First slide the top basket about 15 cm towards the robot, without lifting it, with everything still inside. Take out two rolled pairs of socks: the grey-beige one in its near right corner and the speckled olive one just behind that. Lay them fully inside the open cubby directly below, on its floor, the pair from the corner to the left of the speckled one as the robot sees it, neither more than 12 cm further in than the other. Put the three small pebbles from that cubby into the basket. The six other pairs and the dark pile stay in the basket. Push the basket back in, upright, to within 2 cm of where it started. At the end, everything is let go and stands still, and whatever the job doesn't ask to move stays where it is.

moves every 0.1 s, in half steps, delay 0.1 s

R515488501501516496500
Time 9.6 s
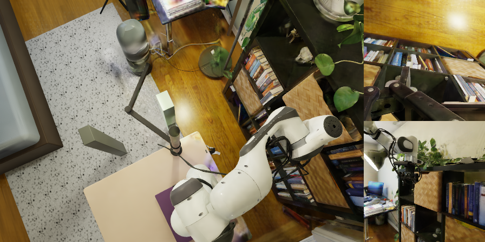C578 R607779294492600504441493581088e513692226

R527476503501532494500
R542464506502544489495
R550456507502552487495
R554452508504554487489
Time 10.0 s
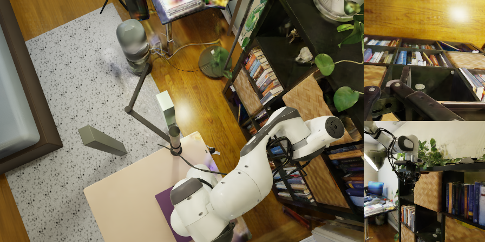C578 R609777294494600505450493586087e513692226

R555452510504556487493
R555454510504556487488
R555454510506556489493
R557456509506556489486
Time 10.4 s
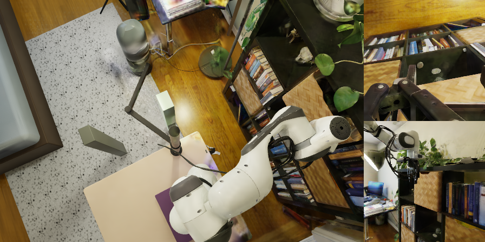C578 R617770295502600508477493597073e512692228

R557456511508556488491
R557456511508556490486
R557456511508556490493
R557456511511556492487
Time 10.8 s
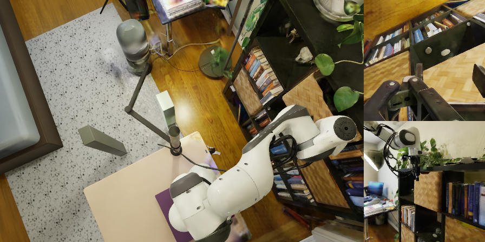C578 R624764296510599510503489599057e512692230

R558456513513556491493
R558456513513554491488
R558456513515554493493
R558456513515554493488
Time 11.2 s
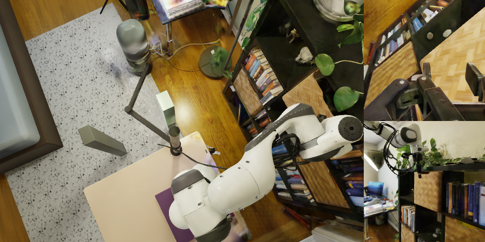C578 R631758296517598512529483594042e513692232

R558456513517554493493
R556456516519554494494
R556456516519554494500
R556454516521554494500
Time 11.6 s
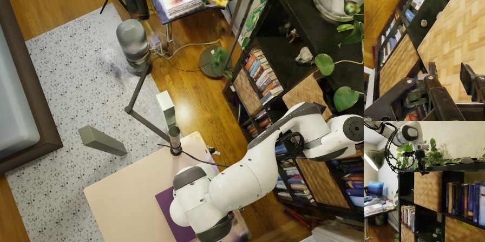C578 R638752297525596514551475582032e514692234

R556454516521554494500
R556454516524554495500
R554454516524552495500
R556456516526552497500
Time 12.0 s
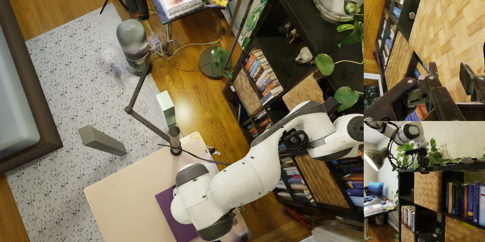C578 R644747298531594516567467566031e515692236

R556456516526552497500
R543468514520538498500
R529478513512522500500
R516488511508512500500
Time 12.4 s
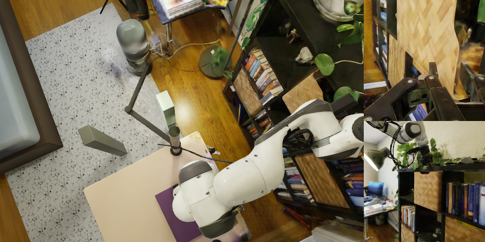C578 R651741299537591517580459544031e517691238

R512492510506506499500
R510492508504506499500
R508492509
R507494507
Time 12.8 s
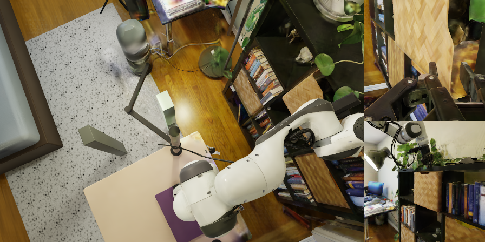C578 R652741299538591518581458541031e518691239

R505496505
R505498503
hold
hold
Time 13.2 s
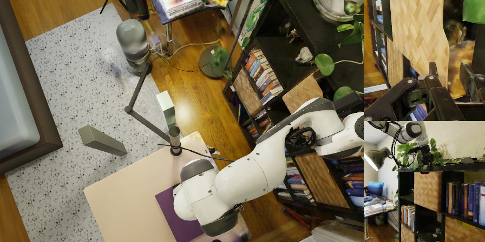C578 R653740300538591518582458539031e518691239

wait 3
R509516504
R520532508
R527548511
R531558510500498500500
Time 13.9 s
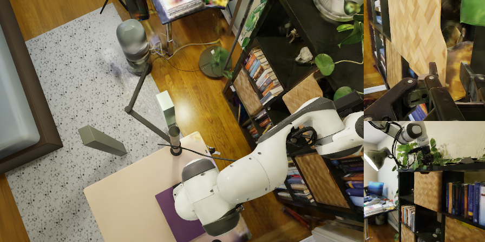C578 R654740301538591519582458539031e519691240

R523558506
R517552503
R508542498
R501532496
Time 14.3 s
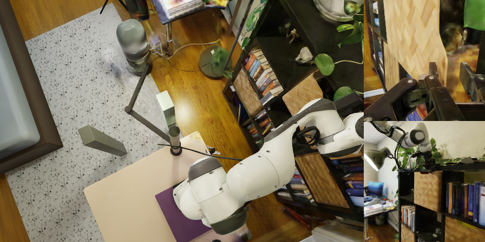C578 R658748303538591520582458539031e524691241

R497522493
R493516493
R493510493496498499469
R493508493496498499469
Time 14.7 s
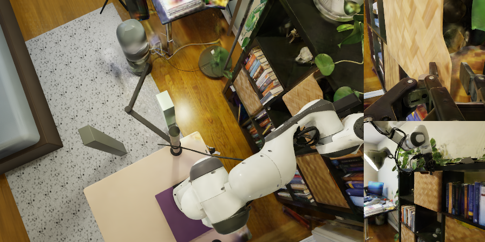C578 R659752303537591520582458539030e525691241

R492508491496498499472
R494506491498498498482
R494506491498498498486
R495506493498498498486
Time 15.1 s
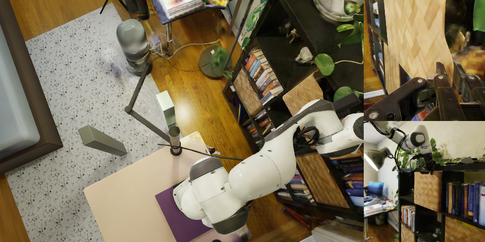C578 R659752303537591520582458539015e525691241

R495506493498498498486
R495506493
R495506493
R495506493
R495506493
R494500491489498514490
R492494491481498530490
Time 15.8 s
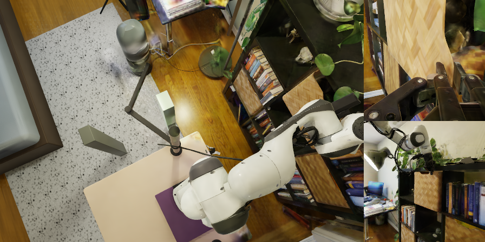C578 R659752303538591520582457539015e526691241

R483490487476498543490
R479486486473500552490
R472482483474502556488
R464478481473504558489
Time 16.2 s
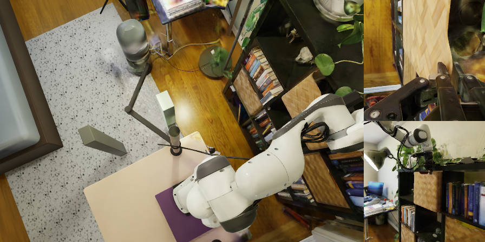C578 R655752302522597511587476544011e532691242

R455476476477504549491
R448474473481504538492
R437474471486504525493
R422472466491502516494
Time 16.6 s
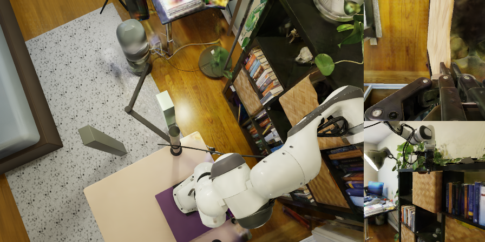C578 R650751299501600501590499544006e542692244

R409474462494504509494
R398474458495504507494
R387474454495504507494
R383474453497504507494
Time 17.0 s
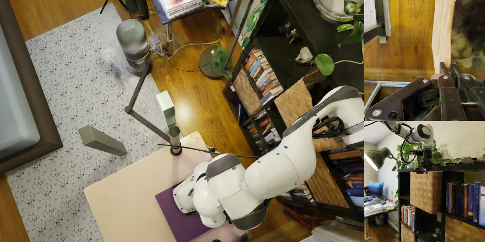C578 R642751296498600498590503544006e537691243

R385474453499504506494
R385474453501502506494
R398474458501502506494
R411474462
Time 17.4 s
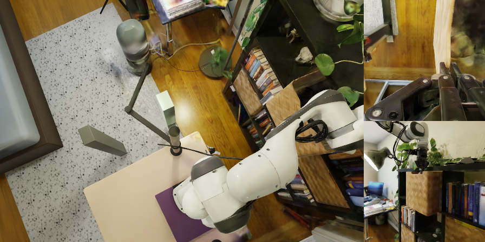C578 R631751291497600497591504542006e525691241

R434476472503498506494
R452478481503496506494
R459486486503496506494
R463496489503496507494
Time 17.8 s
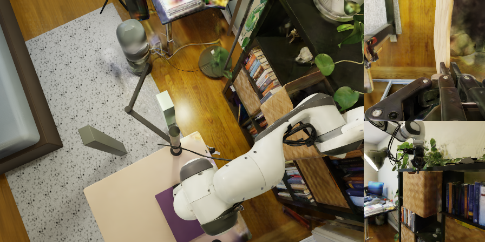C578 R624751288498600496591504541006e518691240

R463508489505496507494
R466518490505496507494
R468514492503496507526
R474512493503496507526
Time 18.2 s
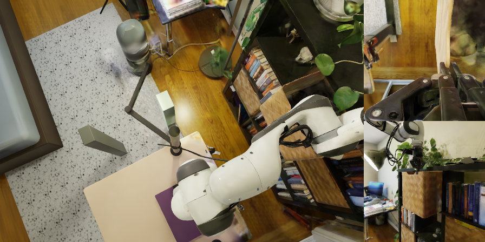C578 R622752287498600497591503541007e515692239

R479508496503496507525
R486502501505496507521
R491494504505496505513
R493488505505496503500
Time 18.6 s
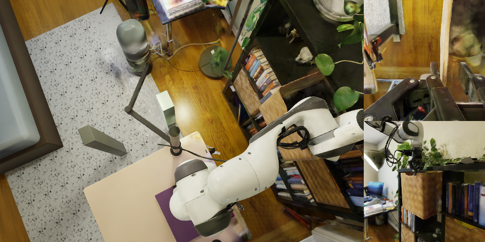C578 R620755286496600496591505541030e514692239

R493488505505498503500
R493490505
R494492503
R496494503
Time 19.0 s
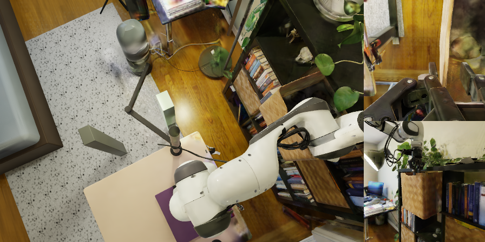C578 R620754286496600498591505542032e513692238

R498496500
hold
hold
R500478500
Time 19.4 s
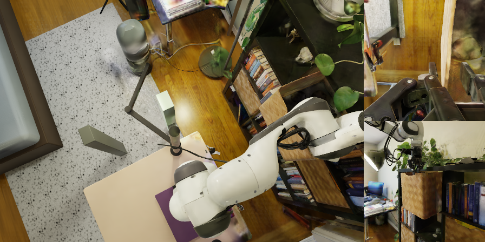C578 R619754286495600498590505542032e513692238

R500458500
R498436498
R497424496
R500444498
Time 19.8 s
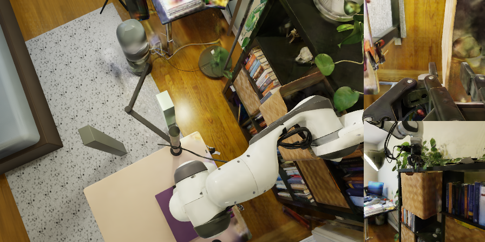C578 R618748286495600498590505543032e513692238

R504468497
R506490499
R506502499
R506504499
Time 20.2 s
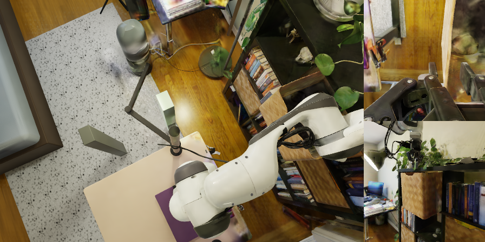C578 R617742286495600499590505543032e513692238

R506504499
R506504499
R506502499
R506500499
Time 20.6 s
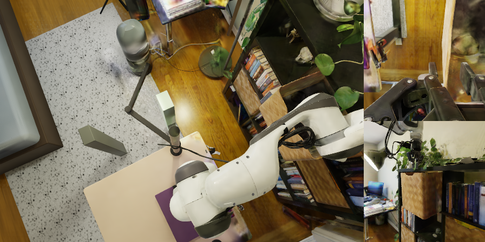C578 R618742286495600498590506543032e514692238

R504498497
R502498498
hold
hold
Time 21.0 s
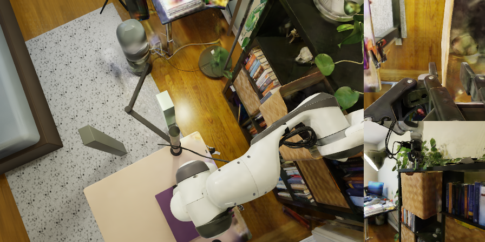C578 R618742286495600499590506543032e515692238

hold
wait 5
R485488497501490494500
R470474494504478487500
R449494491504464481500
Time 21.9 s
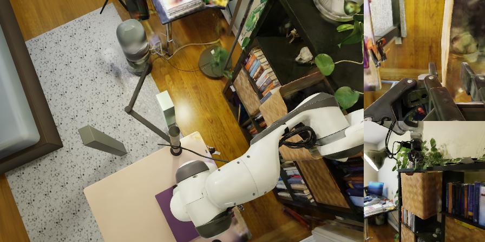C578 R618741286496600498590505543032e513692238

R431524491508454478500
R431562491508454478500
R439590491510456480500
R448602494513460483500
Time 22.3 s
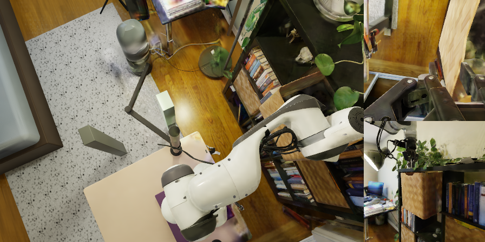C578 R610742285503600498581498559032e503695235

R458608496514464487500
R464610501517468491500
R468610504517470493500
R475586507517476495500
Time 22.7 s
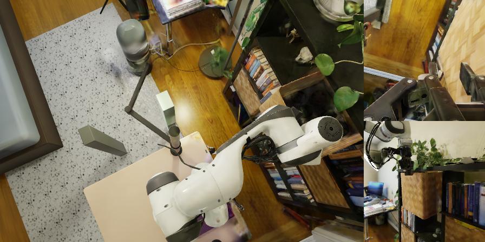C578 R605757284508600500571494570032e492699230

R477584508516478497506
R480586512518478497506
R480596514518478499500
R484580513516482499500
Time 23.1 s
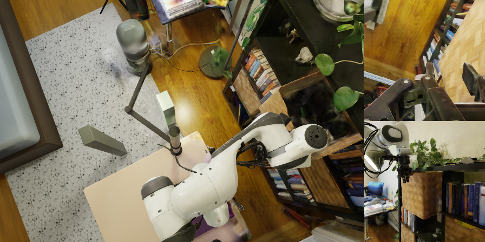C578 R602767284508600504566492575038e489701227

R485584515516482499500
R485586517516482499500
R485596519516480499500
R487580517514484499500
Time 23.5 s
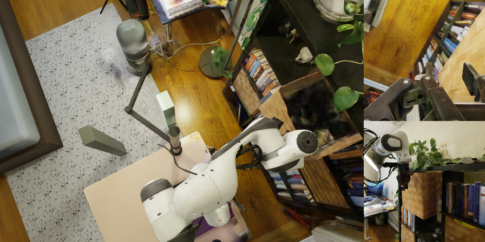C578 R600781285507599508560490580038e489701225

R490584520512484500509
R492586524513482502509
R493598528513482504506
R495582525511484504500
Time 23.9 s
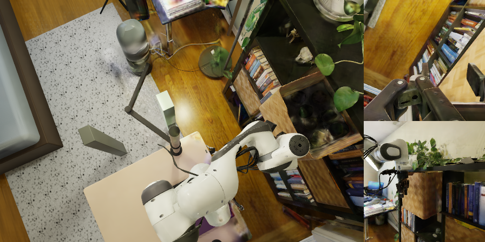C578 R599792286506599510555488583048e491700224

R497586525511486502500
R497588529509484502500
R498600531509484502500
R497584527507486503500
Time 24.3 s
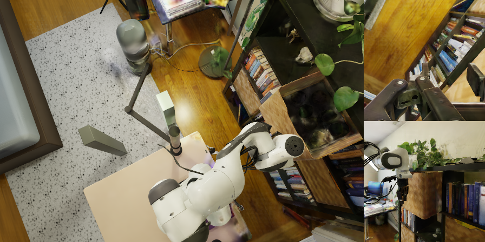C578 R598804289504599511550488586048e498697226

R499588527507486503508
R499590529505486503508
R500600531504484501506
R499584527504488501500
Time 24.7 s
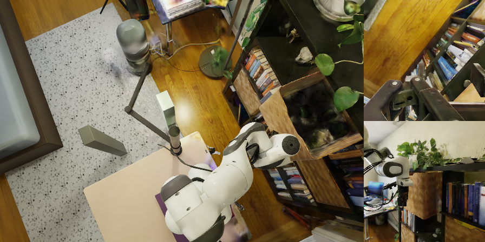C578 R598815291502599512545489589056e508693230

R499588527502488502505
R499592525502488500505
R501600526502486500505
R498584523502488500500
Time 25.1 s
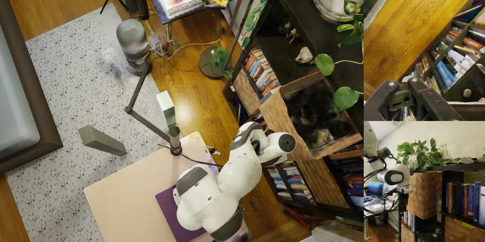C578 R598827294501599511541490591061e520691236

R500590520502488500500
R504592520502488498500
R508600521501488496500
R507584517501490496500
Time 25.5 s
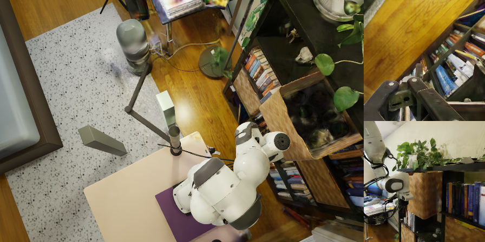C578 R598839296501599510536490593061e533691243

R512588518503490493509
R518590517504490489509
R522598518504490487506
R517584513502492489500
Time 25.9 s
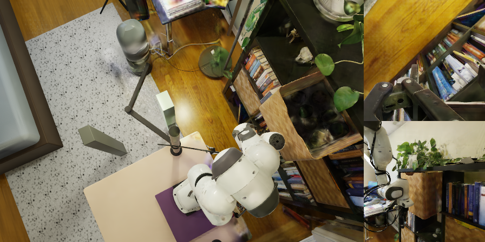C578 R600851299503599511533488594070e548695251

R522586518502494487504
R529588525501496482505
R532592530500496478500
R525578526499496482500
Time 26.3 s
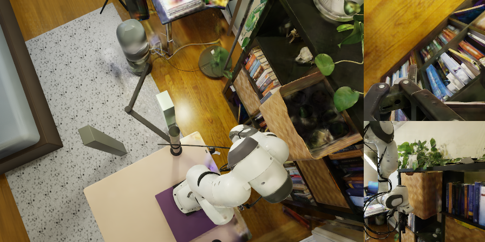C578 R602862302509599513529485595074e560702260

R531582525496496478500
R545580522493496473500
R553584522489496465500
R544566516488496472500e486584619
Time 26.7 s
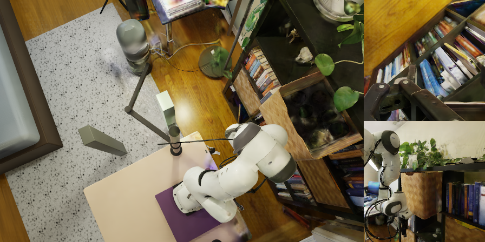C578 R605873307517598512526484595075e566712274

R554564514488494468500
R572558513487494464500
R580552511487494462500
R589552516486492458500
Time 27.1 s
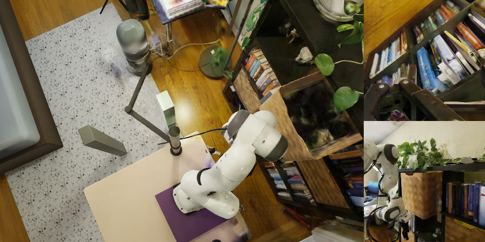C578 R610883310528596507522487597075e564724290

R596550520485490456500
R604548521485488454500
R610542524485484454500
R615538527487482454500
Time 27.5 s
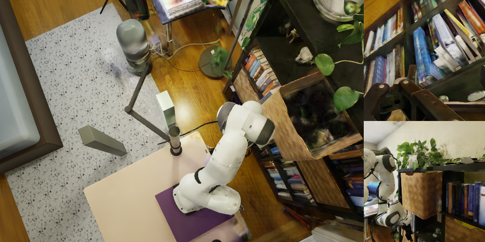C578 R620891314542591502519489598075e558739303

R617532528487482456500
R598520522491484463500e442614550
R597512526491484463500e444612539
R600508534491482463500
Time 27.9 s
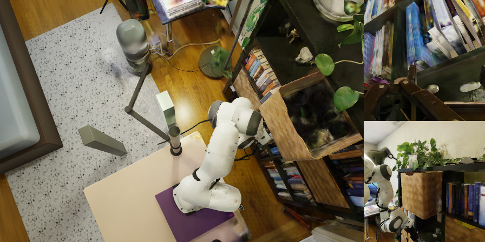C578 R632898317555584500512492599075e552755312

R604508543493480463500
R588502536494484469500
R591500538494484471500
R595494541493482473500
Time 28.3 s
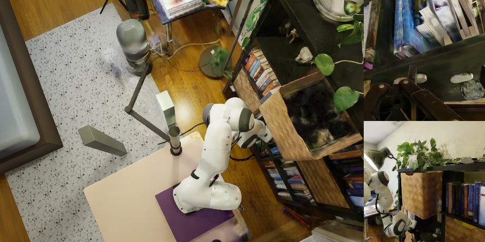C578 R643901322564577502504494600075e548768315

R605490547493480473500
R589486540492484477500e484574499
R589488538490484481500e495566495
R584490537491484483500
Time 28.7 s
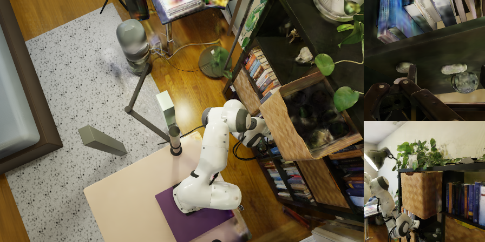C578 R655903326570571504498496600075e548778315

R581490537493486487500
R574490535494488489500
R556488526496490491500
R551490521498490492500
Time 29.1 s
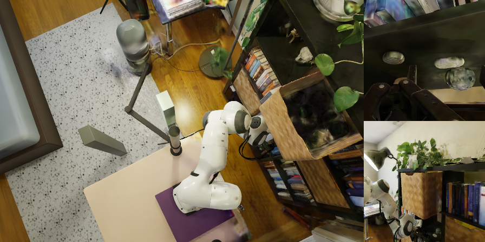C578 R663904330572569505493500600075e549785314

R544490518498492492500
R544490516497492494500
R542488516497492494500
R540486517497492494500
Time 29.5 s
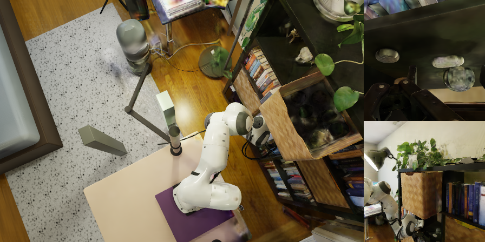C578 R667905331573568506492500600075e551788312

R540486517497494494500
R538486515497494494500
R536486516497494494500
R529484513497494494500
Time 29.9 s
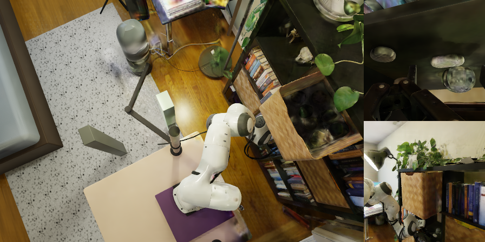C578 R670906332572569506491500600075e554789311

R525482512497494494500
R520480510497494494500
R518478509497494494500
R518478507497494494500
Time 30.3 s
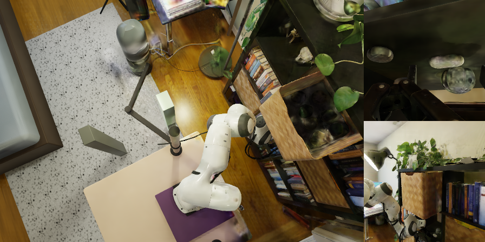C578 R672907333572569506491500600075e554790311

R518478507497494494500
R516480507499494494500
R511486504499496496500
R505492503
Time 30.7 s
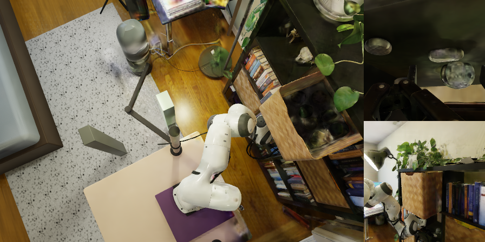C578 R674905334573567507490501599075e555790311

R500496502
hold
hold
R518514507
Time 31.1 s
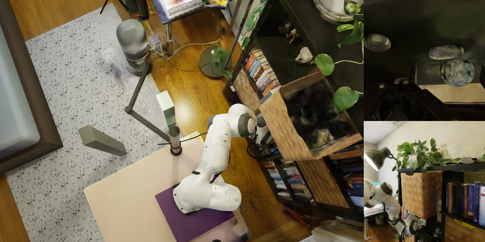C578 R674904334574567507489502599075e555791311

R536530509500502502500
R551544513
R563556510501504506500
R557556509502504508500
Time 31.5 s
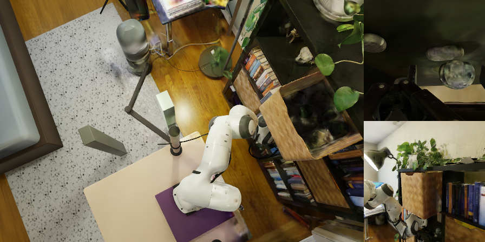C578 R678907335574567507488502599075e557794309

R547556509503504507500
R532544510502502508500
R522534510501502506500
R512524508
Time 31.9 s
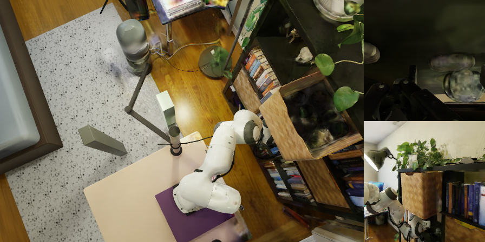C578 R685913335572569508489501599075e563800304

R505516507
R501512506
R500510502
R502508500
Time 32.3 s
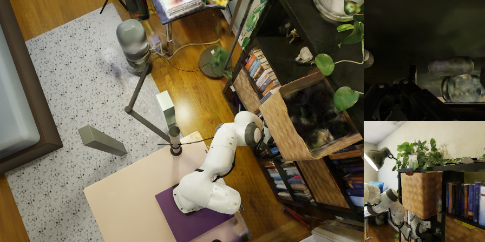C578 R685914336572569509488500599075e565802303

R502508498
R502506500499504504460
R502504500500502502460
R500502500502502502460
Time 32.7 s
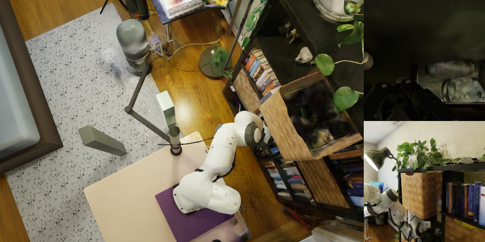C578 R686915336571570507489501599066e565802302

R499504496500502502460
R497506494500502502460
R495506495500500502460
R495506497500500502460
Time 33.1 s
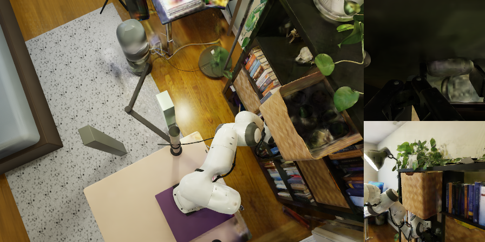C578 R686915337571570508489500599053e565802302

R495506497
R495506497
R493506497
R493506497
R481492496
R471478495
R454456493
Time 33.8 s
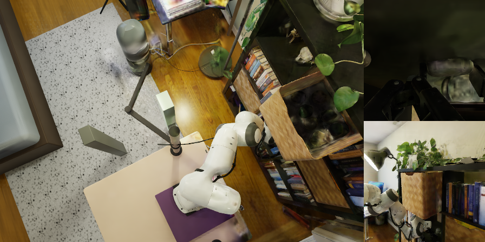C578 R686915336571570507489500599053e565801302

R438434494
R444436496
R455446498
R465460499
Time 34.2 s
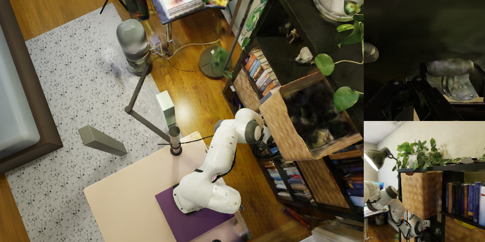C578 R682911336571570507490499600053e563796305

R475470497
R481476496
R485482495
R492488489
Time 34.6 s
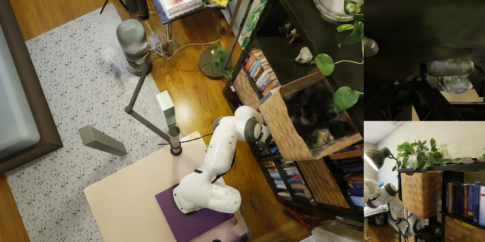C578 R679907337570570508489499599053e562791308

R496494489
R500498492
R503502495
R504502499
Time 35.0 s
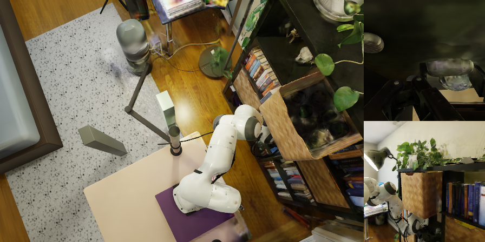C578 R678906335570571508489500599053e561789308

R504502501
R505502503
R505502503
R505502503
R505502503
R505502503
R505502503
R504502501
R504504499
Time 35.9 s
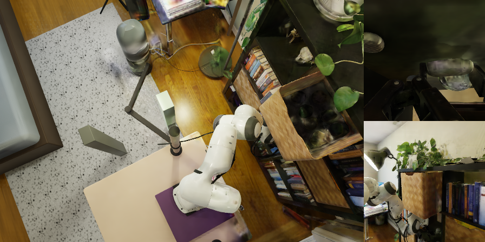C578 R678906335570571508489500599053e561789308

R504504499
R504504497
R504504497
hold
hold
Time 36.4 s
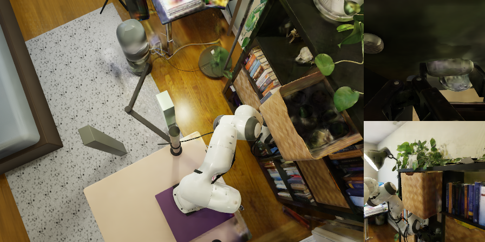C578 R678906335570571508489500599053e562789308

hold
hold
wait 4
R473484495501500494490
R447470492504500489490
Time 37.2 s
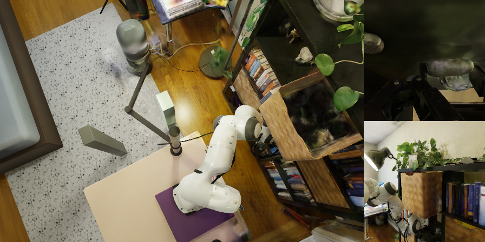C578 R679906335570571508489500599053e562789308

R445470490504498489490
R425468480502500491490
R417464469503502493490
R407458461504506497490
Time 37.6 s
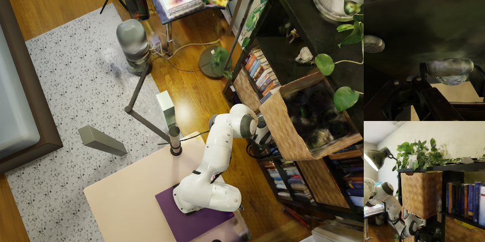C578 R672904335574566510487499599053e555789311

R394460459503508504490
R386462459504510509490
R380464458503512514490
R399468464503510514490
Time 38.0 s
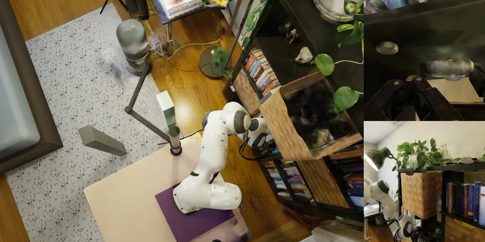C578 R661901331575565510488498599053e548785314

R397470465503510516490
R394472465503510518490
R383472463502510522490
R399474471502510520490
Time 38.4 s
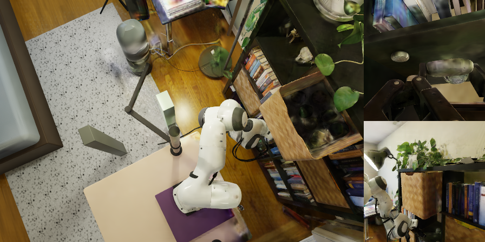C578 R650898327572568508492497600053e543776316

R393470476502508522490e470400502
R388468477503508524490e471394495
R377468475501508528490
R392472476501508526490
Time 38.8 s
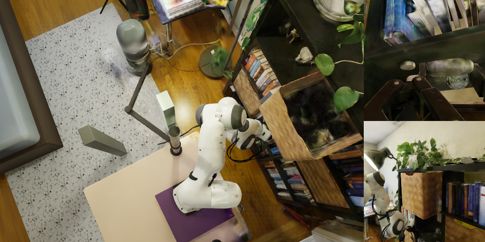C578 R639896324568573506495496600053e540767316

R390464478500508531490
R388456481500510533490
R380450480499510537490
R393454484500508533490
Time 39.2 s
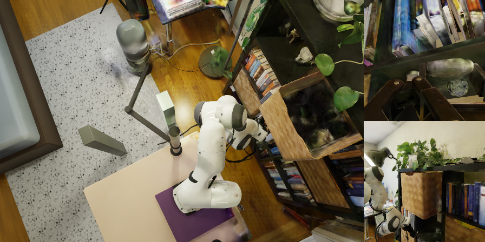C578 R628892322561579505498496600053e538756315

R383428484502508540490
R372406482503510546490
R370374478506512554490
R393392482507508546490
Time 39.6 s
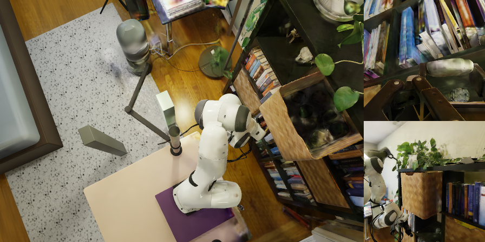C578 R617885322550586503503495600053e539739309

R394376480509506547490
R401366472514504550490
R400350466516504554490
R417376471515500544490
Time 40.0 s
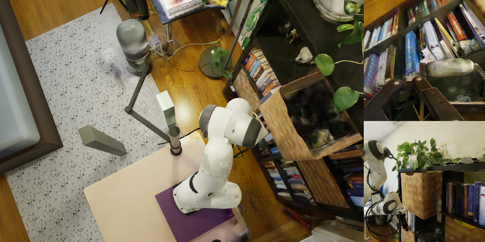C578 R608870321534594505511491599053e541717293

R417364469521498545490
R412358466525496546490
R416344465529498545490
R432372472524496532490
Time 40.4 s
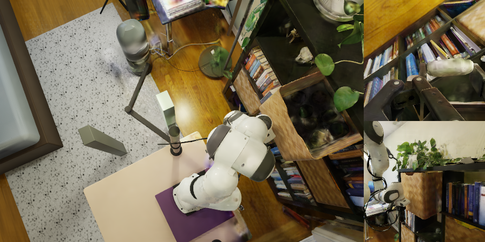C578 R602852319515598513517485597053e544700268

R434362474528498529490
R434360472521500524490
R437346467517502523490
R446332464512508518490
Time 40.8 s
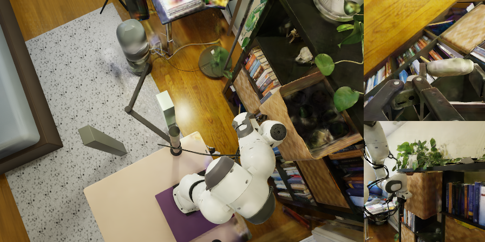C578 R598833317502597524521476595053e540692241

R450324463509512513490
R454324462503516507490
R458328463501518504490e367538369
R462332462496520501490e374544396
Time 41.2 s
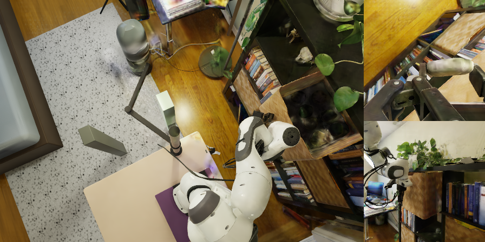C578 R595812315497595530527472592053e528692219

R468338459494522499490
R469344455491524498490
R473346452489526498490
R478348451489528498490
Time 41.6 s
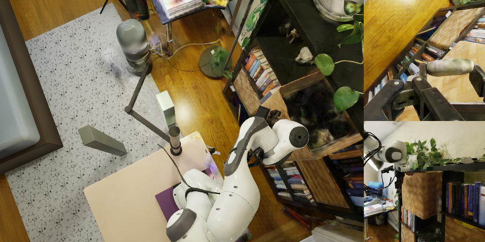C578 R592783312500595532536470588053e512698206

R485348452487530498490
R506354458485534499490
R523360463484538499490e474494534
R557380477482540501490e505470566
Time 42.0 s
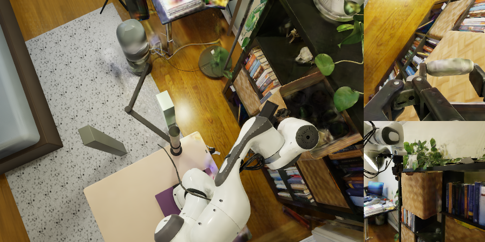C578 R591759308505595531547471583053e504702202

R584398490480542504490
R600436503479540506490
R606468512479536506490
R605490516477532506490
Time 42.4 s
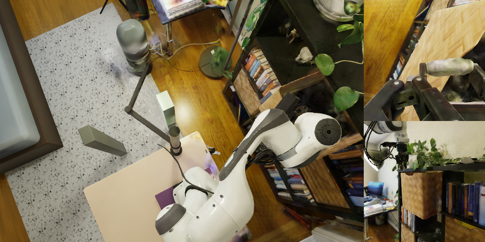C578 R602742306510596528561472574053e505698210

R576502512479524506490
R569518507481524506490
R568530505481526508490
R569538501481526506490
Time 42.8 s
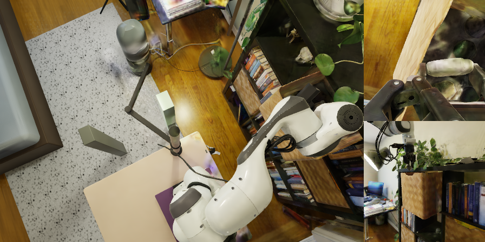C578 R615742309510597522570478568053e515693221

R565554502481528508490
R561570500481528510490
R557580501482530512490
R543562500485522507490
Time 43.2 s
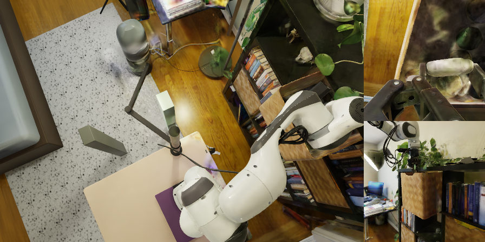C578 R624750310507599515578485561053e523691228

R536566499487522507490
R532572496489524508490
R529582492488528511490
R523572492489524508490
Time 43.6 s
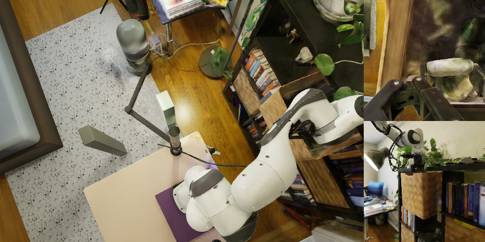C578 R630760310502599510584492553053e529691234

R519578490490524510490
R514584489490526512490
R514594487490528514490
R508580490492524512490
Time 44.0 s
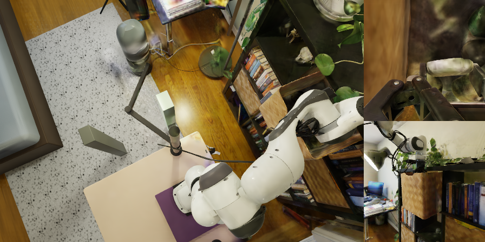C578 R633771308497600506590500544053e535691238

R504584489494524513490
R500586488494524513490
R497588486494526513490
R495596485494526513490
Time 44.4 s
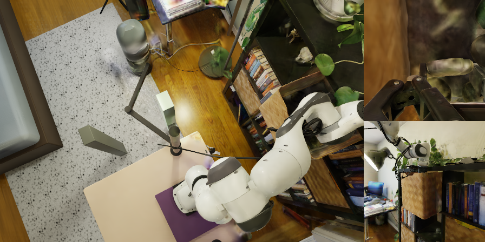C578 R636783307491600504593507535053e541692242

R493602487494526513490
R490582490494520511490
R491574494496516509490
R489566498497512507490
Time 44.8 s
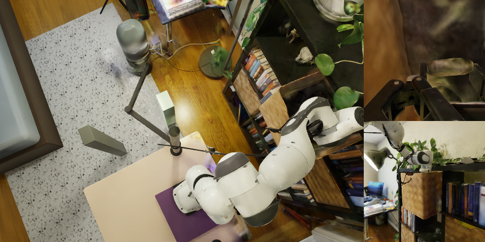C578 R636796304485599503595514526053e547693245

R488546500497510505490
R487528498496508503490
R487514498498506500514
R488506500498506500514
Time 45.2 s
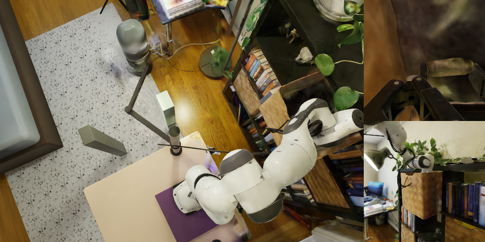C578 R637802304483598502596516524053e550694247

R486504501498504500514
R485504499498504500508
R485504499
R485502499
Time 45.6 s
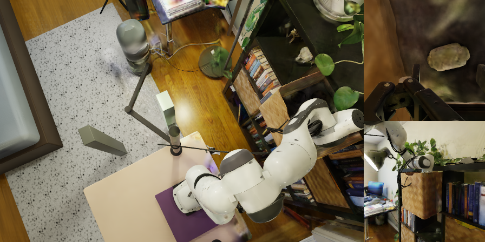C578 R636803304483598502596516523067e550694247

R488500500
R492498502
R496496501
hold
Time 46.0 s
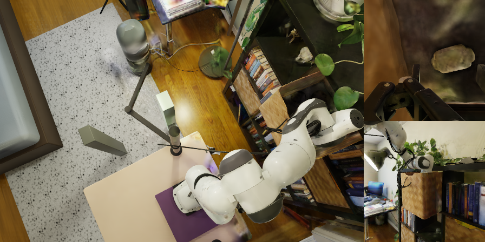C578 R635803304482598502596517522067e549694247

hold
R506486487491512498500
R509476474483522497500
R513462461475530497510
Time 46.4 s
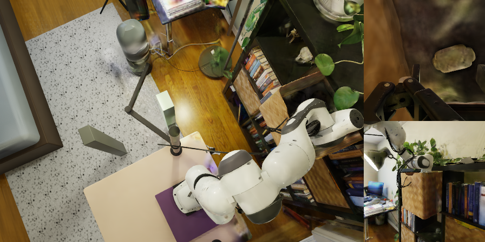C578 R635802304483599502597516519067e549694247

R511452451469534498510
R511442443465534501518
R513434439462532503510
R515434438467524506509
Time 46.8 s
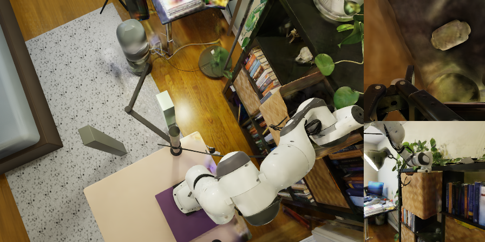C578 R636796298485599492599515500084e547693246

R517436440473518507500
R516454454481510508500
R516472466487506507500
R512486479491502506500
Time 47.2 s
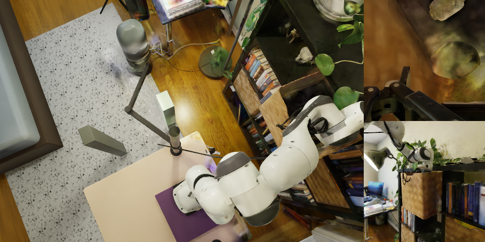C578 R637788292483597483598516490088e547693245

R511494486493502505500
R510496488493500505500
R510496488493500505500
R510498490494500503500
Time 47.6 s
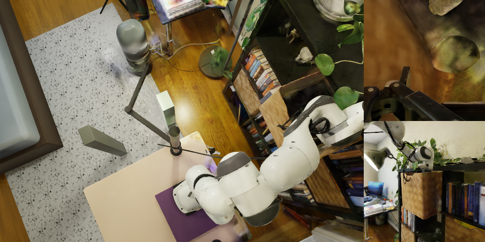C578 R637787290482597482598516489088e548693245

R511500494
R507502497
hold
hold
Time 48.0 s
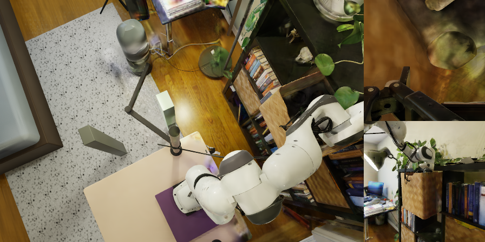C578 R638787289481596480598517488088e549694246

hold
hold
hold
R496498501
R496498501
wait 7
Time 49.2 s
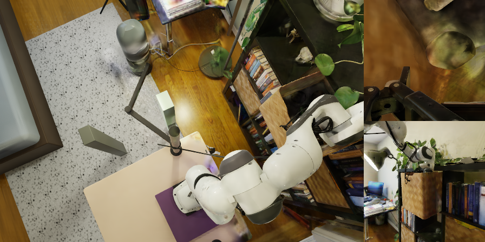C578 R639787289481596480598517488088e549694247

R496502499
R496502499
R496502501
hold
hold
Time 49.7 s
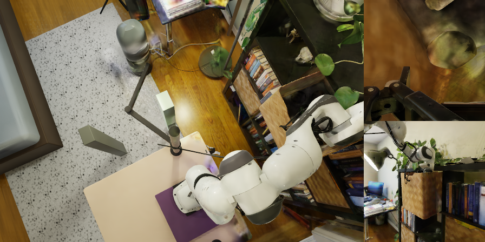C578 R638787289481596480598517488088e549694246

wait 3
R501530496499502496500
R503560493497504493500
R505568493496506491500
R504580491496508489500
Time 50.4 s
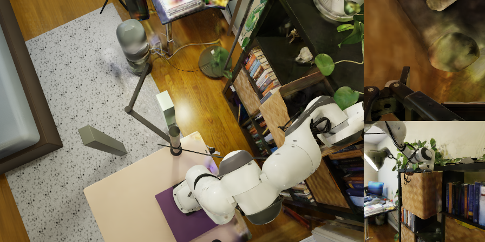C578 R637791289481596479598517489088e549694246

R507582493495510487500
R509578494495510487500
R509572496496510489500
R508558498497508493500
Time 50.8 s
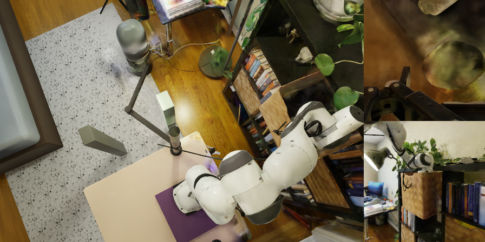C578 R637800287485596478598513487088e549694246

R506546499497506494500
R504532499497506496460
R504524499497506496460
R504518499497506496460
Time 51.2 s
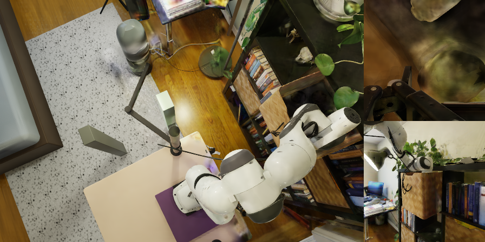C578 R638806287486596478598511486085e550694247

R511512502499504496460
R511510504499504496460
R511510504499504496460
R511510504499504496460
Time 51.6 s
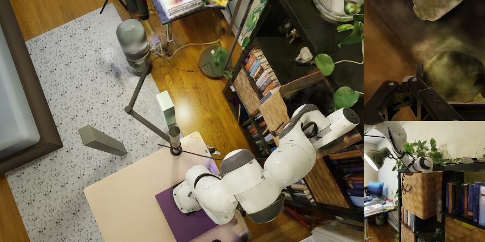C578 R637807286486596477598511485061e550694247

R511510504499504496460
R509508502
R505508503
R504506501
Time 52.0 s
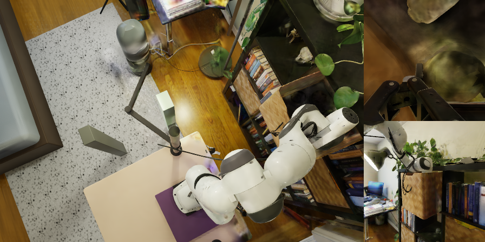C578 R638807287487596477598509483061e550694247

R504506501
R503480506
R503454507
R502418512
R500386512
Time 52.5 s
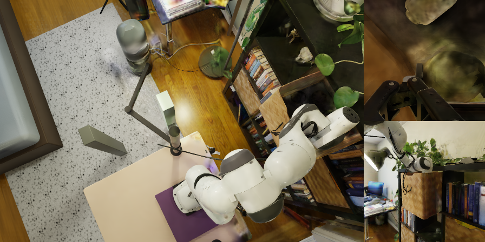C578 R639806287488597477598508483061e550694247

R493398507
R488422502
R483452497
R482472493499500506490
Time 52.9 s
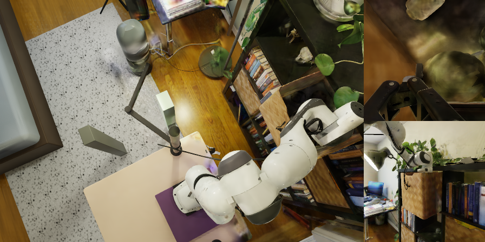C578 R640795289490597478598506483061e548694246

R485482495499500506490
R489488498
R492492500
R496496503
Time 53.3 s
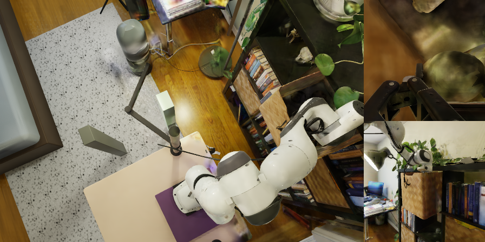C578 R639792288488596476598508482061e548694246

hold
hold
hold
hold
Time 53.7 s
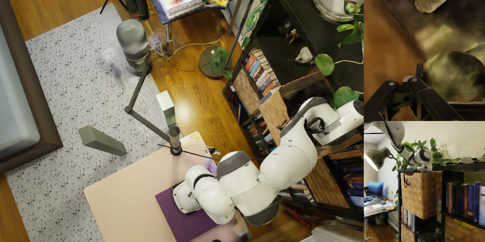C578 R638792289487596477598509482061e547693246

hold
hold
hold
hold
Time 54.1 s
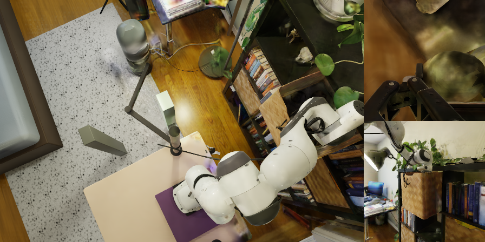C578 R638792289487596477598509483061e547693246

R502490502500484498490
R501480506499468496490
R502466512497454494490
R503454514494446491490
R502438520494444489490
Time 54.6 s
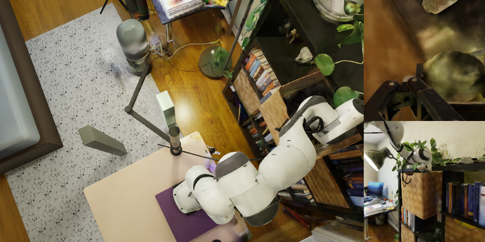C578 R638789290490597477599510497061e546693245

R502426522496444489490
R497400527498444488490
R492380530498444488490
R475362531500450488490
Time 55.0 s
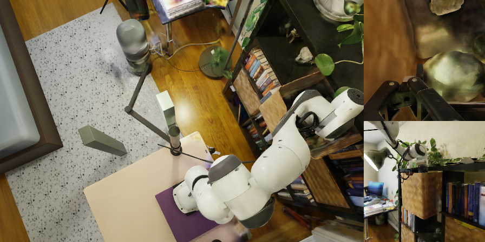C578 R638778295501597476597506525061e541692243

R463354530504454487490
R439360520506458489490
R420368509508460488490
R408402499508466490490
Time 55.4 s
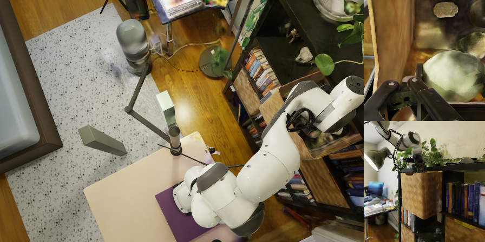C578 R632757300510598481588500547060e532691237

R403434492509470492490
R402462488507472495490
R428488487506480497490
R428510485506480497490
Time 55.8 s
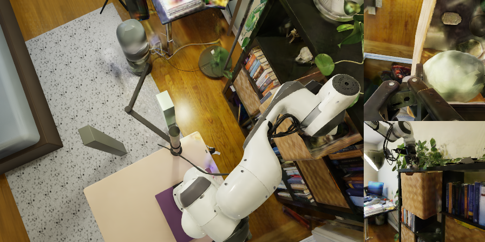C578 R619744301517598488580494560060e521691228

R422526485506478499490
R422532486506476497490
R425550492507476497490
R430566497511474496490
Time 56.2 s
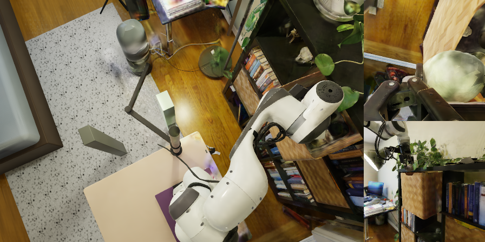C578 R609744299516598490574494567060e515693221

R435582500512474498490
R455568500509482496490
R466576504510482498490e465522458
R473582509510482498490
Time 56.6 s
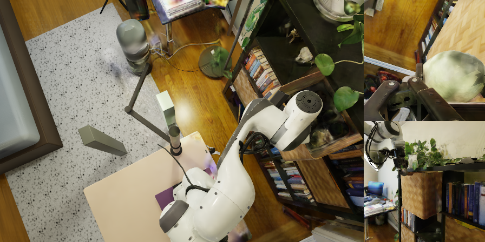C578 R599752298517598495566493574060e508696212

R472596514510480500490
R478580510508484498490
R480584514508484498490
R485586517510484500490
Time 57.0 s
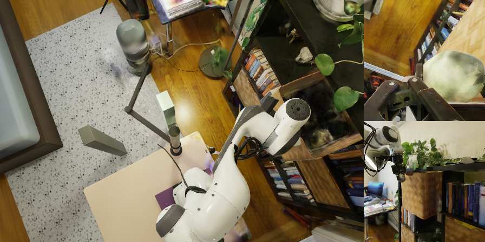C578 R595765299515599498559492580060e506698209

R486598521511482502490
R491582516511486502490
R493584518509486502490
R498588523509486502490
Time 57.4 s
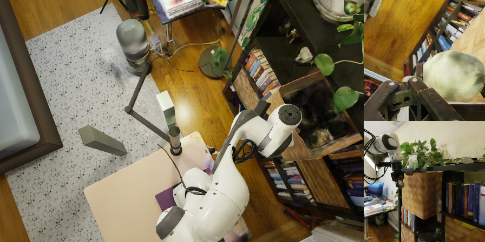C578 R593776300514599502554491584060e506699208

R499598527509484502490
R501586524509486502490
R501590524507486505490
R501592526509486504490
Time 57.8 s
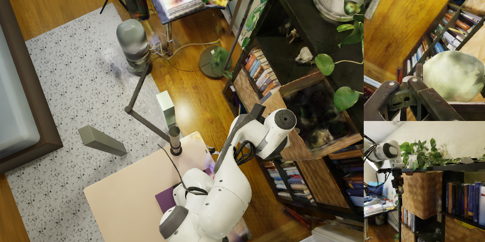C578 R592788302512599505548490587060e509697209

R503600528509486504490
R503586524507488505490
R502590522507488505490
R503592524507486505490
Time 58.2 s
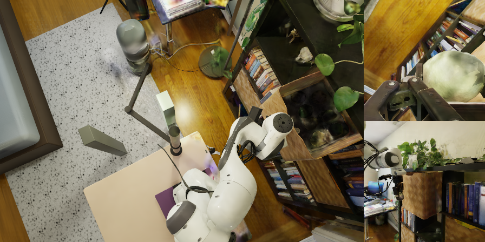C578 R593800304509599508543489590060e514695213

R501602524507486505490e558478560
R500586520505488503490e549482554
R500590520505490503490
R504592522504488501490
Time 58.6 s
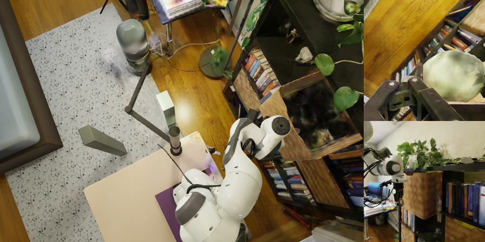C578 R593812306506599510538488592060e521693219

R502602522506488501490
R502588520504490501490
R502592520502490500490
R504594522502490498490
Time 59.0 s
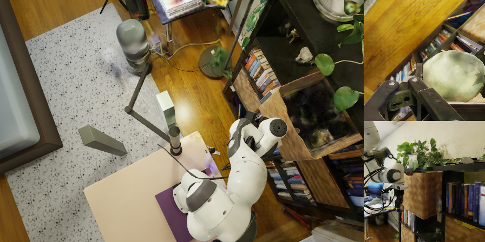C578 R593823308504599512533487594060e528691229

R505602526501488496490
R504588520502490498490
R506592519499492494490
R512594520498492490490
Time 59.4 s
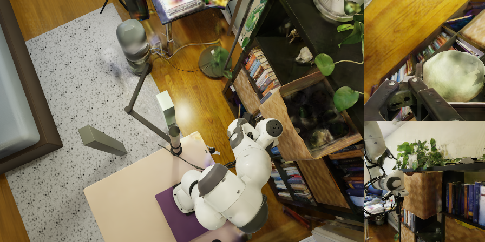C578 R593835311504599512529487595060e537691240

R515600524498492488490
R514586522498492488490
R517590525499492486490
R522592528501494482490
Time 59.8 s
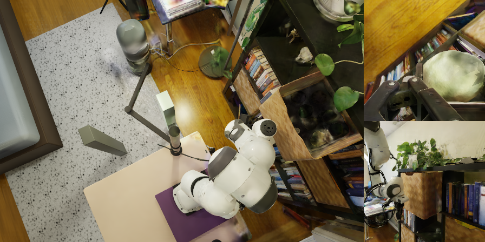C578 R595847312508599512525487596060e545694253

R524600530502496479490
R517584525503498483490
R521588526501496482490
R530590527502496479490
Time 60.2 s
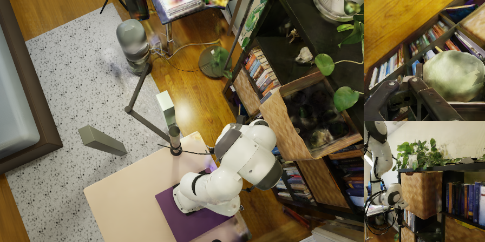C578 R598859315515598512521485597060e551701269

R536594528501494475490
R529582523502496479490
R537582521497494476490
R545582524497492472490
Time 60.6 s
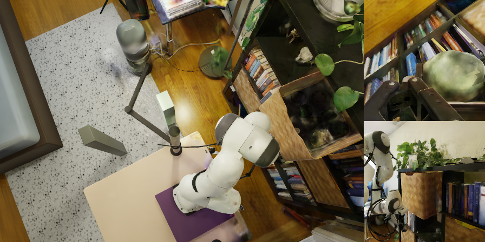C578 R602870317524596512517484597060e552712285

R556582526496490466490
R567580530495486462490
R575578532492482459490
R577566532492482461490
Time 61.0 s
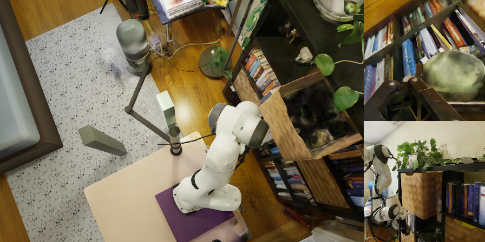C578 R609880320536593510511485598060e548726300

R584554537492480461490
R591546541495480462490
R596538545495478462490
R577526538496482470490
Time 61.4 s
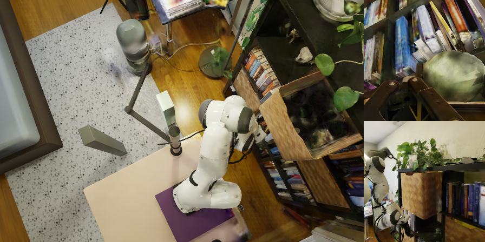C578 R620889324550586508503489599060e541744311

R575524541496482470490
R578522546499482472490
R586520553498480470490
R572518545499482474490
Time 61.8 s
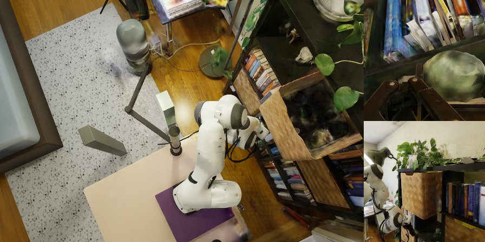C578 R630893328559580509497492600060e538757315

R574520545499484476490
R577524548498484478490
R584524553497484476490
R570520546498486480490
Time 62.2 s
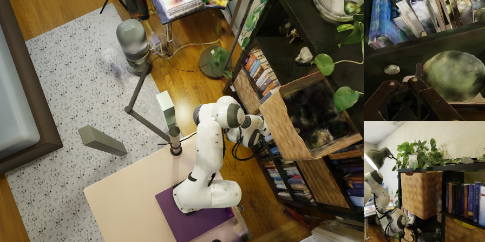C578 R641896333566575511492493599060e538769317

R571528543497486482490
R573536543495486485490
R582540547495486485490
R566532538498490488490
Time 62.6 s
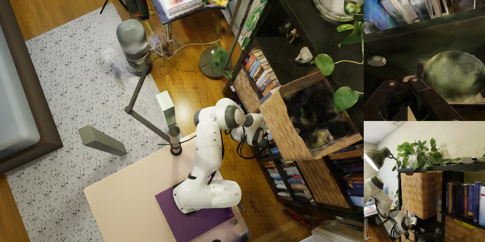C578 R651900338571570512487495599060e539780316

R568540536496490491490
R570548533497490493490
R559540531497490493490
R554538528497490494490
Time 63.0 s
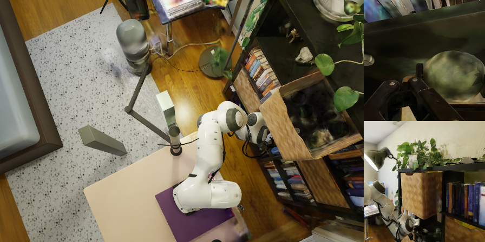C578 R659904341573568513485498599060e542789314

R550540525497490494490
R535530522497492496490
R522518520499492496490
R511508516499494496520
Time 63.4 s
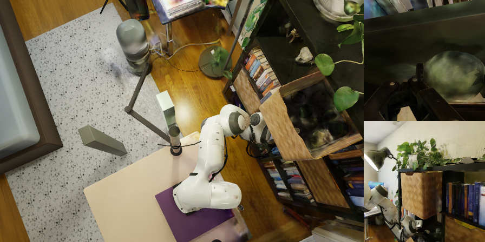C578 R666910343573567513483499599060e547796311

R507502513500494498520
R504498511500496498520
R504498509498496498513
R503498507
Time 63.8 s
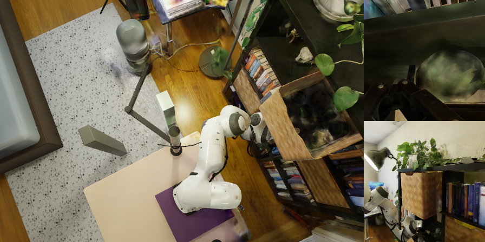C578 R667911344573566514482499598078e548798311

R503500504
hold
hold
hold
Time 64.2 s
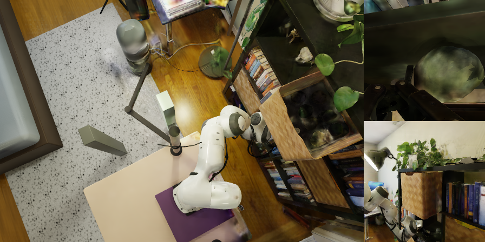C578 R667910345574566515481500598080e548798310

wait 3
R487486498
R473472497
R463460489500502500500
R455450480
R457448469502504500500
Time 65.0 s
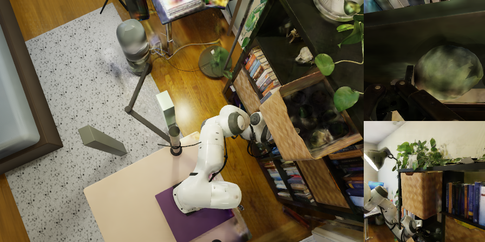C578 R666909344574566514481501598080e547797311

R462450460502506500500
R468458451504508501500e491442516
R473464446504508501500e501444514
R481470445504508501494
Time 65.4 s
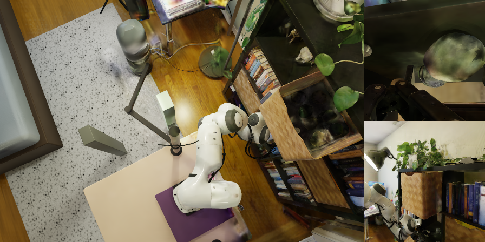C578 R664904340575565512483502599080e543793313

R487474445505508503494
R494478446505508503493
R498480445505506503500
R502484445504506501494
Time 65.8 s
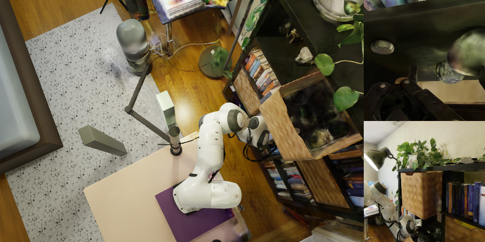C578 R665902332576565509487502599072e545790314

R503488442505506503500
R505492442505506503492
R506496444505506503495
R505498452505506503500
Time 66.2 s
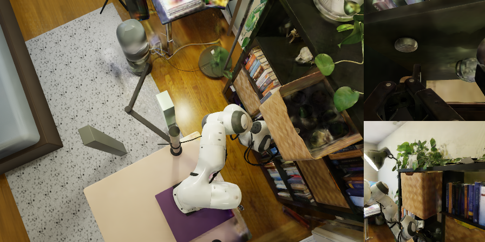C578 R668902323576564506491502600063e548789313

R500496467505504503500
R497498476
R495500483
R495502487
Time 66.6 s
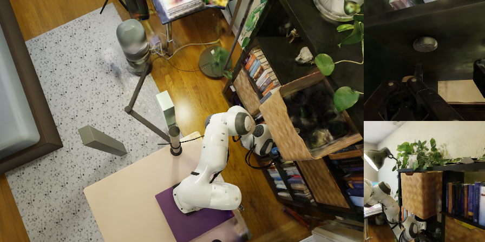C578 R671902317576564503494502600062e552789312

R495504487505500503500
R498504488
R498504492
R499506494
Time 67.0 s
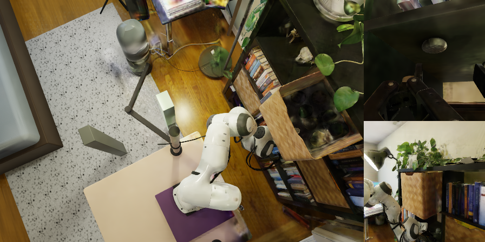C578 R672903314576565502495502600062e554790311

R496504499
R494502501
R491502506
R489502508
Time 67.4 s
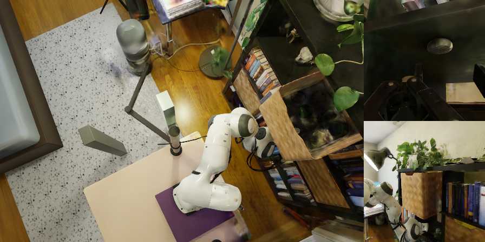C578 R673904312576565502496502600062e555790311

R489502508
R489500508
R493500503
R494498501
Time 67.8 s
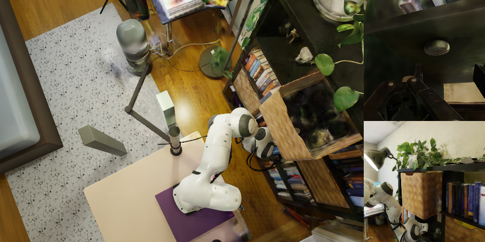C578 R672904313576565504495500600062e556790310

R496496501
R498496500
R498496500
R498496500
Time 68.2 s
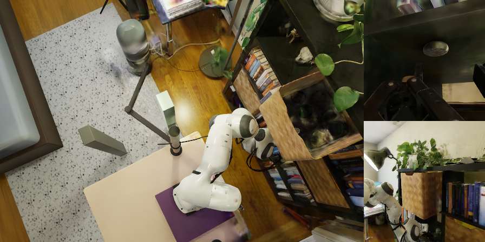C578 R672904313576565505494500600062e557790310

R498496498
R497498496
R497500494
R497502494
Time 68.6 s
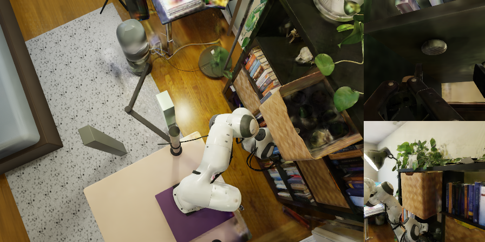C578 R672904314576565505494499600062e557789310

R499502496
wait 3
R514516497498502500500
R529530492498504500500
R541546490
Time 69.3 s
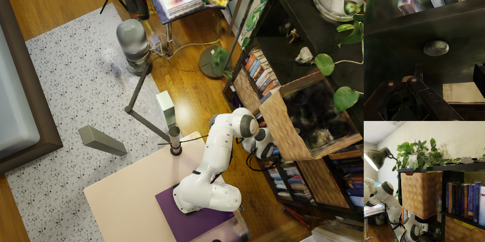C578 R672904313575566504495500600062e557789310

R549556493
R550558494
R545556500e530562466
R537548503e523554471
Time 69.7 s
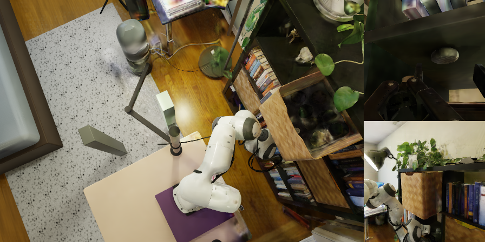C578 R677909311574567503497500600062e561792308

R530540506500498498500
R518534509
R511526506
R507522505
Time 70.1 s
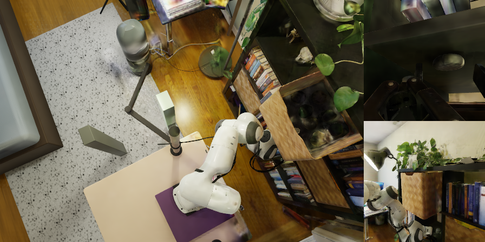C578 R680912311575567503495500600062e564796305

R503520504
R502520502
R502518500
R502516500500502500460
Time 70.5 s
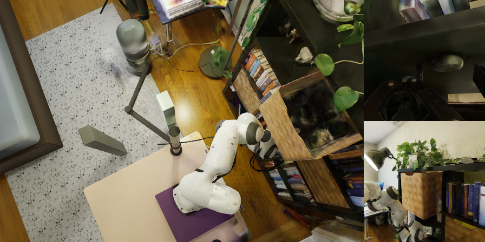C578 R681913311574567503495500600062e565797304

R500512502500500500460
R500506502500500500460
R500502500500500500460
R499504494498500500461
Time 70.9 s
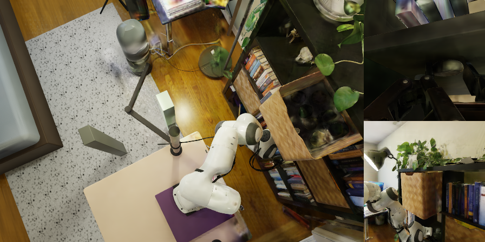C578 R681914312575566504495499600038e565798304

R498504492498500500464
R498504492498500500465
R498504492498500500465
R498504492
R498504492
R498504492
R498504492
R488490492
R476476490
R459454490
R443432491
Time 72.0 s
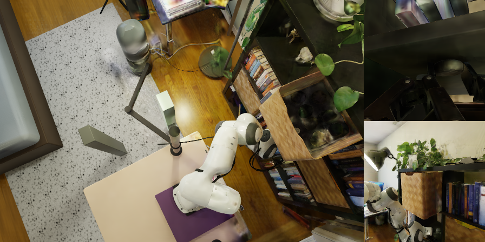C578 R681914312575566503496500600036e564798304

R449434498
R458444502
R470458502
R478466500
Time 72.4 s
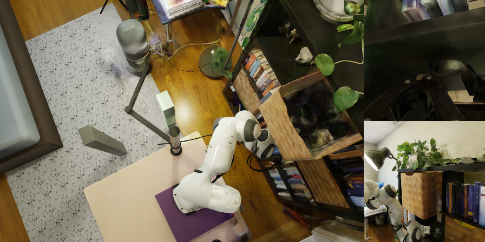C578 R676910311575566502496501600036e561793307

R484472499
R485478499
R489484496
R493492495
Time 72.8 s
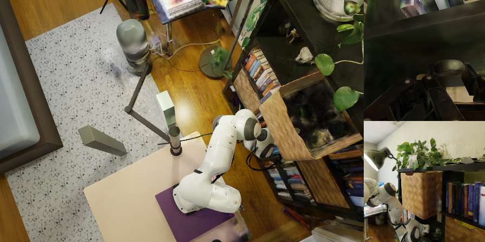C578 R675906312575566503495500600036e561790308

R497498494
R499502496
R502504500
R504504501
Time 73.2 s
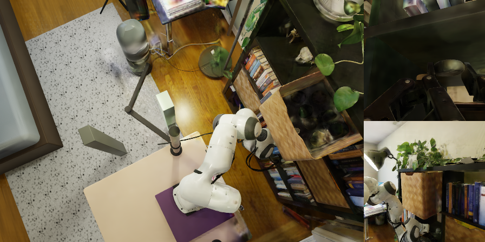C578 R673905311574567503496500600036e561788309

R504504501
R504504501
R504504501
R504504501
R504504501
R504504501
R504504501
R504502501
R504502501
R504500499
R504500499
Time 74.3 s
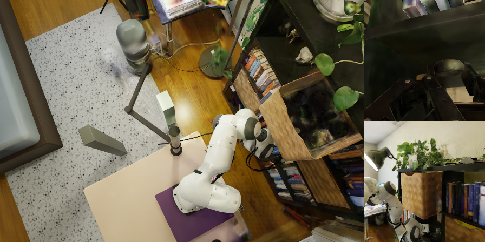C578 R673906311574567503495501600036e561788309

R504498499
R504498499
R504498499
hold
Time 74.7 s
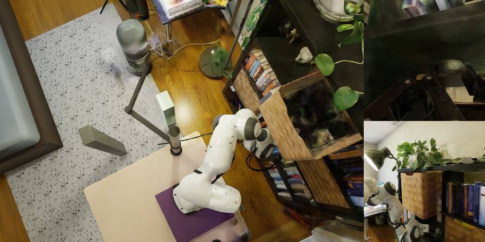C578 R674906311575567503495501600036e561788309

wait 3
R473484497500504500490
R446466494500506500490
R418454489498510502490
R397444483499512506490
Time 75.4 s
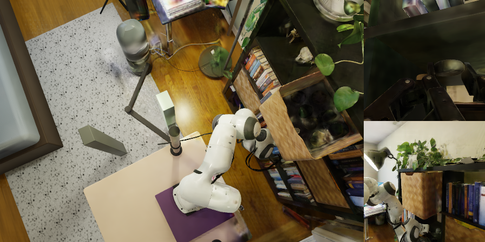C578 R672905311575566503496500600036e559787310

R386440481500514510490
R381444474501516516490
R378448469504518520490
R376452467505518524490
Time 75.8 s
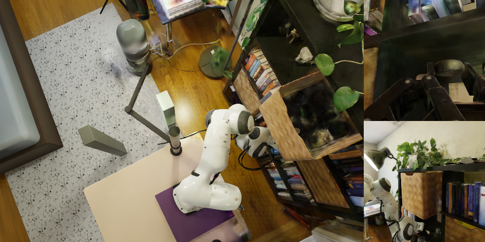C578 R662900311574567500499500600036e552781313

R397460471504516520490
R393460476506514523490
R388462479509514527490
R376464479510516533490e502366479
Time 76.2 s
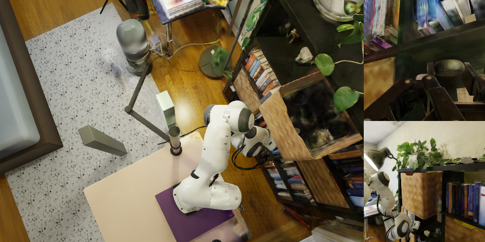C578 R649895307568573497507497600036e549767314

R395468486510512529490e502384479
R394462488510512533490
R389458487511512537490
R384458488512512540490
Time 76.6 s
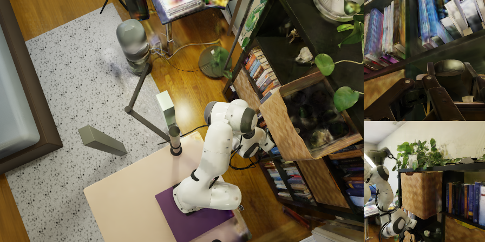C578 R639892306562578498512493599036e549757313

R369438488515514548490
R359418488518514553490
R357388485518510560490
R387400485513506546490
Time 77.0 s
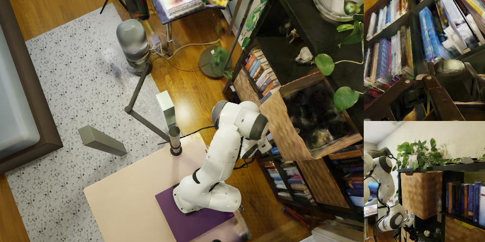C578 R624887305546589501520489597036e555738304

R391380482513504546490
R390366480509500547490
R405394484505496538490
R407376481505494538490
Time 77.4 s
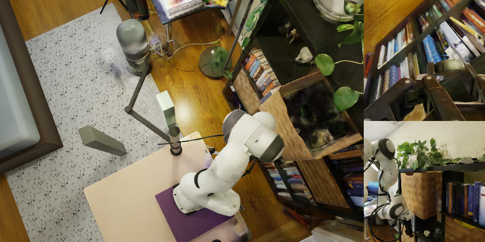C578 R614874304527596505528487595036e559716285

R406362486505494538490
R398346489506494540490
R418372489506492529490
R423362490509494525490
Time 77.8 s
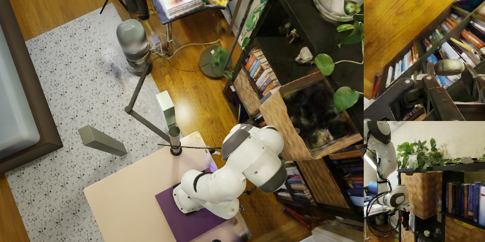C578 R606857304511599508532489594036e554700263

R423360492511498526490
R424346494513502526490
R426332496517504525490
R437372490514502518490
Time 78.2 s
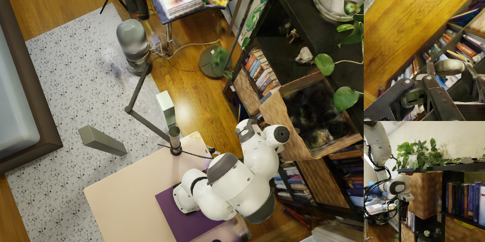C578 R601838305501599512535488593036e540692243

R440372485513504516490
R443370480513508514490
R445356478511512514490e374526384
R449340479511514514490e371534390
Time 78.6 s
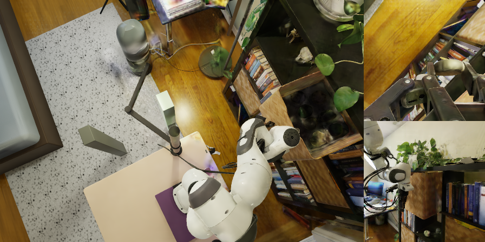C578 R598821305497598519539484591036e528691228

R453332480509516513490
R454330484506516509490
R455334488504516509490
R458338492500516508490
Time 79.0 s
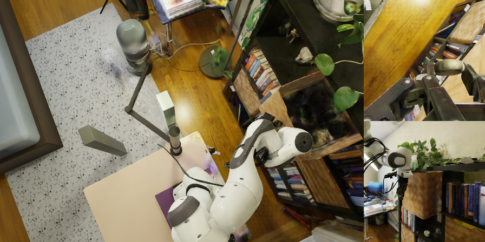C578 R596794303494597525548480586036e512695214

R462340495498518509490
R467344498496518509490
R480346502496520511490
R491348504494522513490
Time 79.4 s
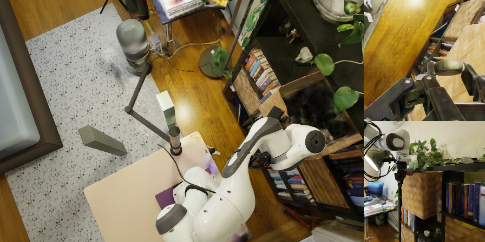C578 R594769303496596528556479580036e504699209

R515360513495526515490
R535372524495526517490e541468565
R553410535495524517490
R566442544494522520490
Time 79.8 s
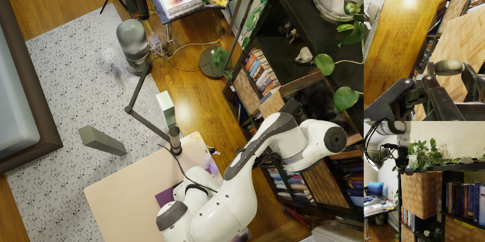C578 R598747303498595530568480571036e505698212

R564468545492520520490
R564496547492518522490
R564514549492518522490
R557522544494516522490
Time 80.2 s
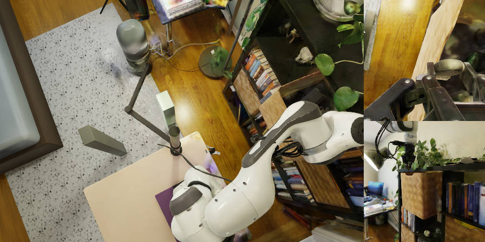C578 R611742308496596529576484562036e515693221

R550542539494516523490
R544558536494516523490
R539570535497518525490
R524552530498512519490
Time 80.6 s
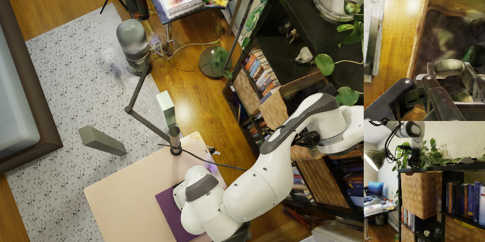C578 R621748312491596527583492555036e525691230

R517558527499512518490
R511566524499512516490
R509578525499514518490
R504568522501512516490
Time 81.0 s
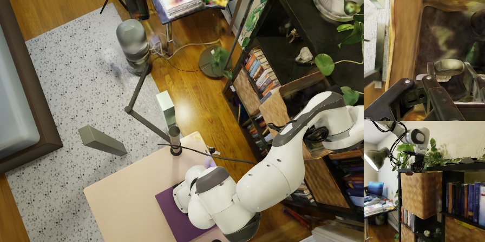C578 R626757314486596526587499549036e532691235

R498578519501512516490
R493584518499512518490
R490594514499514518490
R489576514501510516490
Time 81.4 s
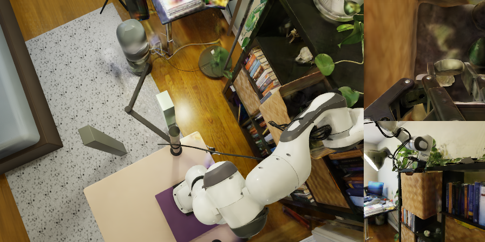C578 R629769315481595526590506544036e538691239

R486580513501510516490
R484584513501510516490
R482592512501512516490
R480574512501508514490
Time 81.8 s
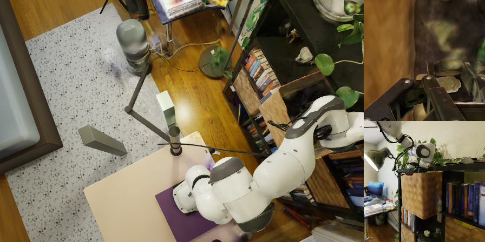C578 R630779316477594527591511539036e542692241

R480576512501508514490
R480580512501508514490
R480570512502508512490
R480568510502506510490
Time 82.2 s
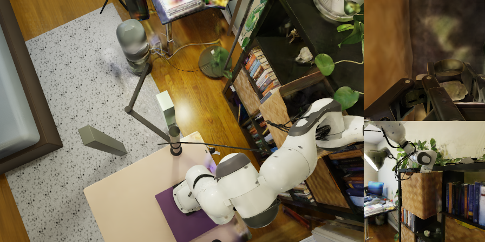C578 R631792316473592527592517534036e547693245

R480564510502504510490
R478544510502502508490
R478526510503500506490
R478512510503498504514
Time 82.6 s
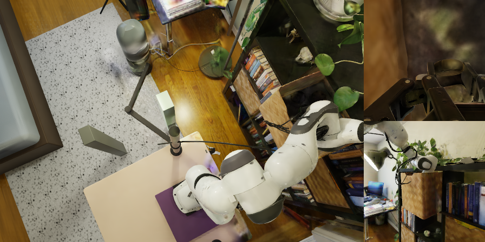C578 R631801316471592527593520531036e550694247

R478502510503498504514
R477500508503496504514
R475500509503496504507
R477502508
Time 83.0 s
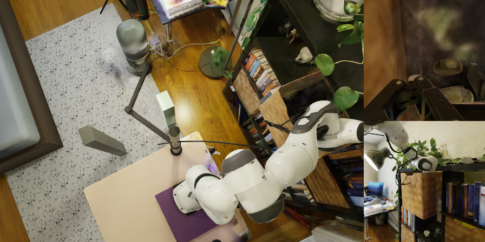C578 R631801316471592528593520530050e551695247

R479500506
R482498503
R488496500
R492496500
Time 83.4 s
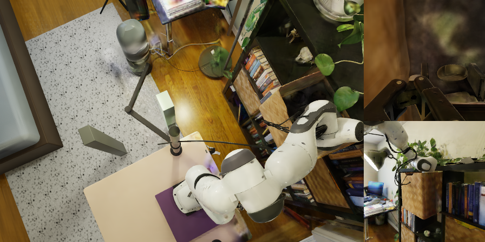C578 R629802317470591528593521532049e551695248

R496496499
R498496498
R513488483488504492500
R527480470477508486500
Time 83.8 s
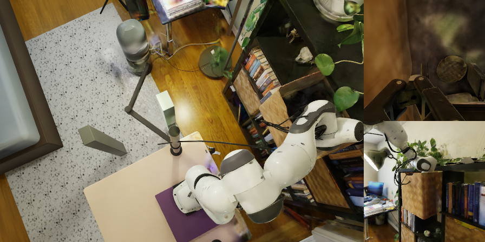C578 R628802317470591528592521532049e550694247

R539474458467512478507
R547470456460514471507
R554470461461514467516
R556474465460514463511
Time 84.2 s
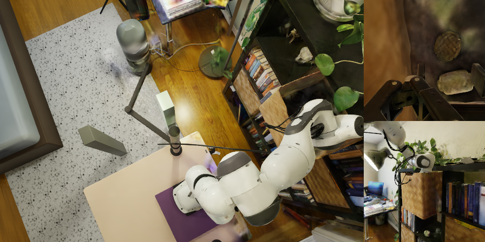C578 R632798311478596516595517527058e547693245

R561478468464512460520
R561480468465508458512
R561480470472504459520
R557480471476502462511
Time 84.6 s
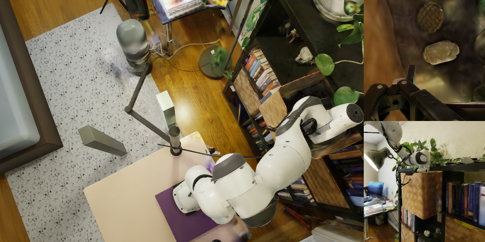C578 R638795305496600499597505522078e544693244

R552482474481500465509
R537488483489500474500
R532488488494500479500
R528490488497500482500
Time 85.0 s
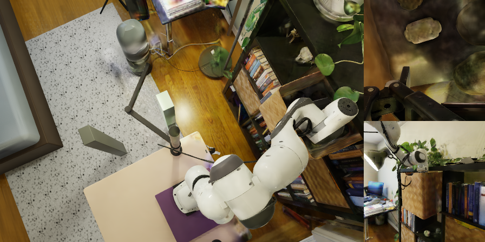C578 R644792301509599490597494524088e542692243

R528490488497500484500
R528490486497500486500
R530492486497500486500
R531492484497500486500
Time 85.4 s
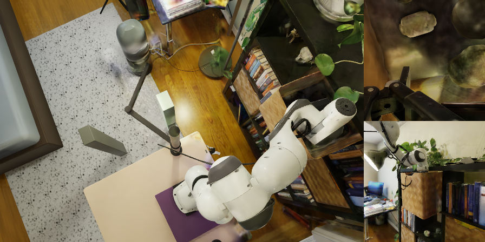C578 R645791300513599489596490525088e541692242

R531492484497500486500
R526494489498500488500
R523496492498500490500
R519498494500502492500
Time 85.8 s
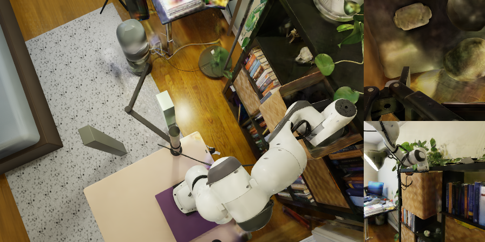C578 R647789298516598488596488526088e541692242

R520500496500502492500
R520500496500502492500
R518500497498502492500
R514500497499502494500
R510500498
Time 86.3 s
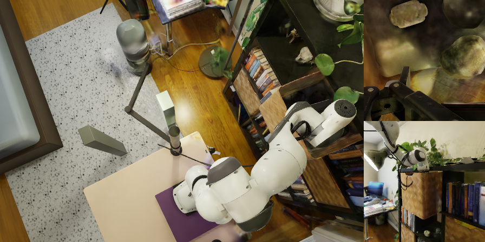C578 R649789298518598488595486526088e541692242

R506502501
R504502501
hold
hold
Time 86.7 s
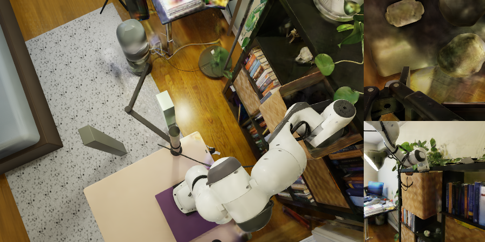C578 R649789297519597488595484526088e541692242

hold
R518526501502504500500
R536550499502508500500
R536550497502508502500
R544560498502510502500
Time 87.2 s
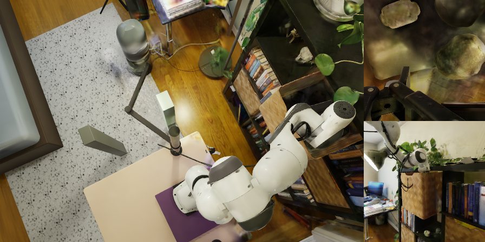C578 R651792297520597488596483523088e542692242

R549560499502510502500
R549554503504510501500
R550550505502508502500
R540538507502506502500
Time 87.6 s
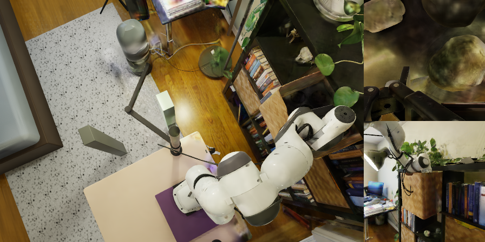C578 R657801295519597488597483519088e548694246

R532526510
R522514510502502502460
R500500500500500500500
R500500500500500500504
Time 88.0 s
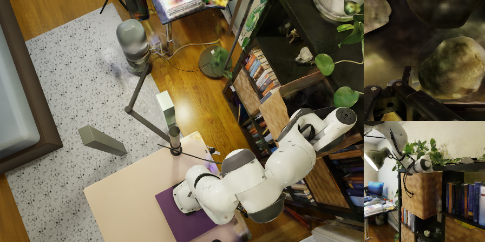C578 R660804295519597488597483518080e551695247

R498500500500500500513
R498500500500500500522
R498500500500500500514
R498500500500500500505
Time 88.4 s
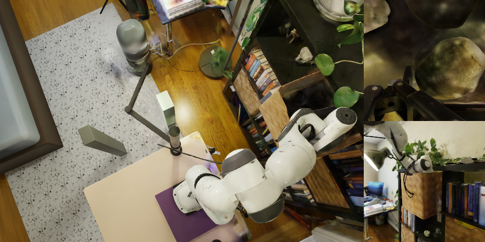C578 R660804295520597489597483518083e551695248

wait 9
R494476501
R489454504
R481420510
R474392511
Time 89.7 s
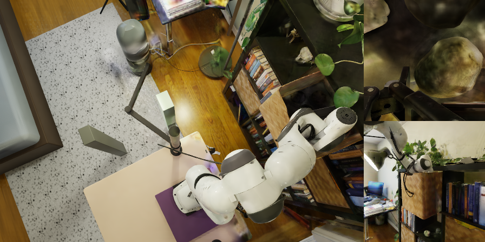C578 R660801296520597489597482518088e550694247

R475408509
R481436506
R488470502
R492490500497502507500
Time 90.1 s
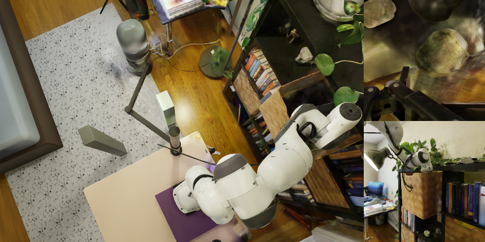C578 R657790297522597490596480518088e545693244

R496498503499500506500
R499498504
R501500506
R503502506
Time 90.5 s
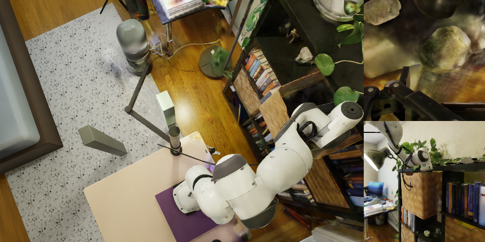C578 R656789296520597488597482518088e544693244

R505502505
R507500503
R504500501
hold
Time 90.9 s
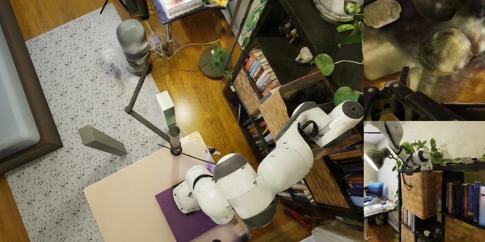C578 R656789297519598489597483517088e545693244

hold
hold
hold
hold
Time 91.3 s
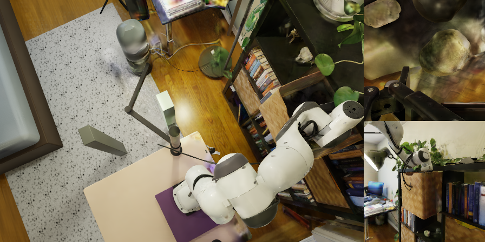C578 R656789297519598489597483518088e545693244

R506518497500504500500
R510536498502506500500
R514562497502510502500
R518582501504512501500
R519586502504512499500
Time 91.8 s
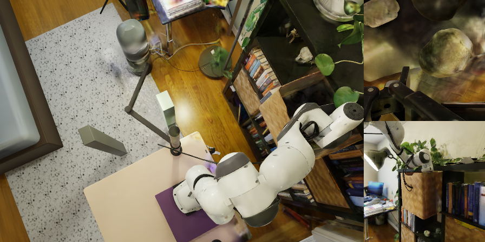C578 R657793296517598489597485517088e547693245

R517580503504510499500
R511562502502508498500
R507544503502506498500
R502526502501506496460
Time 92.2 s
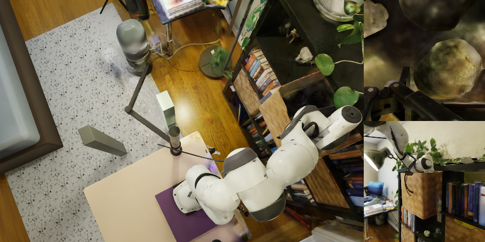C578 R660803296515598489598486514088e553695248

R500514502503506495460
R500510500503506495460
R498508500501506496460
R498508498501506496460
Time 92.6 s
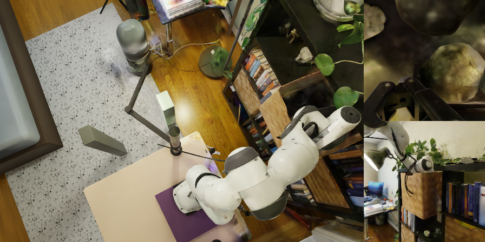C578 R660805297515598489598486514066e554696249

R498508498501504496460
R498508498501504496460
R496508499500502498460
R496506499
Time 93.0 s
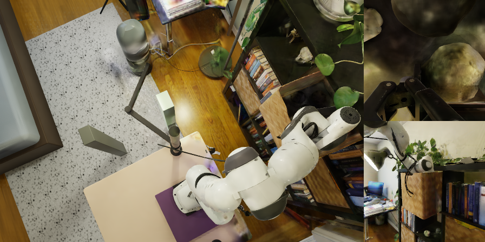C578 R661805297516598490598485511065e554696249

R496506499
R496506499
R493506497
R489484498
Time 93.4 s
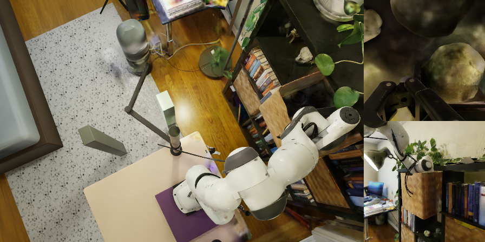C578 R661805297517598490598484511065e553696249

R485464499
R480438500
R475412499
R477420496
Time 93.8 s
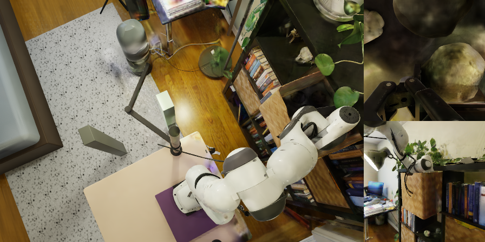C578 R660802298518598490598484511065e552695248

R483438495
R489460494
R491478496
R495486497
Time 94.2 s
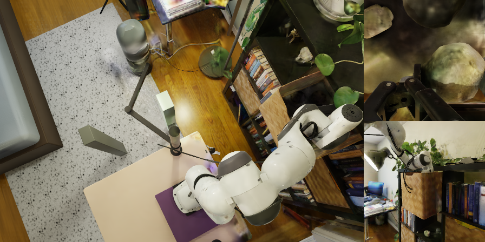C578 R658795297518598490598483511065e548694246

R498490500
R500494502
hold
hold
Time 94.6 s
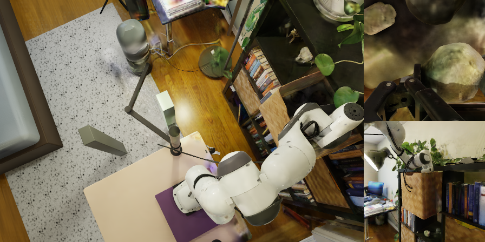C578 R657793297517598489598484511065e548694246

hold
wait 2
R474496493493488507490
R446488486485476515490
R426460488481464518490
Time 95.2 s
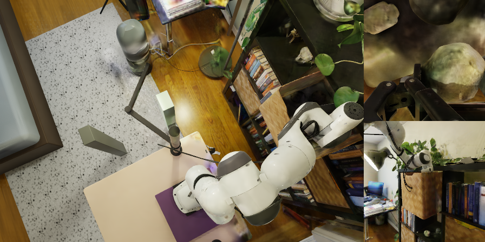C578 R656793297515598487598487514065e547693245

R421430491483458518490
R425394502488458512490
R432370507493458507490
R439354512498460502490
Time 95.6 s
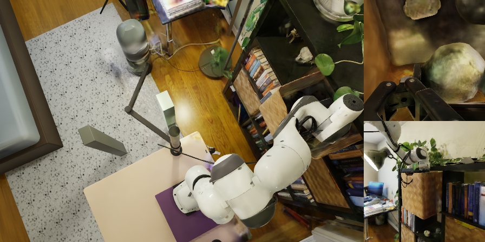C578 R645784296509598481595498532065e542692243

R442350515504462499490
R433354513508464498490
R425360512512464498490
R403378502516464499490
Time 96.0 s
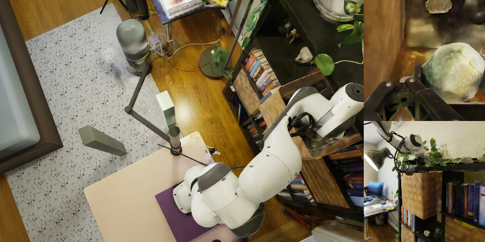C578 R637762298513598483587497549065e533691237

R385392496518462499490
R381432484516464499490
R381468476514466499490
R391498472513470502490
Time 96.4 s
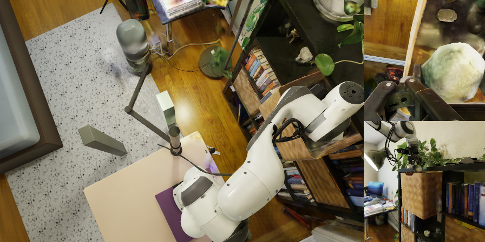C578 R625745299516598490579493561065e522691228

R399532473511472504490
R407552473511472504490
R414564476511472504490
R430580483513474504490
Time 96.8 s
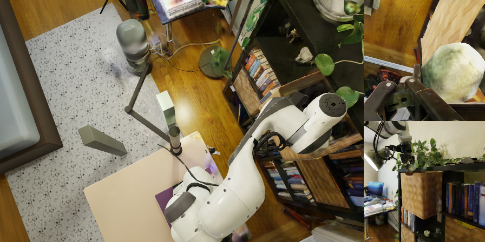C578 R609746293516599495569492572065e510695216

R443592491515474503490
R453602497515474503490
R465584501515480501490e467528457
R473586505515482503490e475522466
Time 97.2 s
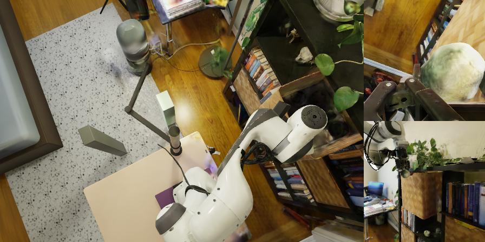C578 R601757290514599498561493579065e504699209

R480590510513482504490
R484600511513482506490
R488584511513484504490
R490586512513484506490
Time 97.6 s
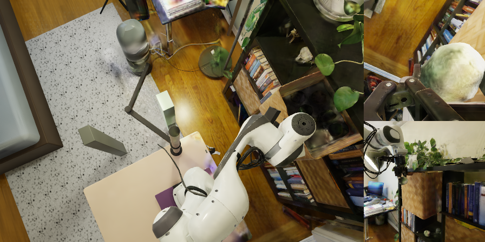C578 R598769290512599500555493583065e502700207

R491588516513484506490
R492598520514482508490
R494584520513486506490
R496588521513486506490
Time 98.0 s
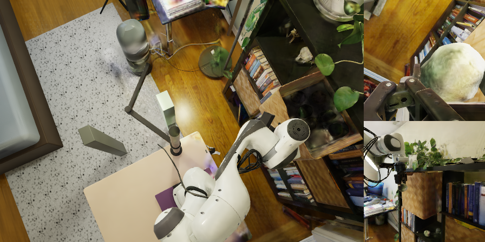C578 R597781290510599502550493587065e504700206

R500592522514486508490
R501602524514484508490
R502586522512486508490
R502590522512488508490
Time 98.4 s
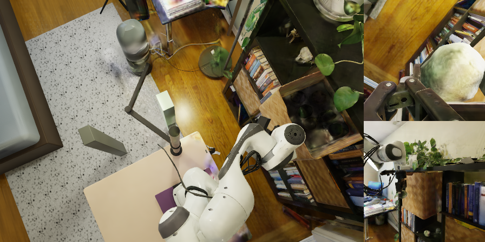C578 R597793291507600505544492589065e507699207

R504592522511488506490
R504602522511486506490
R504586520509488506490
R503590518509490506490
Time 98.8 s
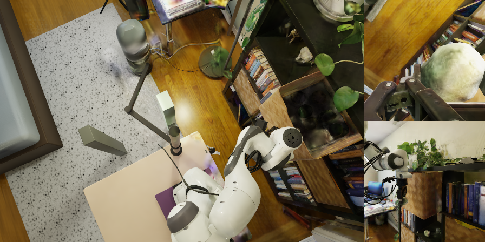C578 R597805292504600507539492592065e513696211

R505592515509490504490
R507602515507490503490
R504588511507492503490e560482558
R506590511504492501490
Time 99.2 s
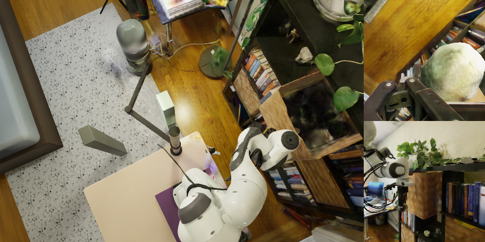C578 R598815293502600509535491593065e520693216

R508594511502492502490
R510602508500492500490
R509588506
R512592508499494496490
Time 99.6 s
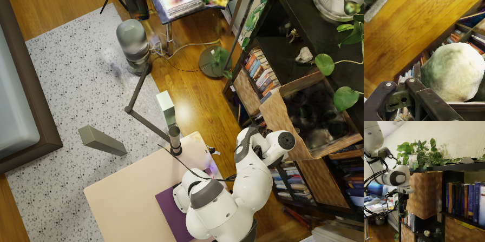C578 R598827293501600508530492595065e528691226

R516594509499494494490
R518602511498494490490
R516586507497496493490
R523590506498496488490
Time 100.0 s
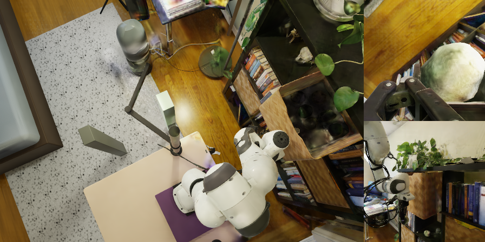C578 R599841294502600505527494596065e540692239

R534590506499498484490
R540596505500496480490
R533584504501498482490
R536586505500502480490
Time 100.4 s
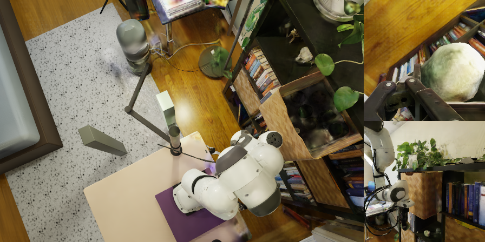C578 R602853295509600505523494597065e549696253

R543588510502504477490
R547592513501504473490
R543578510501502475490
R549580511499504474490
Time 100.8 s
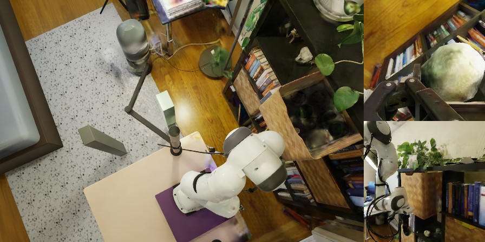C578 R606863296516599505522492597065e556702267

R560578513496504470490
R569582517496506466490
R560568517496504470490
R569564517494502467490
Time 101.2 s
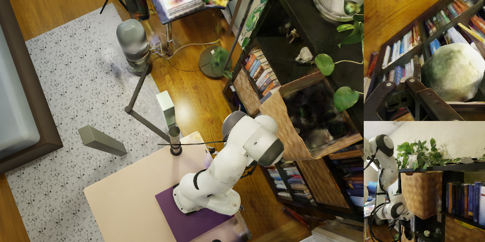C578 R612875298528596502522492597065e558717287

R580560515493500463490
R590556515492500459490
R601550517493498454490
R609542518493494452490
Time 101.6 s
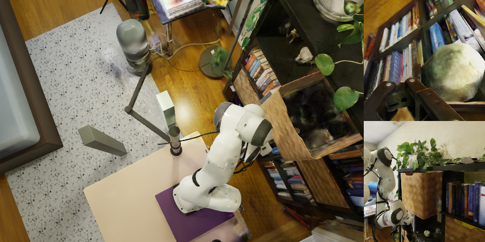C578 R619884300538592498521493598065e555730301

R609532516495492454490
R613520517495490454490
R618510520496488456490
R624504521496488456490
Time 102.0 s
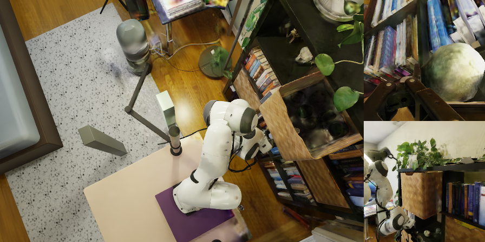C578 R632892302555583494517496598065e546751312

R598496520499490464490
R598496524500488467490
R599494528502488469490
R610494532502488469490
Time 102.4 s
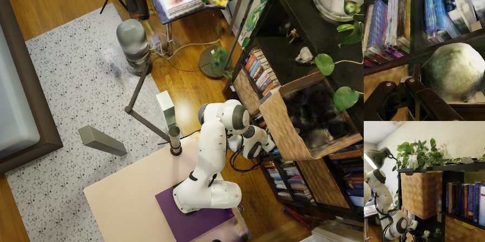C578 R644894304566575494512497599065e543766316

R597490526503488473490
R597498528502488477490
R597506528502488479490e518588488
R608510530504490479490e530590484
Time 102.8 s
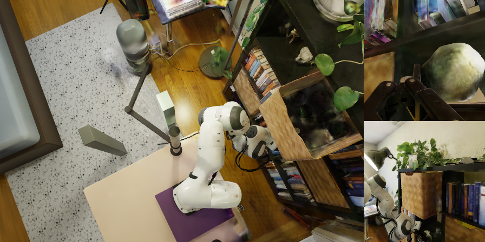C578 R656896308572569496508498600065e544777316

R594508525505492483490
R594518523504492487490
R596524522502494489490
R603528525502492489490
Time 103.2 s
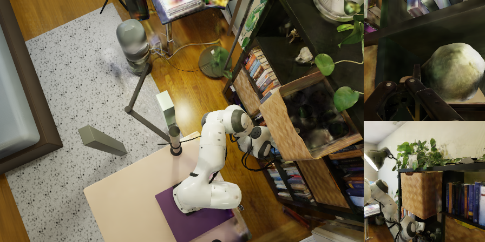C578 R667900310576565499504497600065e548787313

R607534524502492491490
R606542522503490493490
R583530519501492496490
R572528517501490496490
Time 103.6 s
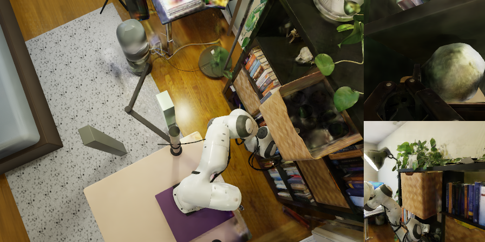C578 R679907312577564500503496600065e555796309

R562524517500490498490
R548512517499492496490
R537502513499492496490
R526496509499494496515
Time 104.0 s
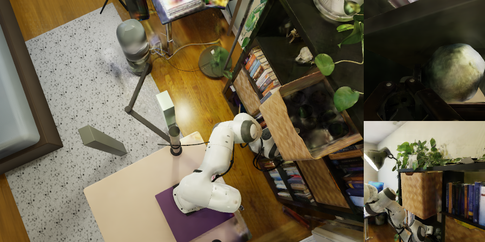C578 R685911313577564502501496600065e561801305

R516496507500496498515
R511496504500498498515
R511494504500498498509
R511492502
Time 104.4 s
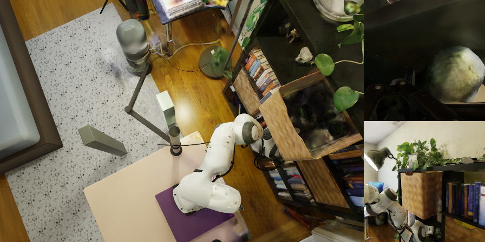C578 R687912314577564503499496600080e563802303

R508492500
R506494499
R502496500
R500496502
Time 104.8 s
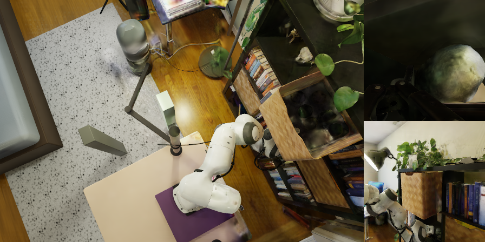C578 R688911314577563503499497600080e563802303

R498496502
R498496502
R482482499
R467468500
R440438497
R416412496
R425424492
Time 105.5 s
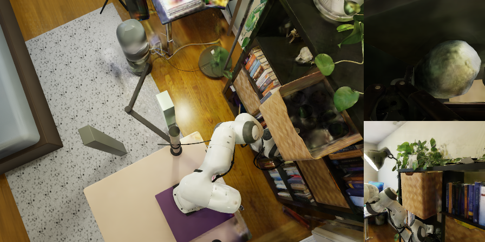C578 R686908315578562504498495600080e562799305

R439444489
R459466488
R475480485
R485486487
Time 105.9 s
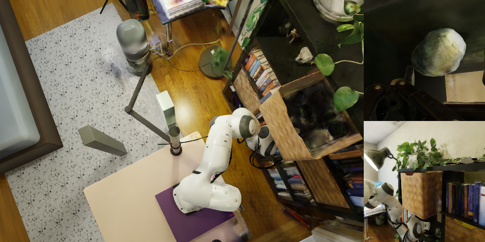C578 R679901316578563504499496600080e557791310

R488488490
R491490496
R492492500
R494496503
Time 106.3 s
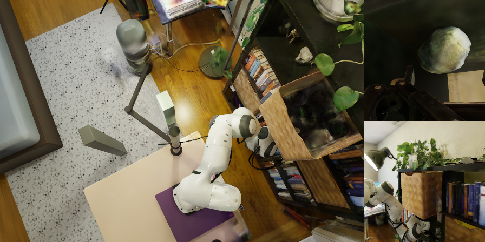C578 R678900314578563503499496600080e557789310

R498498502
hold
hold
hold
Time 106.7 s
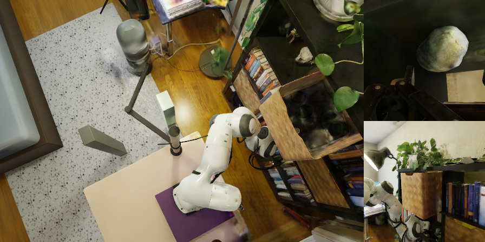C578 R677899314577563503499497600080e557788311

hold
hold
hold
hold
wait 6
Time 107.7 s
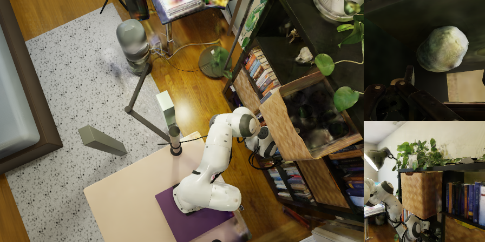C578 R677899314577563503499496600080e557788311

hold
hold
hold
hold
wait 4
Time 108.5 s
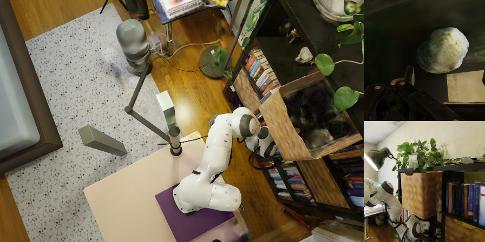C578 R677900314577563503499496600080e557789310

R479502520496494501500
R459506539494490501500
R438510557492484502485
R423514566490482502485
R425512555488484502488
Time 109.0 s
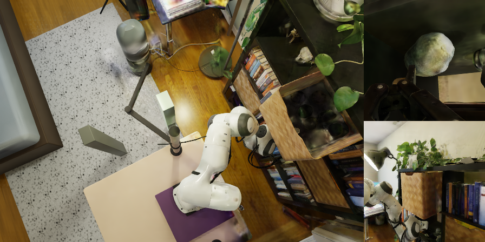C578 R673900320577564507494497600072e554789311

R424512549488484502487
R426512547488484502490e450490514
R444508529490490502493
R443508533490488502489
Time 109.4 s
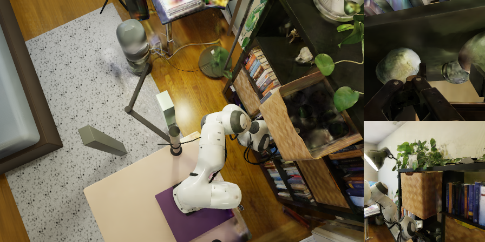C578 R664903330575565512485500599054e546790313

R440506540490486502488
R446504535492488500490
R440504546494484499500
R435506551494482499500
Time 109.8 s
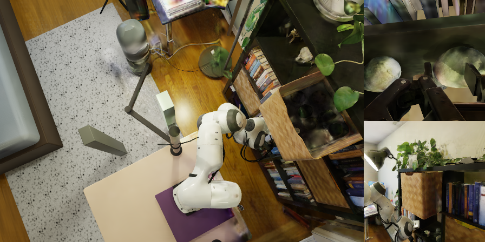C578 R657905337574566516478502598043e542790314

R431508556494480499500
R436510559496478501500
R443508556498478500500
R454508548498480500500
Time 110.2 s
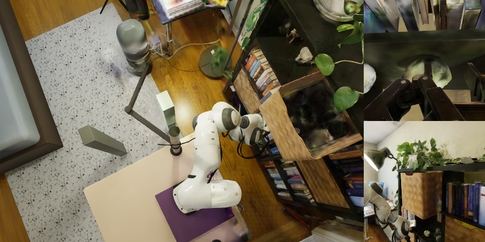C578 R648907345572567521470502595043e537790315

R464506537498482498500
R472504526498486498500
R476504523498486498500e506496501
R477504521498486500500e510494500
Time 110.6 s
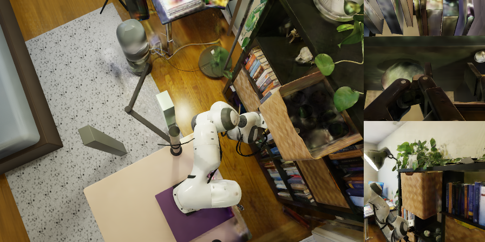C578 R643908351570567526464502593043e536791315

R479502520500488500500
R483502519500488500500
R483500519500490500500
R483502518500488500500
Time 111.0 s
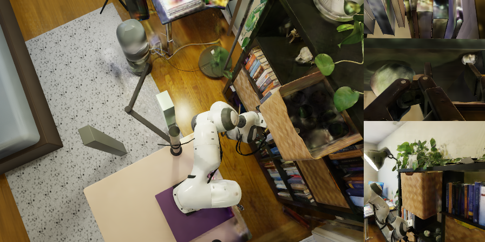C578 R641908354568567529460501591043e536791315

R485502515500490500500
R488502511500492500500
R493502505498494500500
R493502503498494500500
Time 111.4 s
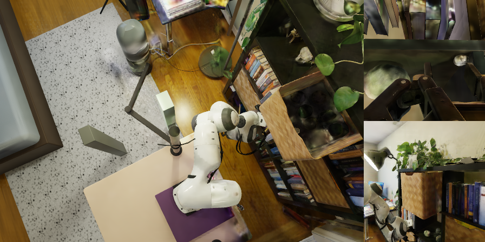C578 R640908356567567532457500590043e536791315

R494500501
R494500501
R492500502
R492500502
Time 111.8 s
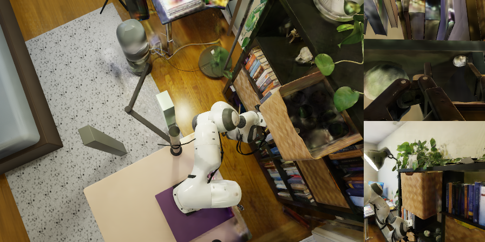C578 R640909356567567532457500590043e537791315

R494498501
R498496500
R500494500
R500494500
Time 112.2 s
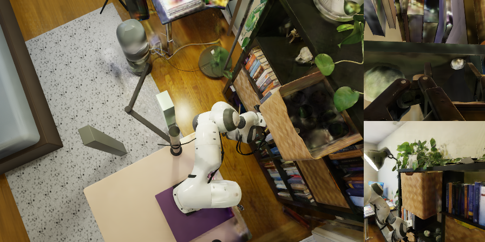C578 R639909356566567533454501589043e538791315

R500496498
R499498496
R499500494
R499500494
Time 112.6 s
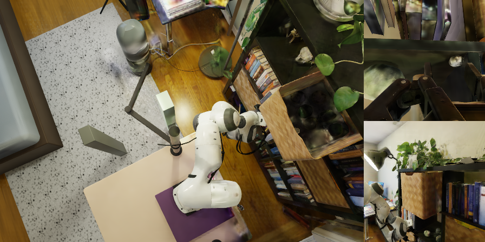C578 R639909357566567534455500589043e538790315

R499500494
hold
hold
hold
hold
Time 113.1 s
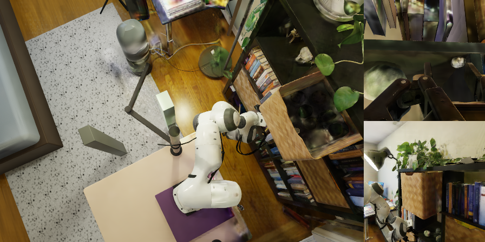C578 R639909356566567533455500589043e538790315

hold
R505508507
R512516510
R512518512
R517524515
R519528517
R523530514
R523528516
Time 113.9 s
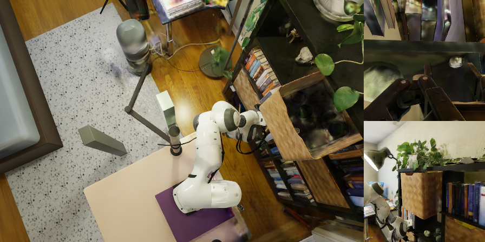C578 R640909357566567533456500590043e538790315

R523528516
R520524519
R518522521
R516518519e515526491
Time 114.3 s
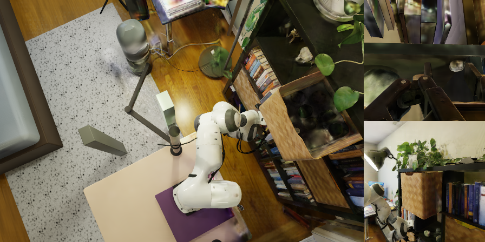C578 R641911358566568532456500590043e540792314

R514516522e515524491
R512514522
R512514522
R512512522
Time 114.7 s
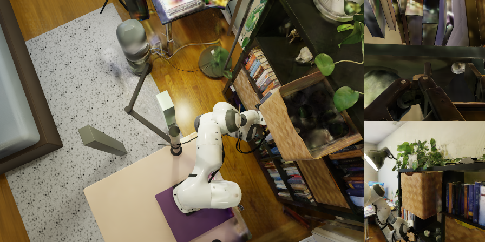C578 R641912358567568531456501590043e540793314

R510512522
R510510522
R506508523
R506506523
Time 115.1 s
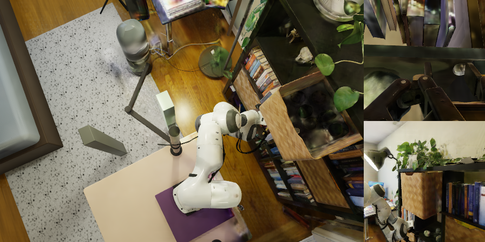C578 R642912358567568531456502590042e541793314

R505506524
R503504524
R503502524
R501502524
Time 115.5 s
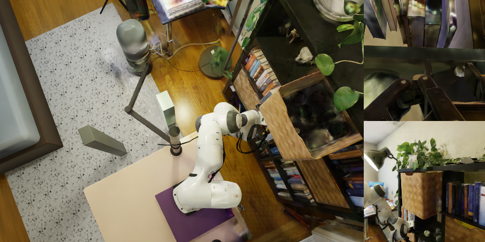C578 R643913358567568531456502590042e541794313

R501502524
R501500524
R499500525
R499500525
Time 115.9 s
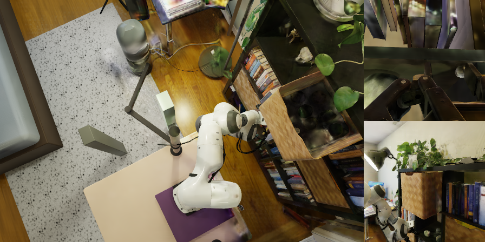C578 R643913358567568531457502590042e542794313

R499498525
R490488502498494500500
R480476479492494502500
R473472475482484501500
R468468470472474501500
R468472470465468499500
R474476468463464497500
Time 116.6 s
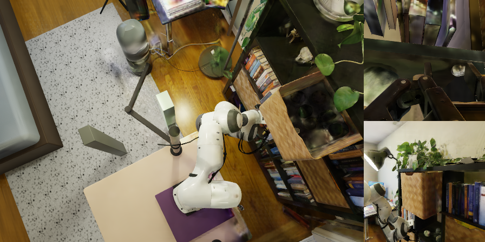C578 R641912358564570531449509586042e542790314

R480480469462462495500
R484484469462462493500
R486486470462462491500
R486488472462460491500
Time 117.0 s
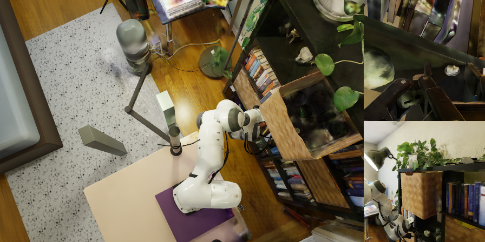C578 R639910357561573531434524571042e542786315

R487490474462460491500e495474505
R487492474464460491500
R489494476464460491500
R490496478464460491500
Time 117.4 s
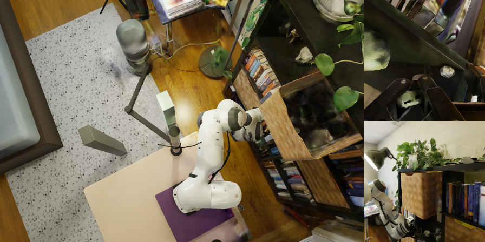C578 R638910357558575531423539551042e542785315

R490496480463460489500
R491498483465458488500
R491500485465458488506e500486502
R493504487465458488506e504490501
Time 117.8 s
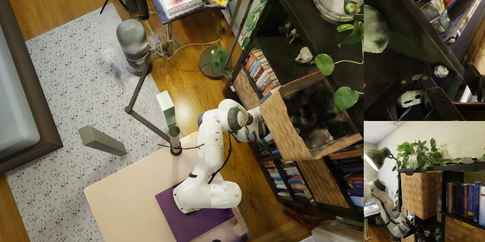C578 R638910358556576531418548530042e543784315

R494508489466458490508
R494510491468458492500
R502510491468458490507
R509510492469456490500
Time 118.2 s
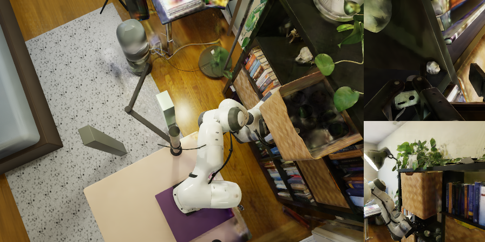C578 R636911359554578532418557500053e544784315

R513516495472458491509e531504492
R515522495476462492505e539506490
R515524495480468494500
R511526494485478497500
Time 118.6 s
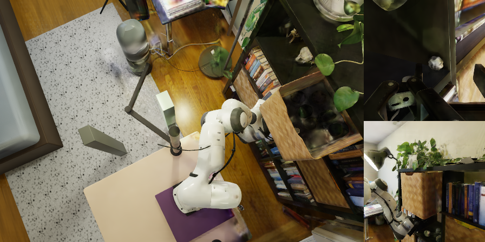C578 R638911361552579534423560479062e546784314

R507528495490486500500
R505528495492490502500e535504489
R507528495493492503500e537502489
R504524491494496503500
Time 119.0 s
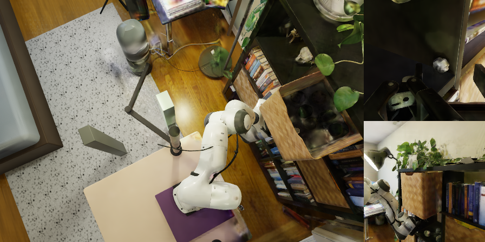C578 R641912363551579535427561468062e550786313

R504516489
R497514486
R493516483495502505500
R490518481495502505500
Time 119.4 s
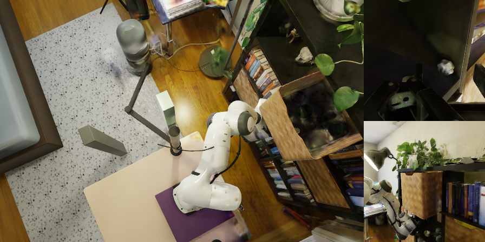C578 R643913364550579536428561466062e554786312

R490516480495502505500
R493512483
R495506487
R496502491
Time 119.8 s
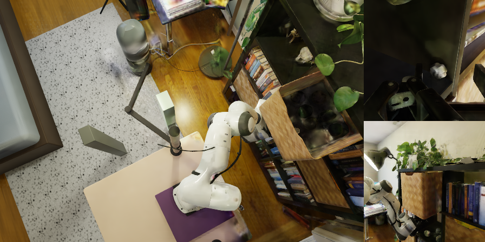C578 R642915362549580535428559465062e554786312

R497498494
R497498496
R498496498
R498496498
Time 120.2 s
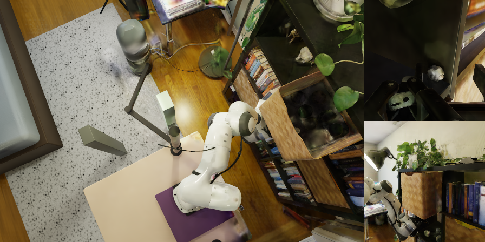C578 R642915362548581534427559465062e555786312

R500496498
R500496498
hold
hold
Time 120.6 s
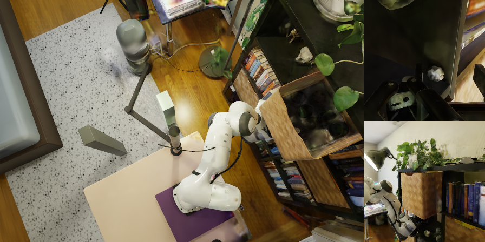C578 R642915361548581534427559466062e555786312

hold
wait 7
R507502505
R512506510
R515512513
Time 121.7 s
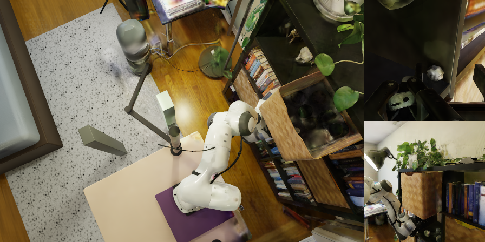C578 R641915361548581534427558465062e554785312

R518520517
R516526517
R513532514
R510532510
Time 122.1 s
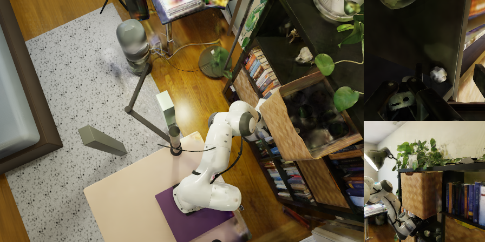C578 R643916362549581532426558466062e555786312

R508532509
R506524509504496499494e522520488
R504516509504496499494e520512490
R504508509504496499488
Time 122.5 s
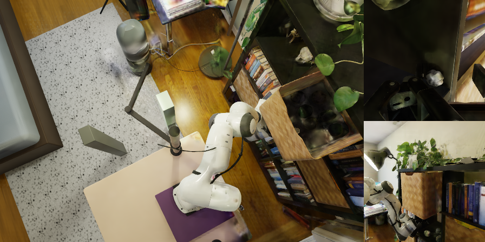C578 R642918362549581532426558466058e556787311

R504500509502496498492
R506492509502496498487
R505490507502498498492
R503490504502498498487
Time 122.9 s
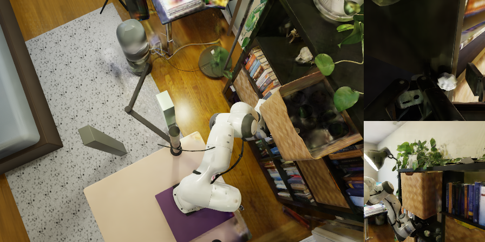C578 R642919363548581533426558466045e557787311

R502488500502498498492
R502490498502498498495e508488498
R499494496e508490498
hold
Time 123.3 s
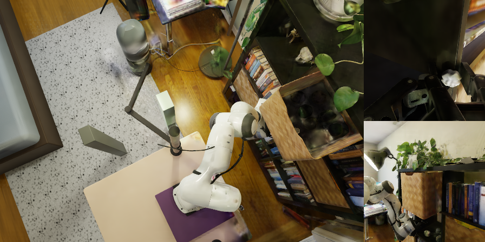C578 R642917363548581533426558466032e557786311

R504498497
R506496499
R508496500
R506496499
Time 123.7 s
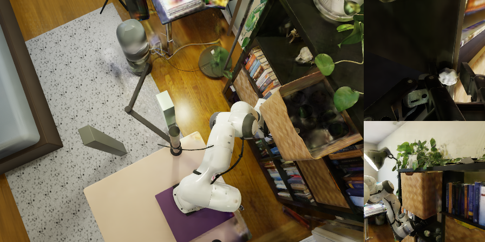C578 R641917363549581533426558466032e557785311

R504498499
hold
hold
hold
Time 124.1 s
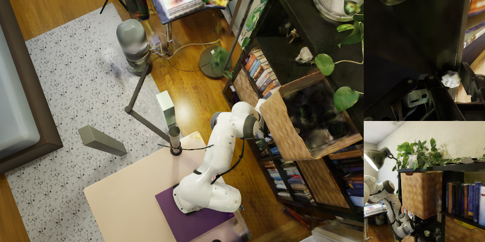C578 R642917363549581534427559465032e558785311

hold
hold
hold
R500500500500500500494
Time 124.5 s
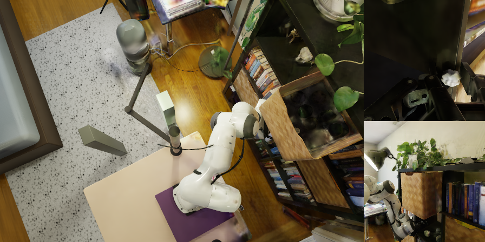C578 R642917363549580534427559465032e558785310

R498498498500500500494
R498498498500500500470
R502496502500500500475
R502496502500500498477
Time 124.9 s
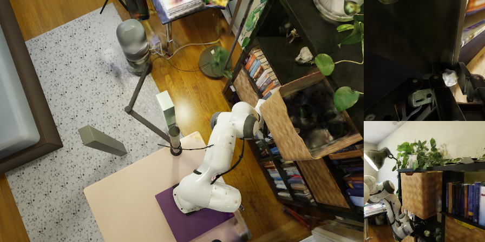C578 R641917363548580535427559466023e558785311

R505498503498500498479
R505498503498500498479
R505498503498500498479
R505498503
R505498503
R505498503
R505498503
R505498503
R505498503
R505498503
R505498503
R505498503
R505498503
R505498503
R505498503
R502492500
R499486496
R492476489
R487468484
R477452474
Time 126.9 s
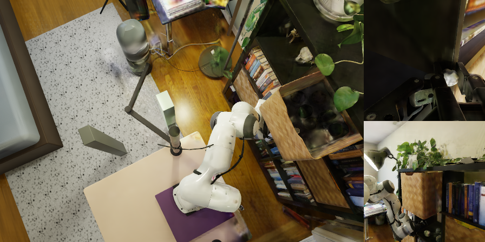C578 R641916363548580535427559466021e557784311

R467440464
R471450467
R479464474e483456509
R488478482e493470503
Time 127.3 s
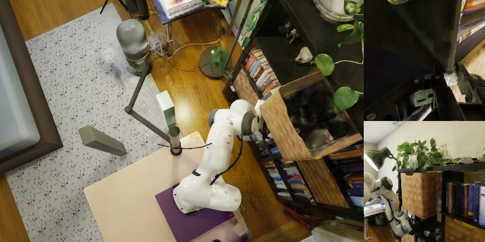C578 R638910360548580535427559465021e555778313

R493488487
R492494491
R493496493
R493498497
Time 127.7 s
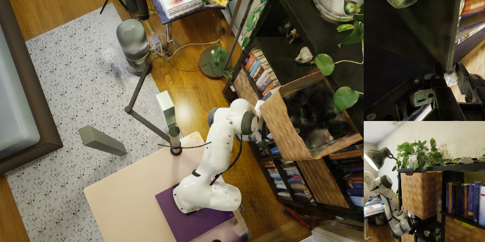C578 R637908358549580534427559465021e554776313

R496498499
hold
hold
hold
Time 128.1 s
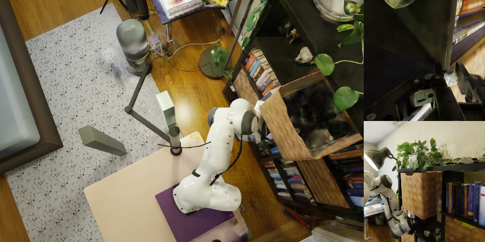C578 R636908358549581534427559465021e554775313

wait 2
R479484484500506500490
R457468468498514500490
R441458448498522502490
R431452436497526505490
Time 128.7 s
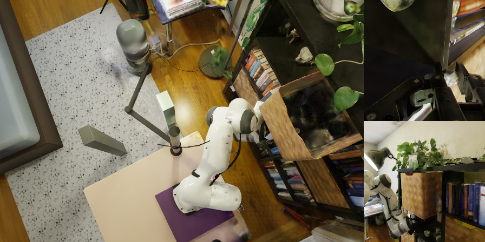C578 R634906356550580533426559468021e551773314

R431448430499530506490
R436452421502536510490
R439456414505542513490
R448464422505540513490
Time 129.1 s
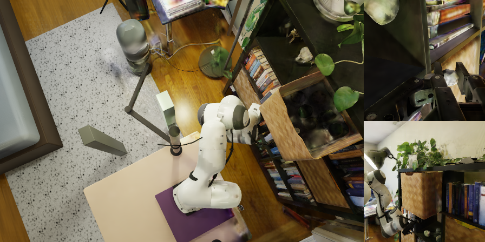C578 R625901347552582526421557477021e542764316

R446468423507542517490
R446472423508546521490
R458478441507540517490
R454480442508542519490
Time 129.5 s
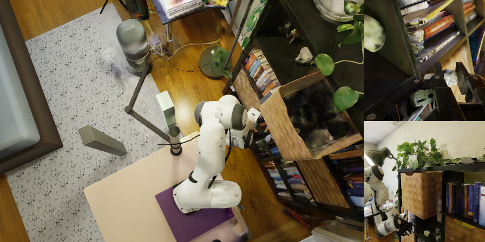C578 R617897336550584519415552493021e539756315

R452482440508548523490
R445484437511554526490
R443482438512556528490
R443478446514558528490
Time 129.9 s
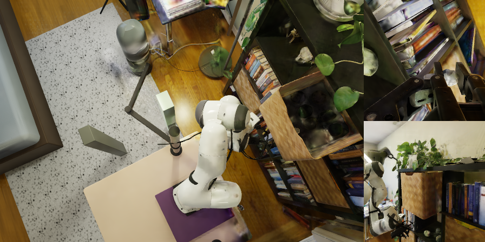C578 R609895327545588514411544512021e540748313

R444476452514558528490
R445474460514558530490
R447472465514558530490
R452468473514558530490
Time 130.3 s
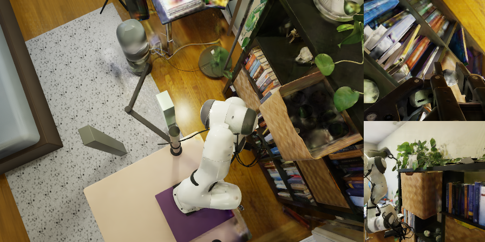C578 R600893321537592510412531537021e545739308

R457464478514558528490
R460460483514558528490
R461458487514558528490
R466452492515560528490
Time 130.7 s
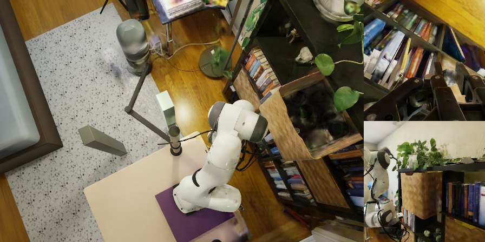C578 R593889318528596510421517559021e551730301

R473448495515560528490
R479442498515560526490
R485438497513560526490
R491430496513560526490
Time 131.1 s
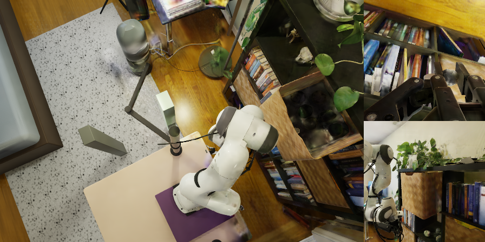C578 R588882319519597513437502578021e556721292

R493426495511560524490
R500416490509562525490
R505410485506562523490
R508398478505562526490
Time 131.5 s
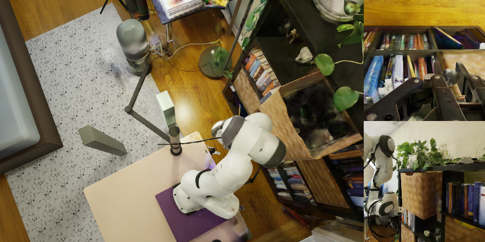C578 R588873319514598515456492590021e559712282

R510388469503562526490
R512366465501560528490
R511350461501560528490
R509334462503556526490
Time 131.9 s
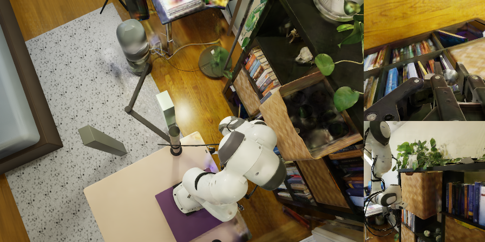C578 R590857316506599514486486598021e551699263

R505326462505556524490
R500324459506554519490
R500326455505552517490
R499326451503550514490
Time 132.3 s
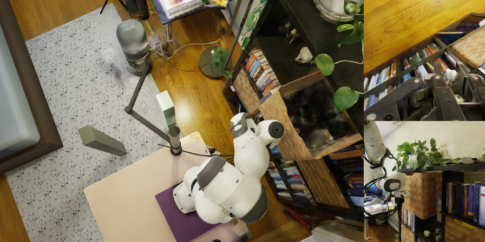C578 R592834312499599517510483598021e533691242

R498328449502548510490
R500328449497548507490
R503328451494546503490
R507326452492546502490
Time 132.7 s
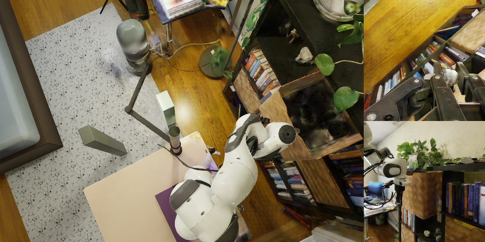C578 R592810307498598520529482594021e513693225

R509328451492546500490
R511328453490546500490
R516330454490546500490
R522330455488546502490e455516511
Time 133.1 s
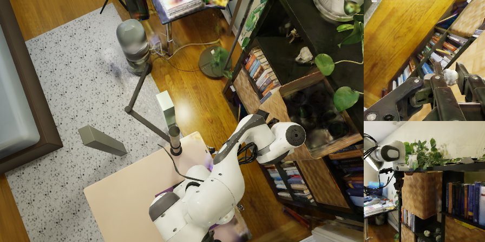C578 R592786302503598519545482588021e498699217

R528330456488546502490e475504527
R541334458489546504490
R552336462487548505490
R576354469487548507490
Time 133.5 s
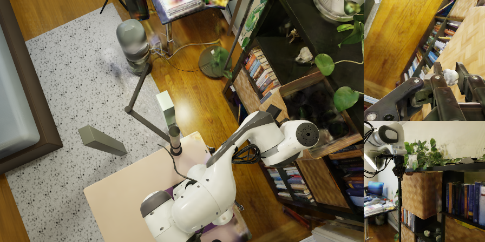C578 R594765298506598517557482580021e491702217

R597370477487550507490
R616412490485546509490
R626446496483542509490
R620472501484538511490
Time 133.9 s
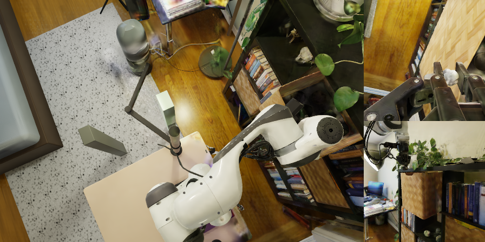C578 R604744295511598514571483568021e496698224

R615500502484538511490
R610518501486538511490
R608530500485538509490
R601546497485538507490
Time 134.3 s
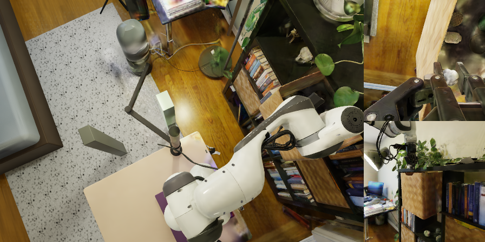C578 R617745296508599508579489560021e508693231

R597560496487540507490
R591570497487540505490
R577556495491534504490
R570560495490534502490
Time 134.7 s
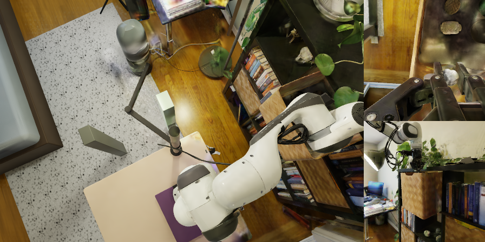C578 R625754296506600503586494551021e517691236

R566564491490534502490
R565576489488536502490
R555564489490530502490
R551574490490530502490
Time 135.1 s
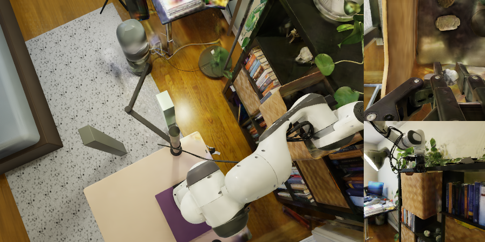C578 R631763297504600499591497542021e524691238

R549580489490528502490
R548590487488530500490
R542572488490526500490
R540576488490524500490
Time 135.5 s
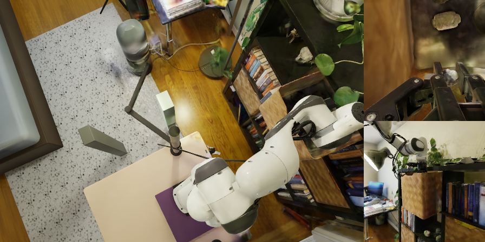C578 R635776297501600495594501533021e531691241

R539580489490524500490
R539582489490524500490
R537592489488524500490
R537598489488524502490
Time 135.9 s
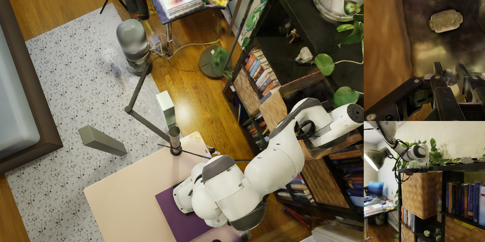C578 R637787296499600493596503528021e537691243

R533580490490522500490
R531574490492520500490
R529568490492518500490
R526550489493516497490
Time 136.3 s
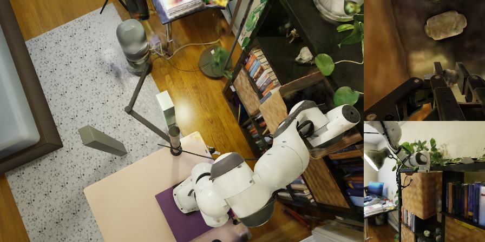C578 R639798296497599490597506523021e543692245

R526532489493514497490
R524518489495514497515
R524508489495512497515
R524506489495512497515
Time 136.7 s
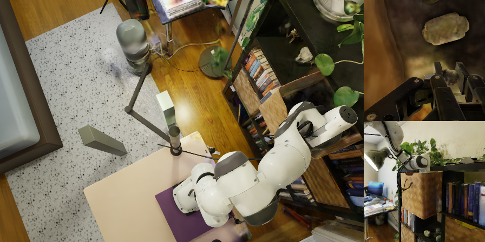C578 R639803296496599489597506521024e546693246

R522506490495512497507
R521506492495510497500
R518506497498508498500
R513504502
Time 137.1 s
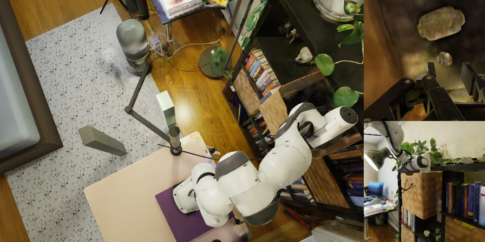C578 R641803295497599488598505518036e547693246

R507502503
hold
hold
R498496498
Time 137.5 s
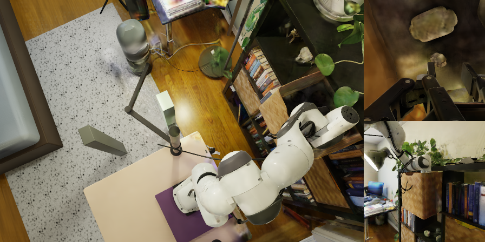C578 R642804295497599488599505516036e548694246

R496472499
R496448499
R493406497
R489370494
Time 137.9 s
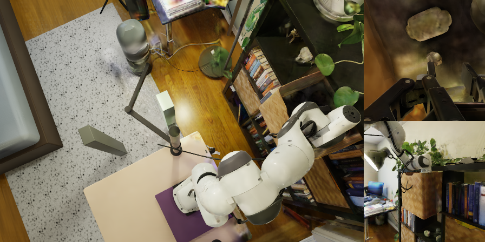C578 R644801296498599488599504516036e548694246

R485390495
R481426496
R477468498501496506500
R477492498502496508500
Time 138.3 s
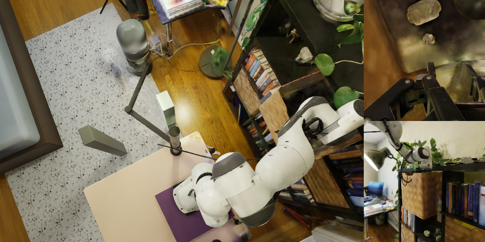C578 R645787295500599487599502514036e544693245

R478500500502496508500
R478500502502494508500
R482498503501496506500
R486498503
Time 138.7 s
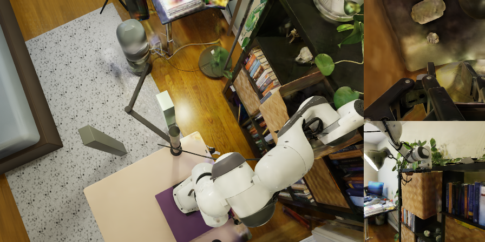C578 R643786295498599486599504515036e543693245

R492496502
R496496499
R498496498
R500496498
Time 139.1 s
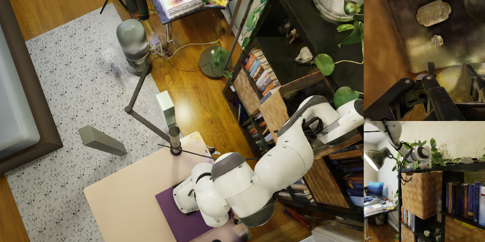C578 R642786295497599487599505516036e543692245

hold
hold
hold
hold
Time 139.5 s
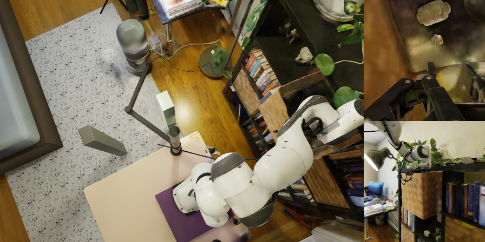C578 R642786295497599487599505516036e543692245

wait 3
R493488507500484498500
R487476515497466494500
R481460520495454493500
R479450520494448491500
R479442516491444487500
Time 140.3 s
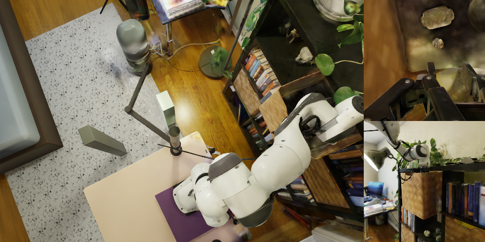C578 R640782298500599487595504530036e541692244

R478438512489444488500
R478438510489442488500
R475436509489442488500
R475434507491444485500
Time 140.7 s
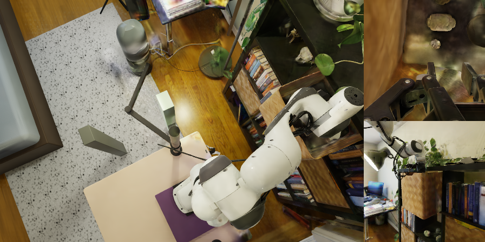C578 R637773302508599487583501556036e534691243

R473430505493444485500
R468428502493444485509
R465428501495444485509
R459434498495444485511
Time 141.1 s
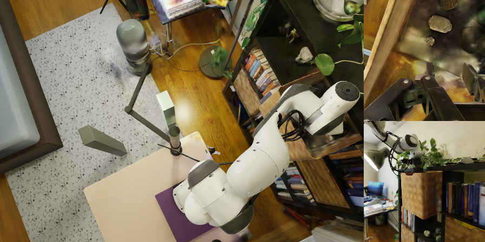C578 R633764305515598489567498574038e527691240

R456440494497444484505
R450450493497444482509
R447460492499444482505
R446472492501444482508
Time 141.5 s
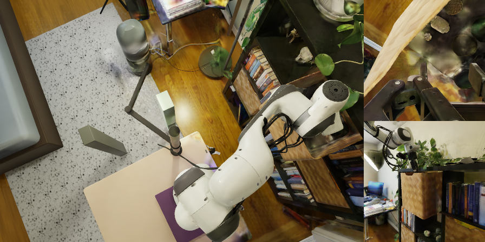C578 R625753305525597493540496591053e515692233

R443482491502444479505
R443496489502446479510
R442504487502446477505
R442516487502446477509
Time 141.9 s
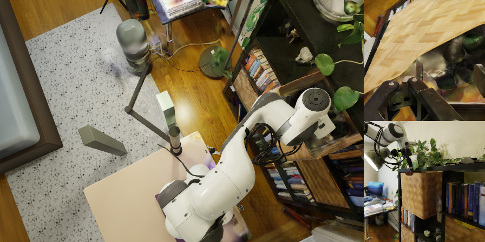C578 R617749304531595500517495598061e505694226

R444524486502444477500
R453536489502444477500
R461546489501444475500
R477564494501446475500
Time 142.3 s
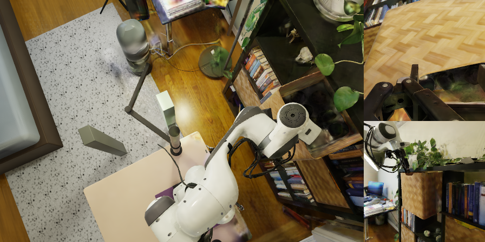C578 R608752302537592509489495599070e496700214

R489578496501446473500
R504586499499450476500
R515588503497456476500
R535556512498470480500
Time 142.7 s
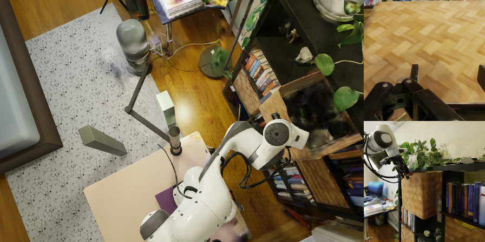C578 R604762302541589520463495593070e492706204

R551524521499484484500
R563490529499492486500
R572474537498496488500
R581472539498498488500
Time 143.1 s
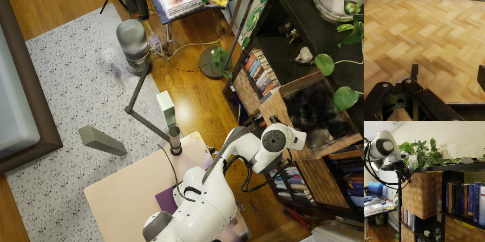C578 R608769303543586526453497588070e495705203

R590474542496500489500
R596482543496500489500
R598488542496500489500
R600490544498500488500
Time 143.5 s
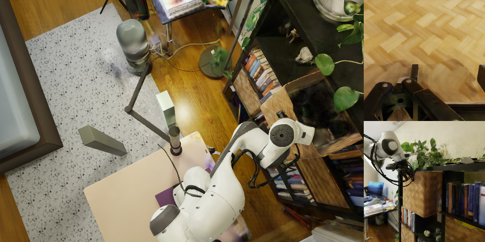C578 R615767307544586526453498588070e501700209

R603488547497500486500
R605486549497500486500
R606488551497500486500
R608492553499500486500
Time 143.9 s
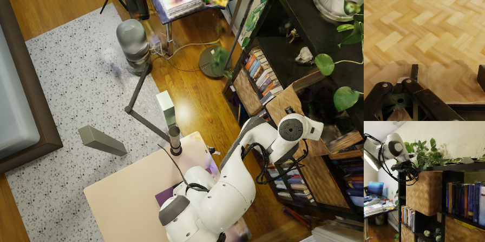C578 R624766311546585525453499589070e507696216

R608492555499500486500
R608492555500500488500
R606492553500500488500
R607488551500500488500
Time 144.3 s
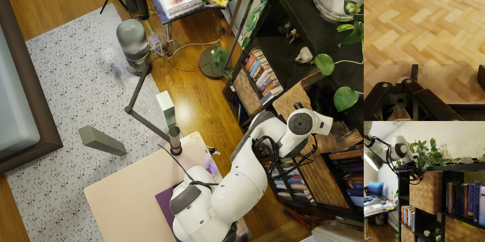C578 R633766316548584525454500589070e515693223

R607488549500500488500
R587490540500500488500
R569490531500500488500
R531486514500500490500
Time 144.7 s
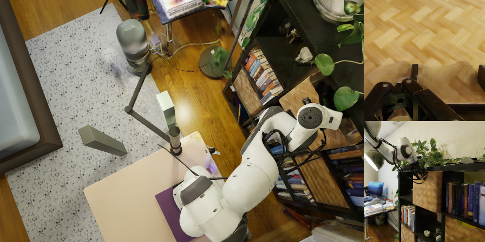C578 R642765320549583525454500589070e522691229

R502482500500500490500
R475452488500500490508
R453426477500500492508
R430396467498500492516
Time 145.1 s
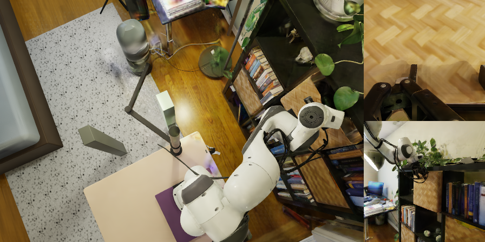C578 R642763320551582525454501589075e521691228

R415376461499500494510
R432406472499500496508
R456442484
R481478496
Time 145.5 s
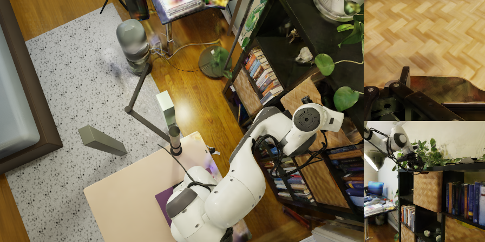C578 R633747315553581526455501589088e511694220

R494502503
R500500500500500500500
R500500500
hold
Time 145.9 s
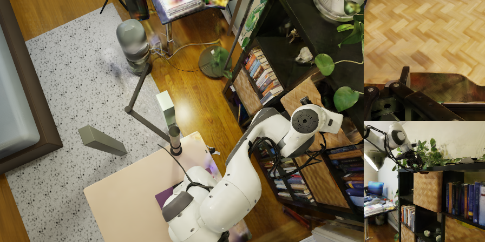C578 R631745314552581526455500589088e509695217

hold
R502496500
R502496500
R502496500
R502496500
R502496500
hold
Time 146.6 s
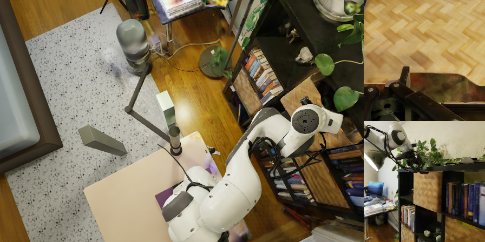C578 R631745314552581526455500589088e509695217

hold
hold
hold
hold
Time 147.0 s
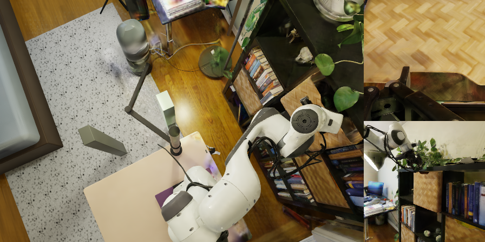C578 R631745314553581526455501589088e508695218

hold
R511518506500500500482
R520538510502500500482
R529556515502502502486
R534570520
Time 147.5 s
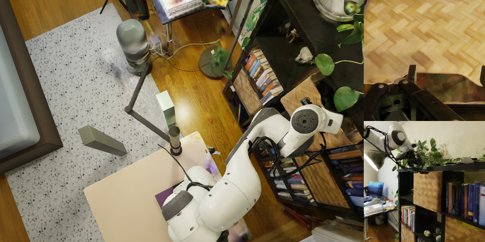C578 R632747314553581526455501589073e509695219

R537574521
R539574523
R539572523
R539572521504504499500
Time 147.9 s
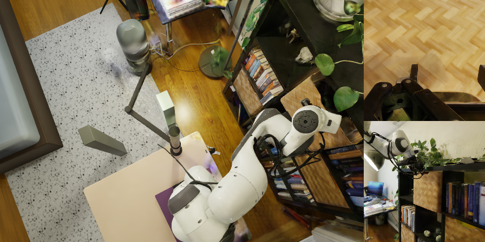C578 R636756316552581526455500589071e514693223

R539558521
R537544521
R537526521
R539512523
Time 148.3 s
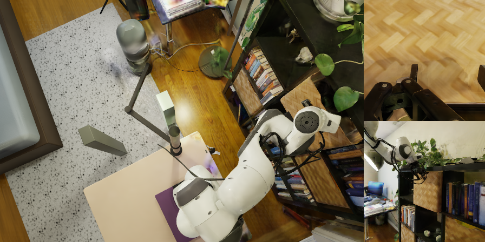C578 R641764318551581527455499589071e518692227

R541504525
R546500526
R548502525
R550502525
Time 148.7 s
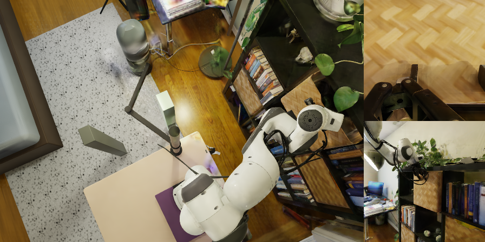C578 R644765320551581527455499589071e522691230

R545502522
R538502519
R531504514
R527502513
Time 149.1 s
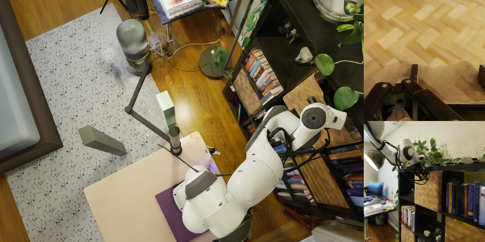C578 R647765322551581527456499590071e525691232

R507500503
R489498494
R466470482502502498507
R444442472502502498507
R421408460500502500515
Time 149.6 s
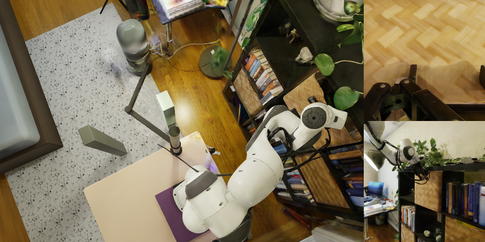C578 R647764322552581527456499590076e523691231

R401386454498502502510
R415414461500502502508
R436448474
R459488486
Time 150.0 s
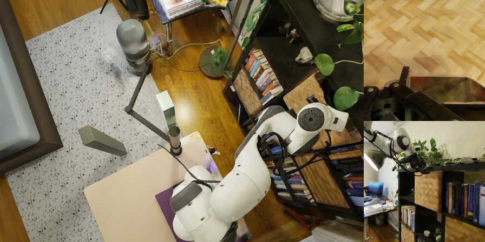C578 R639748317554580527456499590088e514693223

R472512493499500506500
R479520498498500509500
R480516500499500506500
R484510501
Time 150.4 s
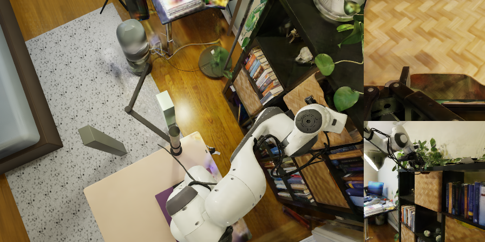C578 R636747315554580527456499590088e511694221

R488504500
R493500497
R495498495
R499498494
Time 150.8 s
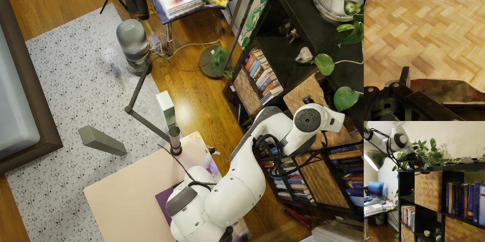C578 R635748316552581527456499590088e511694221

R499498496
hold
hold
hold
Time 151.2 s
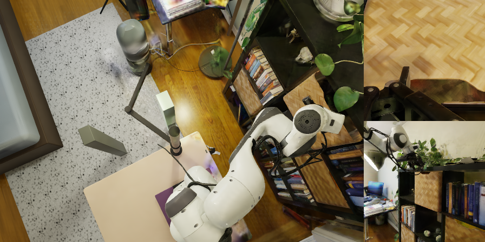C578 R634748315552581527456498590088e511694220

hold
hold
hold
hold
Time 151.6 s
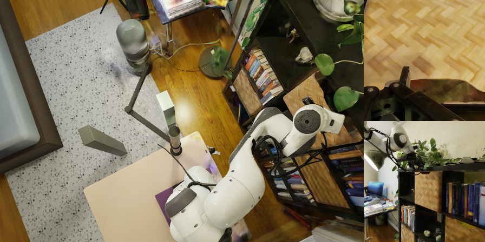C578 R634748315552581527456498590088e511694220

hold
hold
hold
hold
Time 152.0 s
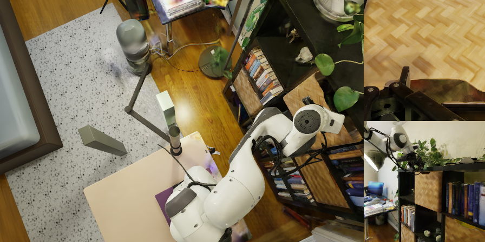C578 R634748315552581527456498590088e511694220

hold
hold
hold
hold
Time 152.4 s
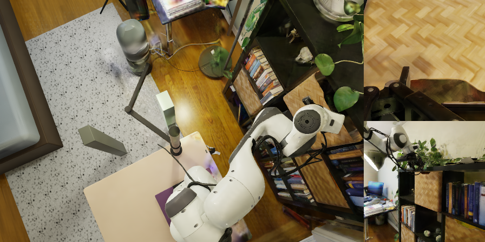C578 R634748315552581527456498590088e511694220

done
